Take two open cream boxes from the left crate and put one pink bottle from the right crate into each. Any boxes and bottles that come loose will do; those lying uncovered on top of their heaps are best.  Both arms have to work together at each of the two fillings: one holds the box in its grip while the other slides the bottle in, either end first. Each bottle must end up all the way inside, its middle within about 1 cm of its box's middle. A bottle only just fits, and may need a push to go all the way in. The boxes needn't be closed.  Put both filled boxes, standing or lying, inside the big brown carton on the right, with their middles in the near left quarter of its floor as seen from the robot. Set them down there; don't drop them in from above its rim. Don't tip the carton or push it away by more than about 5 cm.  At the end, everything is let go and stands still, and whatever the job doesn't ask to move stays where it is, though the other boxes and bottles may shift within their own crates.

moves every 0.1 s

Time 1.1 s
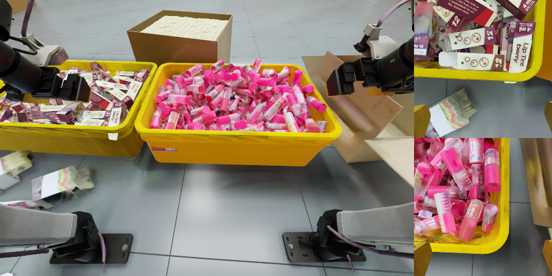C549 R589561341502587549600499499094 L410564341500590543600500500094

R485503503502495501460 L492501503499505502460
R470506506503490502460 L484503506499510505460
R459507507505487503474 L478503508498514507475
R455504508507486503495 L477501510499517507495
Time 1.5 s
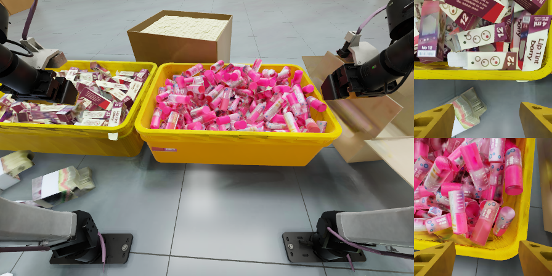C549 R580565343496587549600499510052 L405566342498592540600505495052

R455501509509487504500 L478498511500520507500
R455500510509487505500 L480498510500521507500
R455501511509487505500 L481499510500522507500
R454501511509486506500 L481500509499522507500
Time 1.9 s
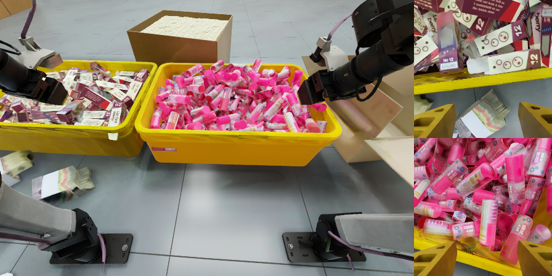C549 R566568345486584552597500525051 L397567346497592539597512478051

R453501511509486506500 L481500509499521507500
R453500511509486506500 L481501508499521507500
R452499511509486506500 L481501508498521507500
R452499511509485507500 L481501507498521507500
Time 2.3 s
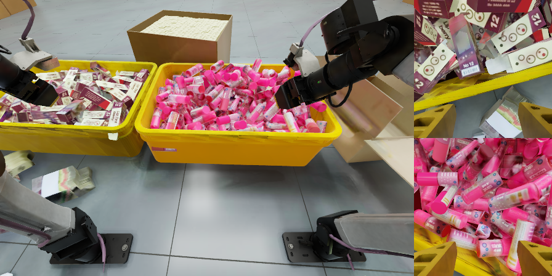C549 R552570348475581554592501540051 L389568349496593538590520462051

R452500512509485507500 L481501508498521507500
R451503513508485507500 L481502507498521506500
R450504513507484506500 L481502507498521506500
R449504513507484506500 L481502507498521506500
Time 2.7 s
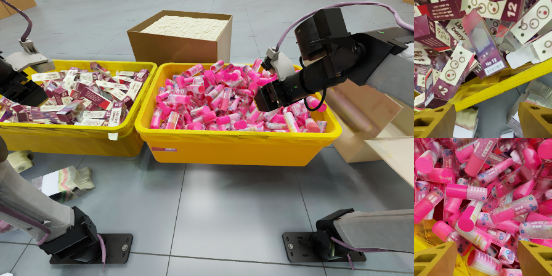C549 R538573350464576554584502554051 L380569352494593536580526447051

R449504512507484506500 L482503507497521506500
R450504511508483506500 L482503507497521505500
R451507512508484506500 L482505507497520505500
R452510513507485505500 L482508506496519504500
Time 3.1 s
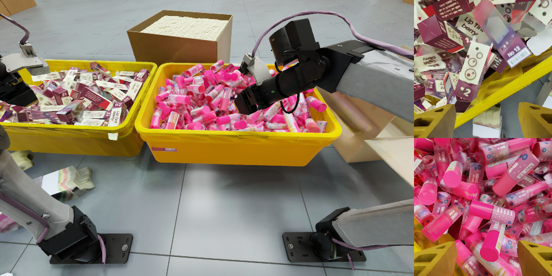C549 R526576353455573552577502564051 L373570355493593535569530434051

R453511513507486505500 L485509505496518503500
R455515513506487505500 L486511506496517503500
R460515512506489505500 L488513504496516502500
R464514511505490505500 L490513503496514501500
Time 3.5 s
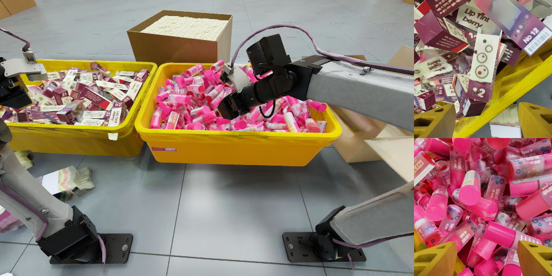C549 R514583357448570549569501572051 L367574358493594533557531424051

R469511509505491504500 L491511503496511500500
R477504506504493504500 L495507501497508500500
R482501504504494504500 L497508501497507499500
R486500502503495503500 L498510500497506499500
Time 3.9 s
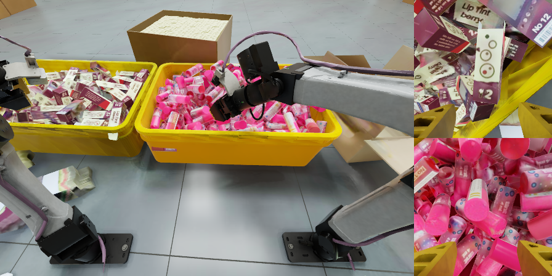C549 R508586360444567548566500575051 L364577359494595531549530418051

R487502501502495503500 L496512500496505498500
R488504500501496502500 L495513500496504498500
R489505499501496501500 L495512500496504498500
R489504499501496501500 L496510500497504499500
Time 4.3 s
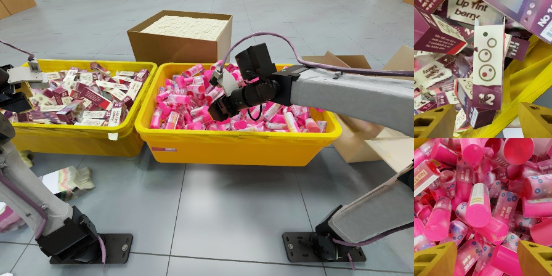C549 R506587360443566548565500576051 L363580360496596529546527415051

R489504499501496501500 L496508500497504499500
R490504500500496501500 L496508500497504499500
R491504499500496501500 L497507499498503499500
R492502499500497501500 L499506497498501499500
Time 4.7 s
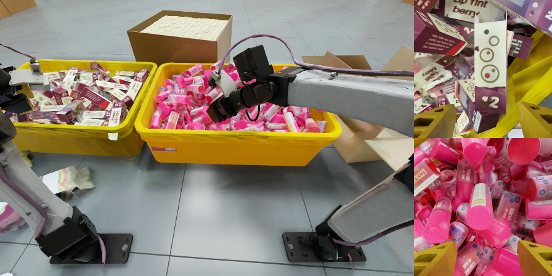C549 R505588361443567548564500577051 L362582361496596528543527414051

R493500498501497502500 L500504497
R493499498501497502500 L501504496
R493500498501497502500 L501503496498501498500
R494500498500497501500 L502503496498501498500
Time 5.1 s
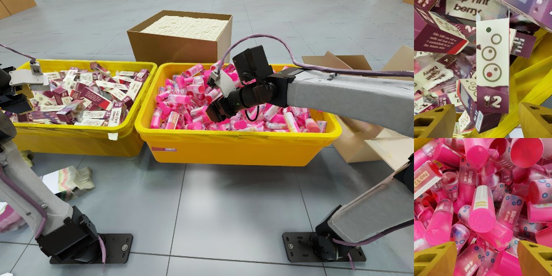C549 R504588361442566548563500578051 L361582361495596528542527414051

R496501498 L502503496498500497500
R498501499 L502502496498500498500
L502502498
L502502500
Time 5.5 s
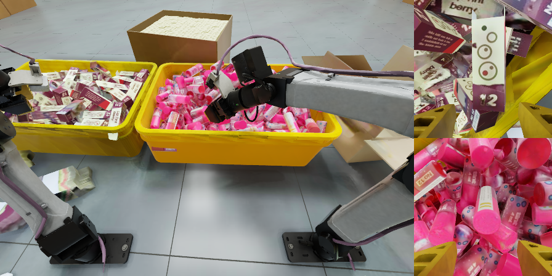C549 R503588360441566547562500579051 L361582360496596527543526413051

hold
hold
hold
L500498502
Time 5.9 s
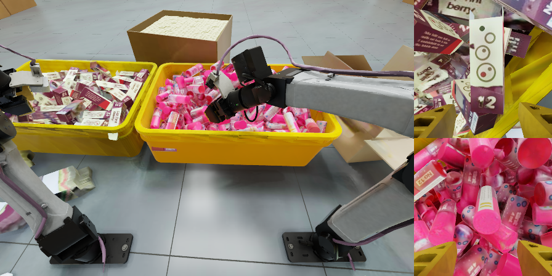C549 R503588360441566546562500579051 L361583360496596526543525413051

L500498501
L500498501
hold
hold
R493503506501501501500 L501509502501502497500
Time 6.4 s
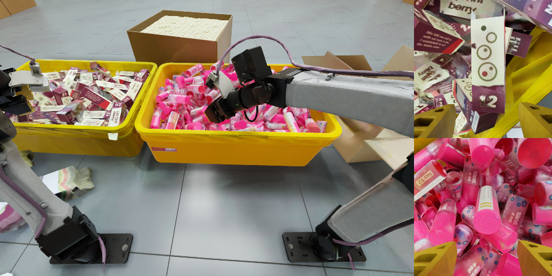C549 R503588360441566546562500579051 L361583360496596526543525413051

R488508510501502501500 L502516502502503495500
R484509514502503502500 L502522502501503493500
R489504513502504502500 L500516501501502495500
R491498514504504503500 L499510504503502498500
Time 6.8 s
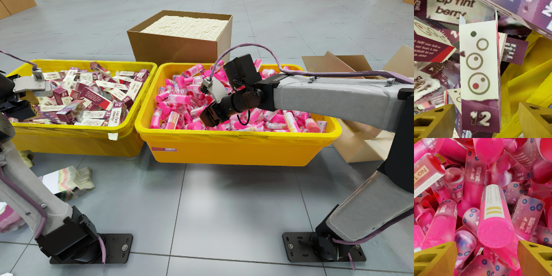C549 R499594361441567544561501579051 L362587360502597526542522412051

R493494514504504503500 L500512504
R493497514504504502500 L501514503
R493499513503504502500 L500509503
R494500512503504502500 L500506504
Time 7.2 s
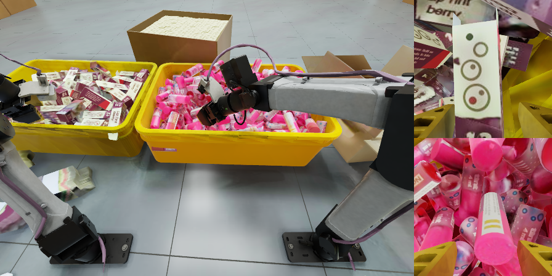C549 R497595364440566546562501579051 L362592361504597526541522412051

R494499511503504502500 L501505504502500500500
R494499511502503502500 L502506503
R496499510502503501500 L502504502
R498498509502503501500 L502503500
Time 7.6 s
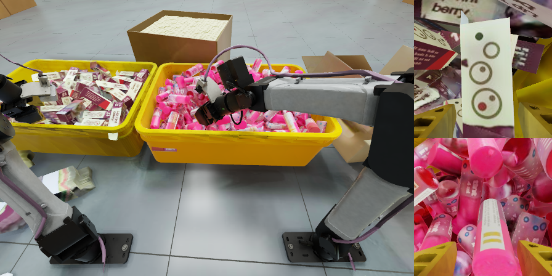C549 R495596365440565547562500579051 L361593363503596528541524412051

R500497506501503501500 L503502498
R500497506501503501500 L503502497
R500497505501503501500 L503502497
R501497505501503501500 L503502497
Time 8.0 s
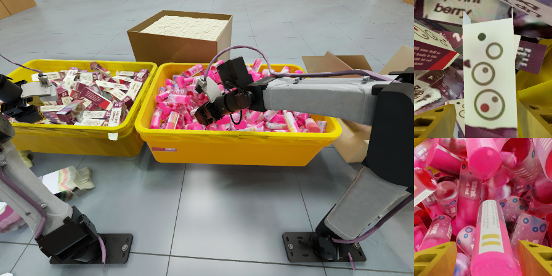C549 R495596366440565547562501578051 L361593363503596529541525412051

R501497505502503501500 L503502496
R500497504 L503502496
R500498503 L503502496
L503502496
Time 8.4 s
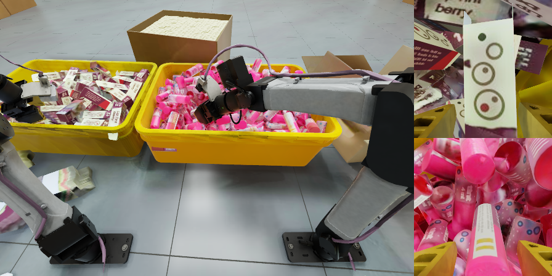C549 R495595367441564549564500577051 L361593363503595530541526413051

L502502496
L502502496
L502502496
R500501498 L503502496
R500501498 L502502496
R501501498 L502502496
L502502496
R501501499 L502502496
R501501499 L502502496
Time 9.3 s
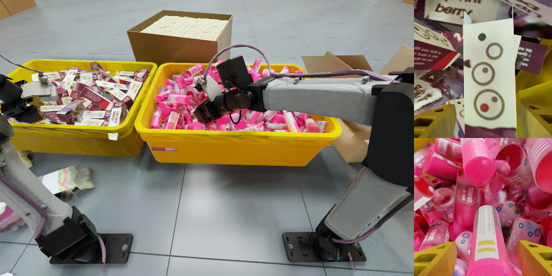C549 R495595367441563550564500577051 L361593363503595530541526413051

R502501499499500500460 L502502497498500498460
R501501499499500500460 L502502497498500499460
R502501499499500499468 L499499501501500500462
R502501499499500499472 L499499502501501501462
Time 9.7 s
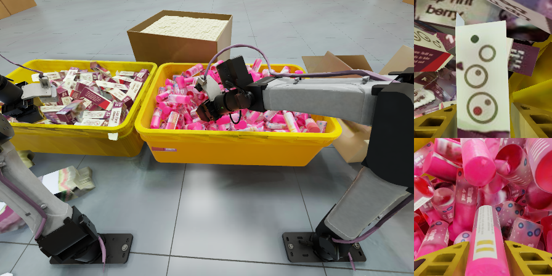C549 R495595367441563550564500577028 L362594362504596528542523412039

R502501499499500499472 L498499502501501501462
R501501499499500500472 L499499502
R503497498 L494491499
R505493497 L489483496
R506489495 L490473497503502501490
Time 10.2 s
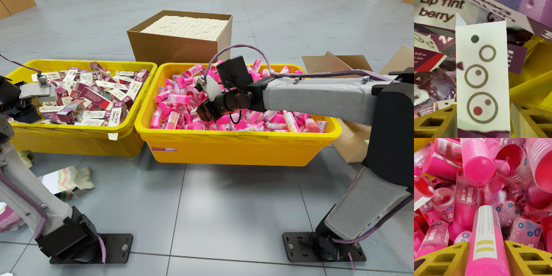C549 R495595367441563550564500577028 L363593360506597525542520412039

R506486493 L487466502508502504490
R508482492500499499490 L493462506512503505490
R509480492 L498458509514504506466
R510477492501498500490 L504451512518505507466
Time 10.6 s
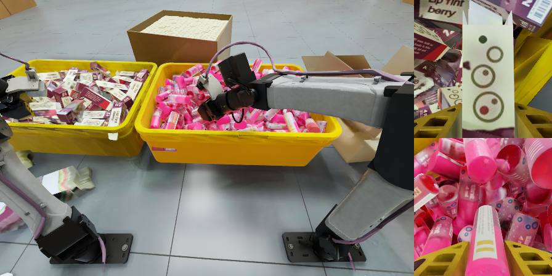C549 R496592365441565549564500577028 L362585357507596525541520411035

R511475493502498500490 L507442513522506508467
R512474493503497500490 L512439513524507508490
R511472493503496501490 L516438514524507508490
R510471494504496501490 L522444515523508505490
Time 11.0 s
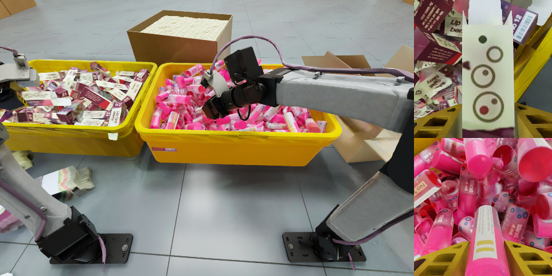C549 R500589363442566548564499577028 L367574356506593536538531413034

R510470493504495501490 L526450515522509503490
R509468493505495502490 L533458515520510500490
R509467493505495502490 L538463514519511499490
R509466493506495502490 L542468513517512497490
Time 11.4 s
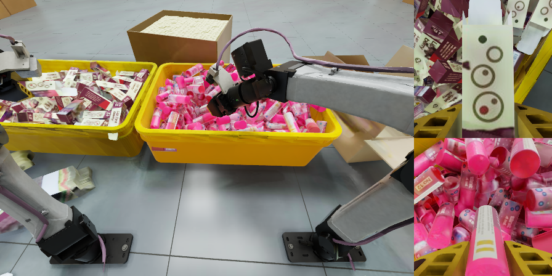C549 R504585361442566548562498578028 L378566356513589543532537413034

R509465493506494502490 L543470513517512496490
R509465492506494502490 L542471513517511495490
R510466492506494502490 L543471512517511494490
R510467492506494503490 L543471512517511494490
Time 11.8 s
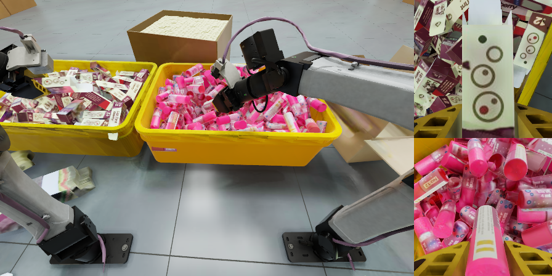C549 R508579359441565548560495580028 L392563355526586544526538411034

R510467491506494503490 L544471512517510494490
R509467492506494502490 L544474512515509493490
R508466491506494502490 L544476512515508493490
R508466491506493502490 L543479513514507494490
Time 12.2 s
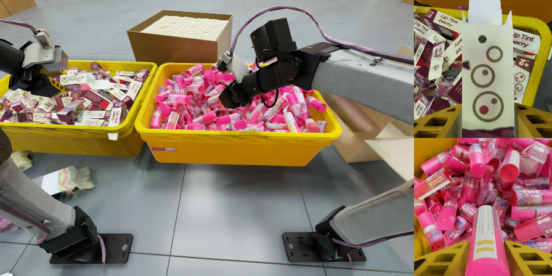C549 R511574358440565548558494581028 L405561354536583543521538410034

R510468490506493502490 L542482513513507494490
R510469490506493502490 L542483514512506495490
R509469489507493502490 L541486515511505494490
R508469488507493502490 L542488515511504494490
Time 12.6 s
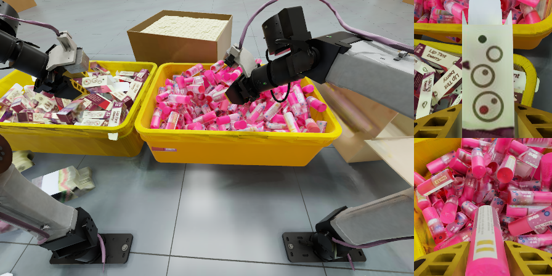C549 R515568356439564547555491583028 L422563353545581537516534407034

R508468487507492502490 L542488515511504494490
R508468487508492501490 L542487515511503494490
R508468487508491501490 L542486516511503493490
R507470486508491501490 L542486516511503493490
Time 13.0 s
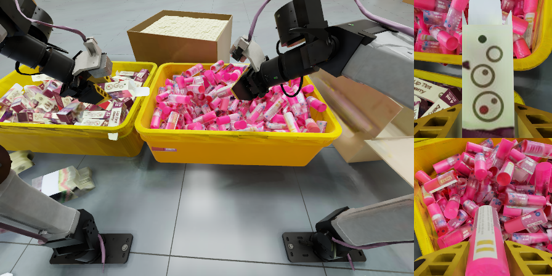C549 R518563353437562547551487585028 L435566352551580531513529405034

R507471485508490501490 L543487517511503492490
R506472484508490501490 L545486517511503492490
R505472484509489501490 L545486517511503491490
R503473485509489501490 L546485517511503490490
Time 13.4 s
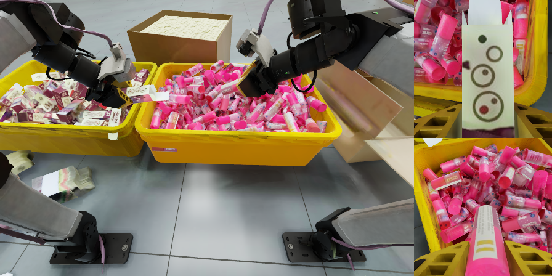C549 R520559350435561546545482587028 L447569351555579526509525404034

R501474486509489501490 L546485517511503490490
R499477487509490501490 L547484516511504489490
R498480488509490501490 L548483517511504488490
R498481489508490501490 L549484517511504488490
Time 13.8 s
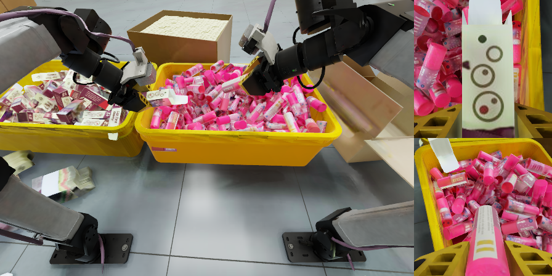C549 R521555348433560544538476590028 L462572350560577520505521402034

R498480489509490501490 L550486518510504487490
R495483492508491501490 L549487518509504487490
R493486495507493502490 L544487520508503488490
R492488496506494502490 L539487520508502489490
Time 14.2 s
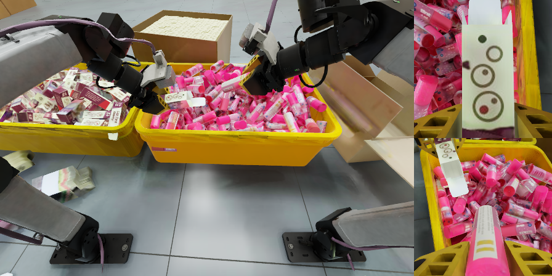C549 R521554347432559543533473590028 L474574349565575516502519402034

R493488497505495502490 L528485520509501490490
R492489498505495503490 L525484519510501490490
R490491499505495503490 L524484518510502490490
R490492500505495503490 L525485517510503490490
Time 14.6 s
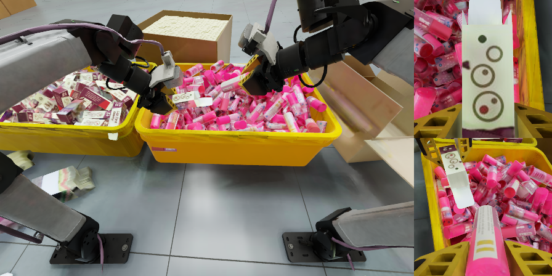C549 R520554347431559543532471590028 L479575350566573515503518402034

R489493501505495503490 L525485516509503490490
R490495502504496502490 L523485517509503491490
R490496502504496502490 L522484517509502491490
R491498502503496502490 L522484516510503491490
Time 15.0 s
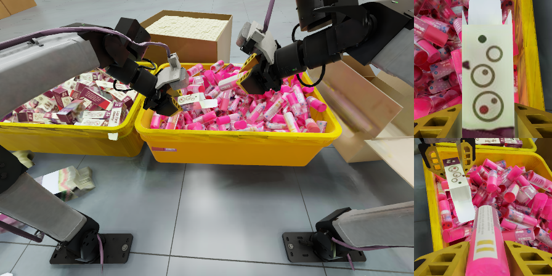C549 R519553347430557543530470590028 L482576349567573513502516401034

R491500503503496502490 L522482516510502490490
R492500503502497501490 L519481516511502490490
R492500502502497501490 L517482516510502491490
R493499502502497501490 L514482516510502492490
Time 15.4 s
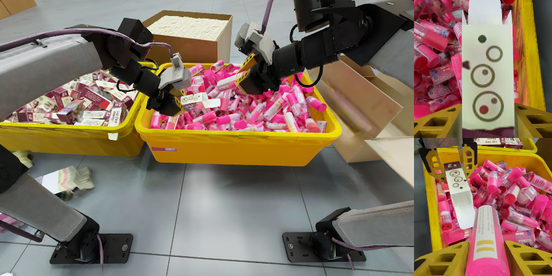C549 R518553347430557543530469590028 L484576350568572513502516401034

R494498502502497502490 L514482516510502492490
R495498502502497502490 L514481516510502492490
R495498502502497502490 L514481515511502492490
R495499501502498501490 L512481515510502492490
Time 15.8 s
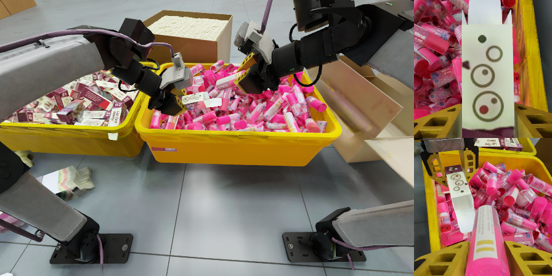C549 R517553347429556543529468590028 L485576350570570513501517402034

R496500500 L510482514510501493490
R497500500 L507485512508501495490
L504489510506500497490
L502493506504500498490
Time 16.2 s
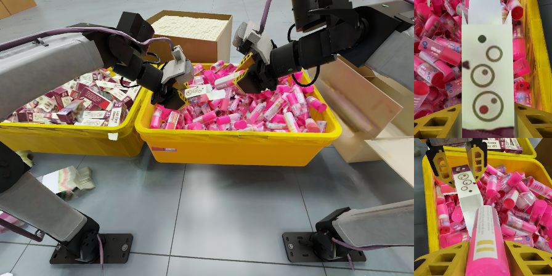C549 R516553348428555543529468590028 L487572353573566517501524403034

L500498503
hold
L499502500
L499503499
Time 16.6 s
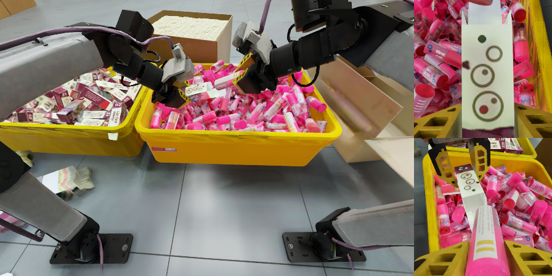C549 R516553347428555542528468590028 L488571354574565518501525403034

L499503499
L499503499
L499503499
L499503499
L499503499
L499502499
R496503500502498499490 L499503499
R491507501504496498490 L499502499
R489508503503497498490 L499502499
R490508504502499498490
R493506506
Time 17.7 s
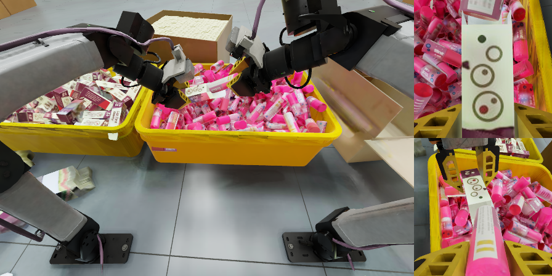C549 R512555347427555540524466591028 L488572354574565518501525403034

R495504506
R497504506502502499490
R497505505
R497505504
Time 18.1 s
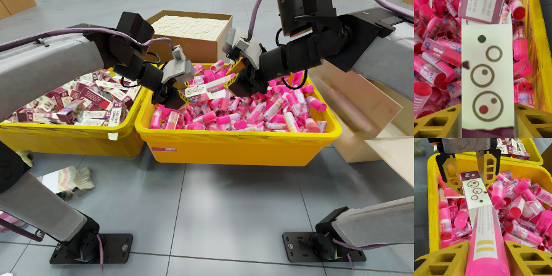C549 R511555347427555540523465591028 L488572353574565518501524403034

R496504502
R497503500 L501498500
R496503498 L501498500
R496502496 L502497500
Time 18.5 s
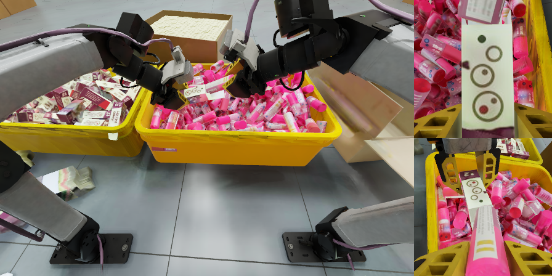C549 R510556347428556541524464590028 L487573354573567518502523403034

R496500494 L503497500
R496499493 L503496500
R495498493 L503495500
R495498493 L503496500
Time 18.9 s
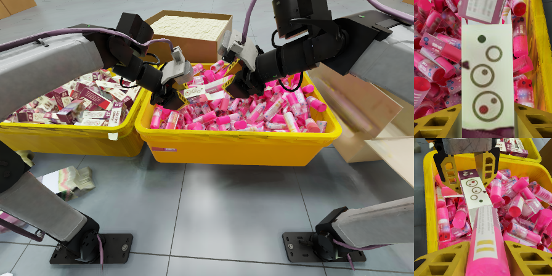C549 R510556347429556543525463590028 L486573354572567518502523403034

R495498493 L503496500
R496498493 L503496500
R496498493 L503496500
R496498493 L503496500
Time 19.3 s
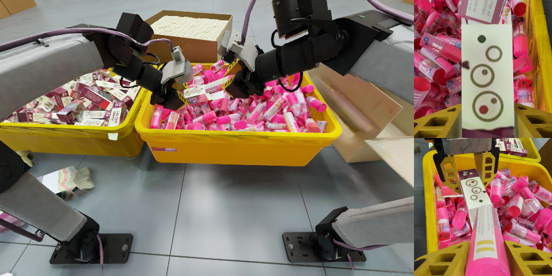C549 R510556347430556544525463589028 L486573354572567518502523403034

R496499493 L503496500
R496499494 L503496500
R496499494 L502497500
R495499496 L502497500
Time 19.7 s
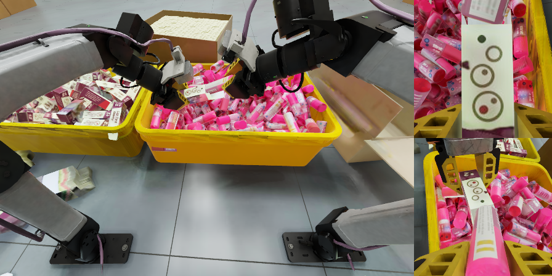C549 R510555346430556544526463589028 L487572354573566518502524403034

R496500496 L502497500
R496501497 L502497500
R496501498 L502497500
R497501498 L502497500
R497501498 L502497500
R497501498 L502497500
R497501498 L502497500
R497500498 L502497500
R497501498 L502497500
R497500498 L502497500
R497501498 L502497500
R497500498 L502497500
R501500500 L502497500
R505500502 L502497500
R507499503 L502497500
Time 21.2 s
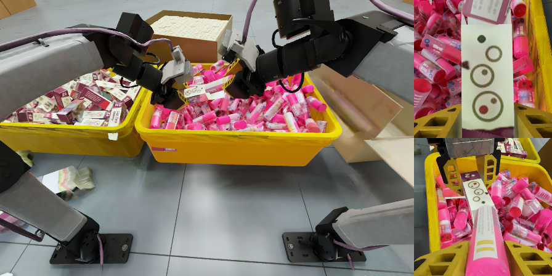C549 R510555346429555543526463589028 L487572354573566518502524403034

R509499504 L501498500
R511499505
R512499506
R514500506
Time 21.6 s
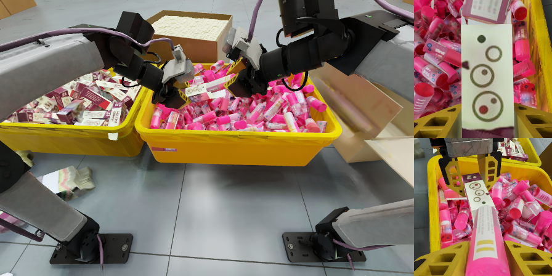C549 R511554346426554541524464590028 L488572354574565518501525403034

R513500506 L498501499
R512501507500503497490 L497501500
R511501507500503497490 L497502500
R511501507500504497490 L496501500
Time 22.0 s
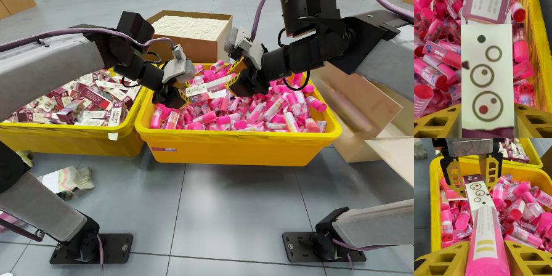C549 R511554346425553540523465591028 L488571354574565518501525403034

R511501507500504497490 L497501500
R511501507500504497490 L497501500
R511501507500504497490 L497502500
R510501507500504497490 L497503500
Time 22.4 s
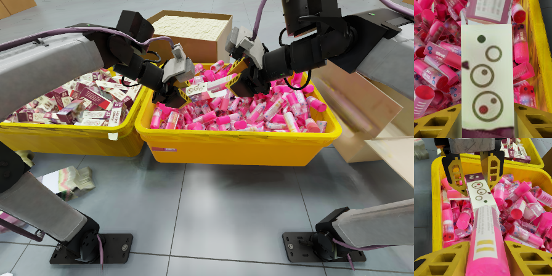C549 R512554346425554539522465591028 L488571354575564518501525403034

R508501506500504497490 L496504500
R506500506501504498490 L496504500
R505497506502504499490 L495504501499498503490
R504496505503503499490 L495504501499498503490
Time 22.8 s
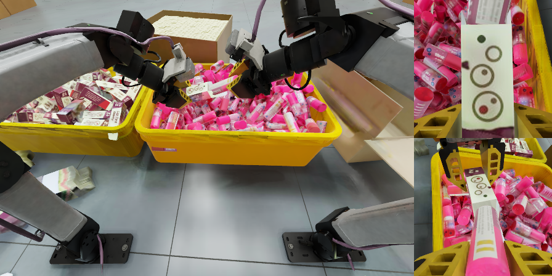C549 R513556346427556539523467591028 L489571353575564517501525403034

R504496505503503499490 L496504501
R502496503 L496505501
R501497502 L496504502
R500497501 L497503502
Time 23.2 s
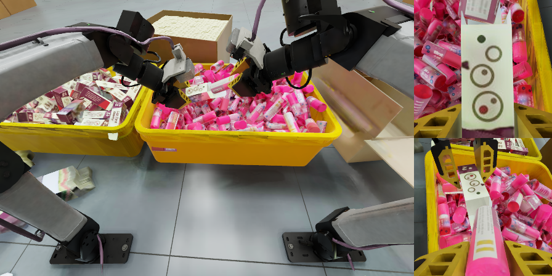C549 R514555347428556541524465590028 L488571353574565517501524403034

R500497500 L498503501
R499497499
R499498499
R499498499
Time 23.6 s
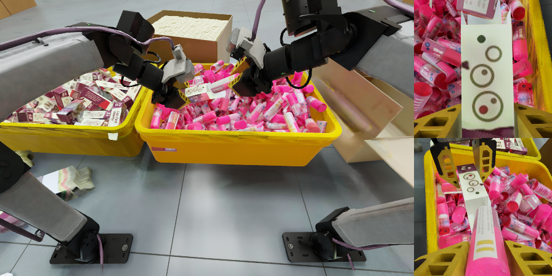C549 R514555348429556542524465590028 L488571353573566518501524403034

R500498499
R500498499
R500498499
R499498499
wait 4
R500502500499500501490
R500504501498501502490
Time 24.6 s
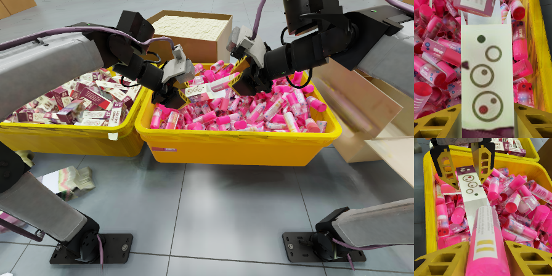C549 R514554348428555542525464590028 L488571353573566518501524403034

R498505501
R495507501497501501490
R493511500496500500490
R493512501496501500490
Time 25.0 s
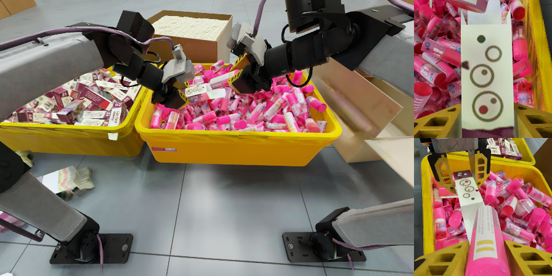C549 R513553348427553543526463589028 L488571353573566518501524403034

R492514500496501499490
R492515500496501499490
R493516500496501498490
R494515499496501498490
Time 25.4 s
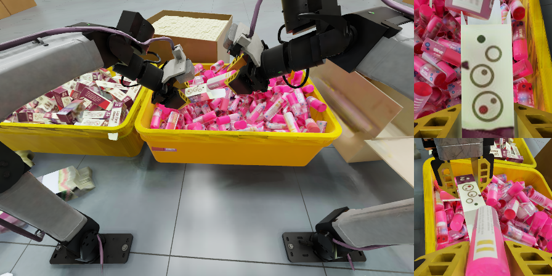C549 R511553347427553543526463589028 L488571353573566518501524403034

R495514498496501498490
R495514497496501498490
R496514496496501499490
R496512495496501499490
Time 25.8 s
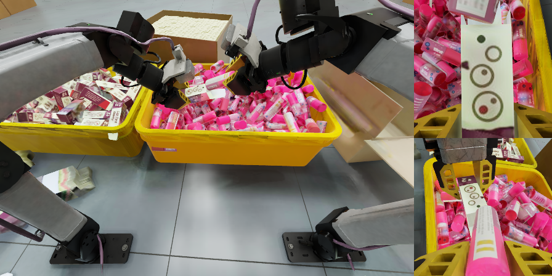C549 R510553347427553543526463589028 L488572353573566518502524403034

R495512494496501499490
R494511494495501499490
R495512495495500499490
R496512497495500499490
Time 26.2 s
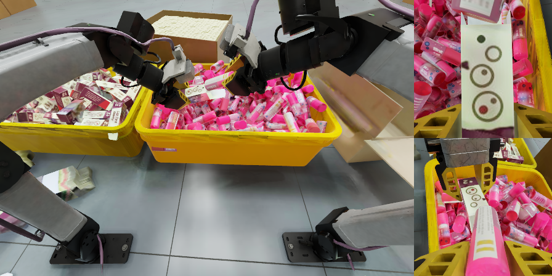C549 R510553346428553544527463589028 L487572353573566518502524403034

R496513497495500498490
R496513497496500498490
R497512497496500498490
R497512497496499499490
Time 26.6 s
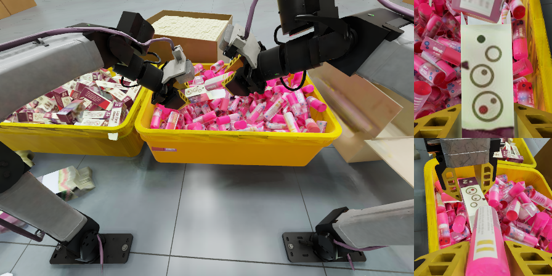C549 R510553346428553545527462589028 L487572353573566518502524403034

R497512497496499499490
R497512497496499499490
R498511497496499499490 L501498500
R499509497496499499490 L502497501
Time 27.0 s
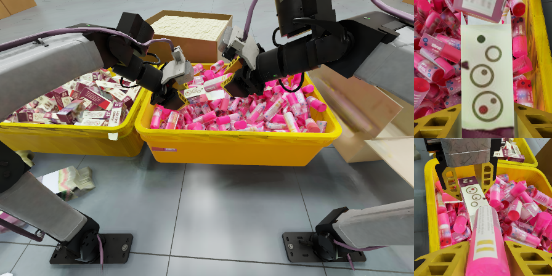C549 R509554346428553544528463589028 L487573353572567518502523403034

R499508497497499498490 L503496501
R499507497497499498490 L503496501
R499507498497499499490 L503496501
R499507498497499499490 L503496501
R499506498497499499490 L503496501
R499506498497499499490 L503496501
R499506498 L503496501
R499506498 L503496501
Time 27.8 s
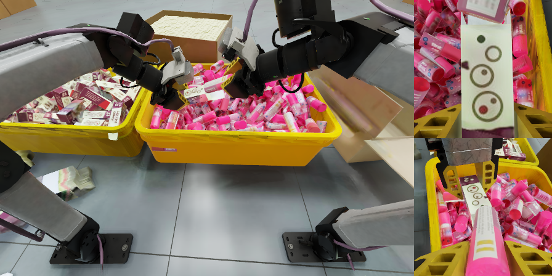C549 R509554346428554544527464589028 L487573353572567518502523403034

R499505498 L503496501
R499504499 L503496501
R499504499 L502495501
R499503499 L502495501502501498490
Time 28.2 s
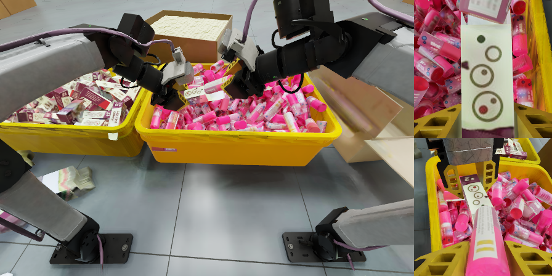C549 R509555346428555543527465589028 L487573353572568517502523403034

R499502499 L503494500502501498490
R499502498 L503494500502501498490
R499502498 L502494500502501498490
R499502499 L502494500502501498490
R499502499 L502495500502501498490
R499502499 L502495500502501498490
R499502498 L502495501
R499502499 L502495500
R499502499 L502495500
R503501501 L502495500
R507501502 L502495500
R509501503 L502496500
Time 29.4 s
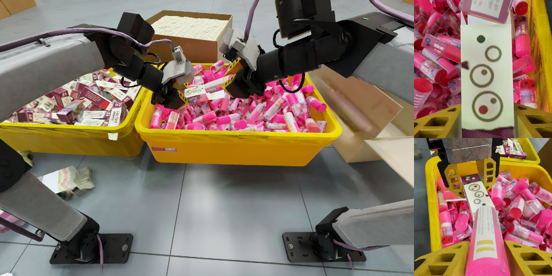C549 R510555346428555543528466590028 L487572354573566519502526403034

R510501503 L501497498
R508497504 L499500496
R509491504504499501490 L494505499497497503490
R511491505504499500490 L493505499497497503490
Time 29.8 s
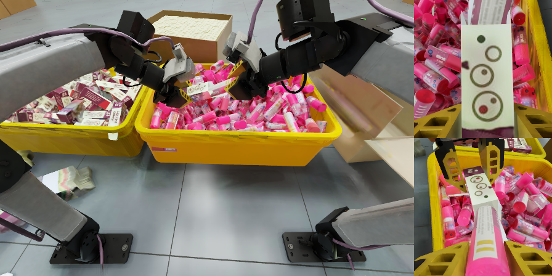C549 R512557347428557540526469591028 L489571354576563517500526404034

R510491505504500500490 L493505499498497503490
R509491505504501499490 L493505500498497504490
R507489504505502499490 L493505500498497504490
R507489505506502499490 L494505501499497503490
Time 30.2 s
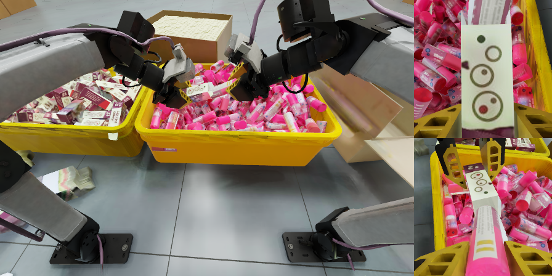C549 R513558346427557538525471592028 L489571353575564516500525403034

R507487506506502500490 L495504502500498503490
R507487506506502500490 L496504502500498502490
R506486506506503500490 L497505502
R504485506507502501490 L498507502
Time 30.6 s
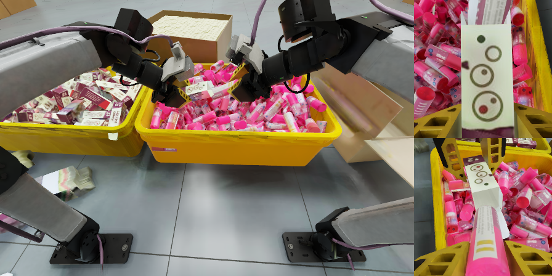C549 R514559346428559537524471593028 L488570353575564518501526403034

R503486506507502502490 L498509501498500503490
R502487506506502502490 L498510501498500503490
R501487505506502502490 L498510500498500503490
R501488504505502502490 L498510500497500503490
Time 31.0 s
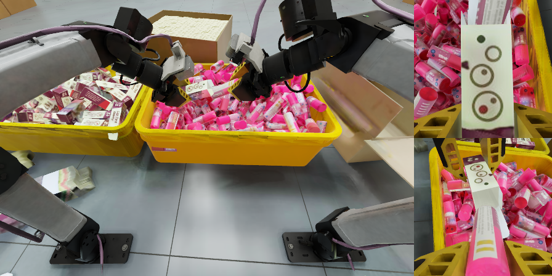C549 R514558347428558538524469592028 L488569353575563519501527404034

R501488504505502502490 L498510500497500503490
R501490502504501502490 L498510500497500502490
R500492501503501501490 L499509500497500502490
R500496500 L499508500
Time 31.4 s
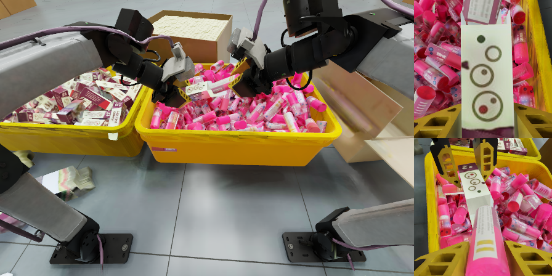C549 R514555347428555542526466590028 L488570353574564518501526403034

L499506499
R500502500 L499503499
R500502500
R500502500
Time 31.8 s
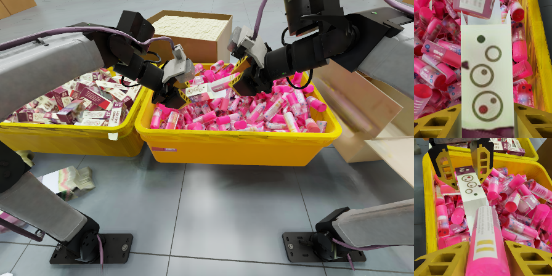C549 R514555348428555542526465590028 L488571353574565517501525403034

R500502500
R500502500
R500502500
R500502500
R500502499
R500502499
R500503499
R500505499498500501490
R498506500
R495506500
R493507500
R492508501
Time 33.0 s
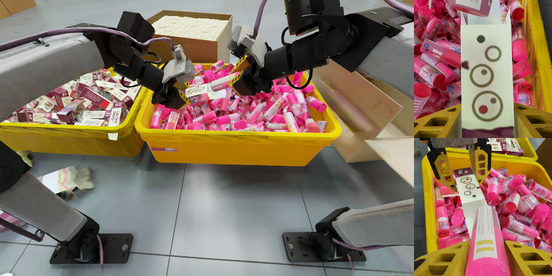C549 R514554348428555543528466590028 L488572353574565517501524403034

R491510500
R491511500
R493512500
R493511499
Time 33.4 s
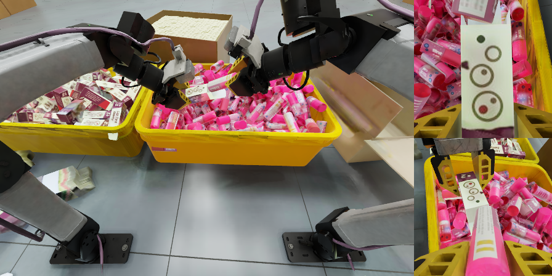C549 R512554347427554542527466590028 L488572353574566517501524403034

R494510498
R494509497
R494508495
R494507494
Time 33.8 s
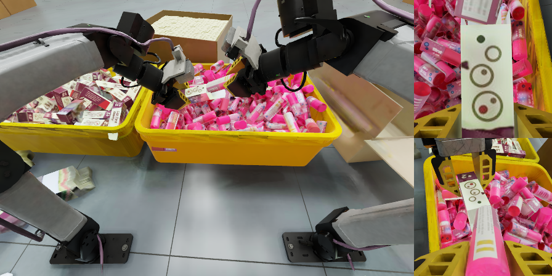C549 R511555347428555543528466590028 L487572353573566517501524403034

R494506493 L501499500
R494505492 L502498500
R494505493 L502498500
R494505493 L502498500
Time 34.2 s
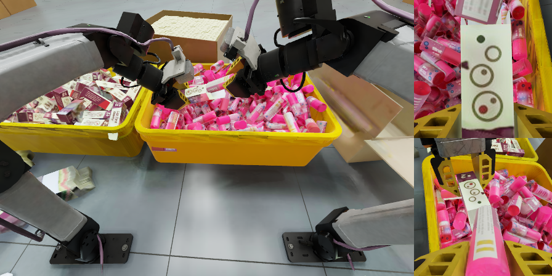C549 R511555347429555544529466589028 L487572353573566517501524403034

R494506493 L501498500
R494506493499497500490 L501498501
R494506493499497500490 L501498501
R495505494498497500490 L501498501
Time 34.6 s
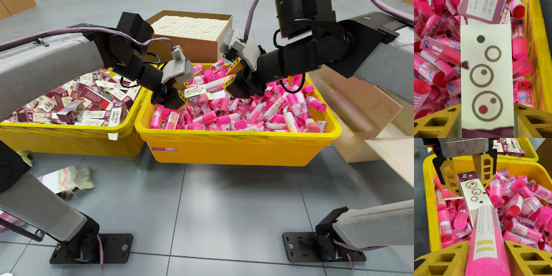C549 R510555346429555545529465589028 L487572353573566517502524403034

R495505495498498500490 L501498501
R496504496 L502497501
R496504497 L502497500
R497503497 L503497500
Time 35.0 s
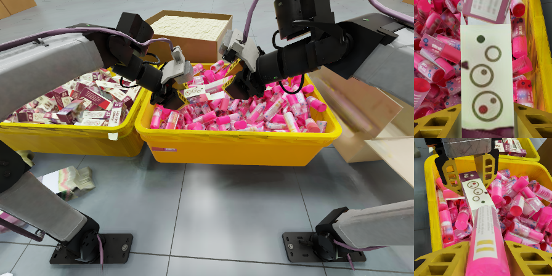C549 R510555346429555544529465589028 L487572353573567517502523403034

R497503497 L503497501
R498503498 L503497501
R498503498 L503497500
R498503498 L503497501
R498503498 L503497501
R498503498 L503497500
R498502498 L503497501
R498502498 L503497501
R498502498 L502497500
R498502498 L502497500
R498502498 L502497501
R498502498 L502497501
R503501499 L502497501
R507500501 L502497500
R509499502 L502497500
R511499502 L502498500
R510499502 L501499499
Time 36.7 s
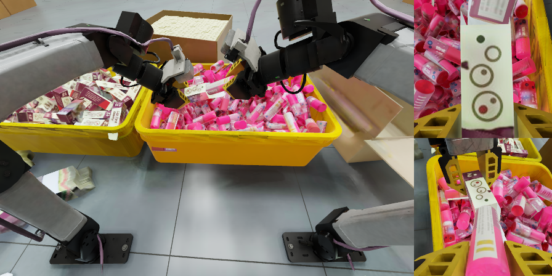C549 R511556345428555542528467590028 L487572354573565519502525403034

R510500504 L500500498
R510501508 L500501497
R510502510 L499501497
R510502510 L499501498
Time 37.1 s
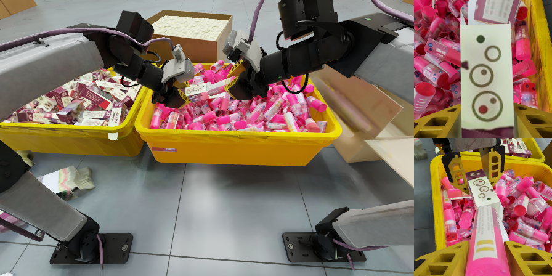C549 R511556345427555540526468591028 L488572354574565519502526403034

R509502510502502498490 L499501498
R509502510502503498490 L499501498
R509502510502503498490 L499501498
R509501510502503498490 L499501498
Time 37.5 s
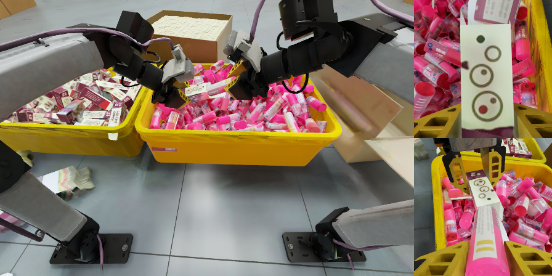C549 R511556345426555539525469592028 L488572354574565518502526403034

R509501510502504498490 L499501498
R509501509502504498490 L499501498
R508501509502504498490 L499501498
R507500507502504498490 L498502499
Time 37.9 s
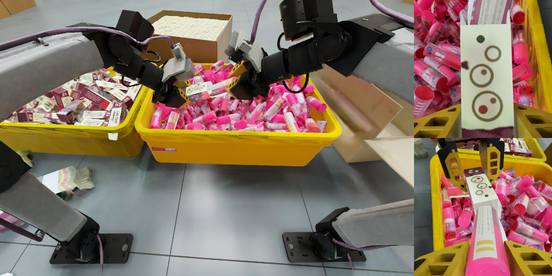C549 R512557346426555539525469592028 L488571353575564517501525403034

R505499506502504498490 L496504500
R505497504502503499490 L494506502500498503490
R505497504502503499490 L494506502500498503490
R504497504502503499490 L494505502500498503490
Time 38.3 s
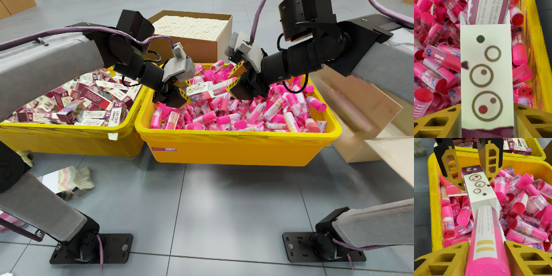C549 R512557347427556539525468591028 L489570353575564517500525403034

R503497503 L495505502500498503490
R502496502 L495505501500498503490
R501496500 L496505501500498503490
R500496500 L496505501500498503490
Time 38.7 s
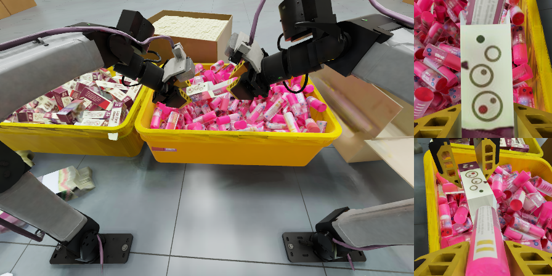C549 R513557347428556541526467591028 L489570353575564517501525403034

R500496499 L497504500
R500496499 L497504500
R500496499 L498503499
R500496499 L499502499
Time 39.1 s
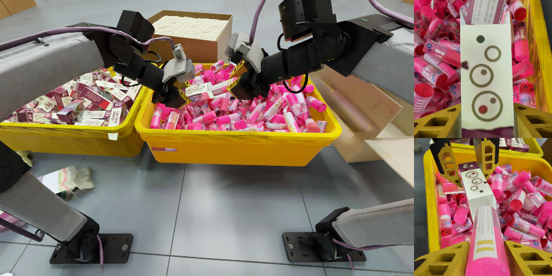C549 R513557347429556541527467591028 L488571354573565518501525403034

R500496499 L500501498
R500496499
R500496499
R500497500
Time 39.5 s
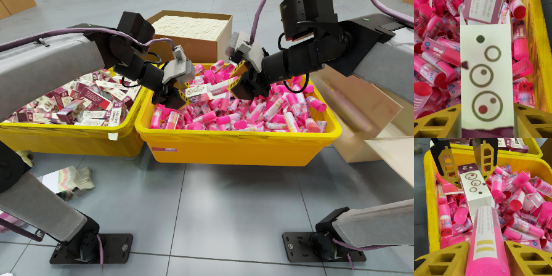C549 R513557347428556541527467591028 L488572354573566518502525403034

R499498500
R499498501
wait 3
R498500500
R496501499
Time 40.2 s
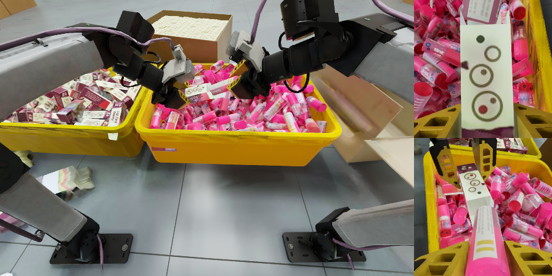C549 R513557347428556542527467590028 L488572353573566518502525403034

R495502498
R494504498
R493505498
R493506497
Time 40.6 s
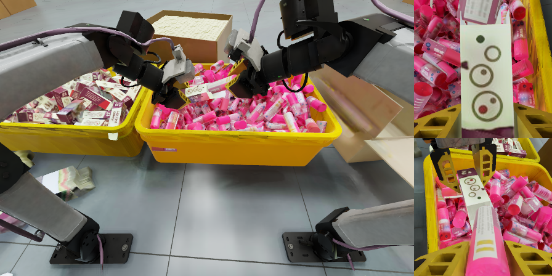C549 R512556347427554542527465590028 L488572353573566518502525403034

R495507498
R498508499
R499508500
R499509500
R499509500
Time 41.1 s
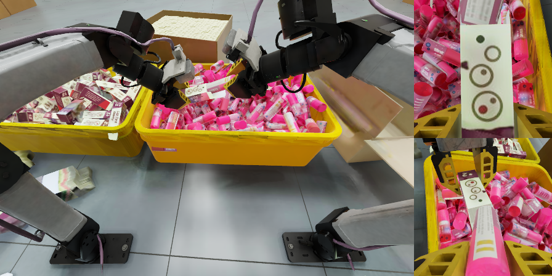C549 R511556347427554542527466590028 L488572353573566518502525403034

R499508499
R499505499
R500502500
hold
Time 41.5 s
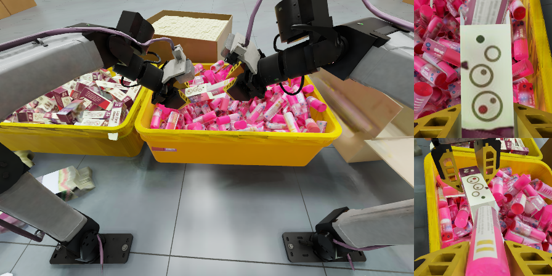C549 R511557347428555542527466590028 L488572353573566518502525403034

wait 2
R498499499
R497498497
R496497496
R496496495
R496495496
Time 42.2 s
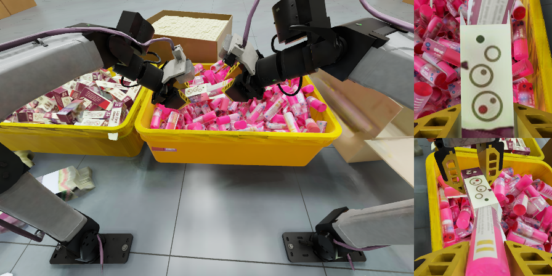C549 R510558346428556542527467590028 L488572353573566518502525403034

R496494496
R497494496
R497494496
R498493496
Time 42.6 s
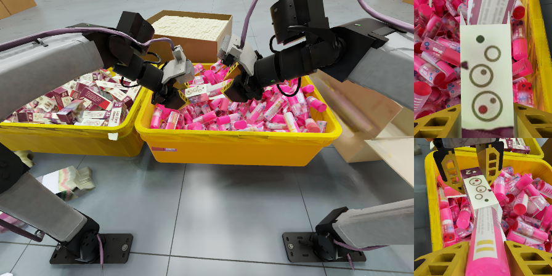C549 R510558346429556543528466590028 L487572353573566518501524403034

R498493496
R498493496
R498493496
R498493496
R498494497
R499497497
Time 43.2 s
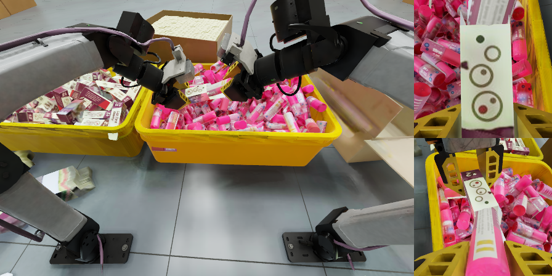C549 R509557346429556543528466590028 L488572353573566518501524403034

R499497498
R499497498 L499500502
R499497498 L499500502
R499498498
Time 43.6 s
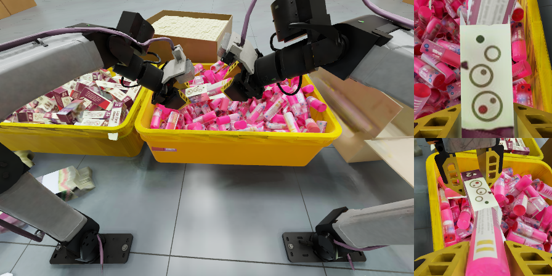C549 R509557345429556543528466590028 L488571353574565517501524403034

R498498499
R498498499
R498498499
R498498499
R499498499
R498498499
R498498499
R499498499
R499498499
R498499499500498501490
R497500499500498502490
R498502501500492506490
R498505504500487510490
R498508507500482514490
R497512508501479516490 L500502500
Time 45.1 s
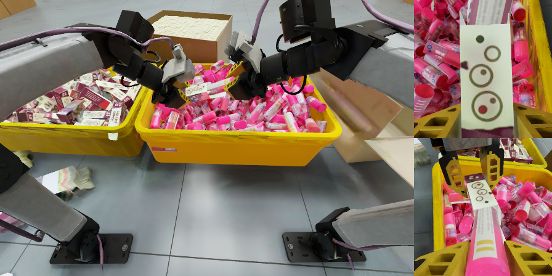C549 R511557347421550535523470593028 L488571353574565519501526403034

R494514510501477517490 L500502499
R492515511501476518490 L500502498
R487515510500478517490 L500501498
R486514508501481516490 L501501498
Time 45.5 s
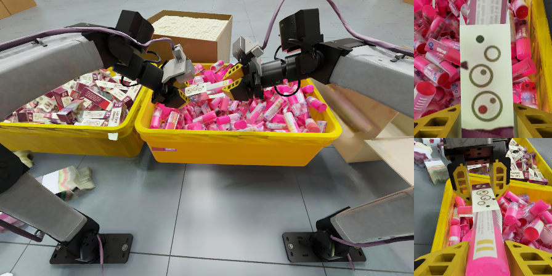C549 R509560350408536517509475597028 L487571354573566519502527404034

R487513506501485513490 L501501497
R492509503501490509490 L501501497
R493508502501494505490 L500501498
R493507502501497503490 L500501498
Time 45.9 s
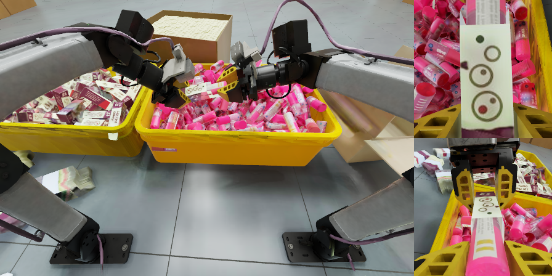C549 R506562351405529509502475597028 L488571354573565519502526404034

R492508502501498502490 L500502498
R489510502 L500503498
R488510502 L500503498
R490510502 L500503499
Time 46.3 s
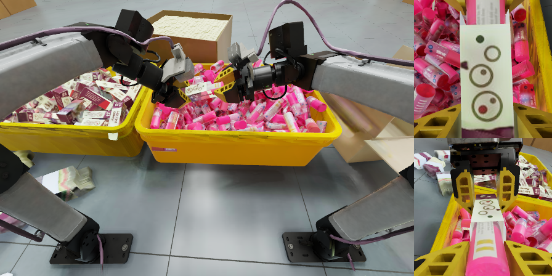C549 R504563351404527507501475597028 L488571353574565518501526403034

R493509503 L499503499
R495508503 L499503500
R496507503 L499503501
R496507503 L500503500
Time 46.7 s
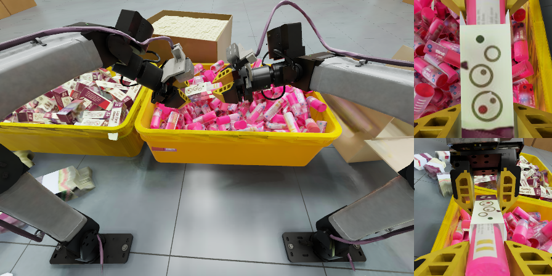C549 R503563351404527507500475597028 L488571353574565518501525403034

R496507503 L500503500
R497507503 L500502500
R499506503 L500502501
R501505503 L500502501
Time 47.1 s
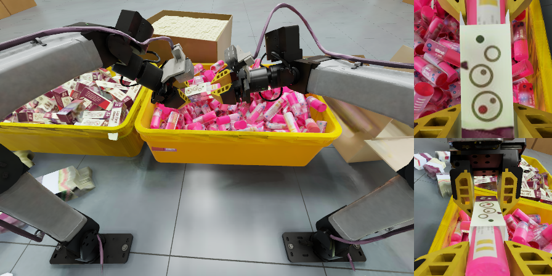C549 R502564351404526507500474596028 L487571353573565518502525403034

R501504502
R501504502
R502504502
R502504502
R502503502
R502503501
R502503501
R502503501
R501502501
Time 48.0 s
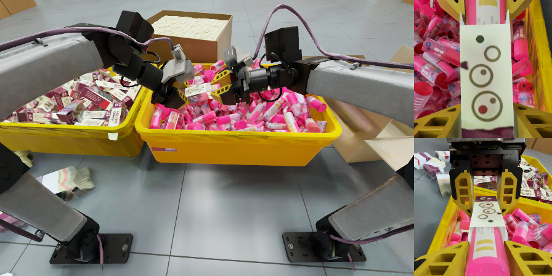C549 R502564352404526507500474596028 L487572353573566518502525403034

R501502501
R501502501
R501502501
R501502501
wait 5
R501501500499500500538
R501501500499500500538
R500501500499500500532
L500497499
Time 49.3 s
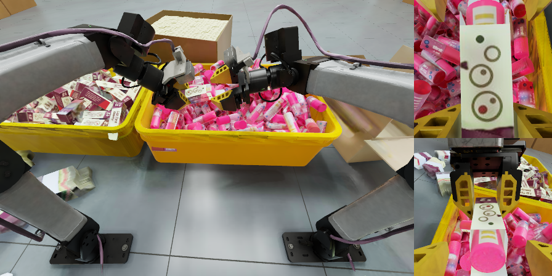C549 R502564352404526507500474597065 L487573354573566518502524403034

L500496499
L500496499
L501496499
R513497499 L501496499
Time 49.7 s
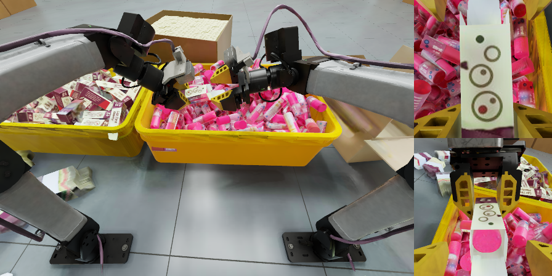C549 R502564352404526507500474597065 L487573354573566518502524403034

R525493499499499501500 L501496499
R528492498 L500496499
R523488495501498502500 L500496499
R511485491503496502460 L500496499
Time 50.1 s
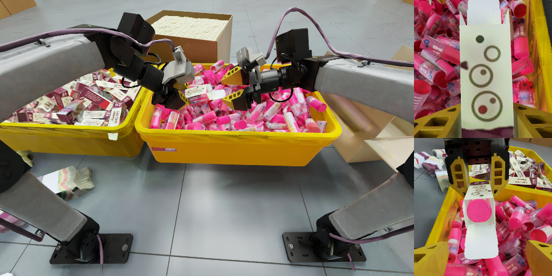C549 R510566354404527508502479598056 L487573354573566518502524403034

R504483490504496503460 L501496499
R501482491505497503460 L501496499
R500483492505497502481 L501496499
R501484493505498502491 L500496499
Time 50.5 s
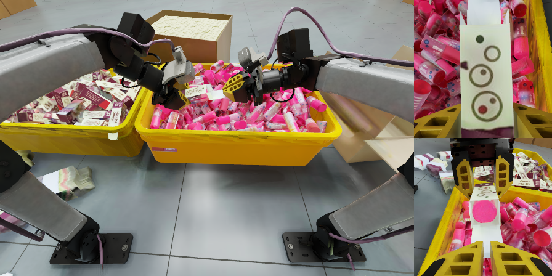C549 R510566353404526506501480598005 L487573354573566518502524403034

R501485494505498502500 L500496499
R501486495505498502500 L500496500
R500489497504499501500 L501497499
R490498500 L500497499
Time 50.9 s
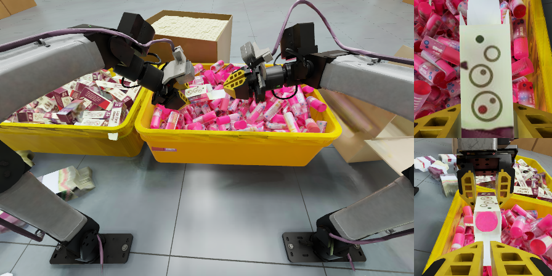C549 R510562351403524506499475597005 L487572354573566518502524403034

R481507502 L500497500
R474511504
R470516507
R475521511497504498500
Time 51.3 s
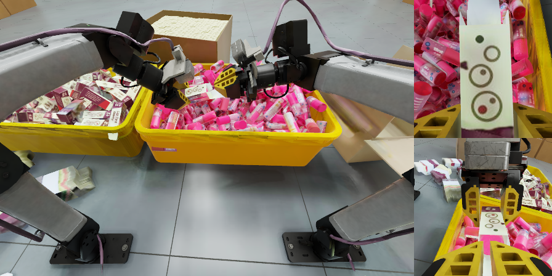C549 R503559349402522503496471596005 L487572353573566518502525403034

R479525514496505497500
R486526515495505497500
R490524513496505497500
R493521511496505497500
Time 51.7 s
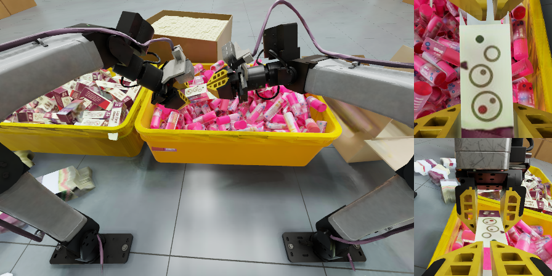C549 R499561350403522503497472596005 L487572353573566518502525403034

R495521510496504497500
R496521509495504497500
R498521509495504497500
R505518509496504498525
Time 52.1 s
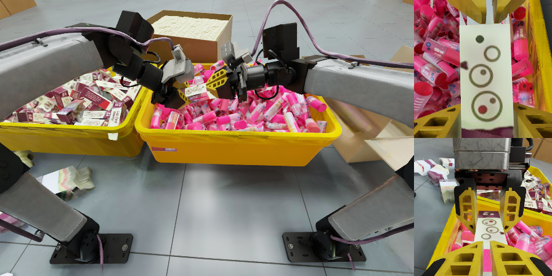C549 R499561350403522504497472596011 L487571353573566518502525403034

R513516508496503499525
R513513507496503500540
R511508505497502501531
R505506501498500501534
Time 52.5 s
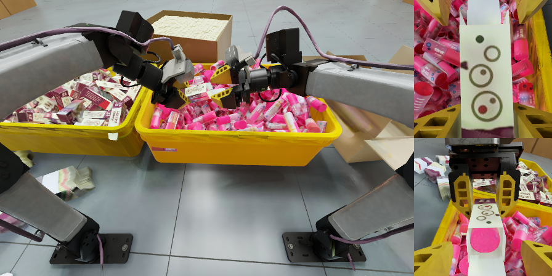C549 R502564352403523506500474597062 L487571353573566518502525403034

R503503499499499501519
R502503499499499501509
R502503500
R502503500
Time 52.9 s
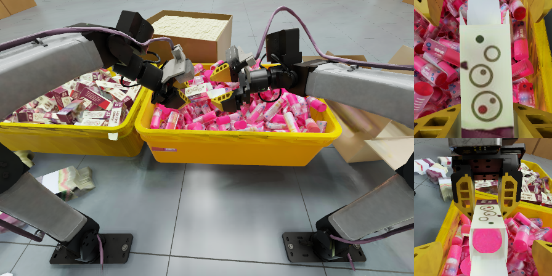C549 R502563352403522505499474597075 L487571353573566518502525403034

R502504500
R495506501
R490506501
R488505501
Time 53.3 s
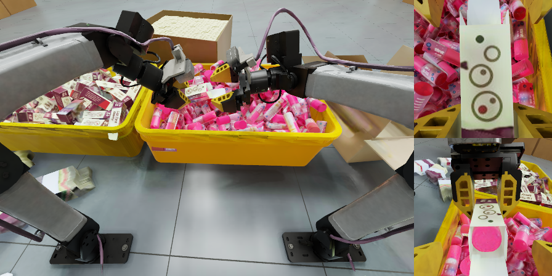C549 R502564352402521505499474597075 L487571353573566518502525403034

R486507502
R486510504
R487512506498502498500
R488512507498503498500
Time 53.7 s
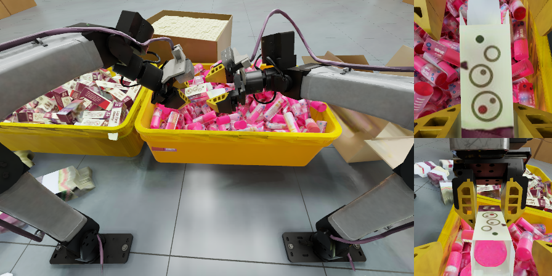C549 R498564351402520503498474597075 L487571353573566518502525403034

R488511507498503498480
R488511506499503498480
R489511506499503498489
R492510506499503498500
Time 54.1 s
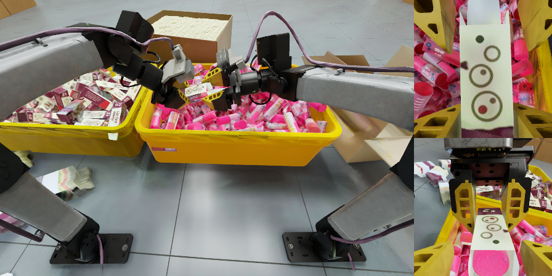C549 R496565351402520503498474596056 L487571353573566518502525403034

R495510506498503498500
R496510506498502498500
R496510505498502498500
R496510505498502498500
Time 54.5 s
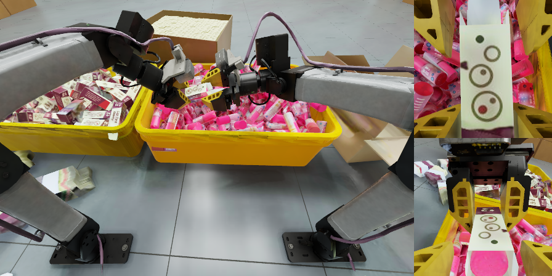C549 R495565352402521504499474597056 L487571353573566518502525403034

R496508504
R498504502
R499502501
hold
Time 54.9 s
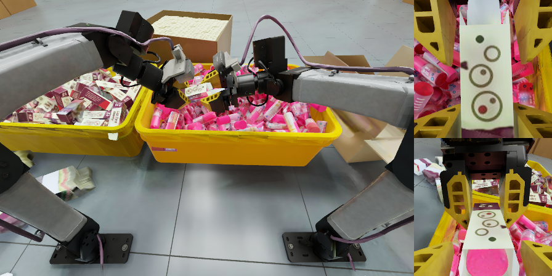C549 R495567353403522505500475597056 L487571353573566518502525403034

hold
hold
hold
R500500500500500500460
R500500500500500500460
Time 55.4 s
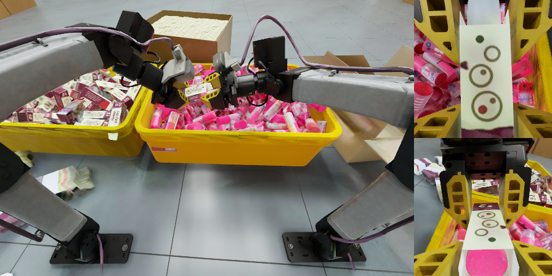C549 R495567353403522505500475597036 L487572353573566518502525403034

R500500500500500500462
R500500500500500500466
R500500500500500500467
R500500500500500500467
L500500500500500500529
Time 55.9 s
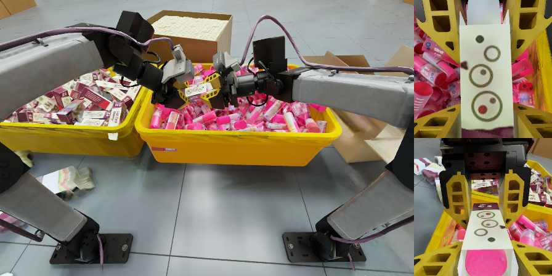C549 R495567353403522506500475597034 L487572353573566518502525403036

L500500500500500500529
L500500500500500500525
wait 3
R515496499 L492494498
R529493499499502500490 L485488496
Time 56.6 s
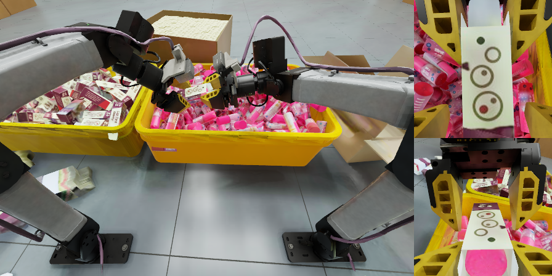C549 R496568353403523506500476597034 L487571353573566518502525403062

R541490497 L480483494
R549484495499505500490 L476484494498497499489
R548478491500506500490 L476487493496495499489
R546479488499507500490 L476488492495494498493
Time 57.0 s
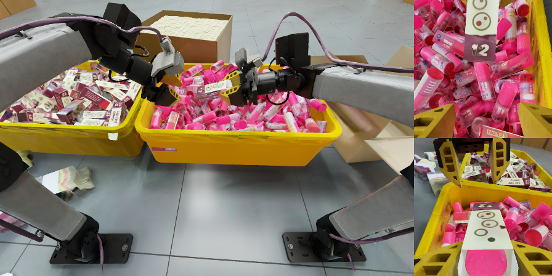C549 R508567356404524514509479597034 L481568355573566520505524403052

R546482489497508500490 L476487493494491497500
R546487490495509499490 L477486494494489496500
R546488491495509499490 L478486495493487496500
R545488490495510499490 L478489496492486496500
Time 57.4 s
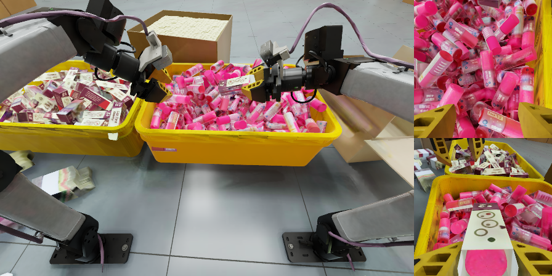C549 R524563356407527526521482596034 L475565356572565524515519403051

R544486490495510499490 L478493498490485496500
R543484489496510499490 L478496499490484496500
R543481490496510499490 L478496499489484496500
R543478491498510499490 L478497498490483496500
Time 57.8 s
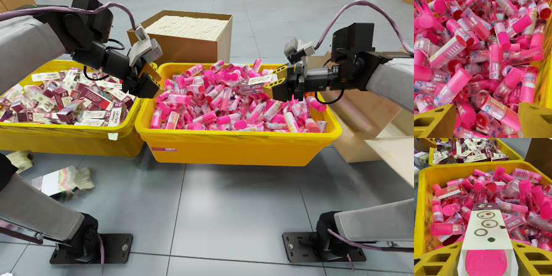C549 R541563357414532539538489592034 L468564358570564530532510406051

R542477490498510499490 L477498498489483496500
R541478489498510499490 L477498499489482496500
R540478489498510499490 L476500500489482496500
R540479489498510499490 L476501500489482497500
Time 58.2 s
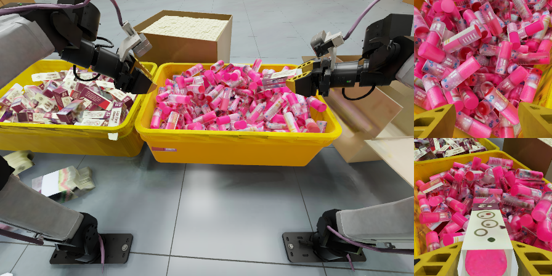C549 R554560358420536549549492587034 L462563360568564535545501411051

R540480490497510499490 L476501500490482497500
R540483491496510499490 L476500499490482498500
R540486493495510499490 L475500500490482498500
R540489493495511499490 L475500500489481498500
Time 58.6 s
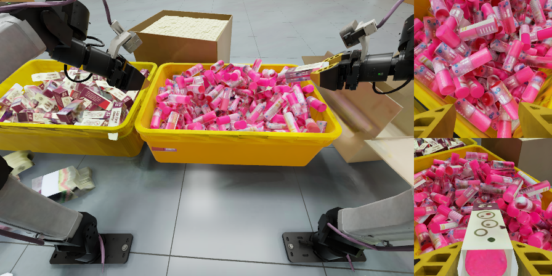C549 R571555357430539560563494578034 L455563363565565540560489421051

R541489493495511499490 L474499501490481498500
R540489493495511498490 L475498502490481498500
R541489494495511498490 L474496503491481498500
R541492494494511498490 L474497503491481499500
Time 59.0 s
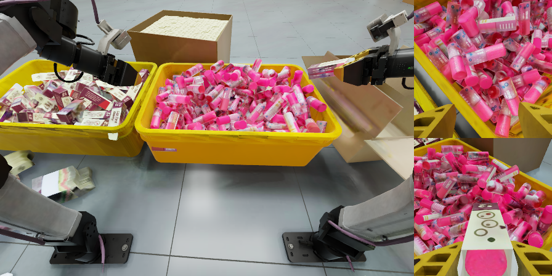C549 R586552358440544567573496568034 L448562364560566545572481433051

R540493494494511499490 L475499504490481499500
R540494494494512499490 L475501504489481499500
R540494494495512498490 L474503505489481498500
R541493494495512498490 L474505506488481498500
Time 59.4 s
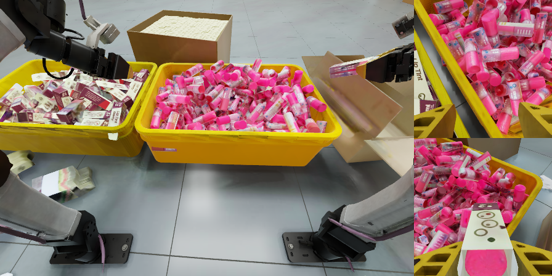C549 R599552358449548571581498559034 L443560366555568549580475445051

R541493495495512498490 L474506505488480498500
R542494496495512499490 L474505505488481498500
R541495496494512499490 L474504504488481498500
R542494495494512499490 L473504505488480498500
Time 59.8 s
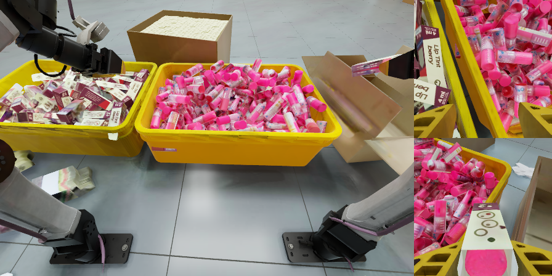C549 R616551359463554576589497546034 L435560369548571551587466464051

R541494495494513499490 L473505505488480498500
R540495494494513500490 L474506504488481499500
R540501493492513500490 L472506504488480498500
R540506492490513500490 L471506504488479498500
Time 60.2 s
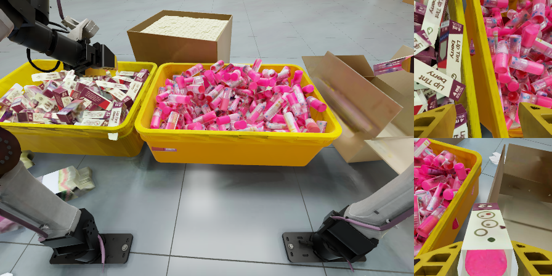C549 R631550359475559577594496534034 L429559372542574553590461482051

R534510491490512501490 L473507503489480498500
R529519487488510501490 L473508503489480498500
R525526484486509500490 L473509503490480497500
R524527484485508499490 L472508503490481497500
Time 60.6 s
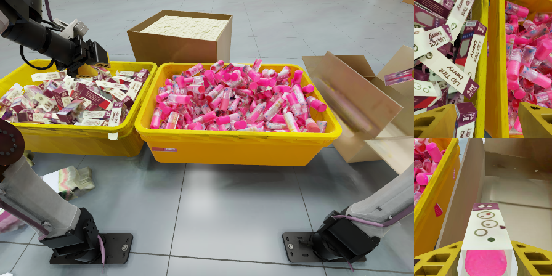C549 R640556357482566573597499525034 L423560373537576553590457499051

R524531484484508499490 L471509503491480497500
R525533483484508498490 L471509504492480497500
R525535482483508498490 L472510503492480496500
R524538483482507498490 L471510505493480496500
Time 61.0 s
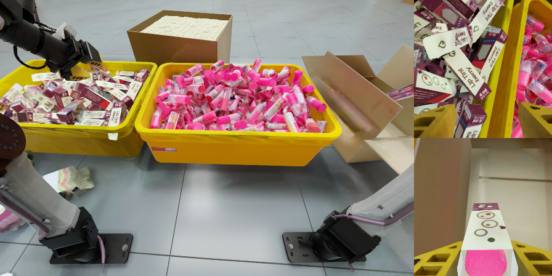C549 R648566354489577563598500518034 L416561375532578554586453517051

R523542485481507499490 L470509506494479496500
R521543487482506499490 L471509507494480497500
R516543490481505499490 L467508509494477496500
R512542494482504498490 L463509511494474496500
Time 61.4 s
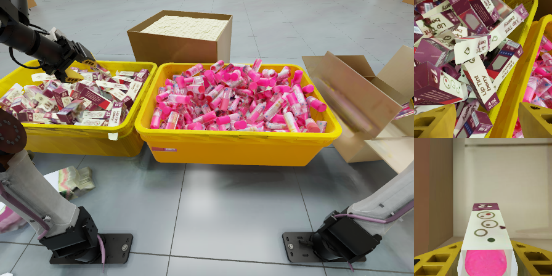C549 R655579351493587548599501512034 L409563377527579555579449535051

R507543499481503498490 L459510511493472495500
R502545503480502498490 L458511511493471495500
R500546505480501498490 L461510509494473495500
R500547504480501498490 L466511507494476496500
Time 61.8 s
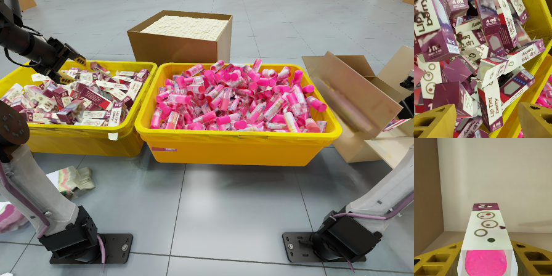C549 R656595354496596529599501511034 L397566381518581556562447558051

R501546501481502498490 L469510506494479497500
R502545499484502498490 L472511506495481498500
R501542497488502499490 L474514504495484498500
R501536496491501499490 L477515501495486499500
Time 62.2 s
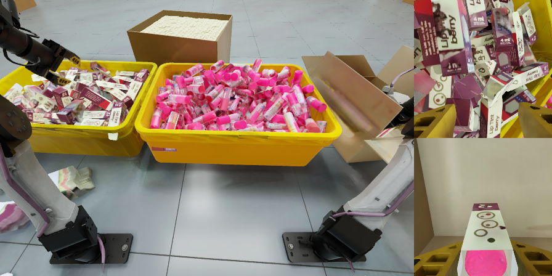C549 R655608355498599515599501511034 L391568383513582556551446567051

R502528497493501499490 L479513502496488500500
R502519499495501499490 L483511502497490501500
R501514499497500500490 L484513502497493501500
R499511497 L485515502498494502500
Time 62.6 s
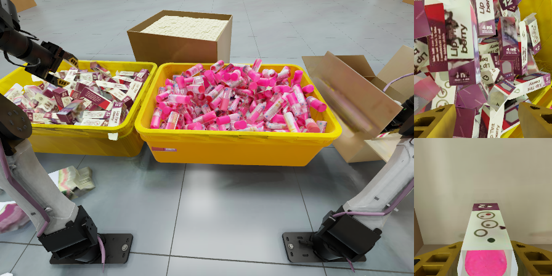C549 R656615356500599511600499510034 L388570384511583555545446572051

R498509495 L485518502497495502500
R497508495 L486520501497495502500
R497506495 L487518501497496502500
R497506495 L487519500497496502500
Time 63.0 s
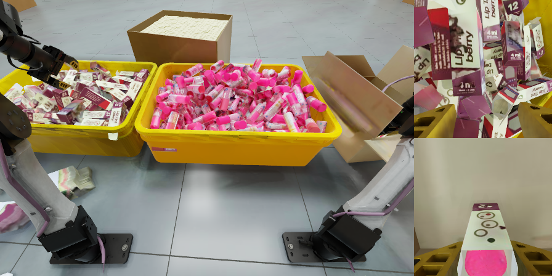C549 R656618356500599511600499510034 L386573385510583555543446572051

R497505495 L487517500497496502500
R497504495 L487517500497496502500
R496505494497500502490 L489514499497496502500
R496505494497500502490 L490514498497496502500
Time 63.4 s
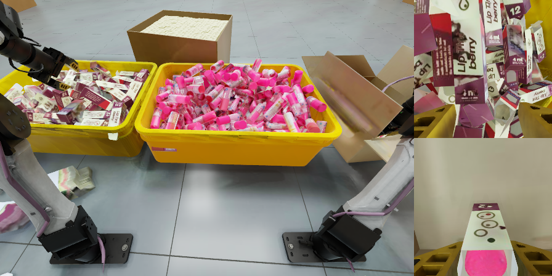C549 R656618356500599511600499510034 L385575386510582556543446572051

R496504494497500502490 L491513497496496501500
R496504494497500502490 L492512497496497501500
R496504494497500502490 L492510497496497502500
R496504494497500502490 L492510497496497502500
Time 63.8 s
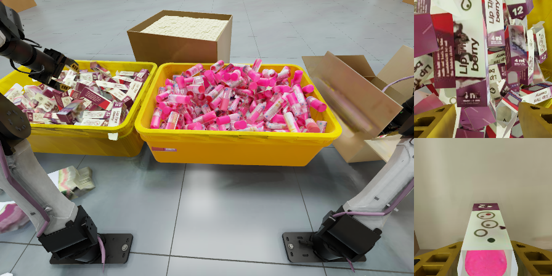C549 R656618356500599511600499510034 L385575386510582556542446573051

R497504495 L493509497497497501500
R497504495 L495507497498498501500
R497504496 L497505497
R497504496
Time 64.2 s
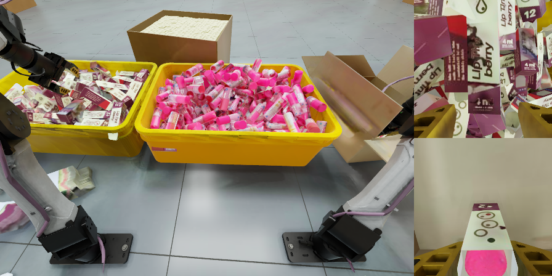C549 R656618356500599511600499510034 L383578385508584553541449575051

R497504496 L500498501
R497504496 L501497501
R497504496 L501498500
R497504496 L501498500
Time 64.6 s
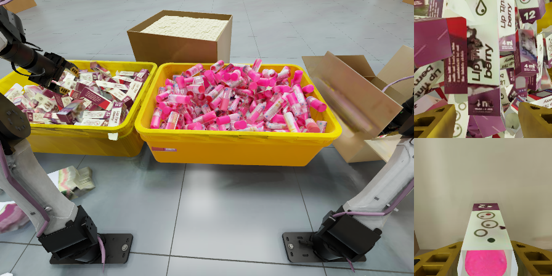C549 R656618356500599511600499510034 L383578386508584554541448575051

R497504496 L501498500
R497504496 L501497500
R497504496 L501497499
R497504496 L501497499
R497504496 L501497499
R497504496498500501516 L501497499
R497504496498500501516 L501497499
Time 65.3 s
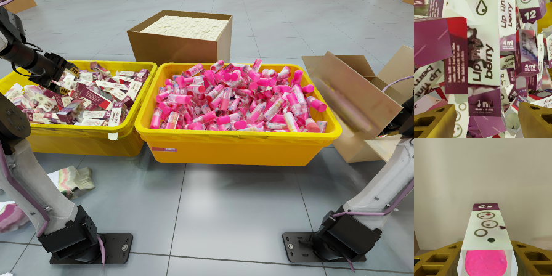C549 R656619355499600510600500510041 L383578386508584553541448575051

R497504496498500502515 L501497499
R500496501 L501498499
R502493503 L501498499
R503493504 L501498499
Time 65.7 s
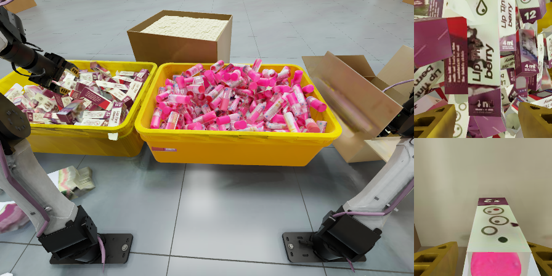C549 R655620354498600507600501509049 L383578386508584553541448575051

R503479504503500498500 L500504503501500502500
R502467502503500498500 L501511506501499503500
R500457500 L500516510502499505500
R497453496503500498500 L499517514502499504500
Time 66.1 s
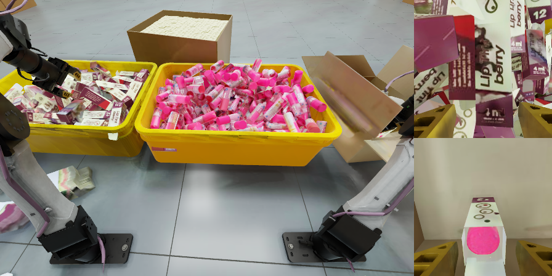C549 R657612356501599511600498509049 L383582386506585553541450576051

R494453493504500498500 L499514517503499504500
R492459490503500498500 L498512517503499503500
R494462492504500498500 L498512513502499502500
R496457494507500495500 L498510510
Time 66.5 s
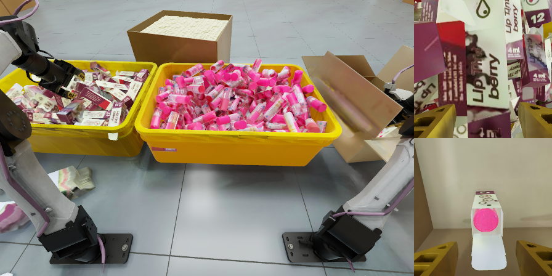C549 R656603355502599512599497509049 L383585389503583555543449574051

R496456494508499494500 L498509507
R495457495508499494500 L499508506
R496461496508499494500 L500509505
R497466497507499495500 L500509504
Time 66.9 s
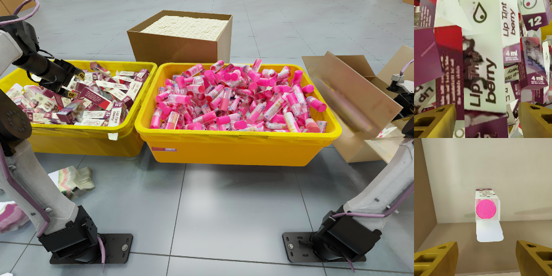C549 R655595354506599515599493509049 L383585390502583556543448574051

R498470498507499495500 L500510503
R499471498507499495500 L500510503
R499471498507499495500 L500509502
R499470498507499495500 L500507501
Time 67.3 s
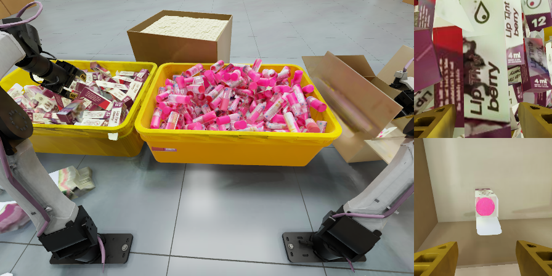C549 R655593353507598517599491509049 L382586391502583556543449575051

R499472498507499495500 L500503500
R499474498507499495500 L501502500
R499475498506499496500
R499479498505499496500
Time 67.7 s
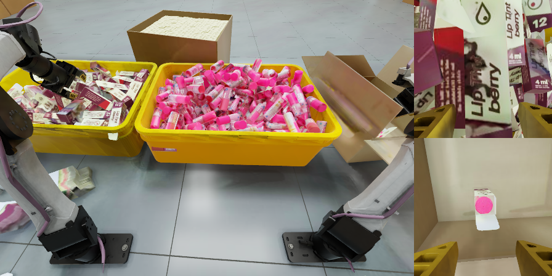C549 R655590353509598519599489509049 L382586391502583556543449575051

R499482498505499497500
R499483498505499497500
R499483498505499497500
R498485498504499498500
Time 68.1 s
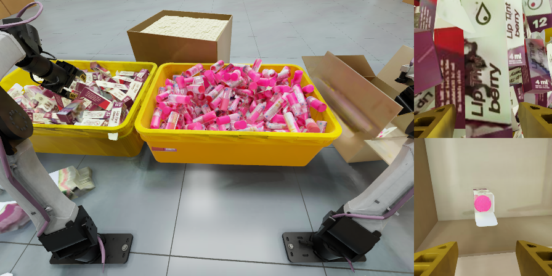C549 R654587353511597521599487509049 L382586391502583556543449575051

R499491499
hold
R501504501
R501504501
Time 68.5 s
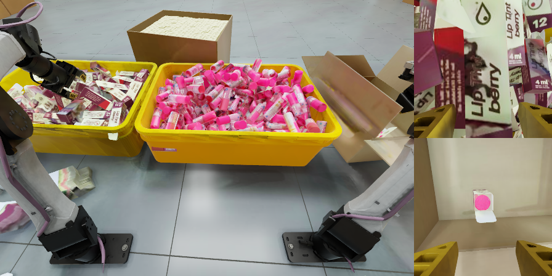C549 R654585352511597523599486509049 L382586391502583556543449575051

R501503502
R501502502
R501502502
R501502501
R501502501
R501502501
R501502501
R495488500504500500500 L500501500500500500460
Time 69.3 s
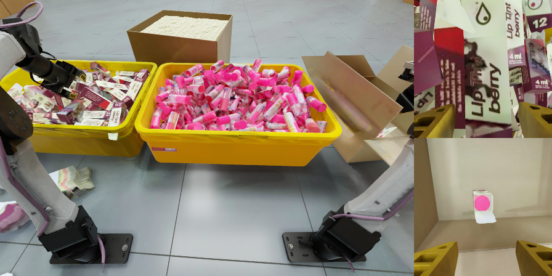C549 R654585352511597523599486509049 L382586391502583556543449574044

R490474499509498500500 L500501500500500500460
R487465499512498500500 L502503498499500499464
R481456500517496502500 L502502497498500499464
R475453502520494505500 L502502497498500499464
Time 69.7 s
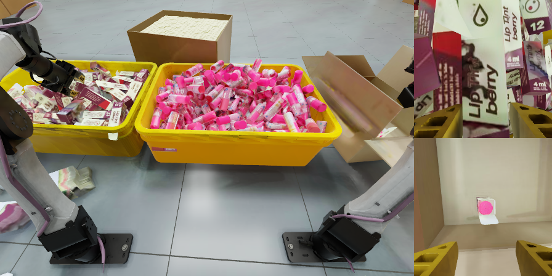C549 R651578353509594533599487510049 L382586391501583556543449574037

R470455505523492509500 L502502497
R467458507523490511500 L502502497
R465461508523489513500 L502502497
R462464509523489513500 L502502497
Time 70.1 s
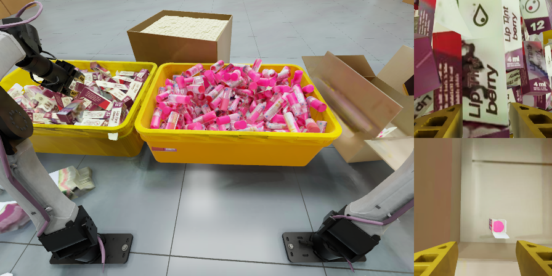C549 R644567355497585553599494515049 L382586391501583556543449574036

R456467508522489512500 L502494497499500500490
R451469508521490511500 L502486498
R455469509519491507500 L502481499
R455473510517492505500 L504473497503502503490
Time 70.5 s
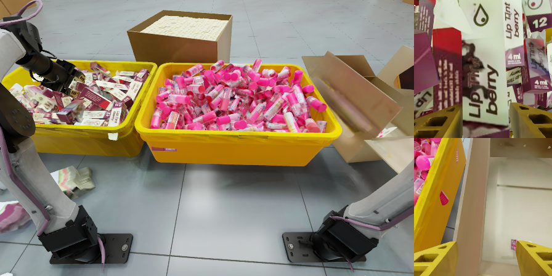C549 R632562356484574565598502522049 L382586391502584554542451576036

R453479512514493503500 L504465497506503507490
R451484510512494503500 L505457497509504509490
R451483510512495502500 L507448496512505512490
R453482509512496502500 L509440495514506513490
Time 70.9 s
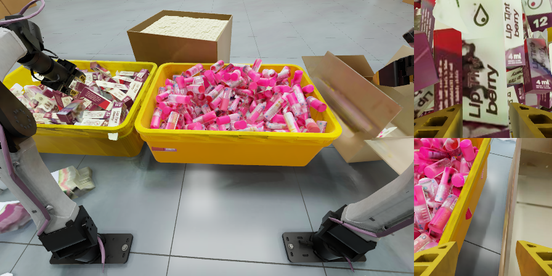C549 R619560358477568569596503528049 L382586391500585553544453576036

R454483509511497502500 L511432494516507514490
R455486509510497502500 L511427495519508515490
R455489509509497502500 L504428496520506517490
R457491508508498502500 L500433497520505517490
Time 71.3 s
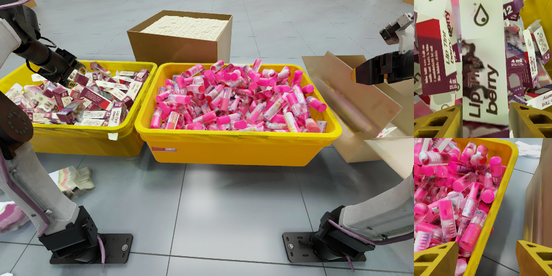C549 R601558360471562573594503535049 L389575389499581558555452568036

R458493508506498501500 L499438499521505518490
R460495508505499499500 L500441500521505519490
R462498508504500498500 L500441500522505520490
R463500508503501498500 L500441500524505521490
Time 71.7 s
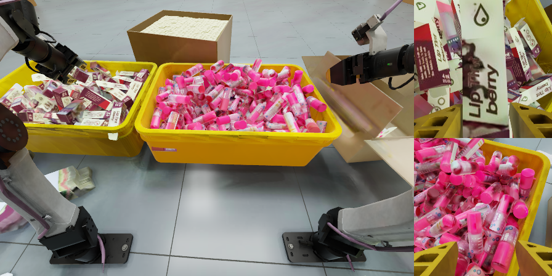C549 R585559362465560572591503542049 L392571387496577564564453561036

R463500508503501498500 L501442500525505521490
R464499508503501498500 L500443500526505521490
R464499508503501499500 L501443501527505522490
R465499508503502499500 L501444502528505522490
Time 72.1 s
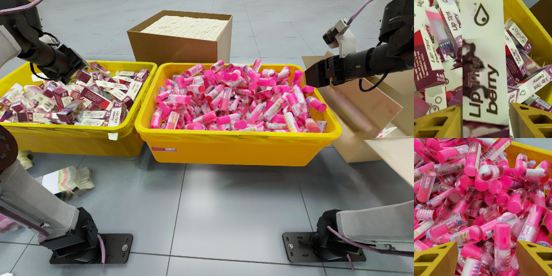C549 R570561364461561569588503547049 L396569385493571570574456551036

R465499508504502499500 L502444502529505522490
R464498508504502499500 L502443502529505522490
R464497509505502499500 L502441501530505522490
R464496510505502499500 L502440501530504522490
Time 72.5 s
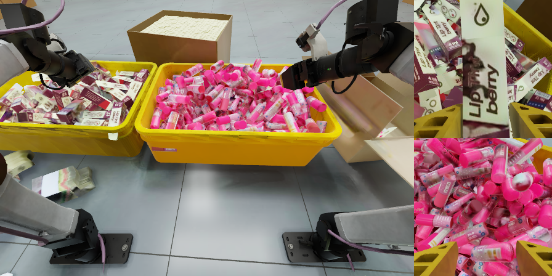C549 R557563364458561567586503550049 L400569384491563577582461542036

R464498510505502499500 L503439500530504521490
R464500511504502499500 L503439500530504521490
R464503513503502499500 L503439499530505521490
R463505514503503500500 L503439498530505520490
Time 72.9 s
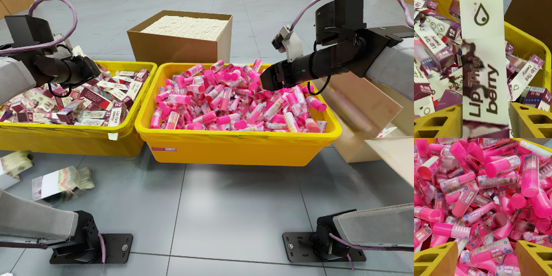C549 R541565365455561566583502555049 L404568383490551585591469529036

R462504515503503500500 L504439497530505520490
R462501514504502500500 L505438496531504520490
R462500515504502501500 L507438495531504520490
R461497516505502501500 L507437495531504520490
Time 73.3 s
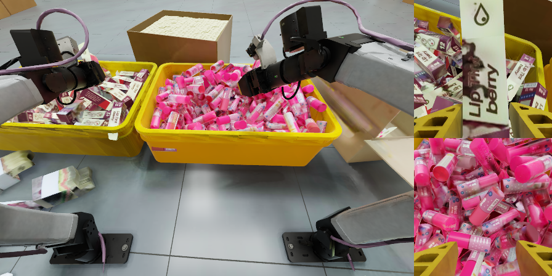C549 R528570366454563562581502558049 L408568382492540591596479518036

R460492516506502502500 L506436494531504519490
R459491518507502502500 L506436493531504519490
R460493519507502503500 L506437491531505519490
R462496520507503503500 L508437491531505519490
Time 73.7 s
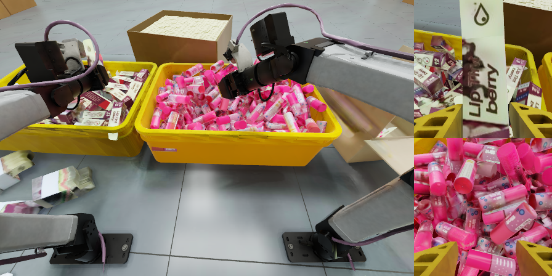C549 R514573368452564560579502561049 L411566382493528596599490510036

R463501522506504503500 L509437490531505518490
R463503524507504503500 L512437489531506518490
R464504526507504503500 L513438487531506518490
R470500523507504503500 L516439485533508520490
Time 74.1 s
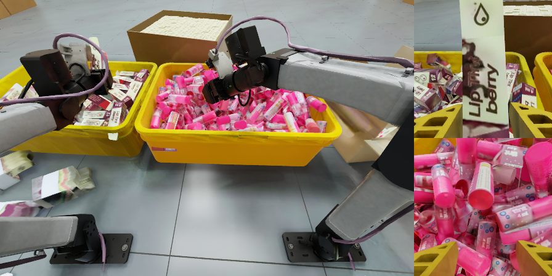C549 R502581372452564559578501562049 L416566381498517598600503502036

R476495521507505503500 L520440483534509521490
R486488516507505504500 L523441481535509521490
R492483513507504504500 L523440480534508520490
R496483511507504503500 L519438480533507518490
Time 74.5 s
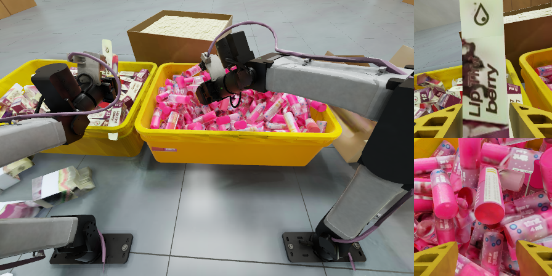C549 R499583374452564560579501561049 L423567379508505600598519491036

R497484510506504503500 L514438481532505515490
R496485510506504503500 L510440481530504512490
R496485509506503503500 L509444482527503510490
R496487508505502503500 L508448482525503509490
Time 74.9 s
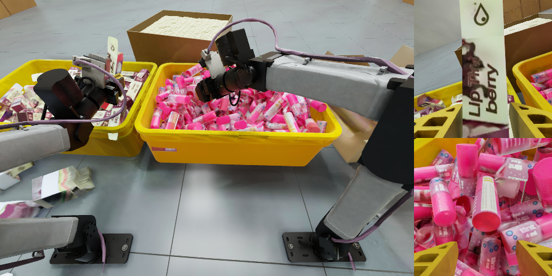C549 R498581376452561563580500560049 L427564377513496599595529488036

R497493505503501502500 L508451483524502509490
R499498502 L507453483523502508490
L506455484522502507490
R500502500 L503456485520501505490
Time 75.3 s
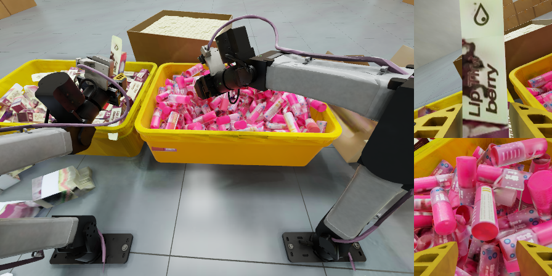C549 R498578377452558566581500559049 L430562376518490598593535487036

R500503499 L500457487518500504490
R500502499 L499459488517499503490
L498460488516499502490
L498460488516499501490
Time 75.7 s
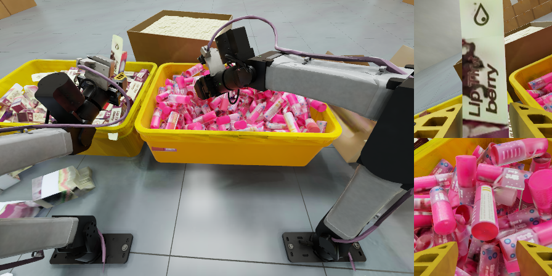C549 R498578377452559565581500559049 L431561375519488597592538487036

L498461488516499501490
L498463489515499501490
L498468490512499501490
L498477493509499500490
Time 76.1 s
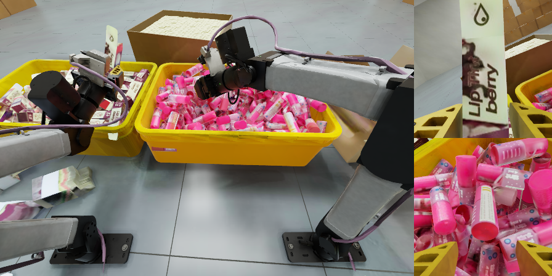C549 R498578377452559565581500559049 L431555374519480596591540490036

L498487496505499500490
L498495500
L499500501
hold
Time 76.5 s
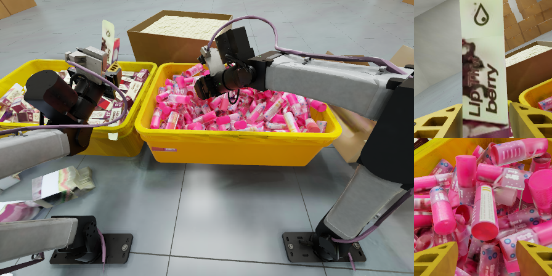C549 R498578377452559565581500559049 L431551372519475595591540493036

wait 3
R495506505
R491510510
R488512514
R490508512
R491502511
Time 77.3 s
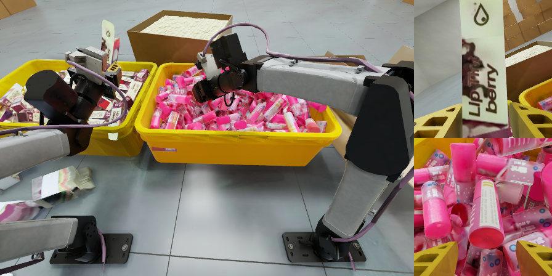C549 R496584379453562563581500559049 L431552372519475595591540493036

R491497510503500502500
R490495512504500502500
R490498511503500502500
R492500511
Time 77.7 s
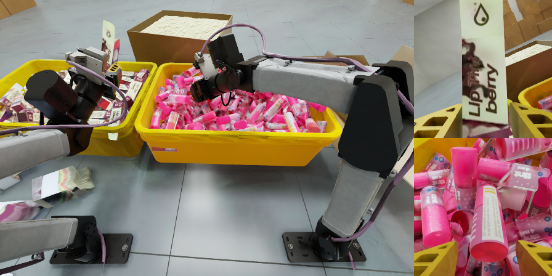C549 R494585381453561564580500559049 L431552372519476595591540492036

R493501511
R492500511503501502500
R494497509503501502500
R495495507503501502500
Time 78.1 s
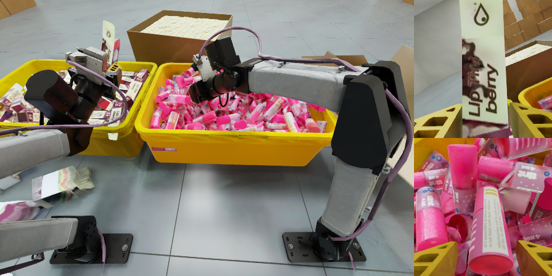C549 R492587383453561563580500560049 L431552372519476595591540492036

R497494506503501502500
R497493506503501502500
R497494506503501502500
R498495505
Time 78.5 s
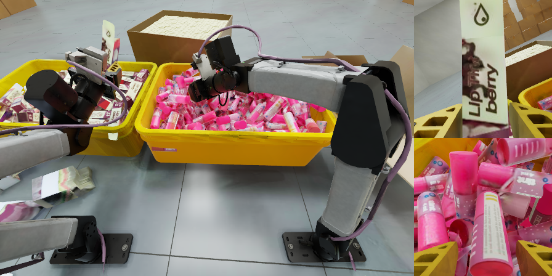C549 R492586383452560564580500560049 L431552372519475595591540492036

R499498504
hold
hold
hold
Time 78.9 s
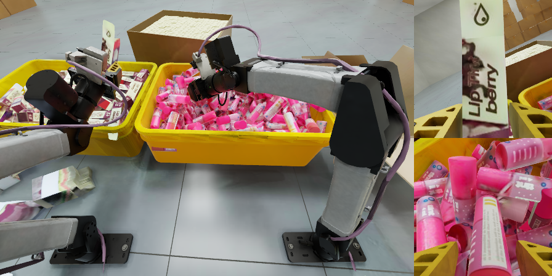C549 R491585384452559566581500559049 L431552373519476595591540492036

hold
hold
R500500500499500499460
R500500500499500499460
R501501499499500499469
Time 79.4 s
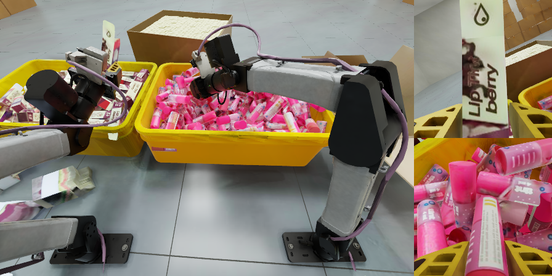C549 R491584385452558566581500559028 L431552373519476595591540492036

R502503497499500499473
R502503497499500499473
R502503498499500499473
R505495494
R508487489
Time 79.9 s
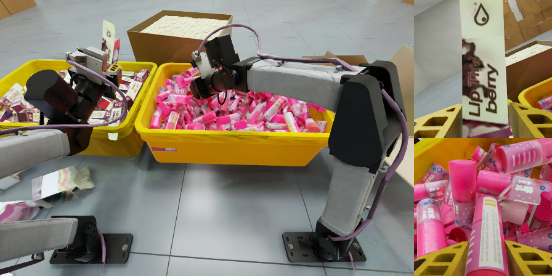C549 R491585385452558566581500559028 L431552373519476595591540492036

R513480482496500502490
R518472476493500505490
R521466470490500508490
R522464467488499511490
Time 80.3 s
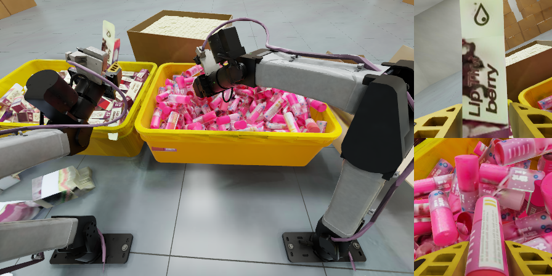C549 R495580379452562562581505558028 L431552373519476595591540492036

R525466467485500513490 L510501496505503506490
R525469465483500514490 L521502493509506512490
R524471463481499514490 L529504488513508517490
R522471460481499515490 L535508484515510520490
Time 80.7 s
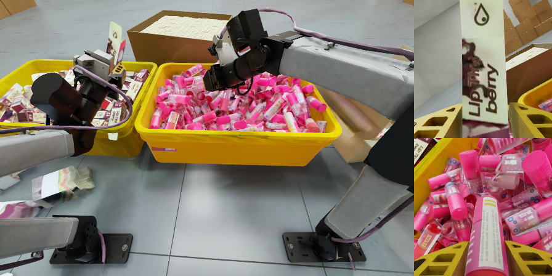C549 R503573371446565553581523553028 L435552372525471592587549492036

R521469460480499516490 L536508481516510521490
R519467460481499517490 L536506480518511522490
R516467461481498517490 L536504478519511522490
R513469461481498518490 L536505478519511522490
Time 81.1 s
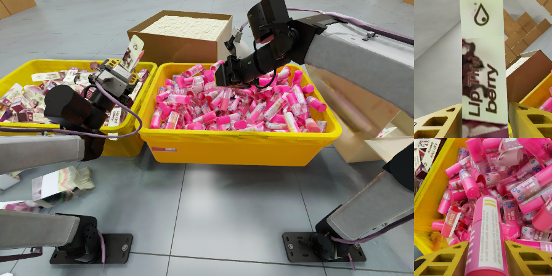C549 R509567362439567542578543545028 L446554368541464584574567492036

R509472462480498518490 L536506477518511522490
R507474462479498519490 L536507477518511522490
R504475463478498519490 L536509477518510522490
R503475464479498520490 L536511478517510523490
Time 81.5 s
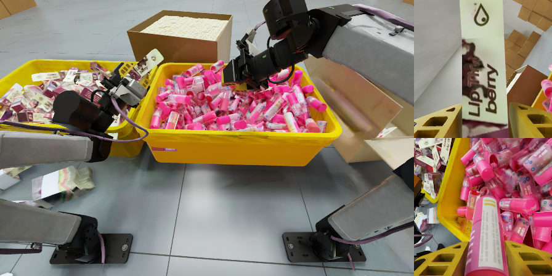C549 R512563354430565530571563532028 L456554363557460572558581499036

R502474463479498520490 L535513478516510523490
R502475463479498520490 L534514479516510523490
R500479463478498520490 L535515480516510522490
R499484465476498519490 L536515481516510522490
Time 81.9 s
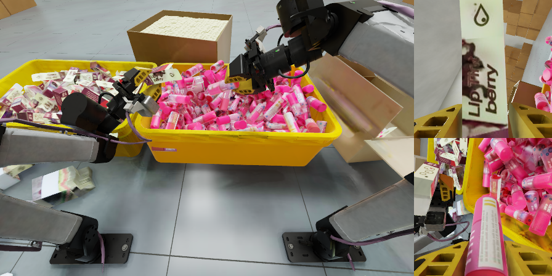C549 R513558347420557520560578517028 L467557358571463560540591508036

R495488470477498518490 L533512482515510521490
R493489475480498516490 L529509485514509519490
R493489479484498514490 L524510488511507517490
R490488486489498513490 L516510492506505512490
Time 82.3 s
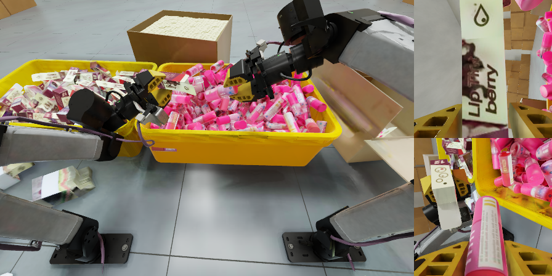C549 R511558342415551510551586500028 L474558354581467549527594519036

R489488489493498512490 L509509495502503507490
R489490492495498510490 L504507496500502504490
R488490492497497509490 L503504497499502502490
R489490492498497509490 L503504497
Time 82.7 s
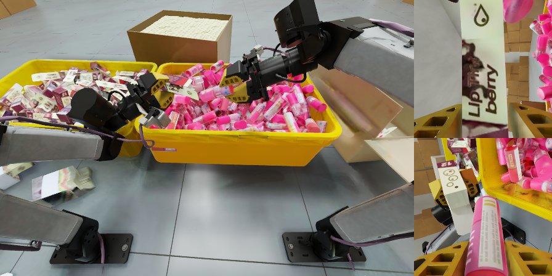C549 R508558342412546508545589491028 L476560353583470547522595521036

R489492493498497508490 L502503497
R490493493497497508490 L502503498
R492491493499497507490 L501502498
R495491493500497506490
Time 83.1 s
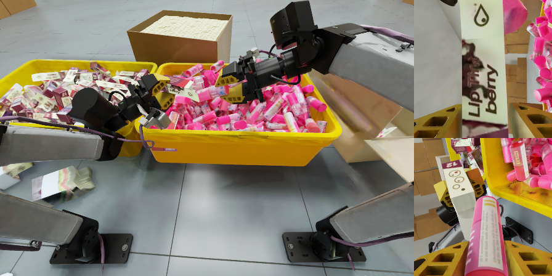C549 R506558342410543507542590488028 L477560353584472546521596520036

R497492493500497505490
R498493492501496504490
R498493492501496504490
R499493492501496504490
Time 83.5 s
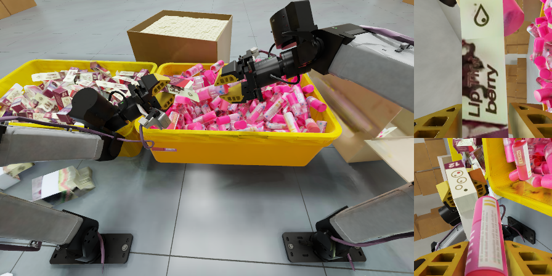C549 R505558342409542507541590488028 L477560353584472546521596520036

R499494493501497503490
R500495494501498502490
R500495496
R500496497
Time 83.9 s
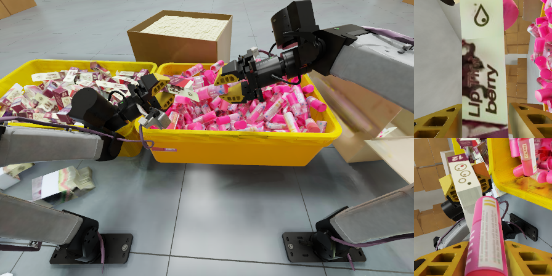C549 R505556340408540505539591489028 L477560353584472546521596520036

R500499499
hold
R500502501
R500502501
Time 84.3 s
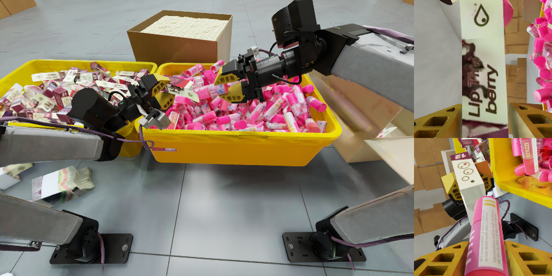C549 R505556340408539505539592490028 L477560353584472546521596520036

R500502501
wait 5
R496501500502499500490
R492500499
R492500499503499499490
R493500502
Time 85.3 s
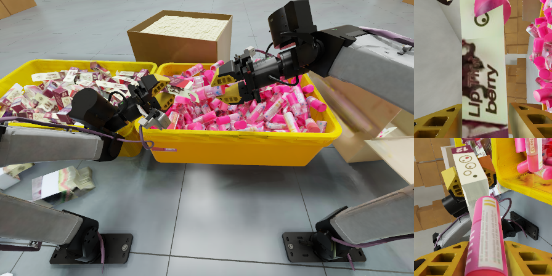C549 R503556338408539503539592492028 L477560352584472546521596519036

R494501505
R494501508
R493501509
R493501510
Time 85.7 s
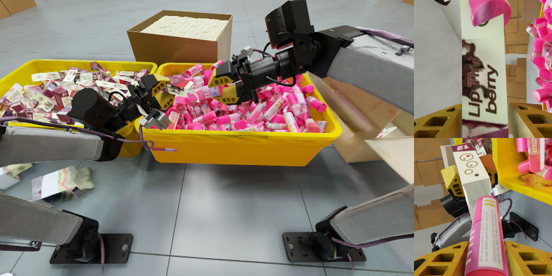C549 R501556338408539503539592493028 L477560352584472546521596519036

R493501511
R494499511
R494497511
R495495510
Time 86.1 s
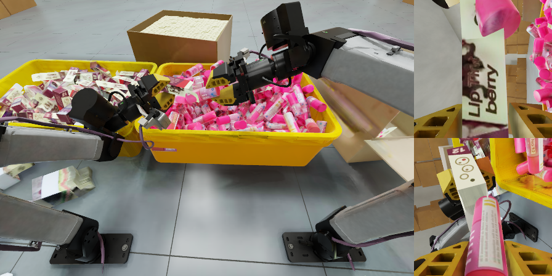C549 R500557339408540503540591492028 L477560352584472546522596519036

R496494509
R497495508
R497496508
R497496508
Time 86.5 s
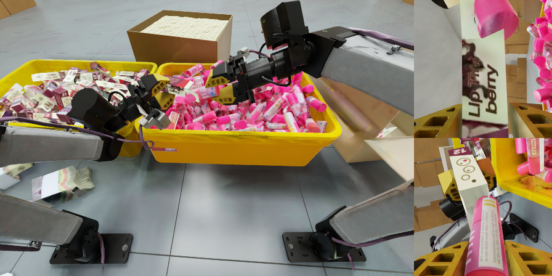C549 R500557339408540503540591492028 L477560352584472546522596519035

R497496508
R497496507
R498498505 L501500498
R499499503 L502501498
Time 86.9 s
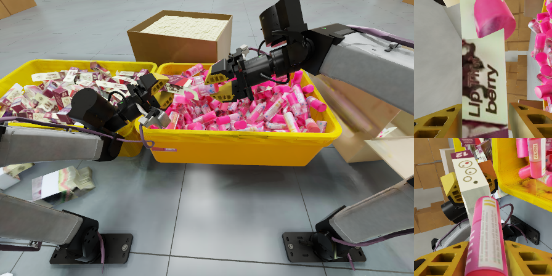C549 R499556341408540504540591492028 L476560353583471548522596520035

L502501497
L502501497
L502501497
L502501497
R500497503 L502501498
R501495504 L502500498
R501494505 L502500498
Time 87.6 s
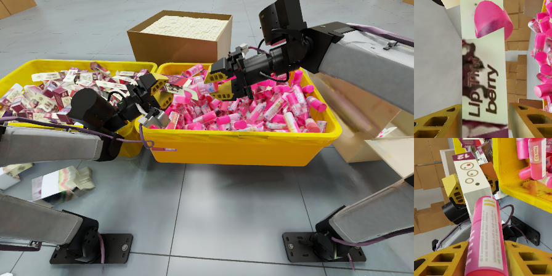C549 R499556342409540505540591492028 L475560354583471548522596520035

R502494504 L503500497
R502494504 L503500497
R501496502
R502497503 L499499502
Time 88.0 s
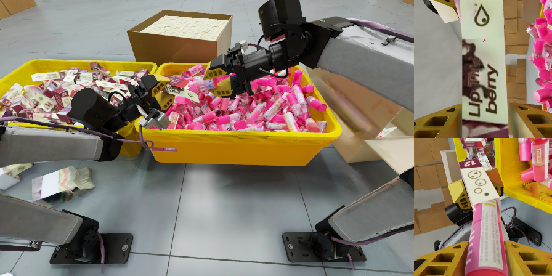C549 R499554343409540505540591491028 L477560352584472546522596519035

R502496503 L499499502
R503497502 L499499502
R503497501
R503497501
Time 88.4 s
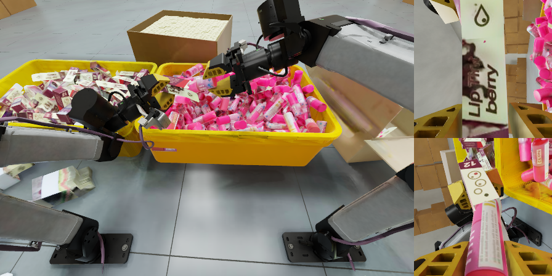C549 R498554343409541504540591491028 L476560352584472546522596519035

R503497501
R503497501
R502497500
R502497500
R502498500
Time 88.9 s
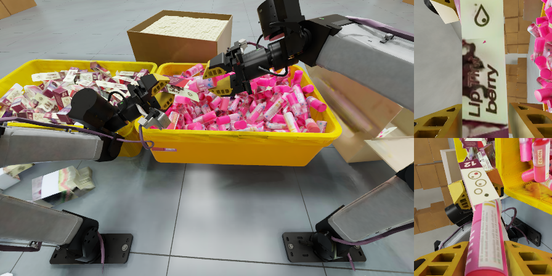C549 R498554343409541504540591492028 L476560352584471546522596520035

R502498500 L499501502
R502498500 L499501502
R502498500 L499501502
R501498500 L499501502
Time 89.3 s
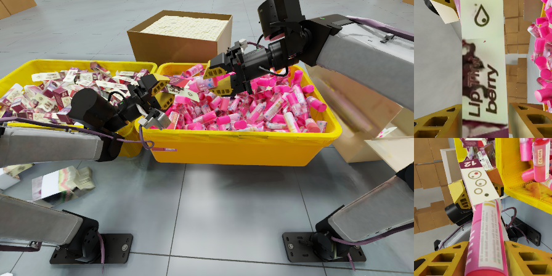C549 R499554343409540504540591492028 L477560352584471546522596520035

R501498500 L499501502
L499501502
L499501502
R499500500
R497501500501501501490 L499501502
R495503499504504505490
R494506498507506508490
R493508495510510511490
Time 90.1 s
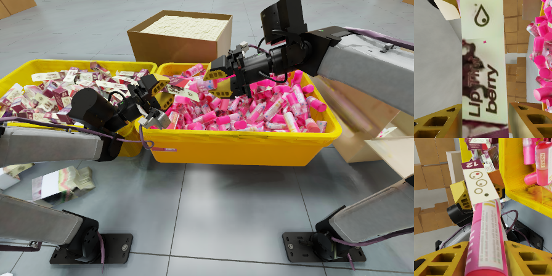C549 R499555343407535508535594495028 L476560353584472546521596519035

R492508495512512513490
R489508497512514515490
R486509499511514516490 L499498501
R483508502509513514490 L499498501
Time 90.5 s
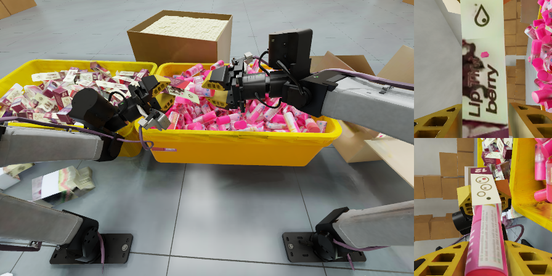C549 R496558342405520523522597505028 L477561352585473545521596519035

R483506503506511513490 L499497501
R484505503504510510490 L499497501
R488505502502508508490 L499498502
R489505503501505505490 L499499502
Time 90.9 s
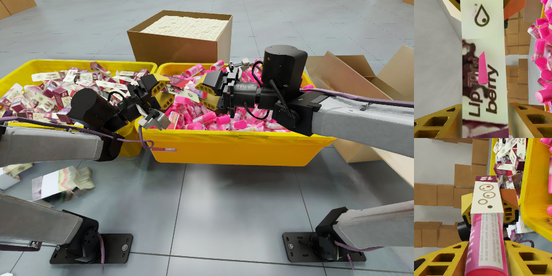C549 R492559343405510531514599510028 L477560352584471545522595521035

R490506503499503503490 L500501502
R489507502 L500502501
R488507501 L500502501
R489507501 L501502501
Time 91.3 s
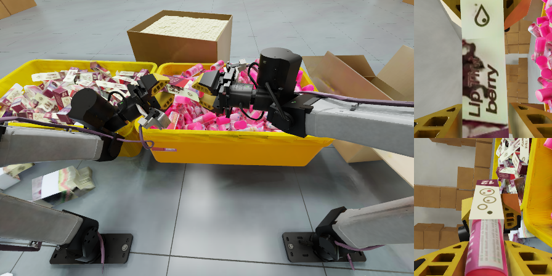C549 R490559344406508532512599511028 L476560352584471546522596520035

R491506500
R493504499
R494504498
R494503498
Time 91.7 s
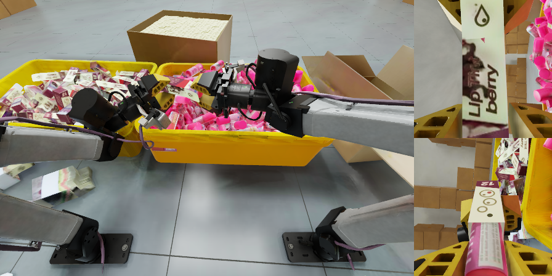C549 R490560344406508533512599511028 L477560353584472546521596519035

R495503498
R495504498
R496504498
R497504498
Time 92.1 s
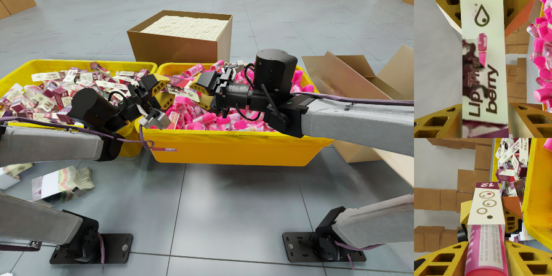C549 R489560345406508534512599510028 L477560353584472546521596519035

R498504498
R498503497
R499504497
R499503497
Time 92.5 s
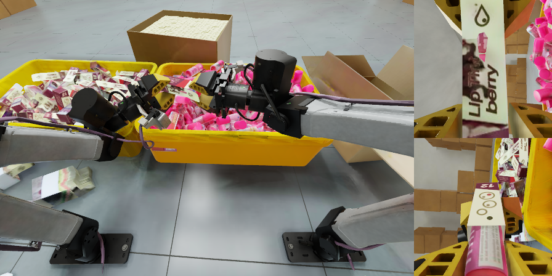C549 R489560345406508535512599510028 L477560353584472546522596519035

R499503497
R499503497
R499503498
R499503498
R499503498
R499503498
R499503498500499499539
R499503498500499499539
R500503498500499499532
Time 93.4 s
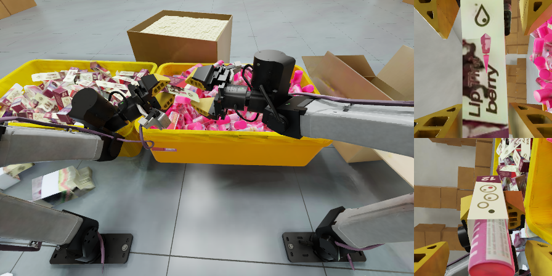C549 R488560343406508532511599510064 L477560352584472546522596519035

R503503504
R505503506500503499500
R504503506500503499500
R503503505
R517501500501506497500
R529499494502509495500
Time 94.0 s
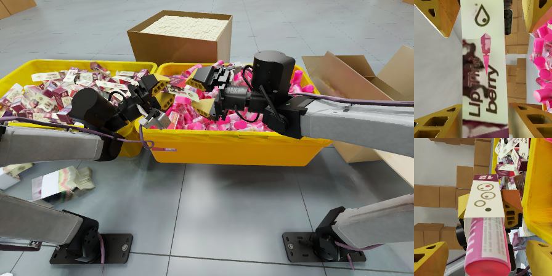C549 R489561343406510533513599509065 L477560353584472546522596519035

R532497490502512497500
R527491489504512500500
R516494495503509500460
R508501501501507499460
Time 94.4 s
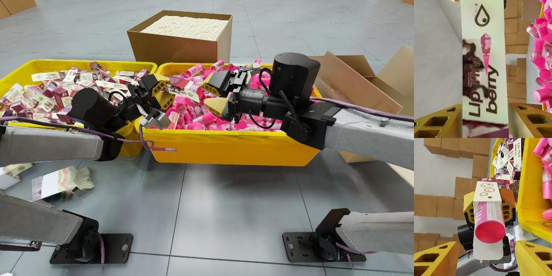C549 R497559340410509542515598511037 L477560353584472546522596519035

R503502502500504499460
R502501500500503500480
R501500499500502500491
R501500498
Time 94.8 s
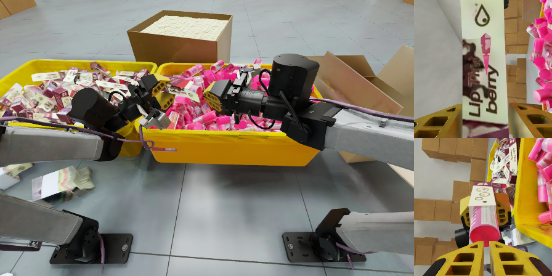C549 R497560341411511544517598510004 L477560353584472546522596519035

R501498498
R501497498
R492497503
R483499508
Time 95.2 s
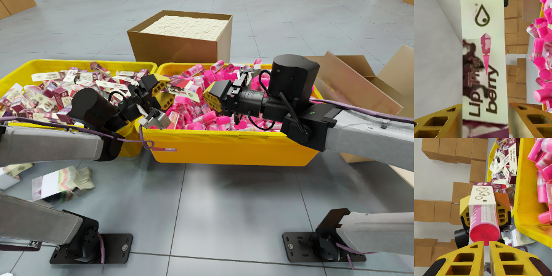C549 R497560340411511544517598510004 L477560353584472546522596519035

R475500513
R471497519
R475489518503500503500
R480484515504501504500
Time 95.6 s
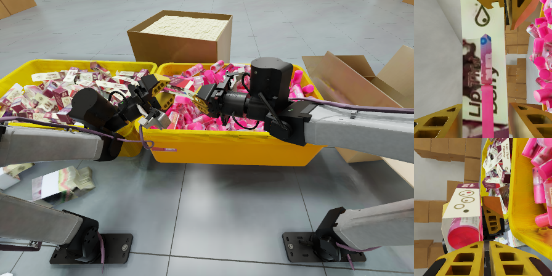C549 R489564344411515543520598508004 L477560353584472546522596519035

R486483511504501505500
R489484509503500504500
R492486507503500504500
R493487507502500504500
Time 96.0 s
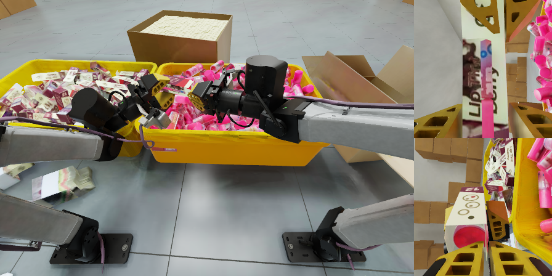C549 R487563345411514544519598509004 L476560353584472547522596519035

R494488505502500504500 L500500498
R495488505502500503500 L500500498
R502488501503505504526 L501501498
R509487498504510505526 L501501498
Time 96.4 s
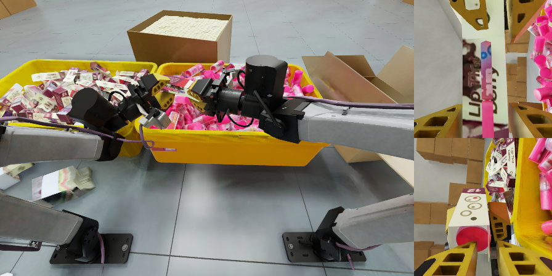C549 R487563345412513545519598509016 L476560353584472547522596519035

R511489497504514505540 L501500498
R513491498504516505531
R510491502503513504534
R507495505501509503519
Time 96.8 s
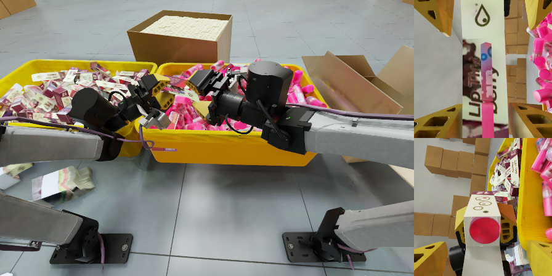C549 R489561344418508556517598511071 L477560353584472546521596519035

R506497505500506502509
R505498503500503502500
R503498501
R502498500
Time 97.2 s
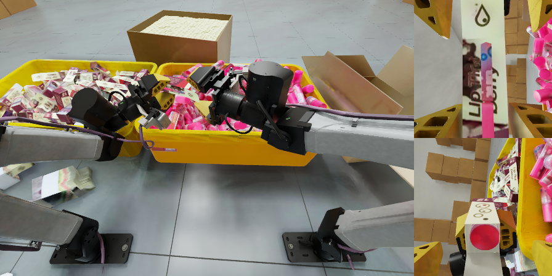C549 R490560345420508559517598511075 L477560353584472546521596519035

R496499502
R491499505
R490500505
R487502507
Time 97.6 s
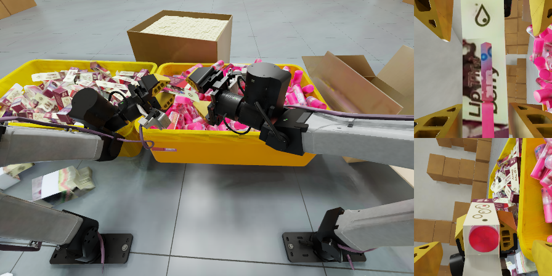C549 R489561345420507559516598511075 L477560352584472546521596519035

R487499508
R486495508
R487493507
R487493507501500501480
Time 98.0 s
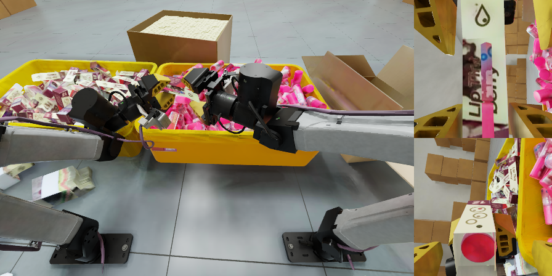C549 R486562347420508559517598510071 L477560352584472546522596519035

R487494508501500501480
R488495507501500501489
R491496505
R493497504
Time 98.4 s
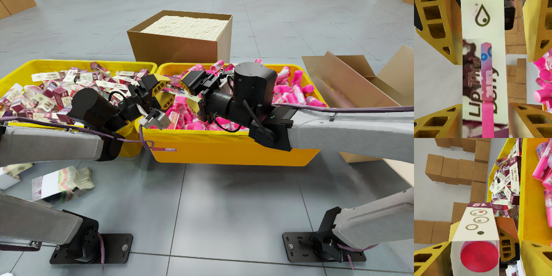C549 R484562348420508560517598510056 L477560352584472546522596519035

R494495503
R495496504
R495496503
R495496503
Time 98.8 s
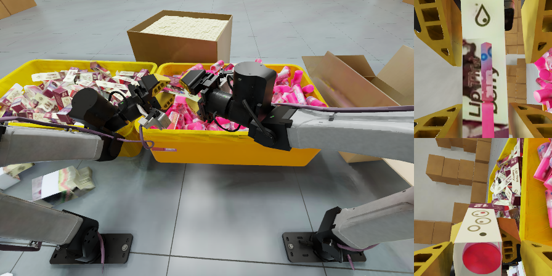C549 R484562348420507560517598510056 L477560352584472546522596519035

R495497503
R497498501
hold
hold
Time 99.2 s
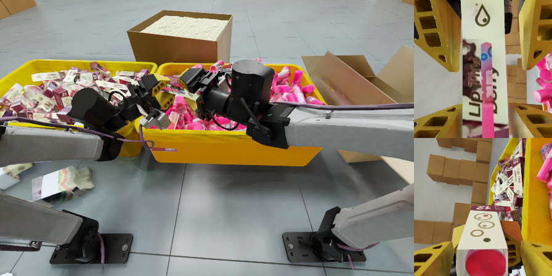C549 R483561349420506560516598511056 L477560352584472546522596519035

hold
R499500500500499499460
R499500500500499499460
R500500500500499499462
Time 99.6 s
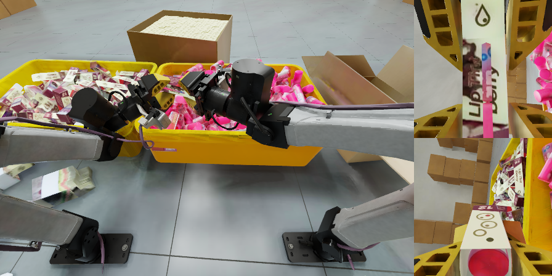C549 R483560349420506560516598511034 L477560352584472546522596519035

R500502500499500499466
R500502500499500499466
R500502500499500499466
R500502500 L500501500501500501528
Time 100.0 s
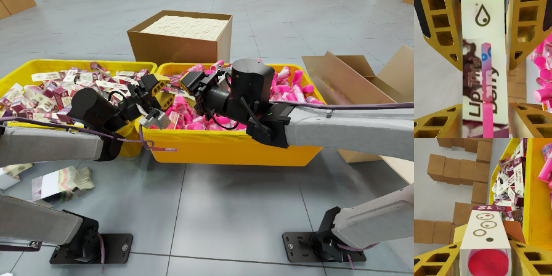C549 R483560349420506560516598511034 L477560353584472546522596519035

R500502500 L500501500501500501528
R500502500 L500501500501500501525
hold
hold
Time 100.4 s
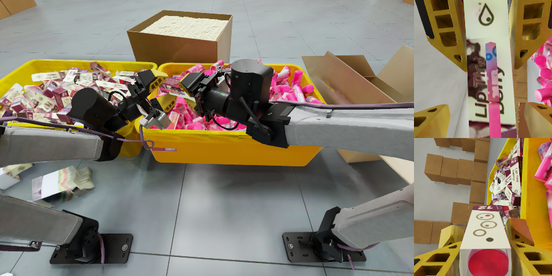C549 R483561349420508560517598510034 L477560353584472546521596520061

hold
R514497494 L491504495
R527496487501500499490 L483506491
R537496481501500498490 L479509487
R546495485502501494490 L476507490499500499500
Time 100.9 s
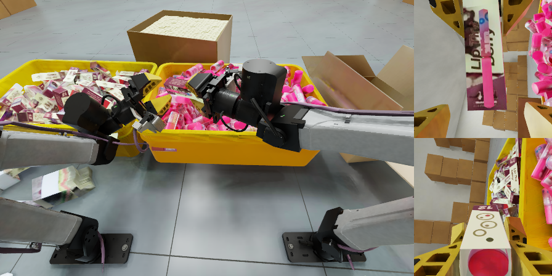C549 R489559345420508560517598510034 L472562351583472547520596521061

R548497492503501491490 L477505493499499499500
R546505497502501487490 L477504495499498499500
R545514498500500484490 L476503498499497500500
R543517497499499482490 L476503501498496500500
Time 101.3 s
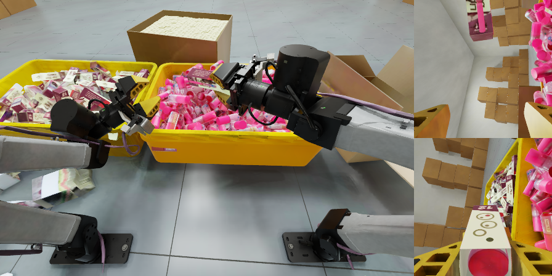C549 R504555347424512564526596513034 L463562351581471551519595524061

R544515498499498482490 L476504503498495500500
R544509497501498482490 L476505505497494499500
R544502497502497483490 L476505507497494499500
R542498495503496484490 L475504509497493499500
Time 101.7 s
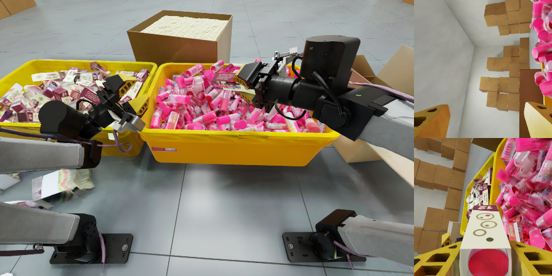C549 R520557349429524566541591511034 L455562353576471558517595526061

R542498495503496484490 L484504506497496499500
R541500494502496484490 L492505503497499499500
R541501493502496484490 L499505501497501499500
R541501493502496484490 L499505501497501499500
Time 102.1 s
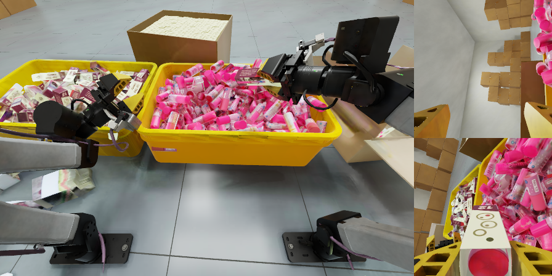C549 R535555352435533568554583512034 L452562354574470560517595527061

R540501493502495484490 L499506501496501499500
R539502493502495485490 L499506501496501499500
R538504494501495485490 L499506502496501500500
R538506495500495485490 L499506502497500500500
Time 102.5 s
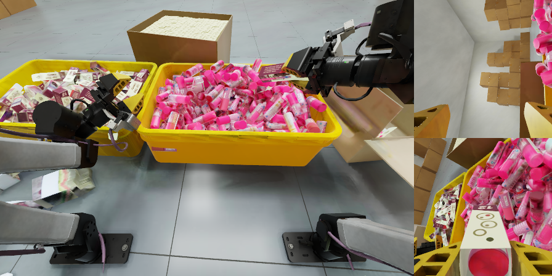C549 R549552353441539570564576513034 L452562354574470560517595526061

R538505496500495485490 L500506502
R537504495500495485490 L500505502
R537504495500495485490 L500504501
R536504494500495486490 L500502501
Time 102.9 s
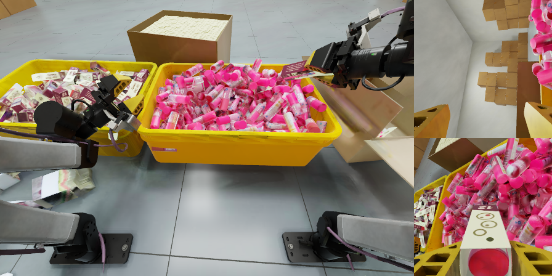C549 R566551355450547572577563512034 L452563354574472561517596524061

R537503495500495486490
R537504494500495487490
R536503495500495487490
R535504494500495488490
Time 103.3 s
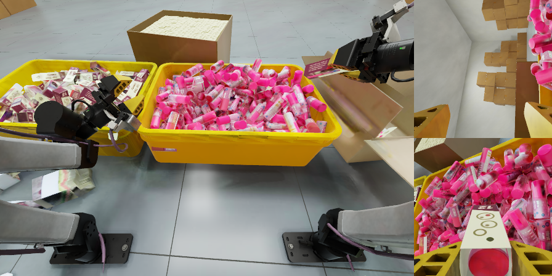C549 R581550356458554573585551511034 L452563355574472561517596523061

R535503494501495488490
R535503494501495489490
R535502494501495489490
R535502495501495489490
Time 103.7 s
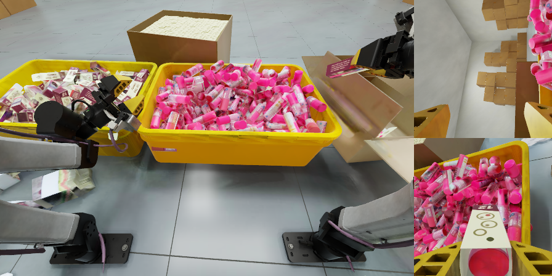C549 R596550357467558575592538511034 L452563355574472561517596523061

R534502496500496489490
R535502496500496490490
R536503496500497490490
R537504496500497490490
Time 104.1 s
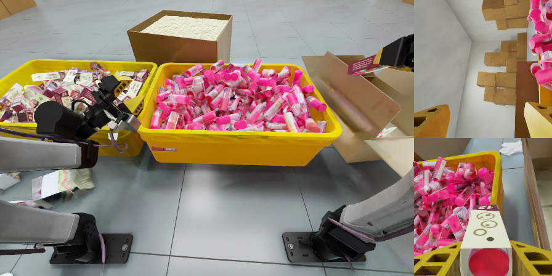C549 R611549358475560576596525512034 L452563355574472561517596523061

R537504496500498490490
R538503497500498489490
R538504497500498489490
R539508498498499490490
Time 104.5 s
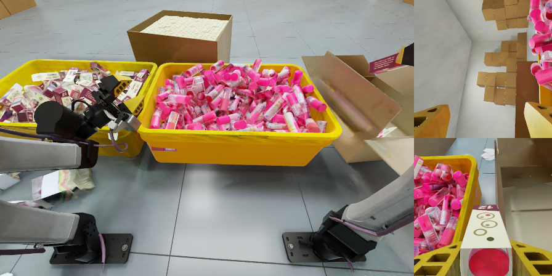C549 R623548358482560578598514512034 L452563355574472561517596523061

R540512499496500491490
R536514499495501492490
R532524500491502494490
R529532500487504497490
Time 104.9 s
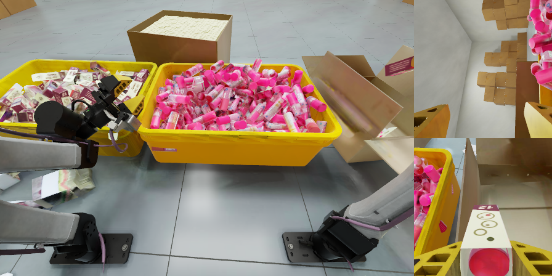C549 R638551360491564576599502510034 L452563355574472561517596523061

R526534500486505498490
R525540500484506500490
R522543500482507501490
R522544500481508501490
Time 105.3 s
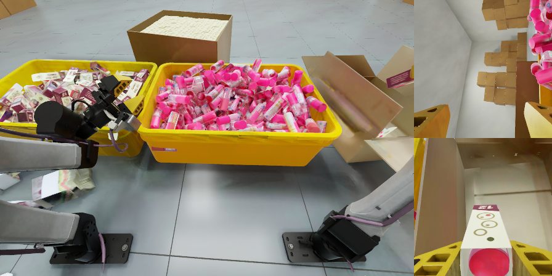C549 R646559361497573569600500505034 L452563355574472561517596523061

R522546501480509502490
R517549501479508503490
R514550501479508503490
R511550499479508504490
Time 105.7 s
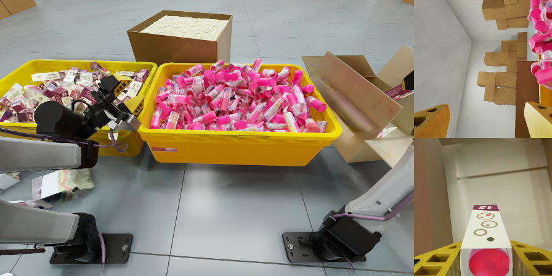C549 R654572364503583556600498498034 L452563355574472561517596524061

R507551499480507504490
R503551499481505504490
R500552498481504504490
R498553498481503504490
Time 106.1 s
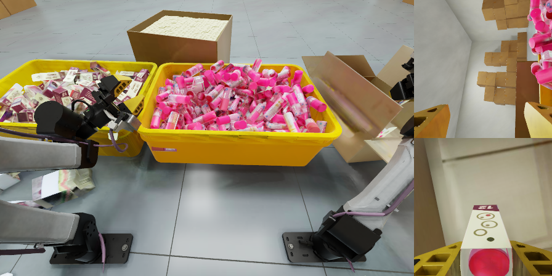C549 R657585367504591542600498494034 L452563355574472561517596524061

R497555498481502504490
R496555499481502504490
R496553498483502504490
R496548497485502503490
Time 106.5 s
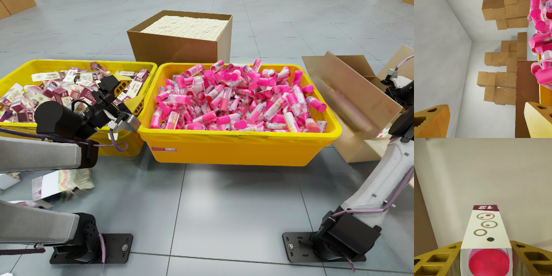C549 R657601369503596528600499494034 L452563355574472561517596524061

R496540495487502503490
R496535495489502503490
R496534495490502503490
R495527494492501503490
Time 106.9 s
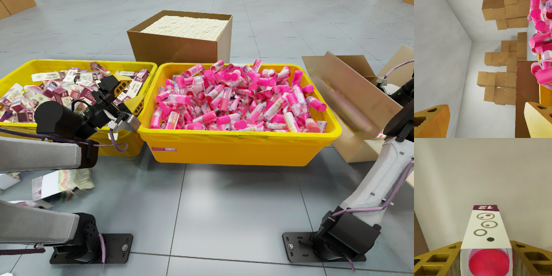C549 R658609370504598520600497493034 L452563355574472561517596524061

R494524493492501504490
R493523493493501504490
R493523493493501504490
R493523493493501504490
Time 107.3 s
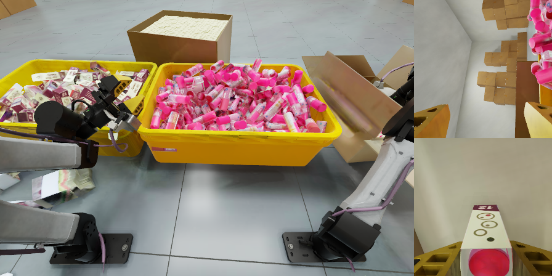C549 R658612370504598519600497493034 L452563355574472561517596524061

R492523493493501504490
R492524492493501504490
R491525492493501505490
R492520492493501505490
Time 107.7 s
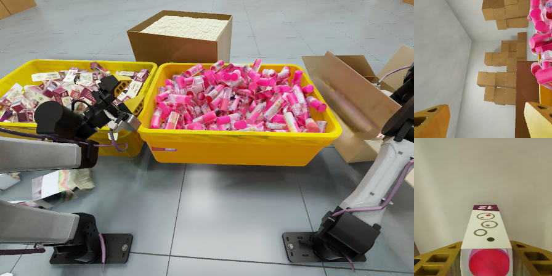C549 R658615370504598517600497493034 L452563355574472561517596524061

R492516492494501504490
R492514492494501504490
R492512492495500504490
R491512492494500504490
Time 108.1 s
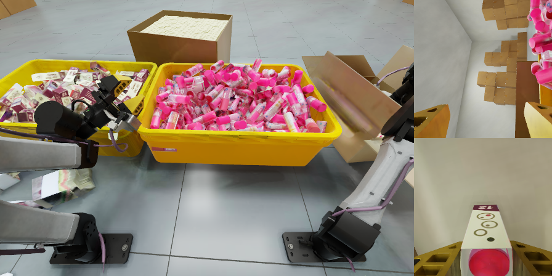C549 R658616370504599517600497492034 L452563355574472561517596524061

R492512491494500504490
R492511492495500504490
R493510493495501504490
R495507494496501503490
R496505495497500502490
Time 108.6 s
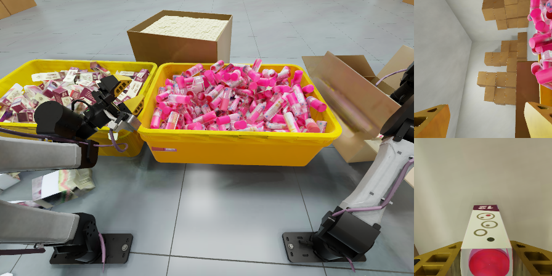C549 R657618370503599515600498492034 L452563355574472561517596524061

R496505496498500502490
R497505496498500502490
R497505496
R497505496
R497505496
R497505496
R497504497
R497504496
R497504496
R497504497
R497504496
R497504497498500502516
R497504497498500502516
R497504496498500502515
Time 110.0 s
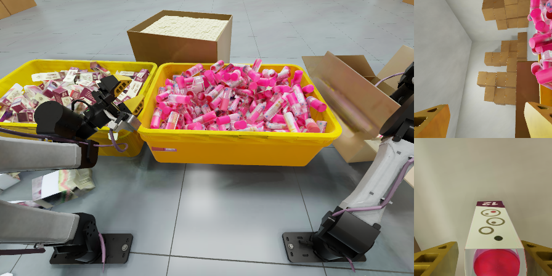C549 R655621367499599510600502492049 L452563355574472561517596524061

R502497502
R506489507505500496500
R507487508505500495500
R507465508508500493500
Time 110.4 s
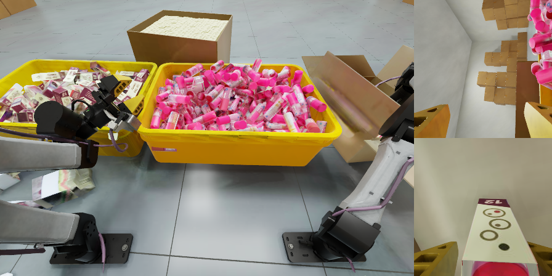C549 R655622367498600509600503492049 L452563355574472561517596524061

R506443505510500491500
R504422503514500489500
R502429501512500490500
R500425497513500490500
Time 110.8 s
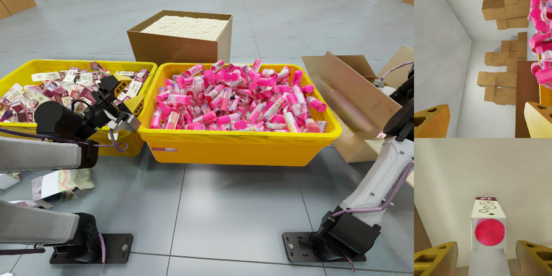C549 R656607368505598518600496492049 L452563355574472561517596524061

R499426495513500490500
R497424493514500489500
R498438494512500491500
R499454496509500493500
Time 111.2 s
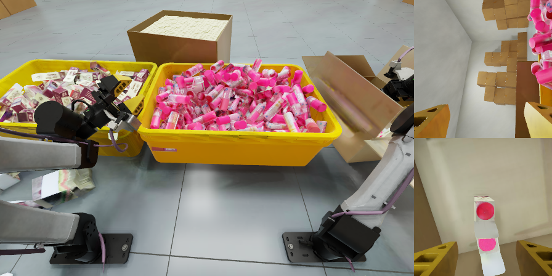C549 R655592367512596525599490491049 L452563355574472561517596524061

R501473498506500496500
R501486499503500498500
R502489499503500498500
R502489500503499498500
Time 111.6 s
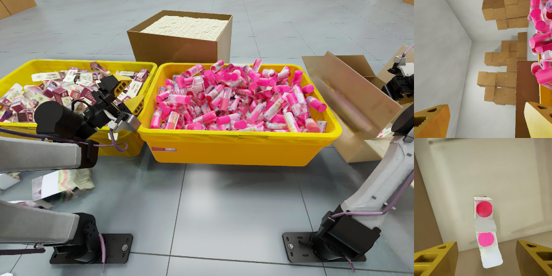C549 R654588366514595527599488491049 L452563355574472561517596524061

R503489500503500498500
R502489501503499498500
R501490501503499498500
R500494500
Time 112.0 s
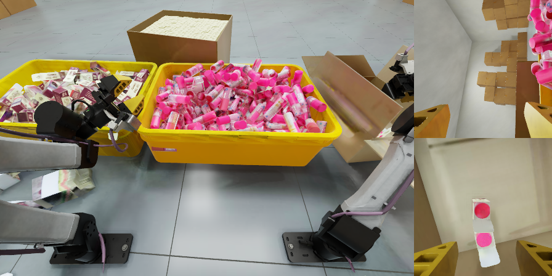C549 R655587367515594529599487491049 L452563355574472561517596524061

R500496499
R500497500
hold
hold
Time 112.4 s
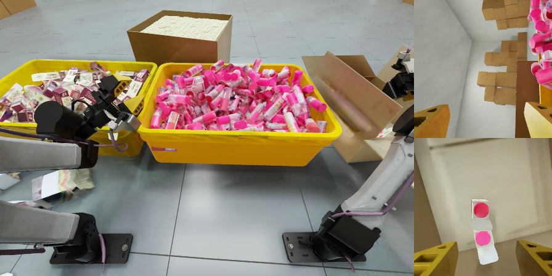C549 R655585366516594530599486491049 L452563355574472561517596524061

R500502501
hold
hold
hold
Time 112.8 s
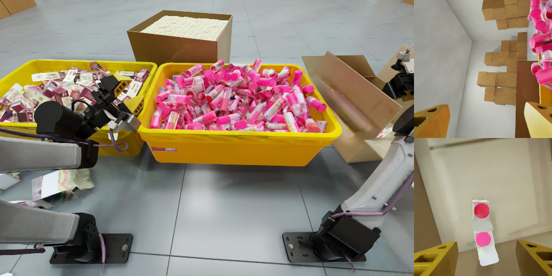C549 R655585366516594530599486492049 L452563355574472561517596524061

hold
hold
hold
hold
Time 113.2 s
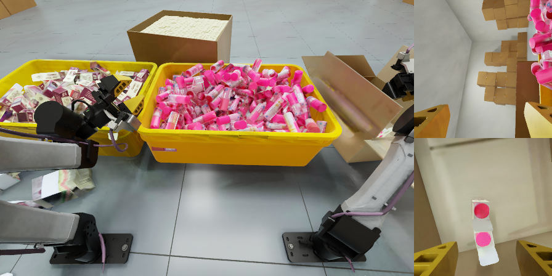C549 R655585367516594530599486492049 L452563355574472561517596524061

hold
hold
hold
hold
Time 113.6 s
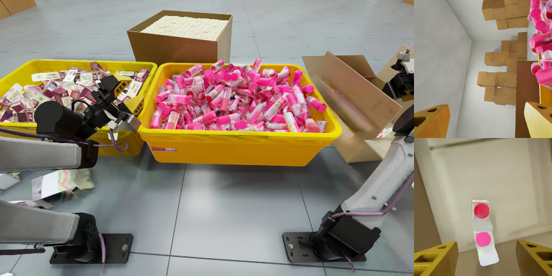C549 R655585367516594530599486492049 L452563355574472561517596524061

hold
hold
hold
hold
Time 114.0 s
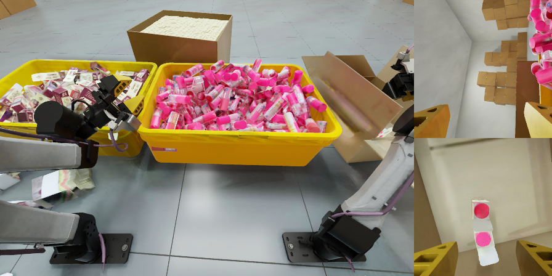C549 R655585367516594530599486492049 L452563355574472561517596524061

done
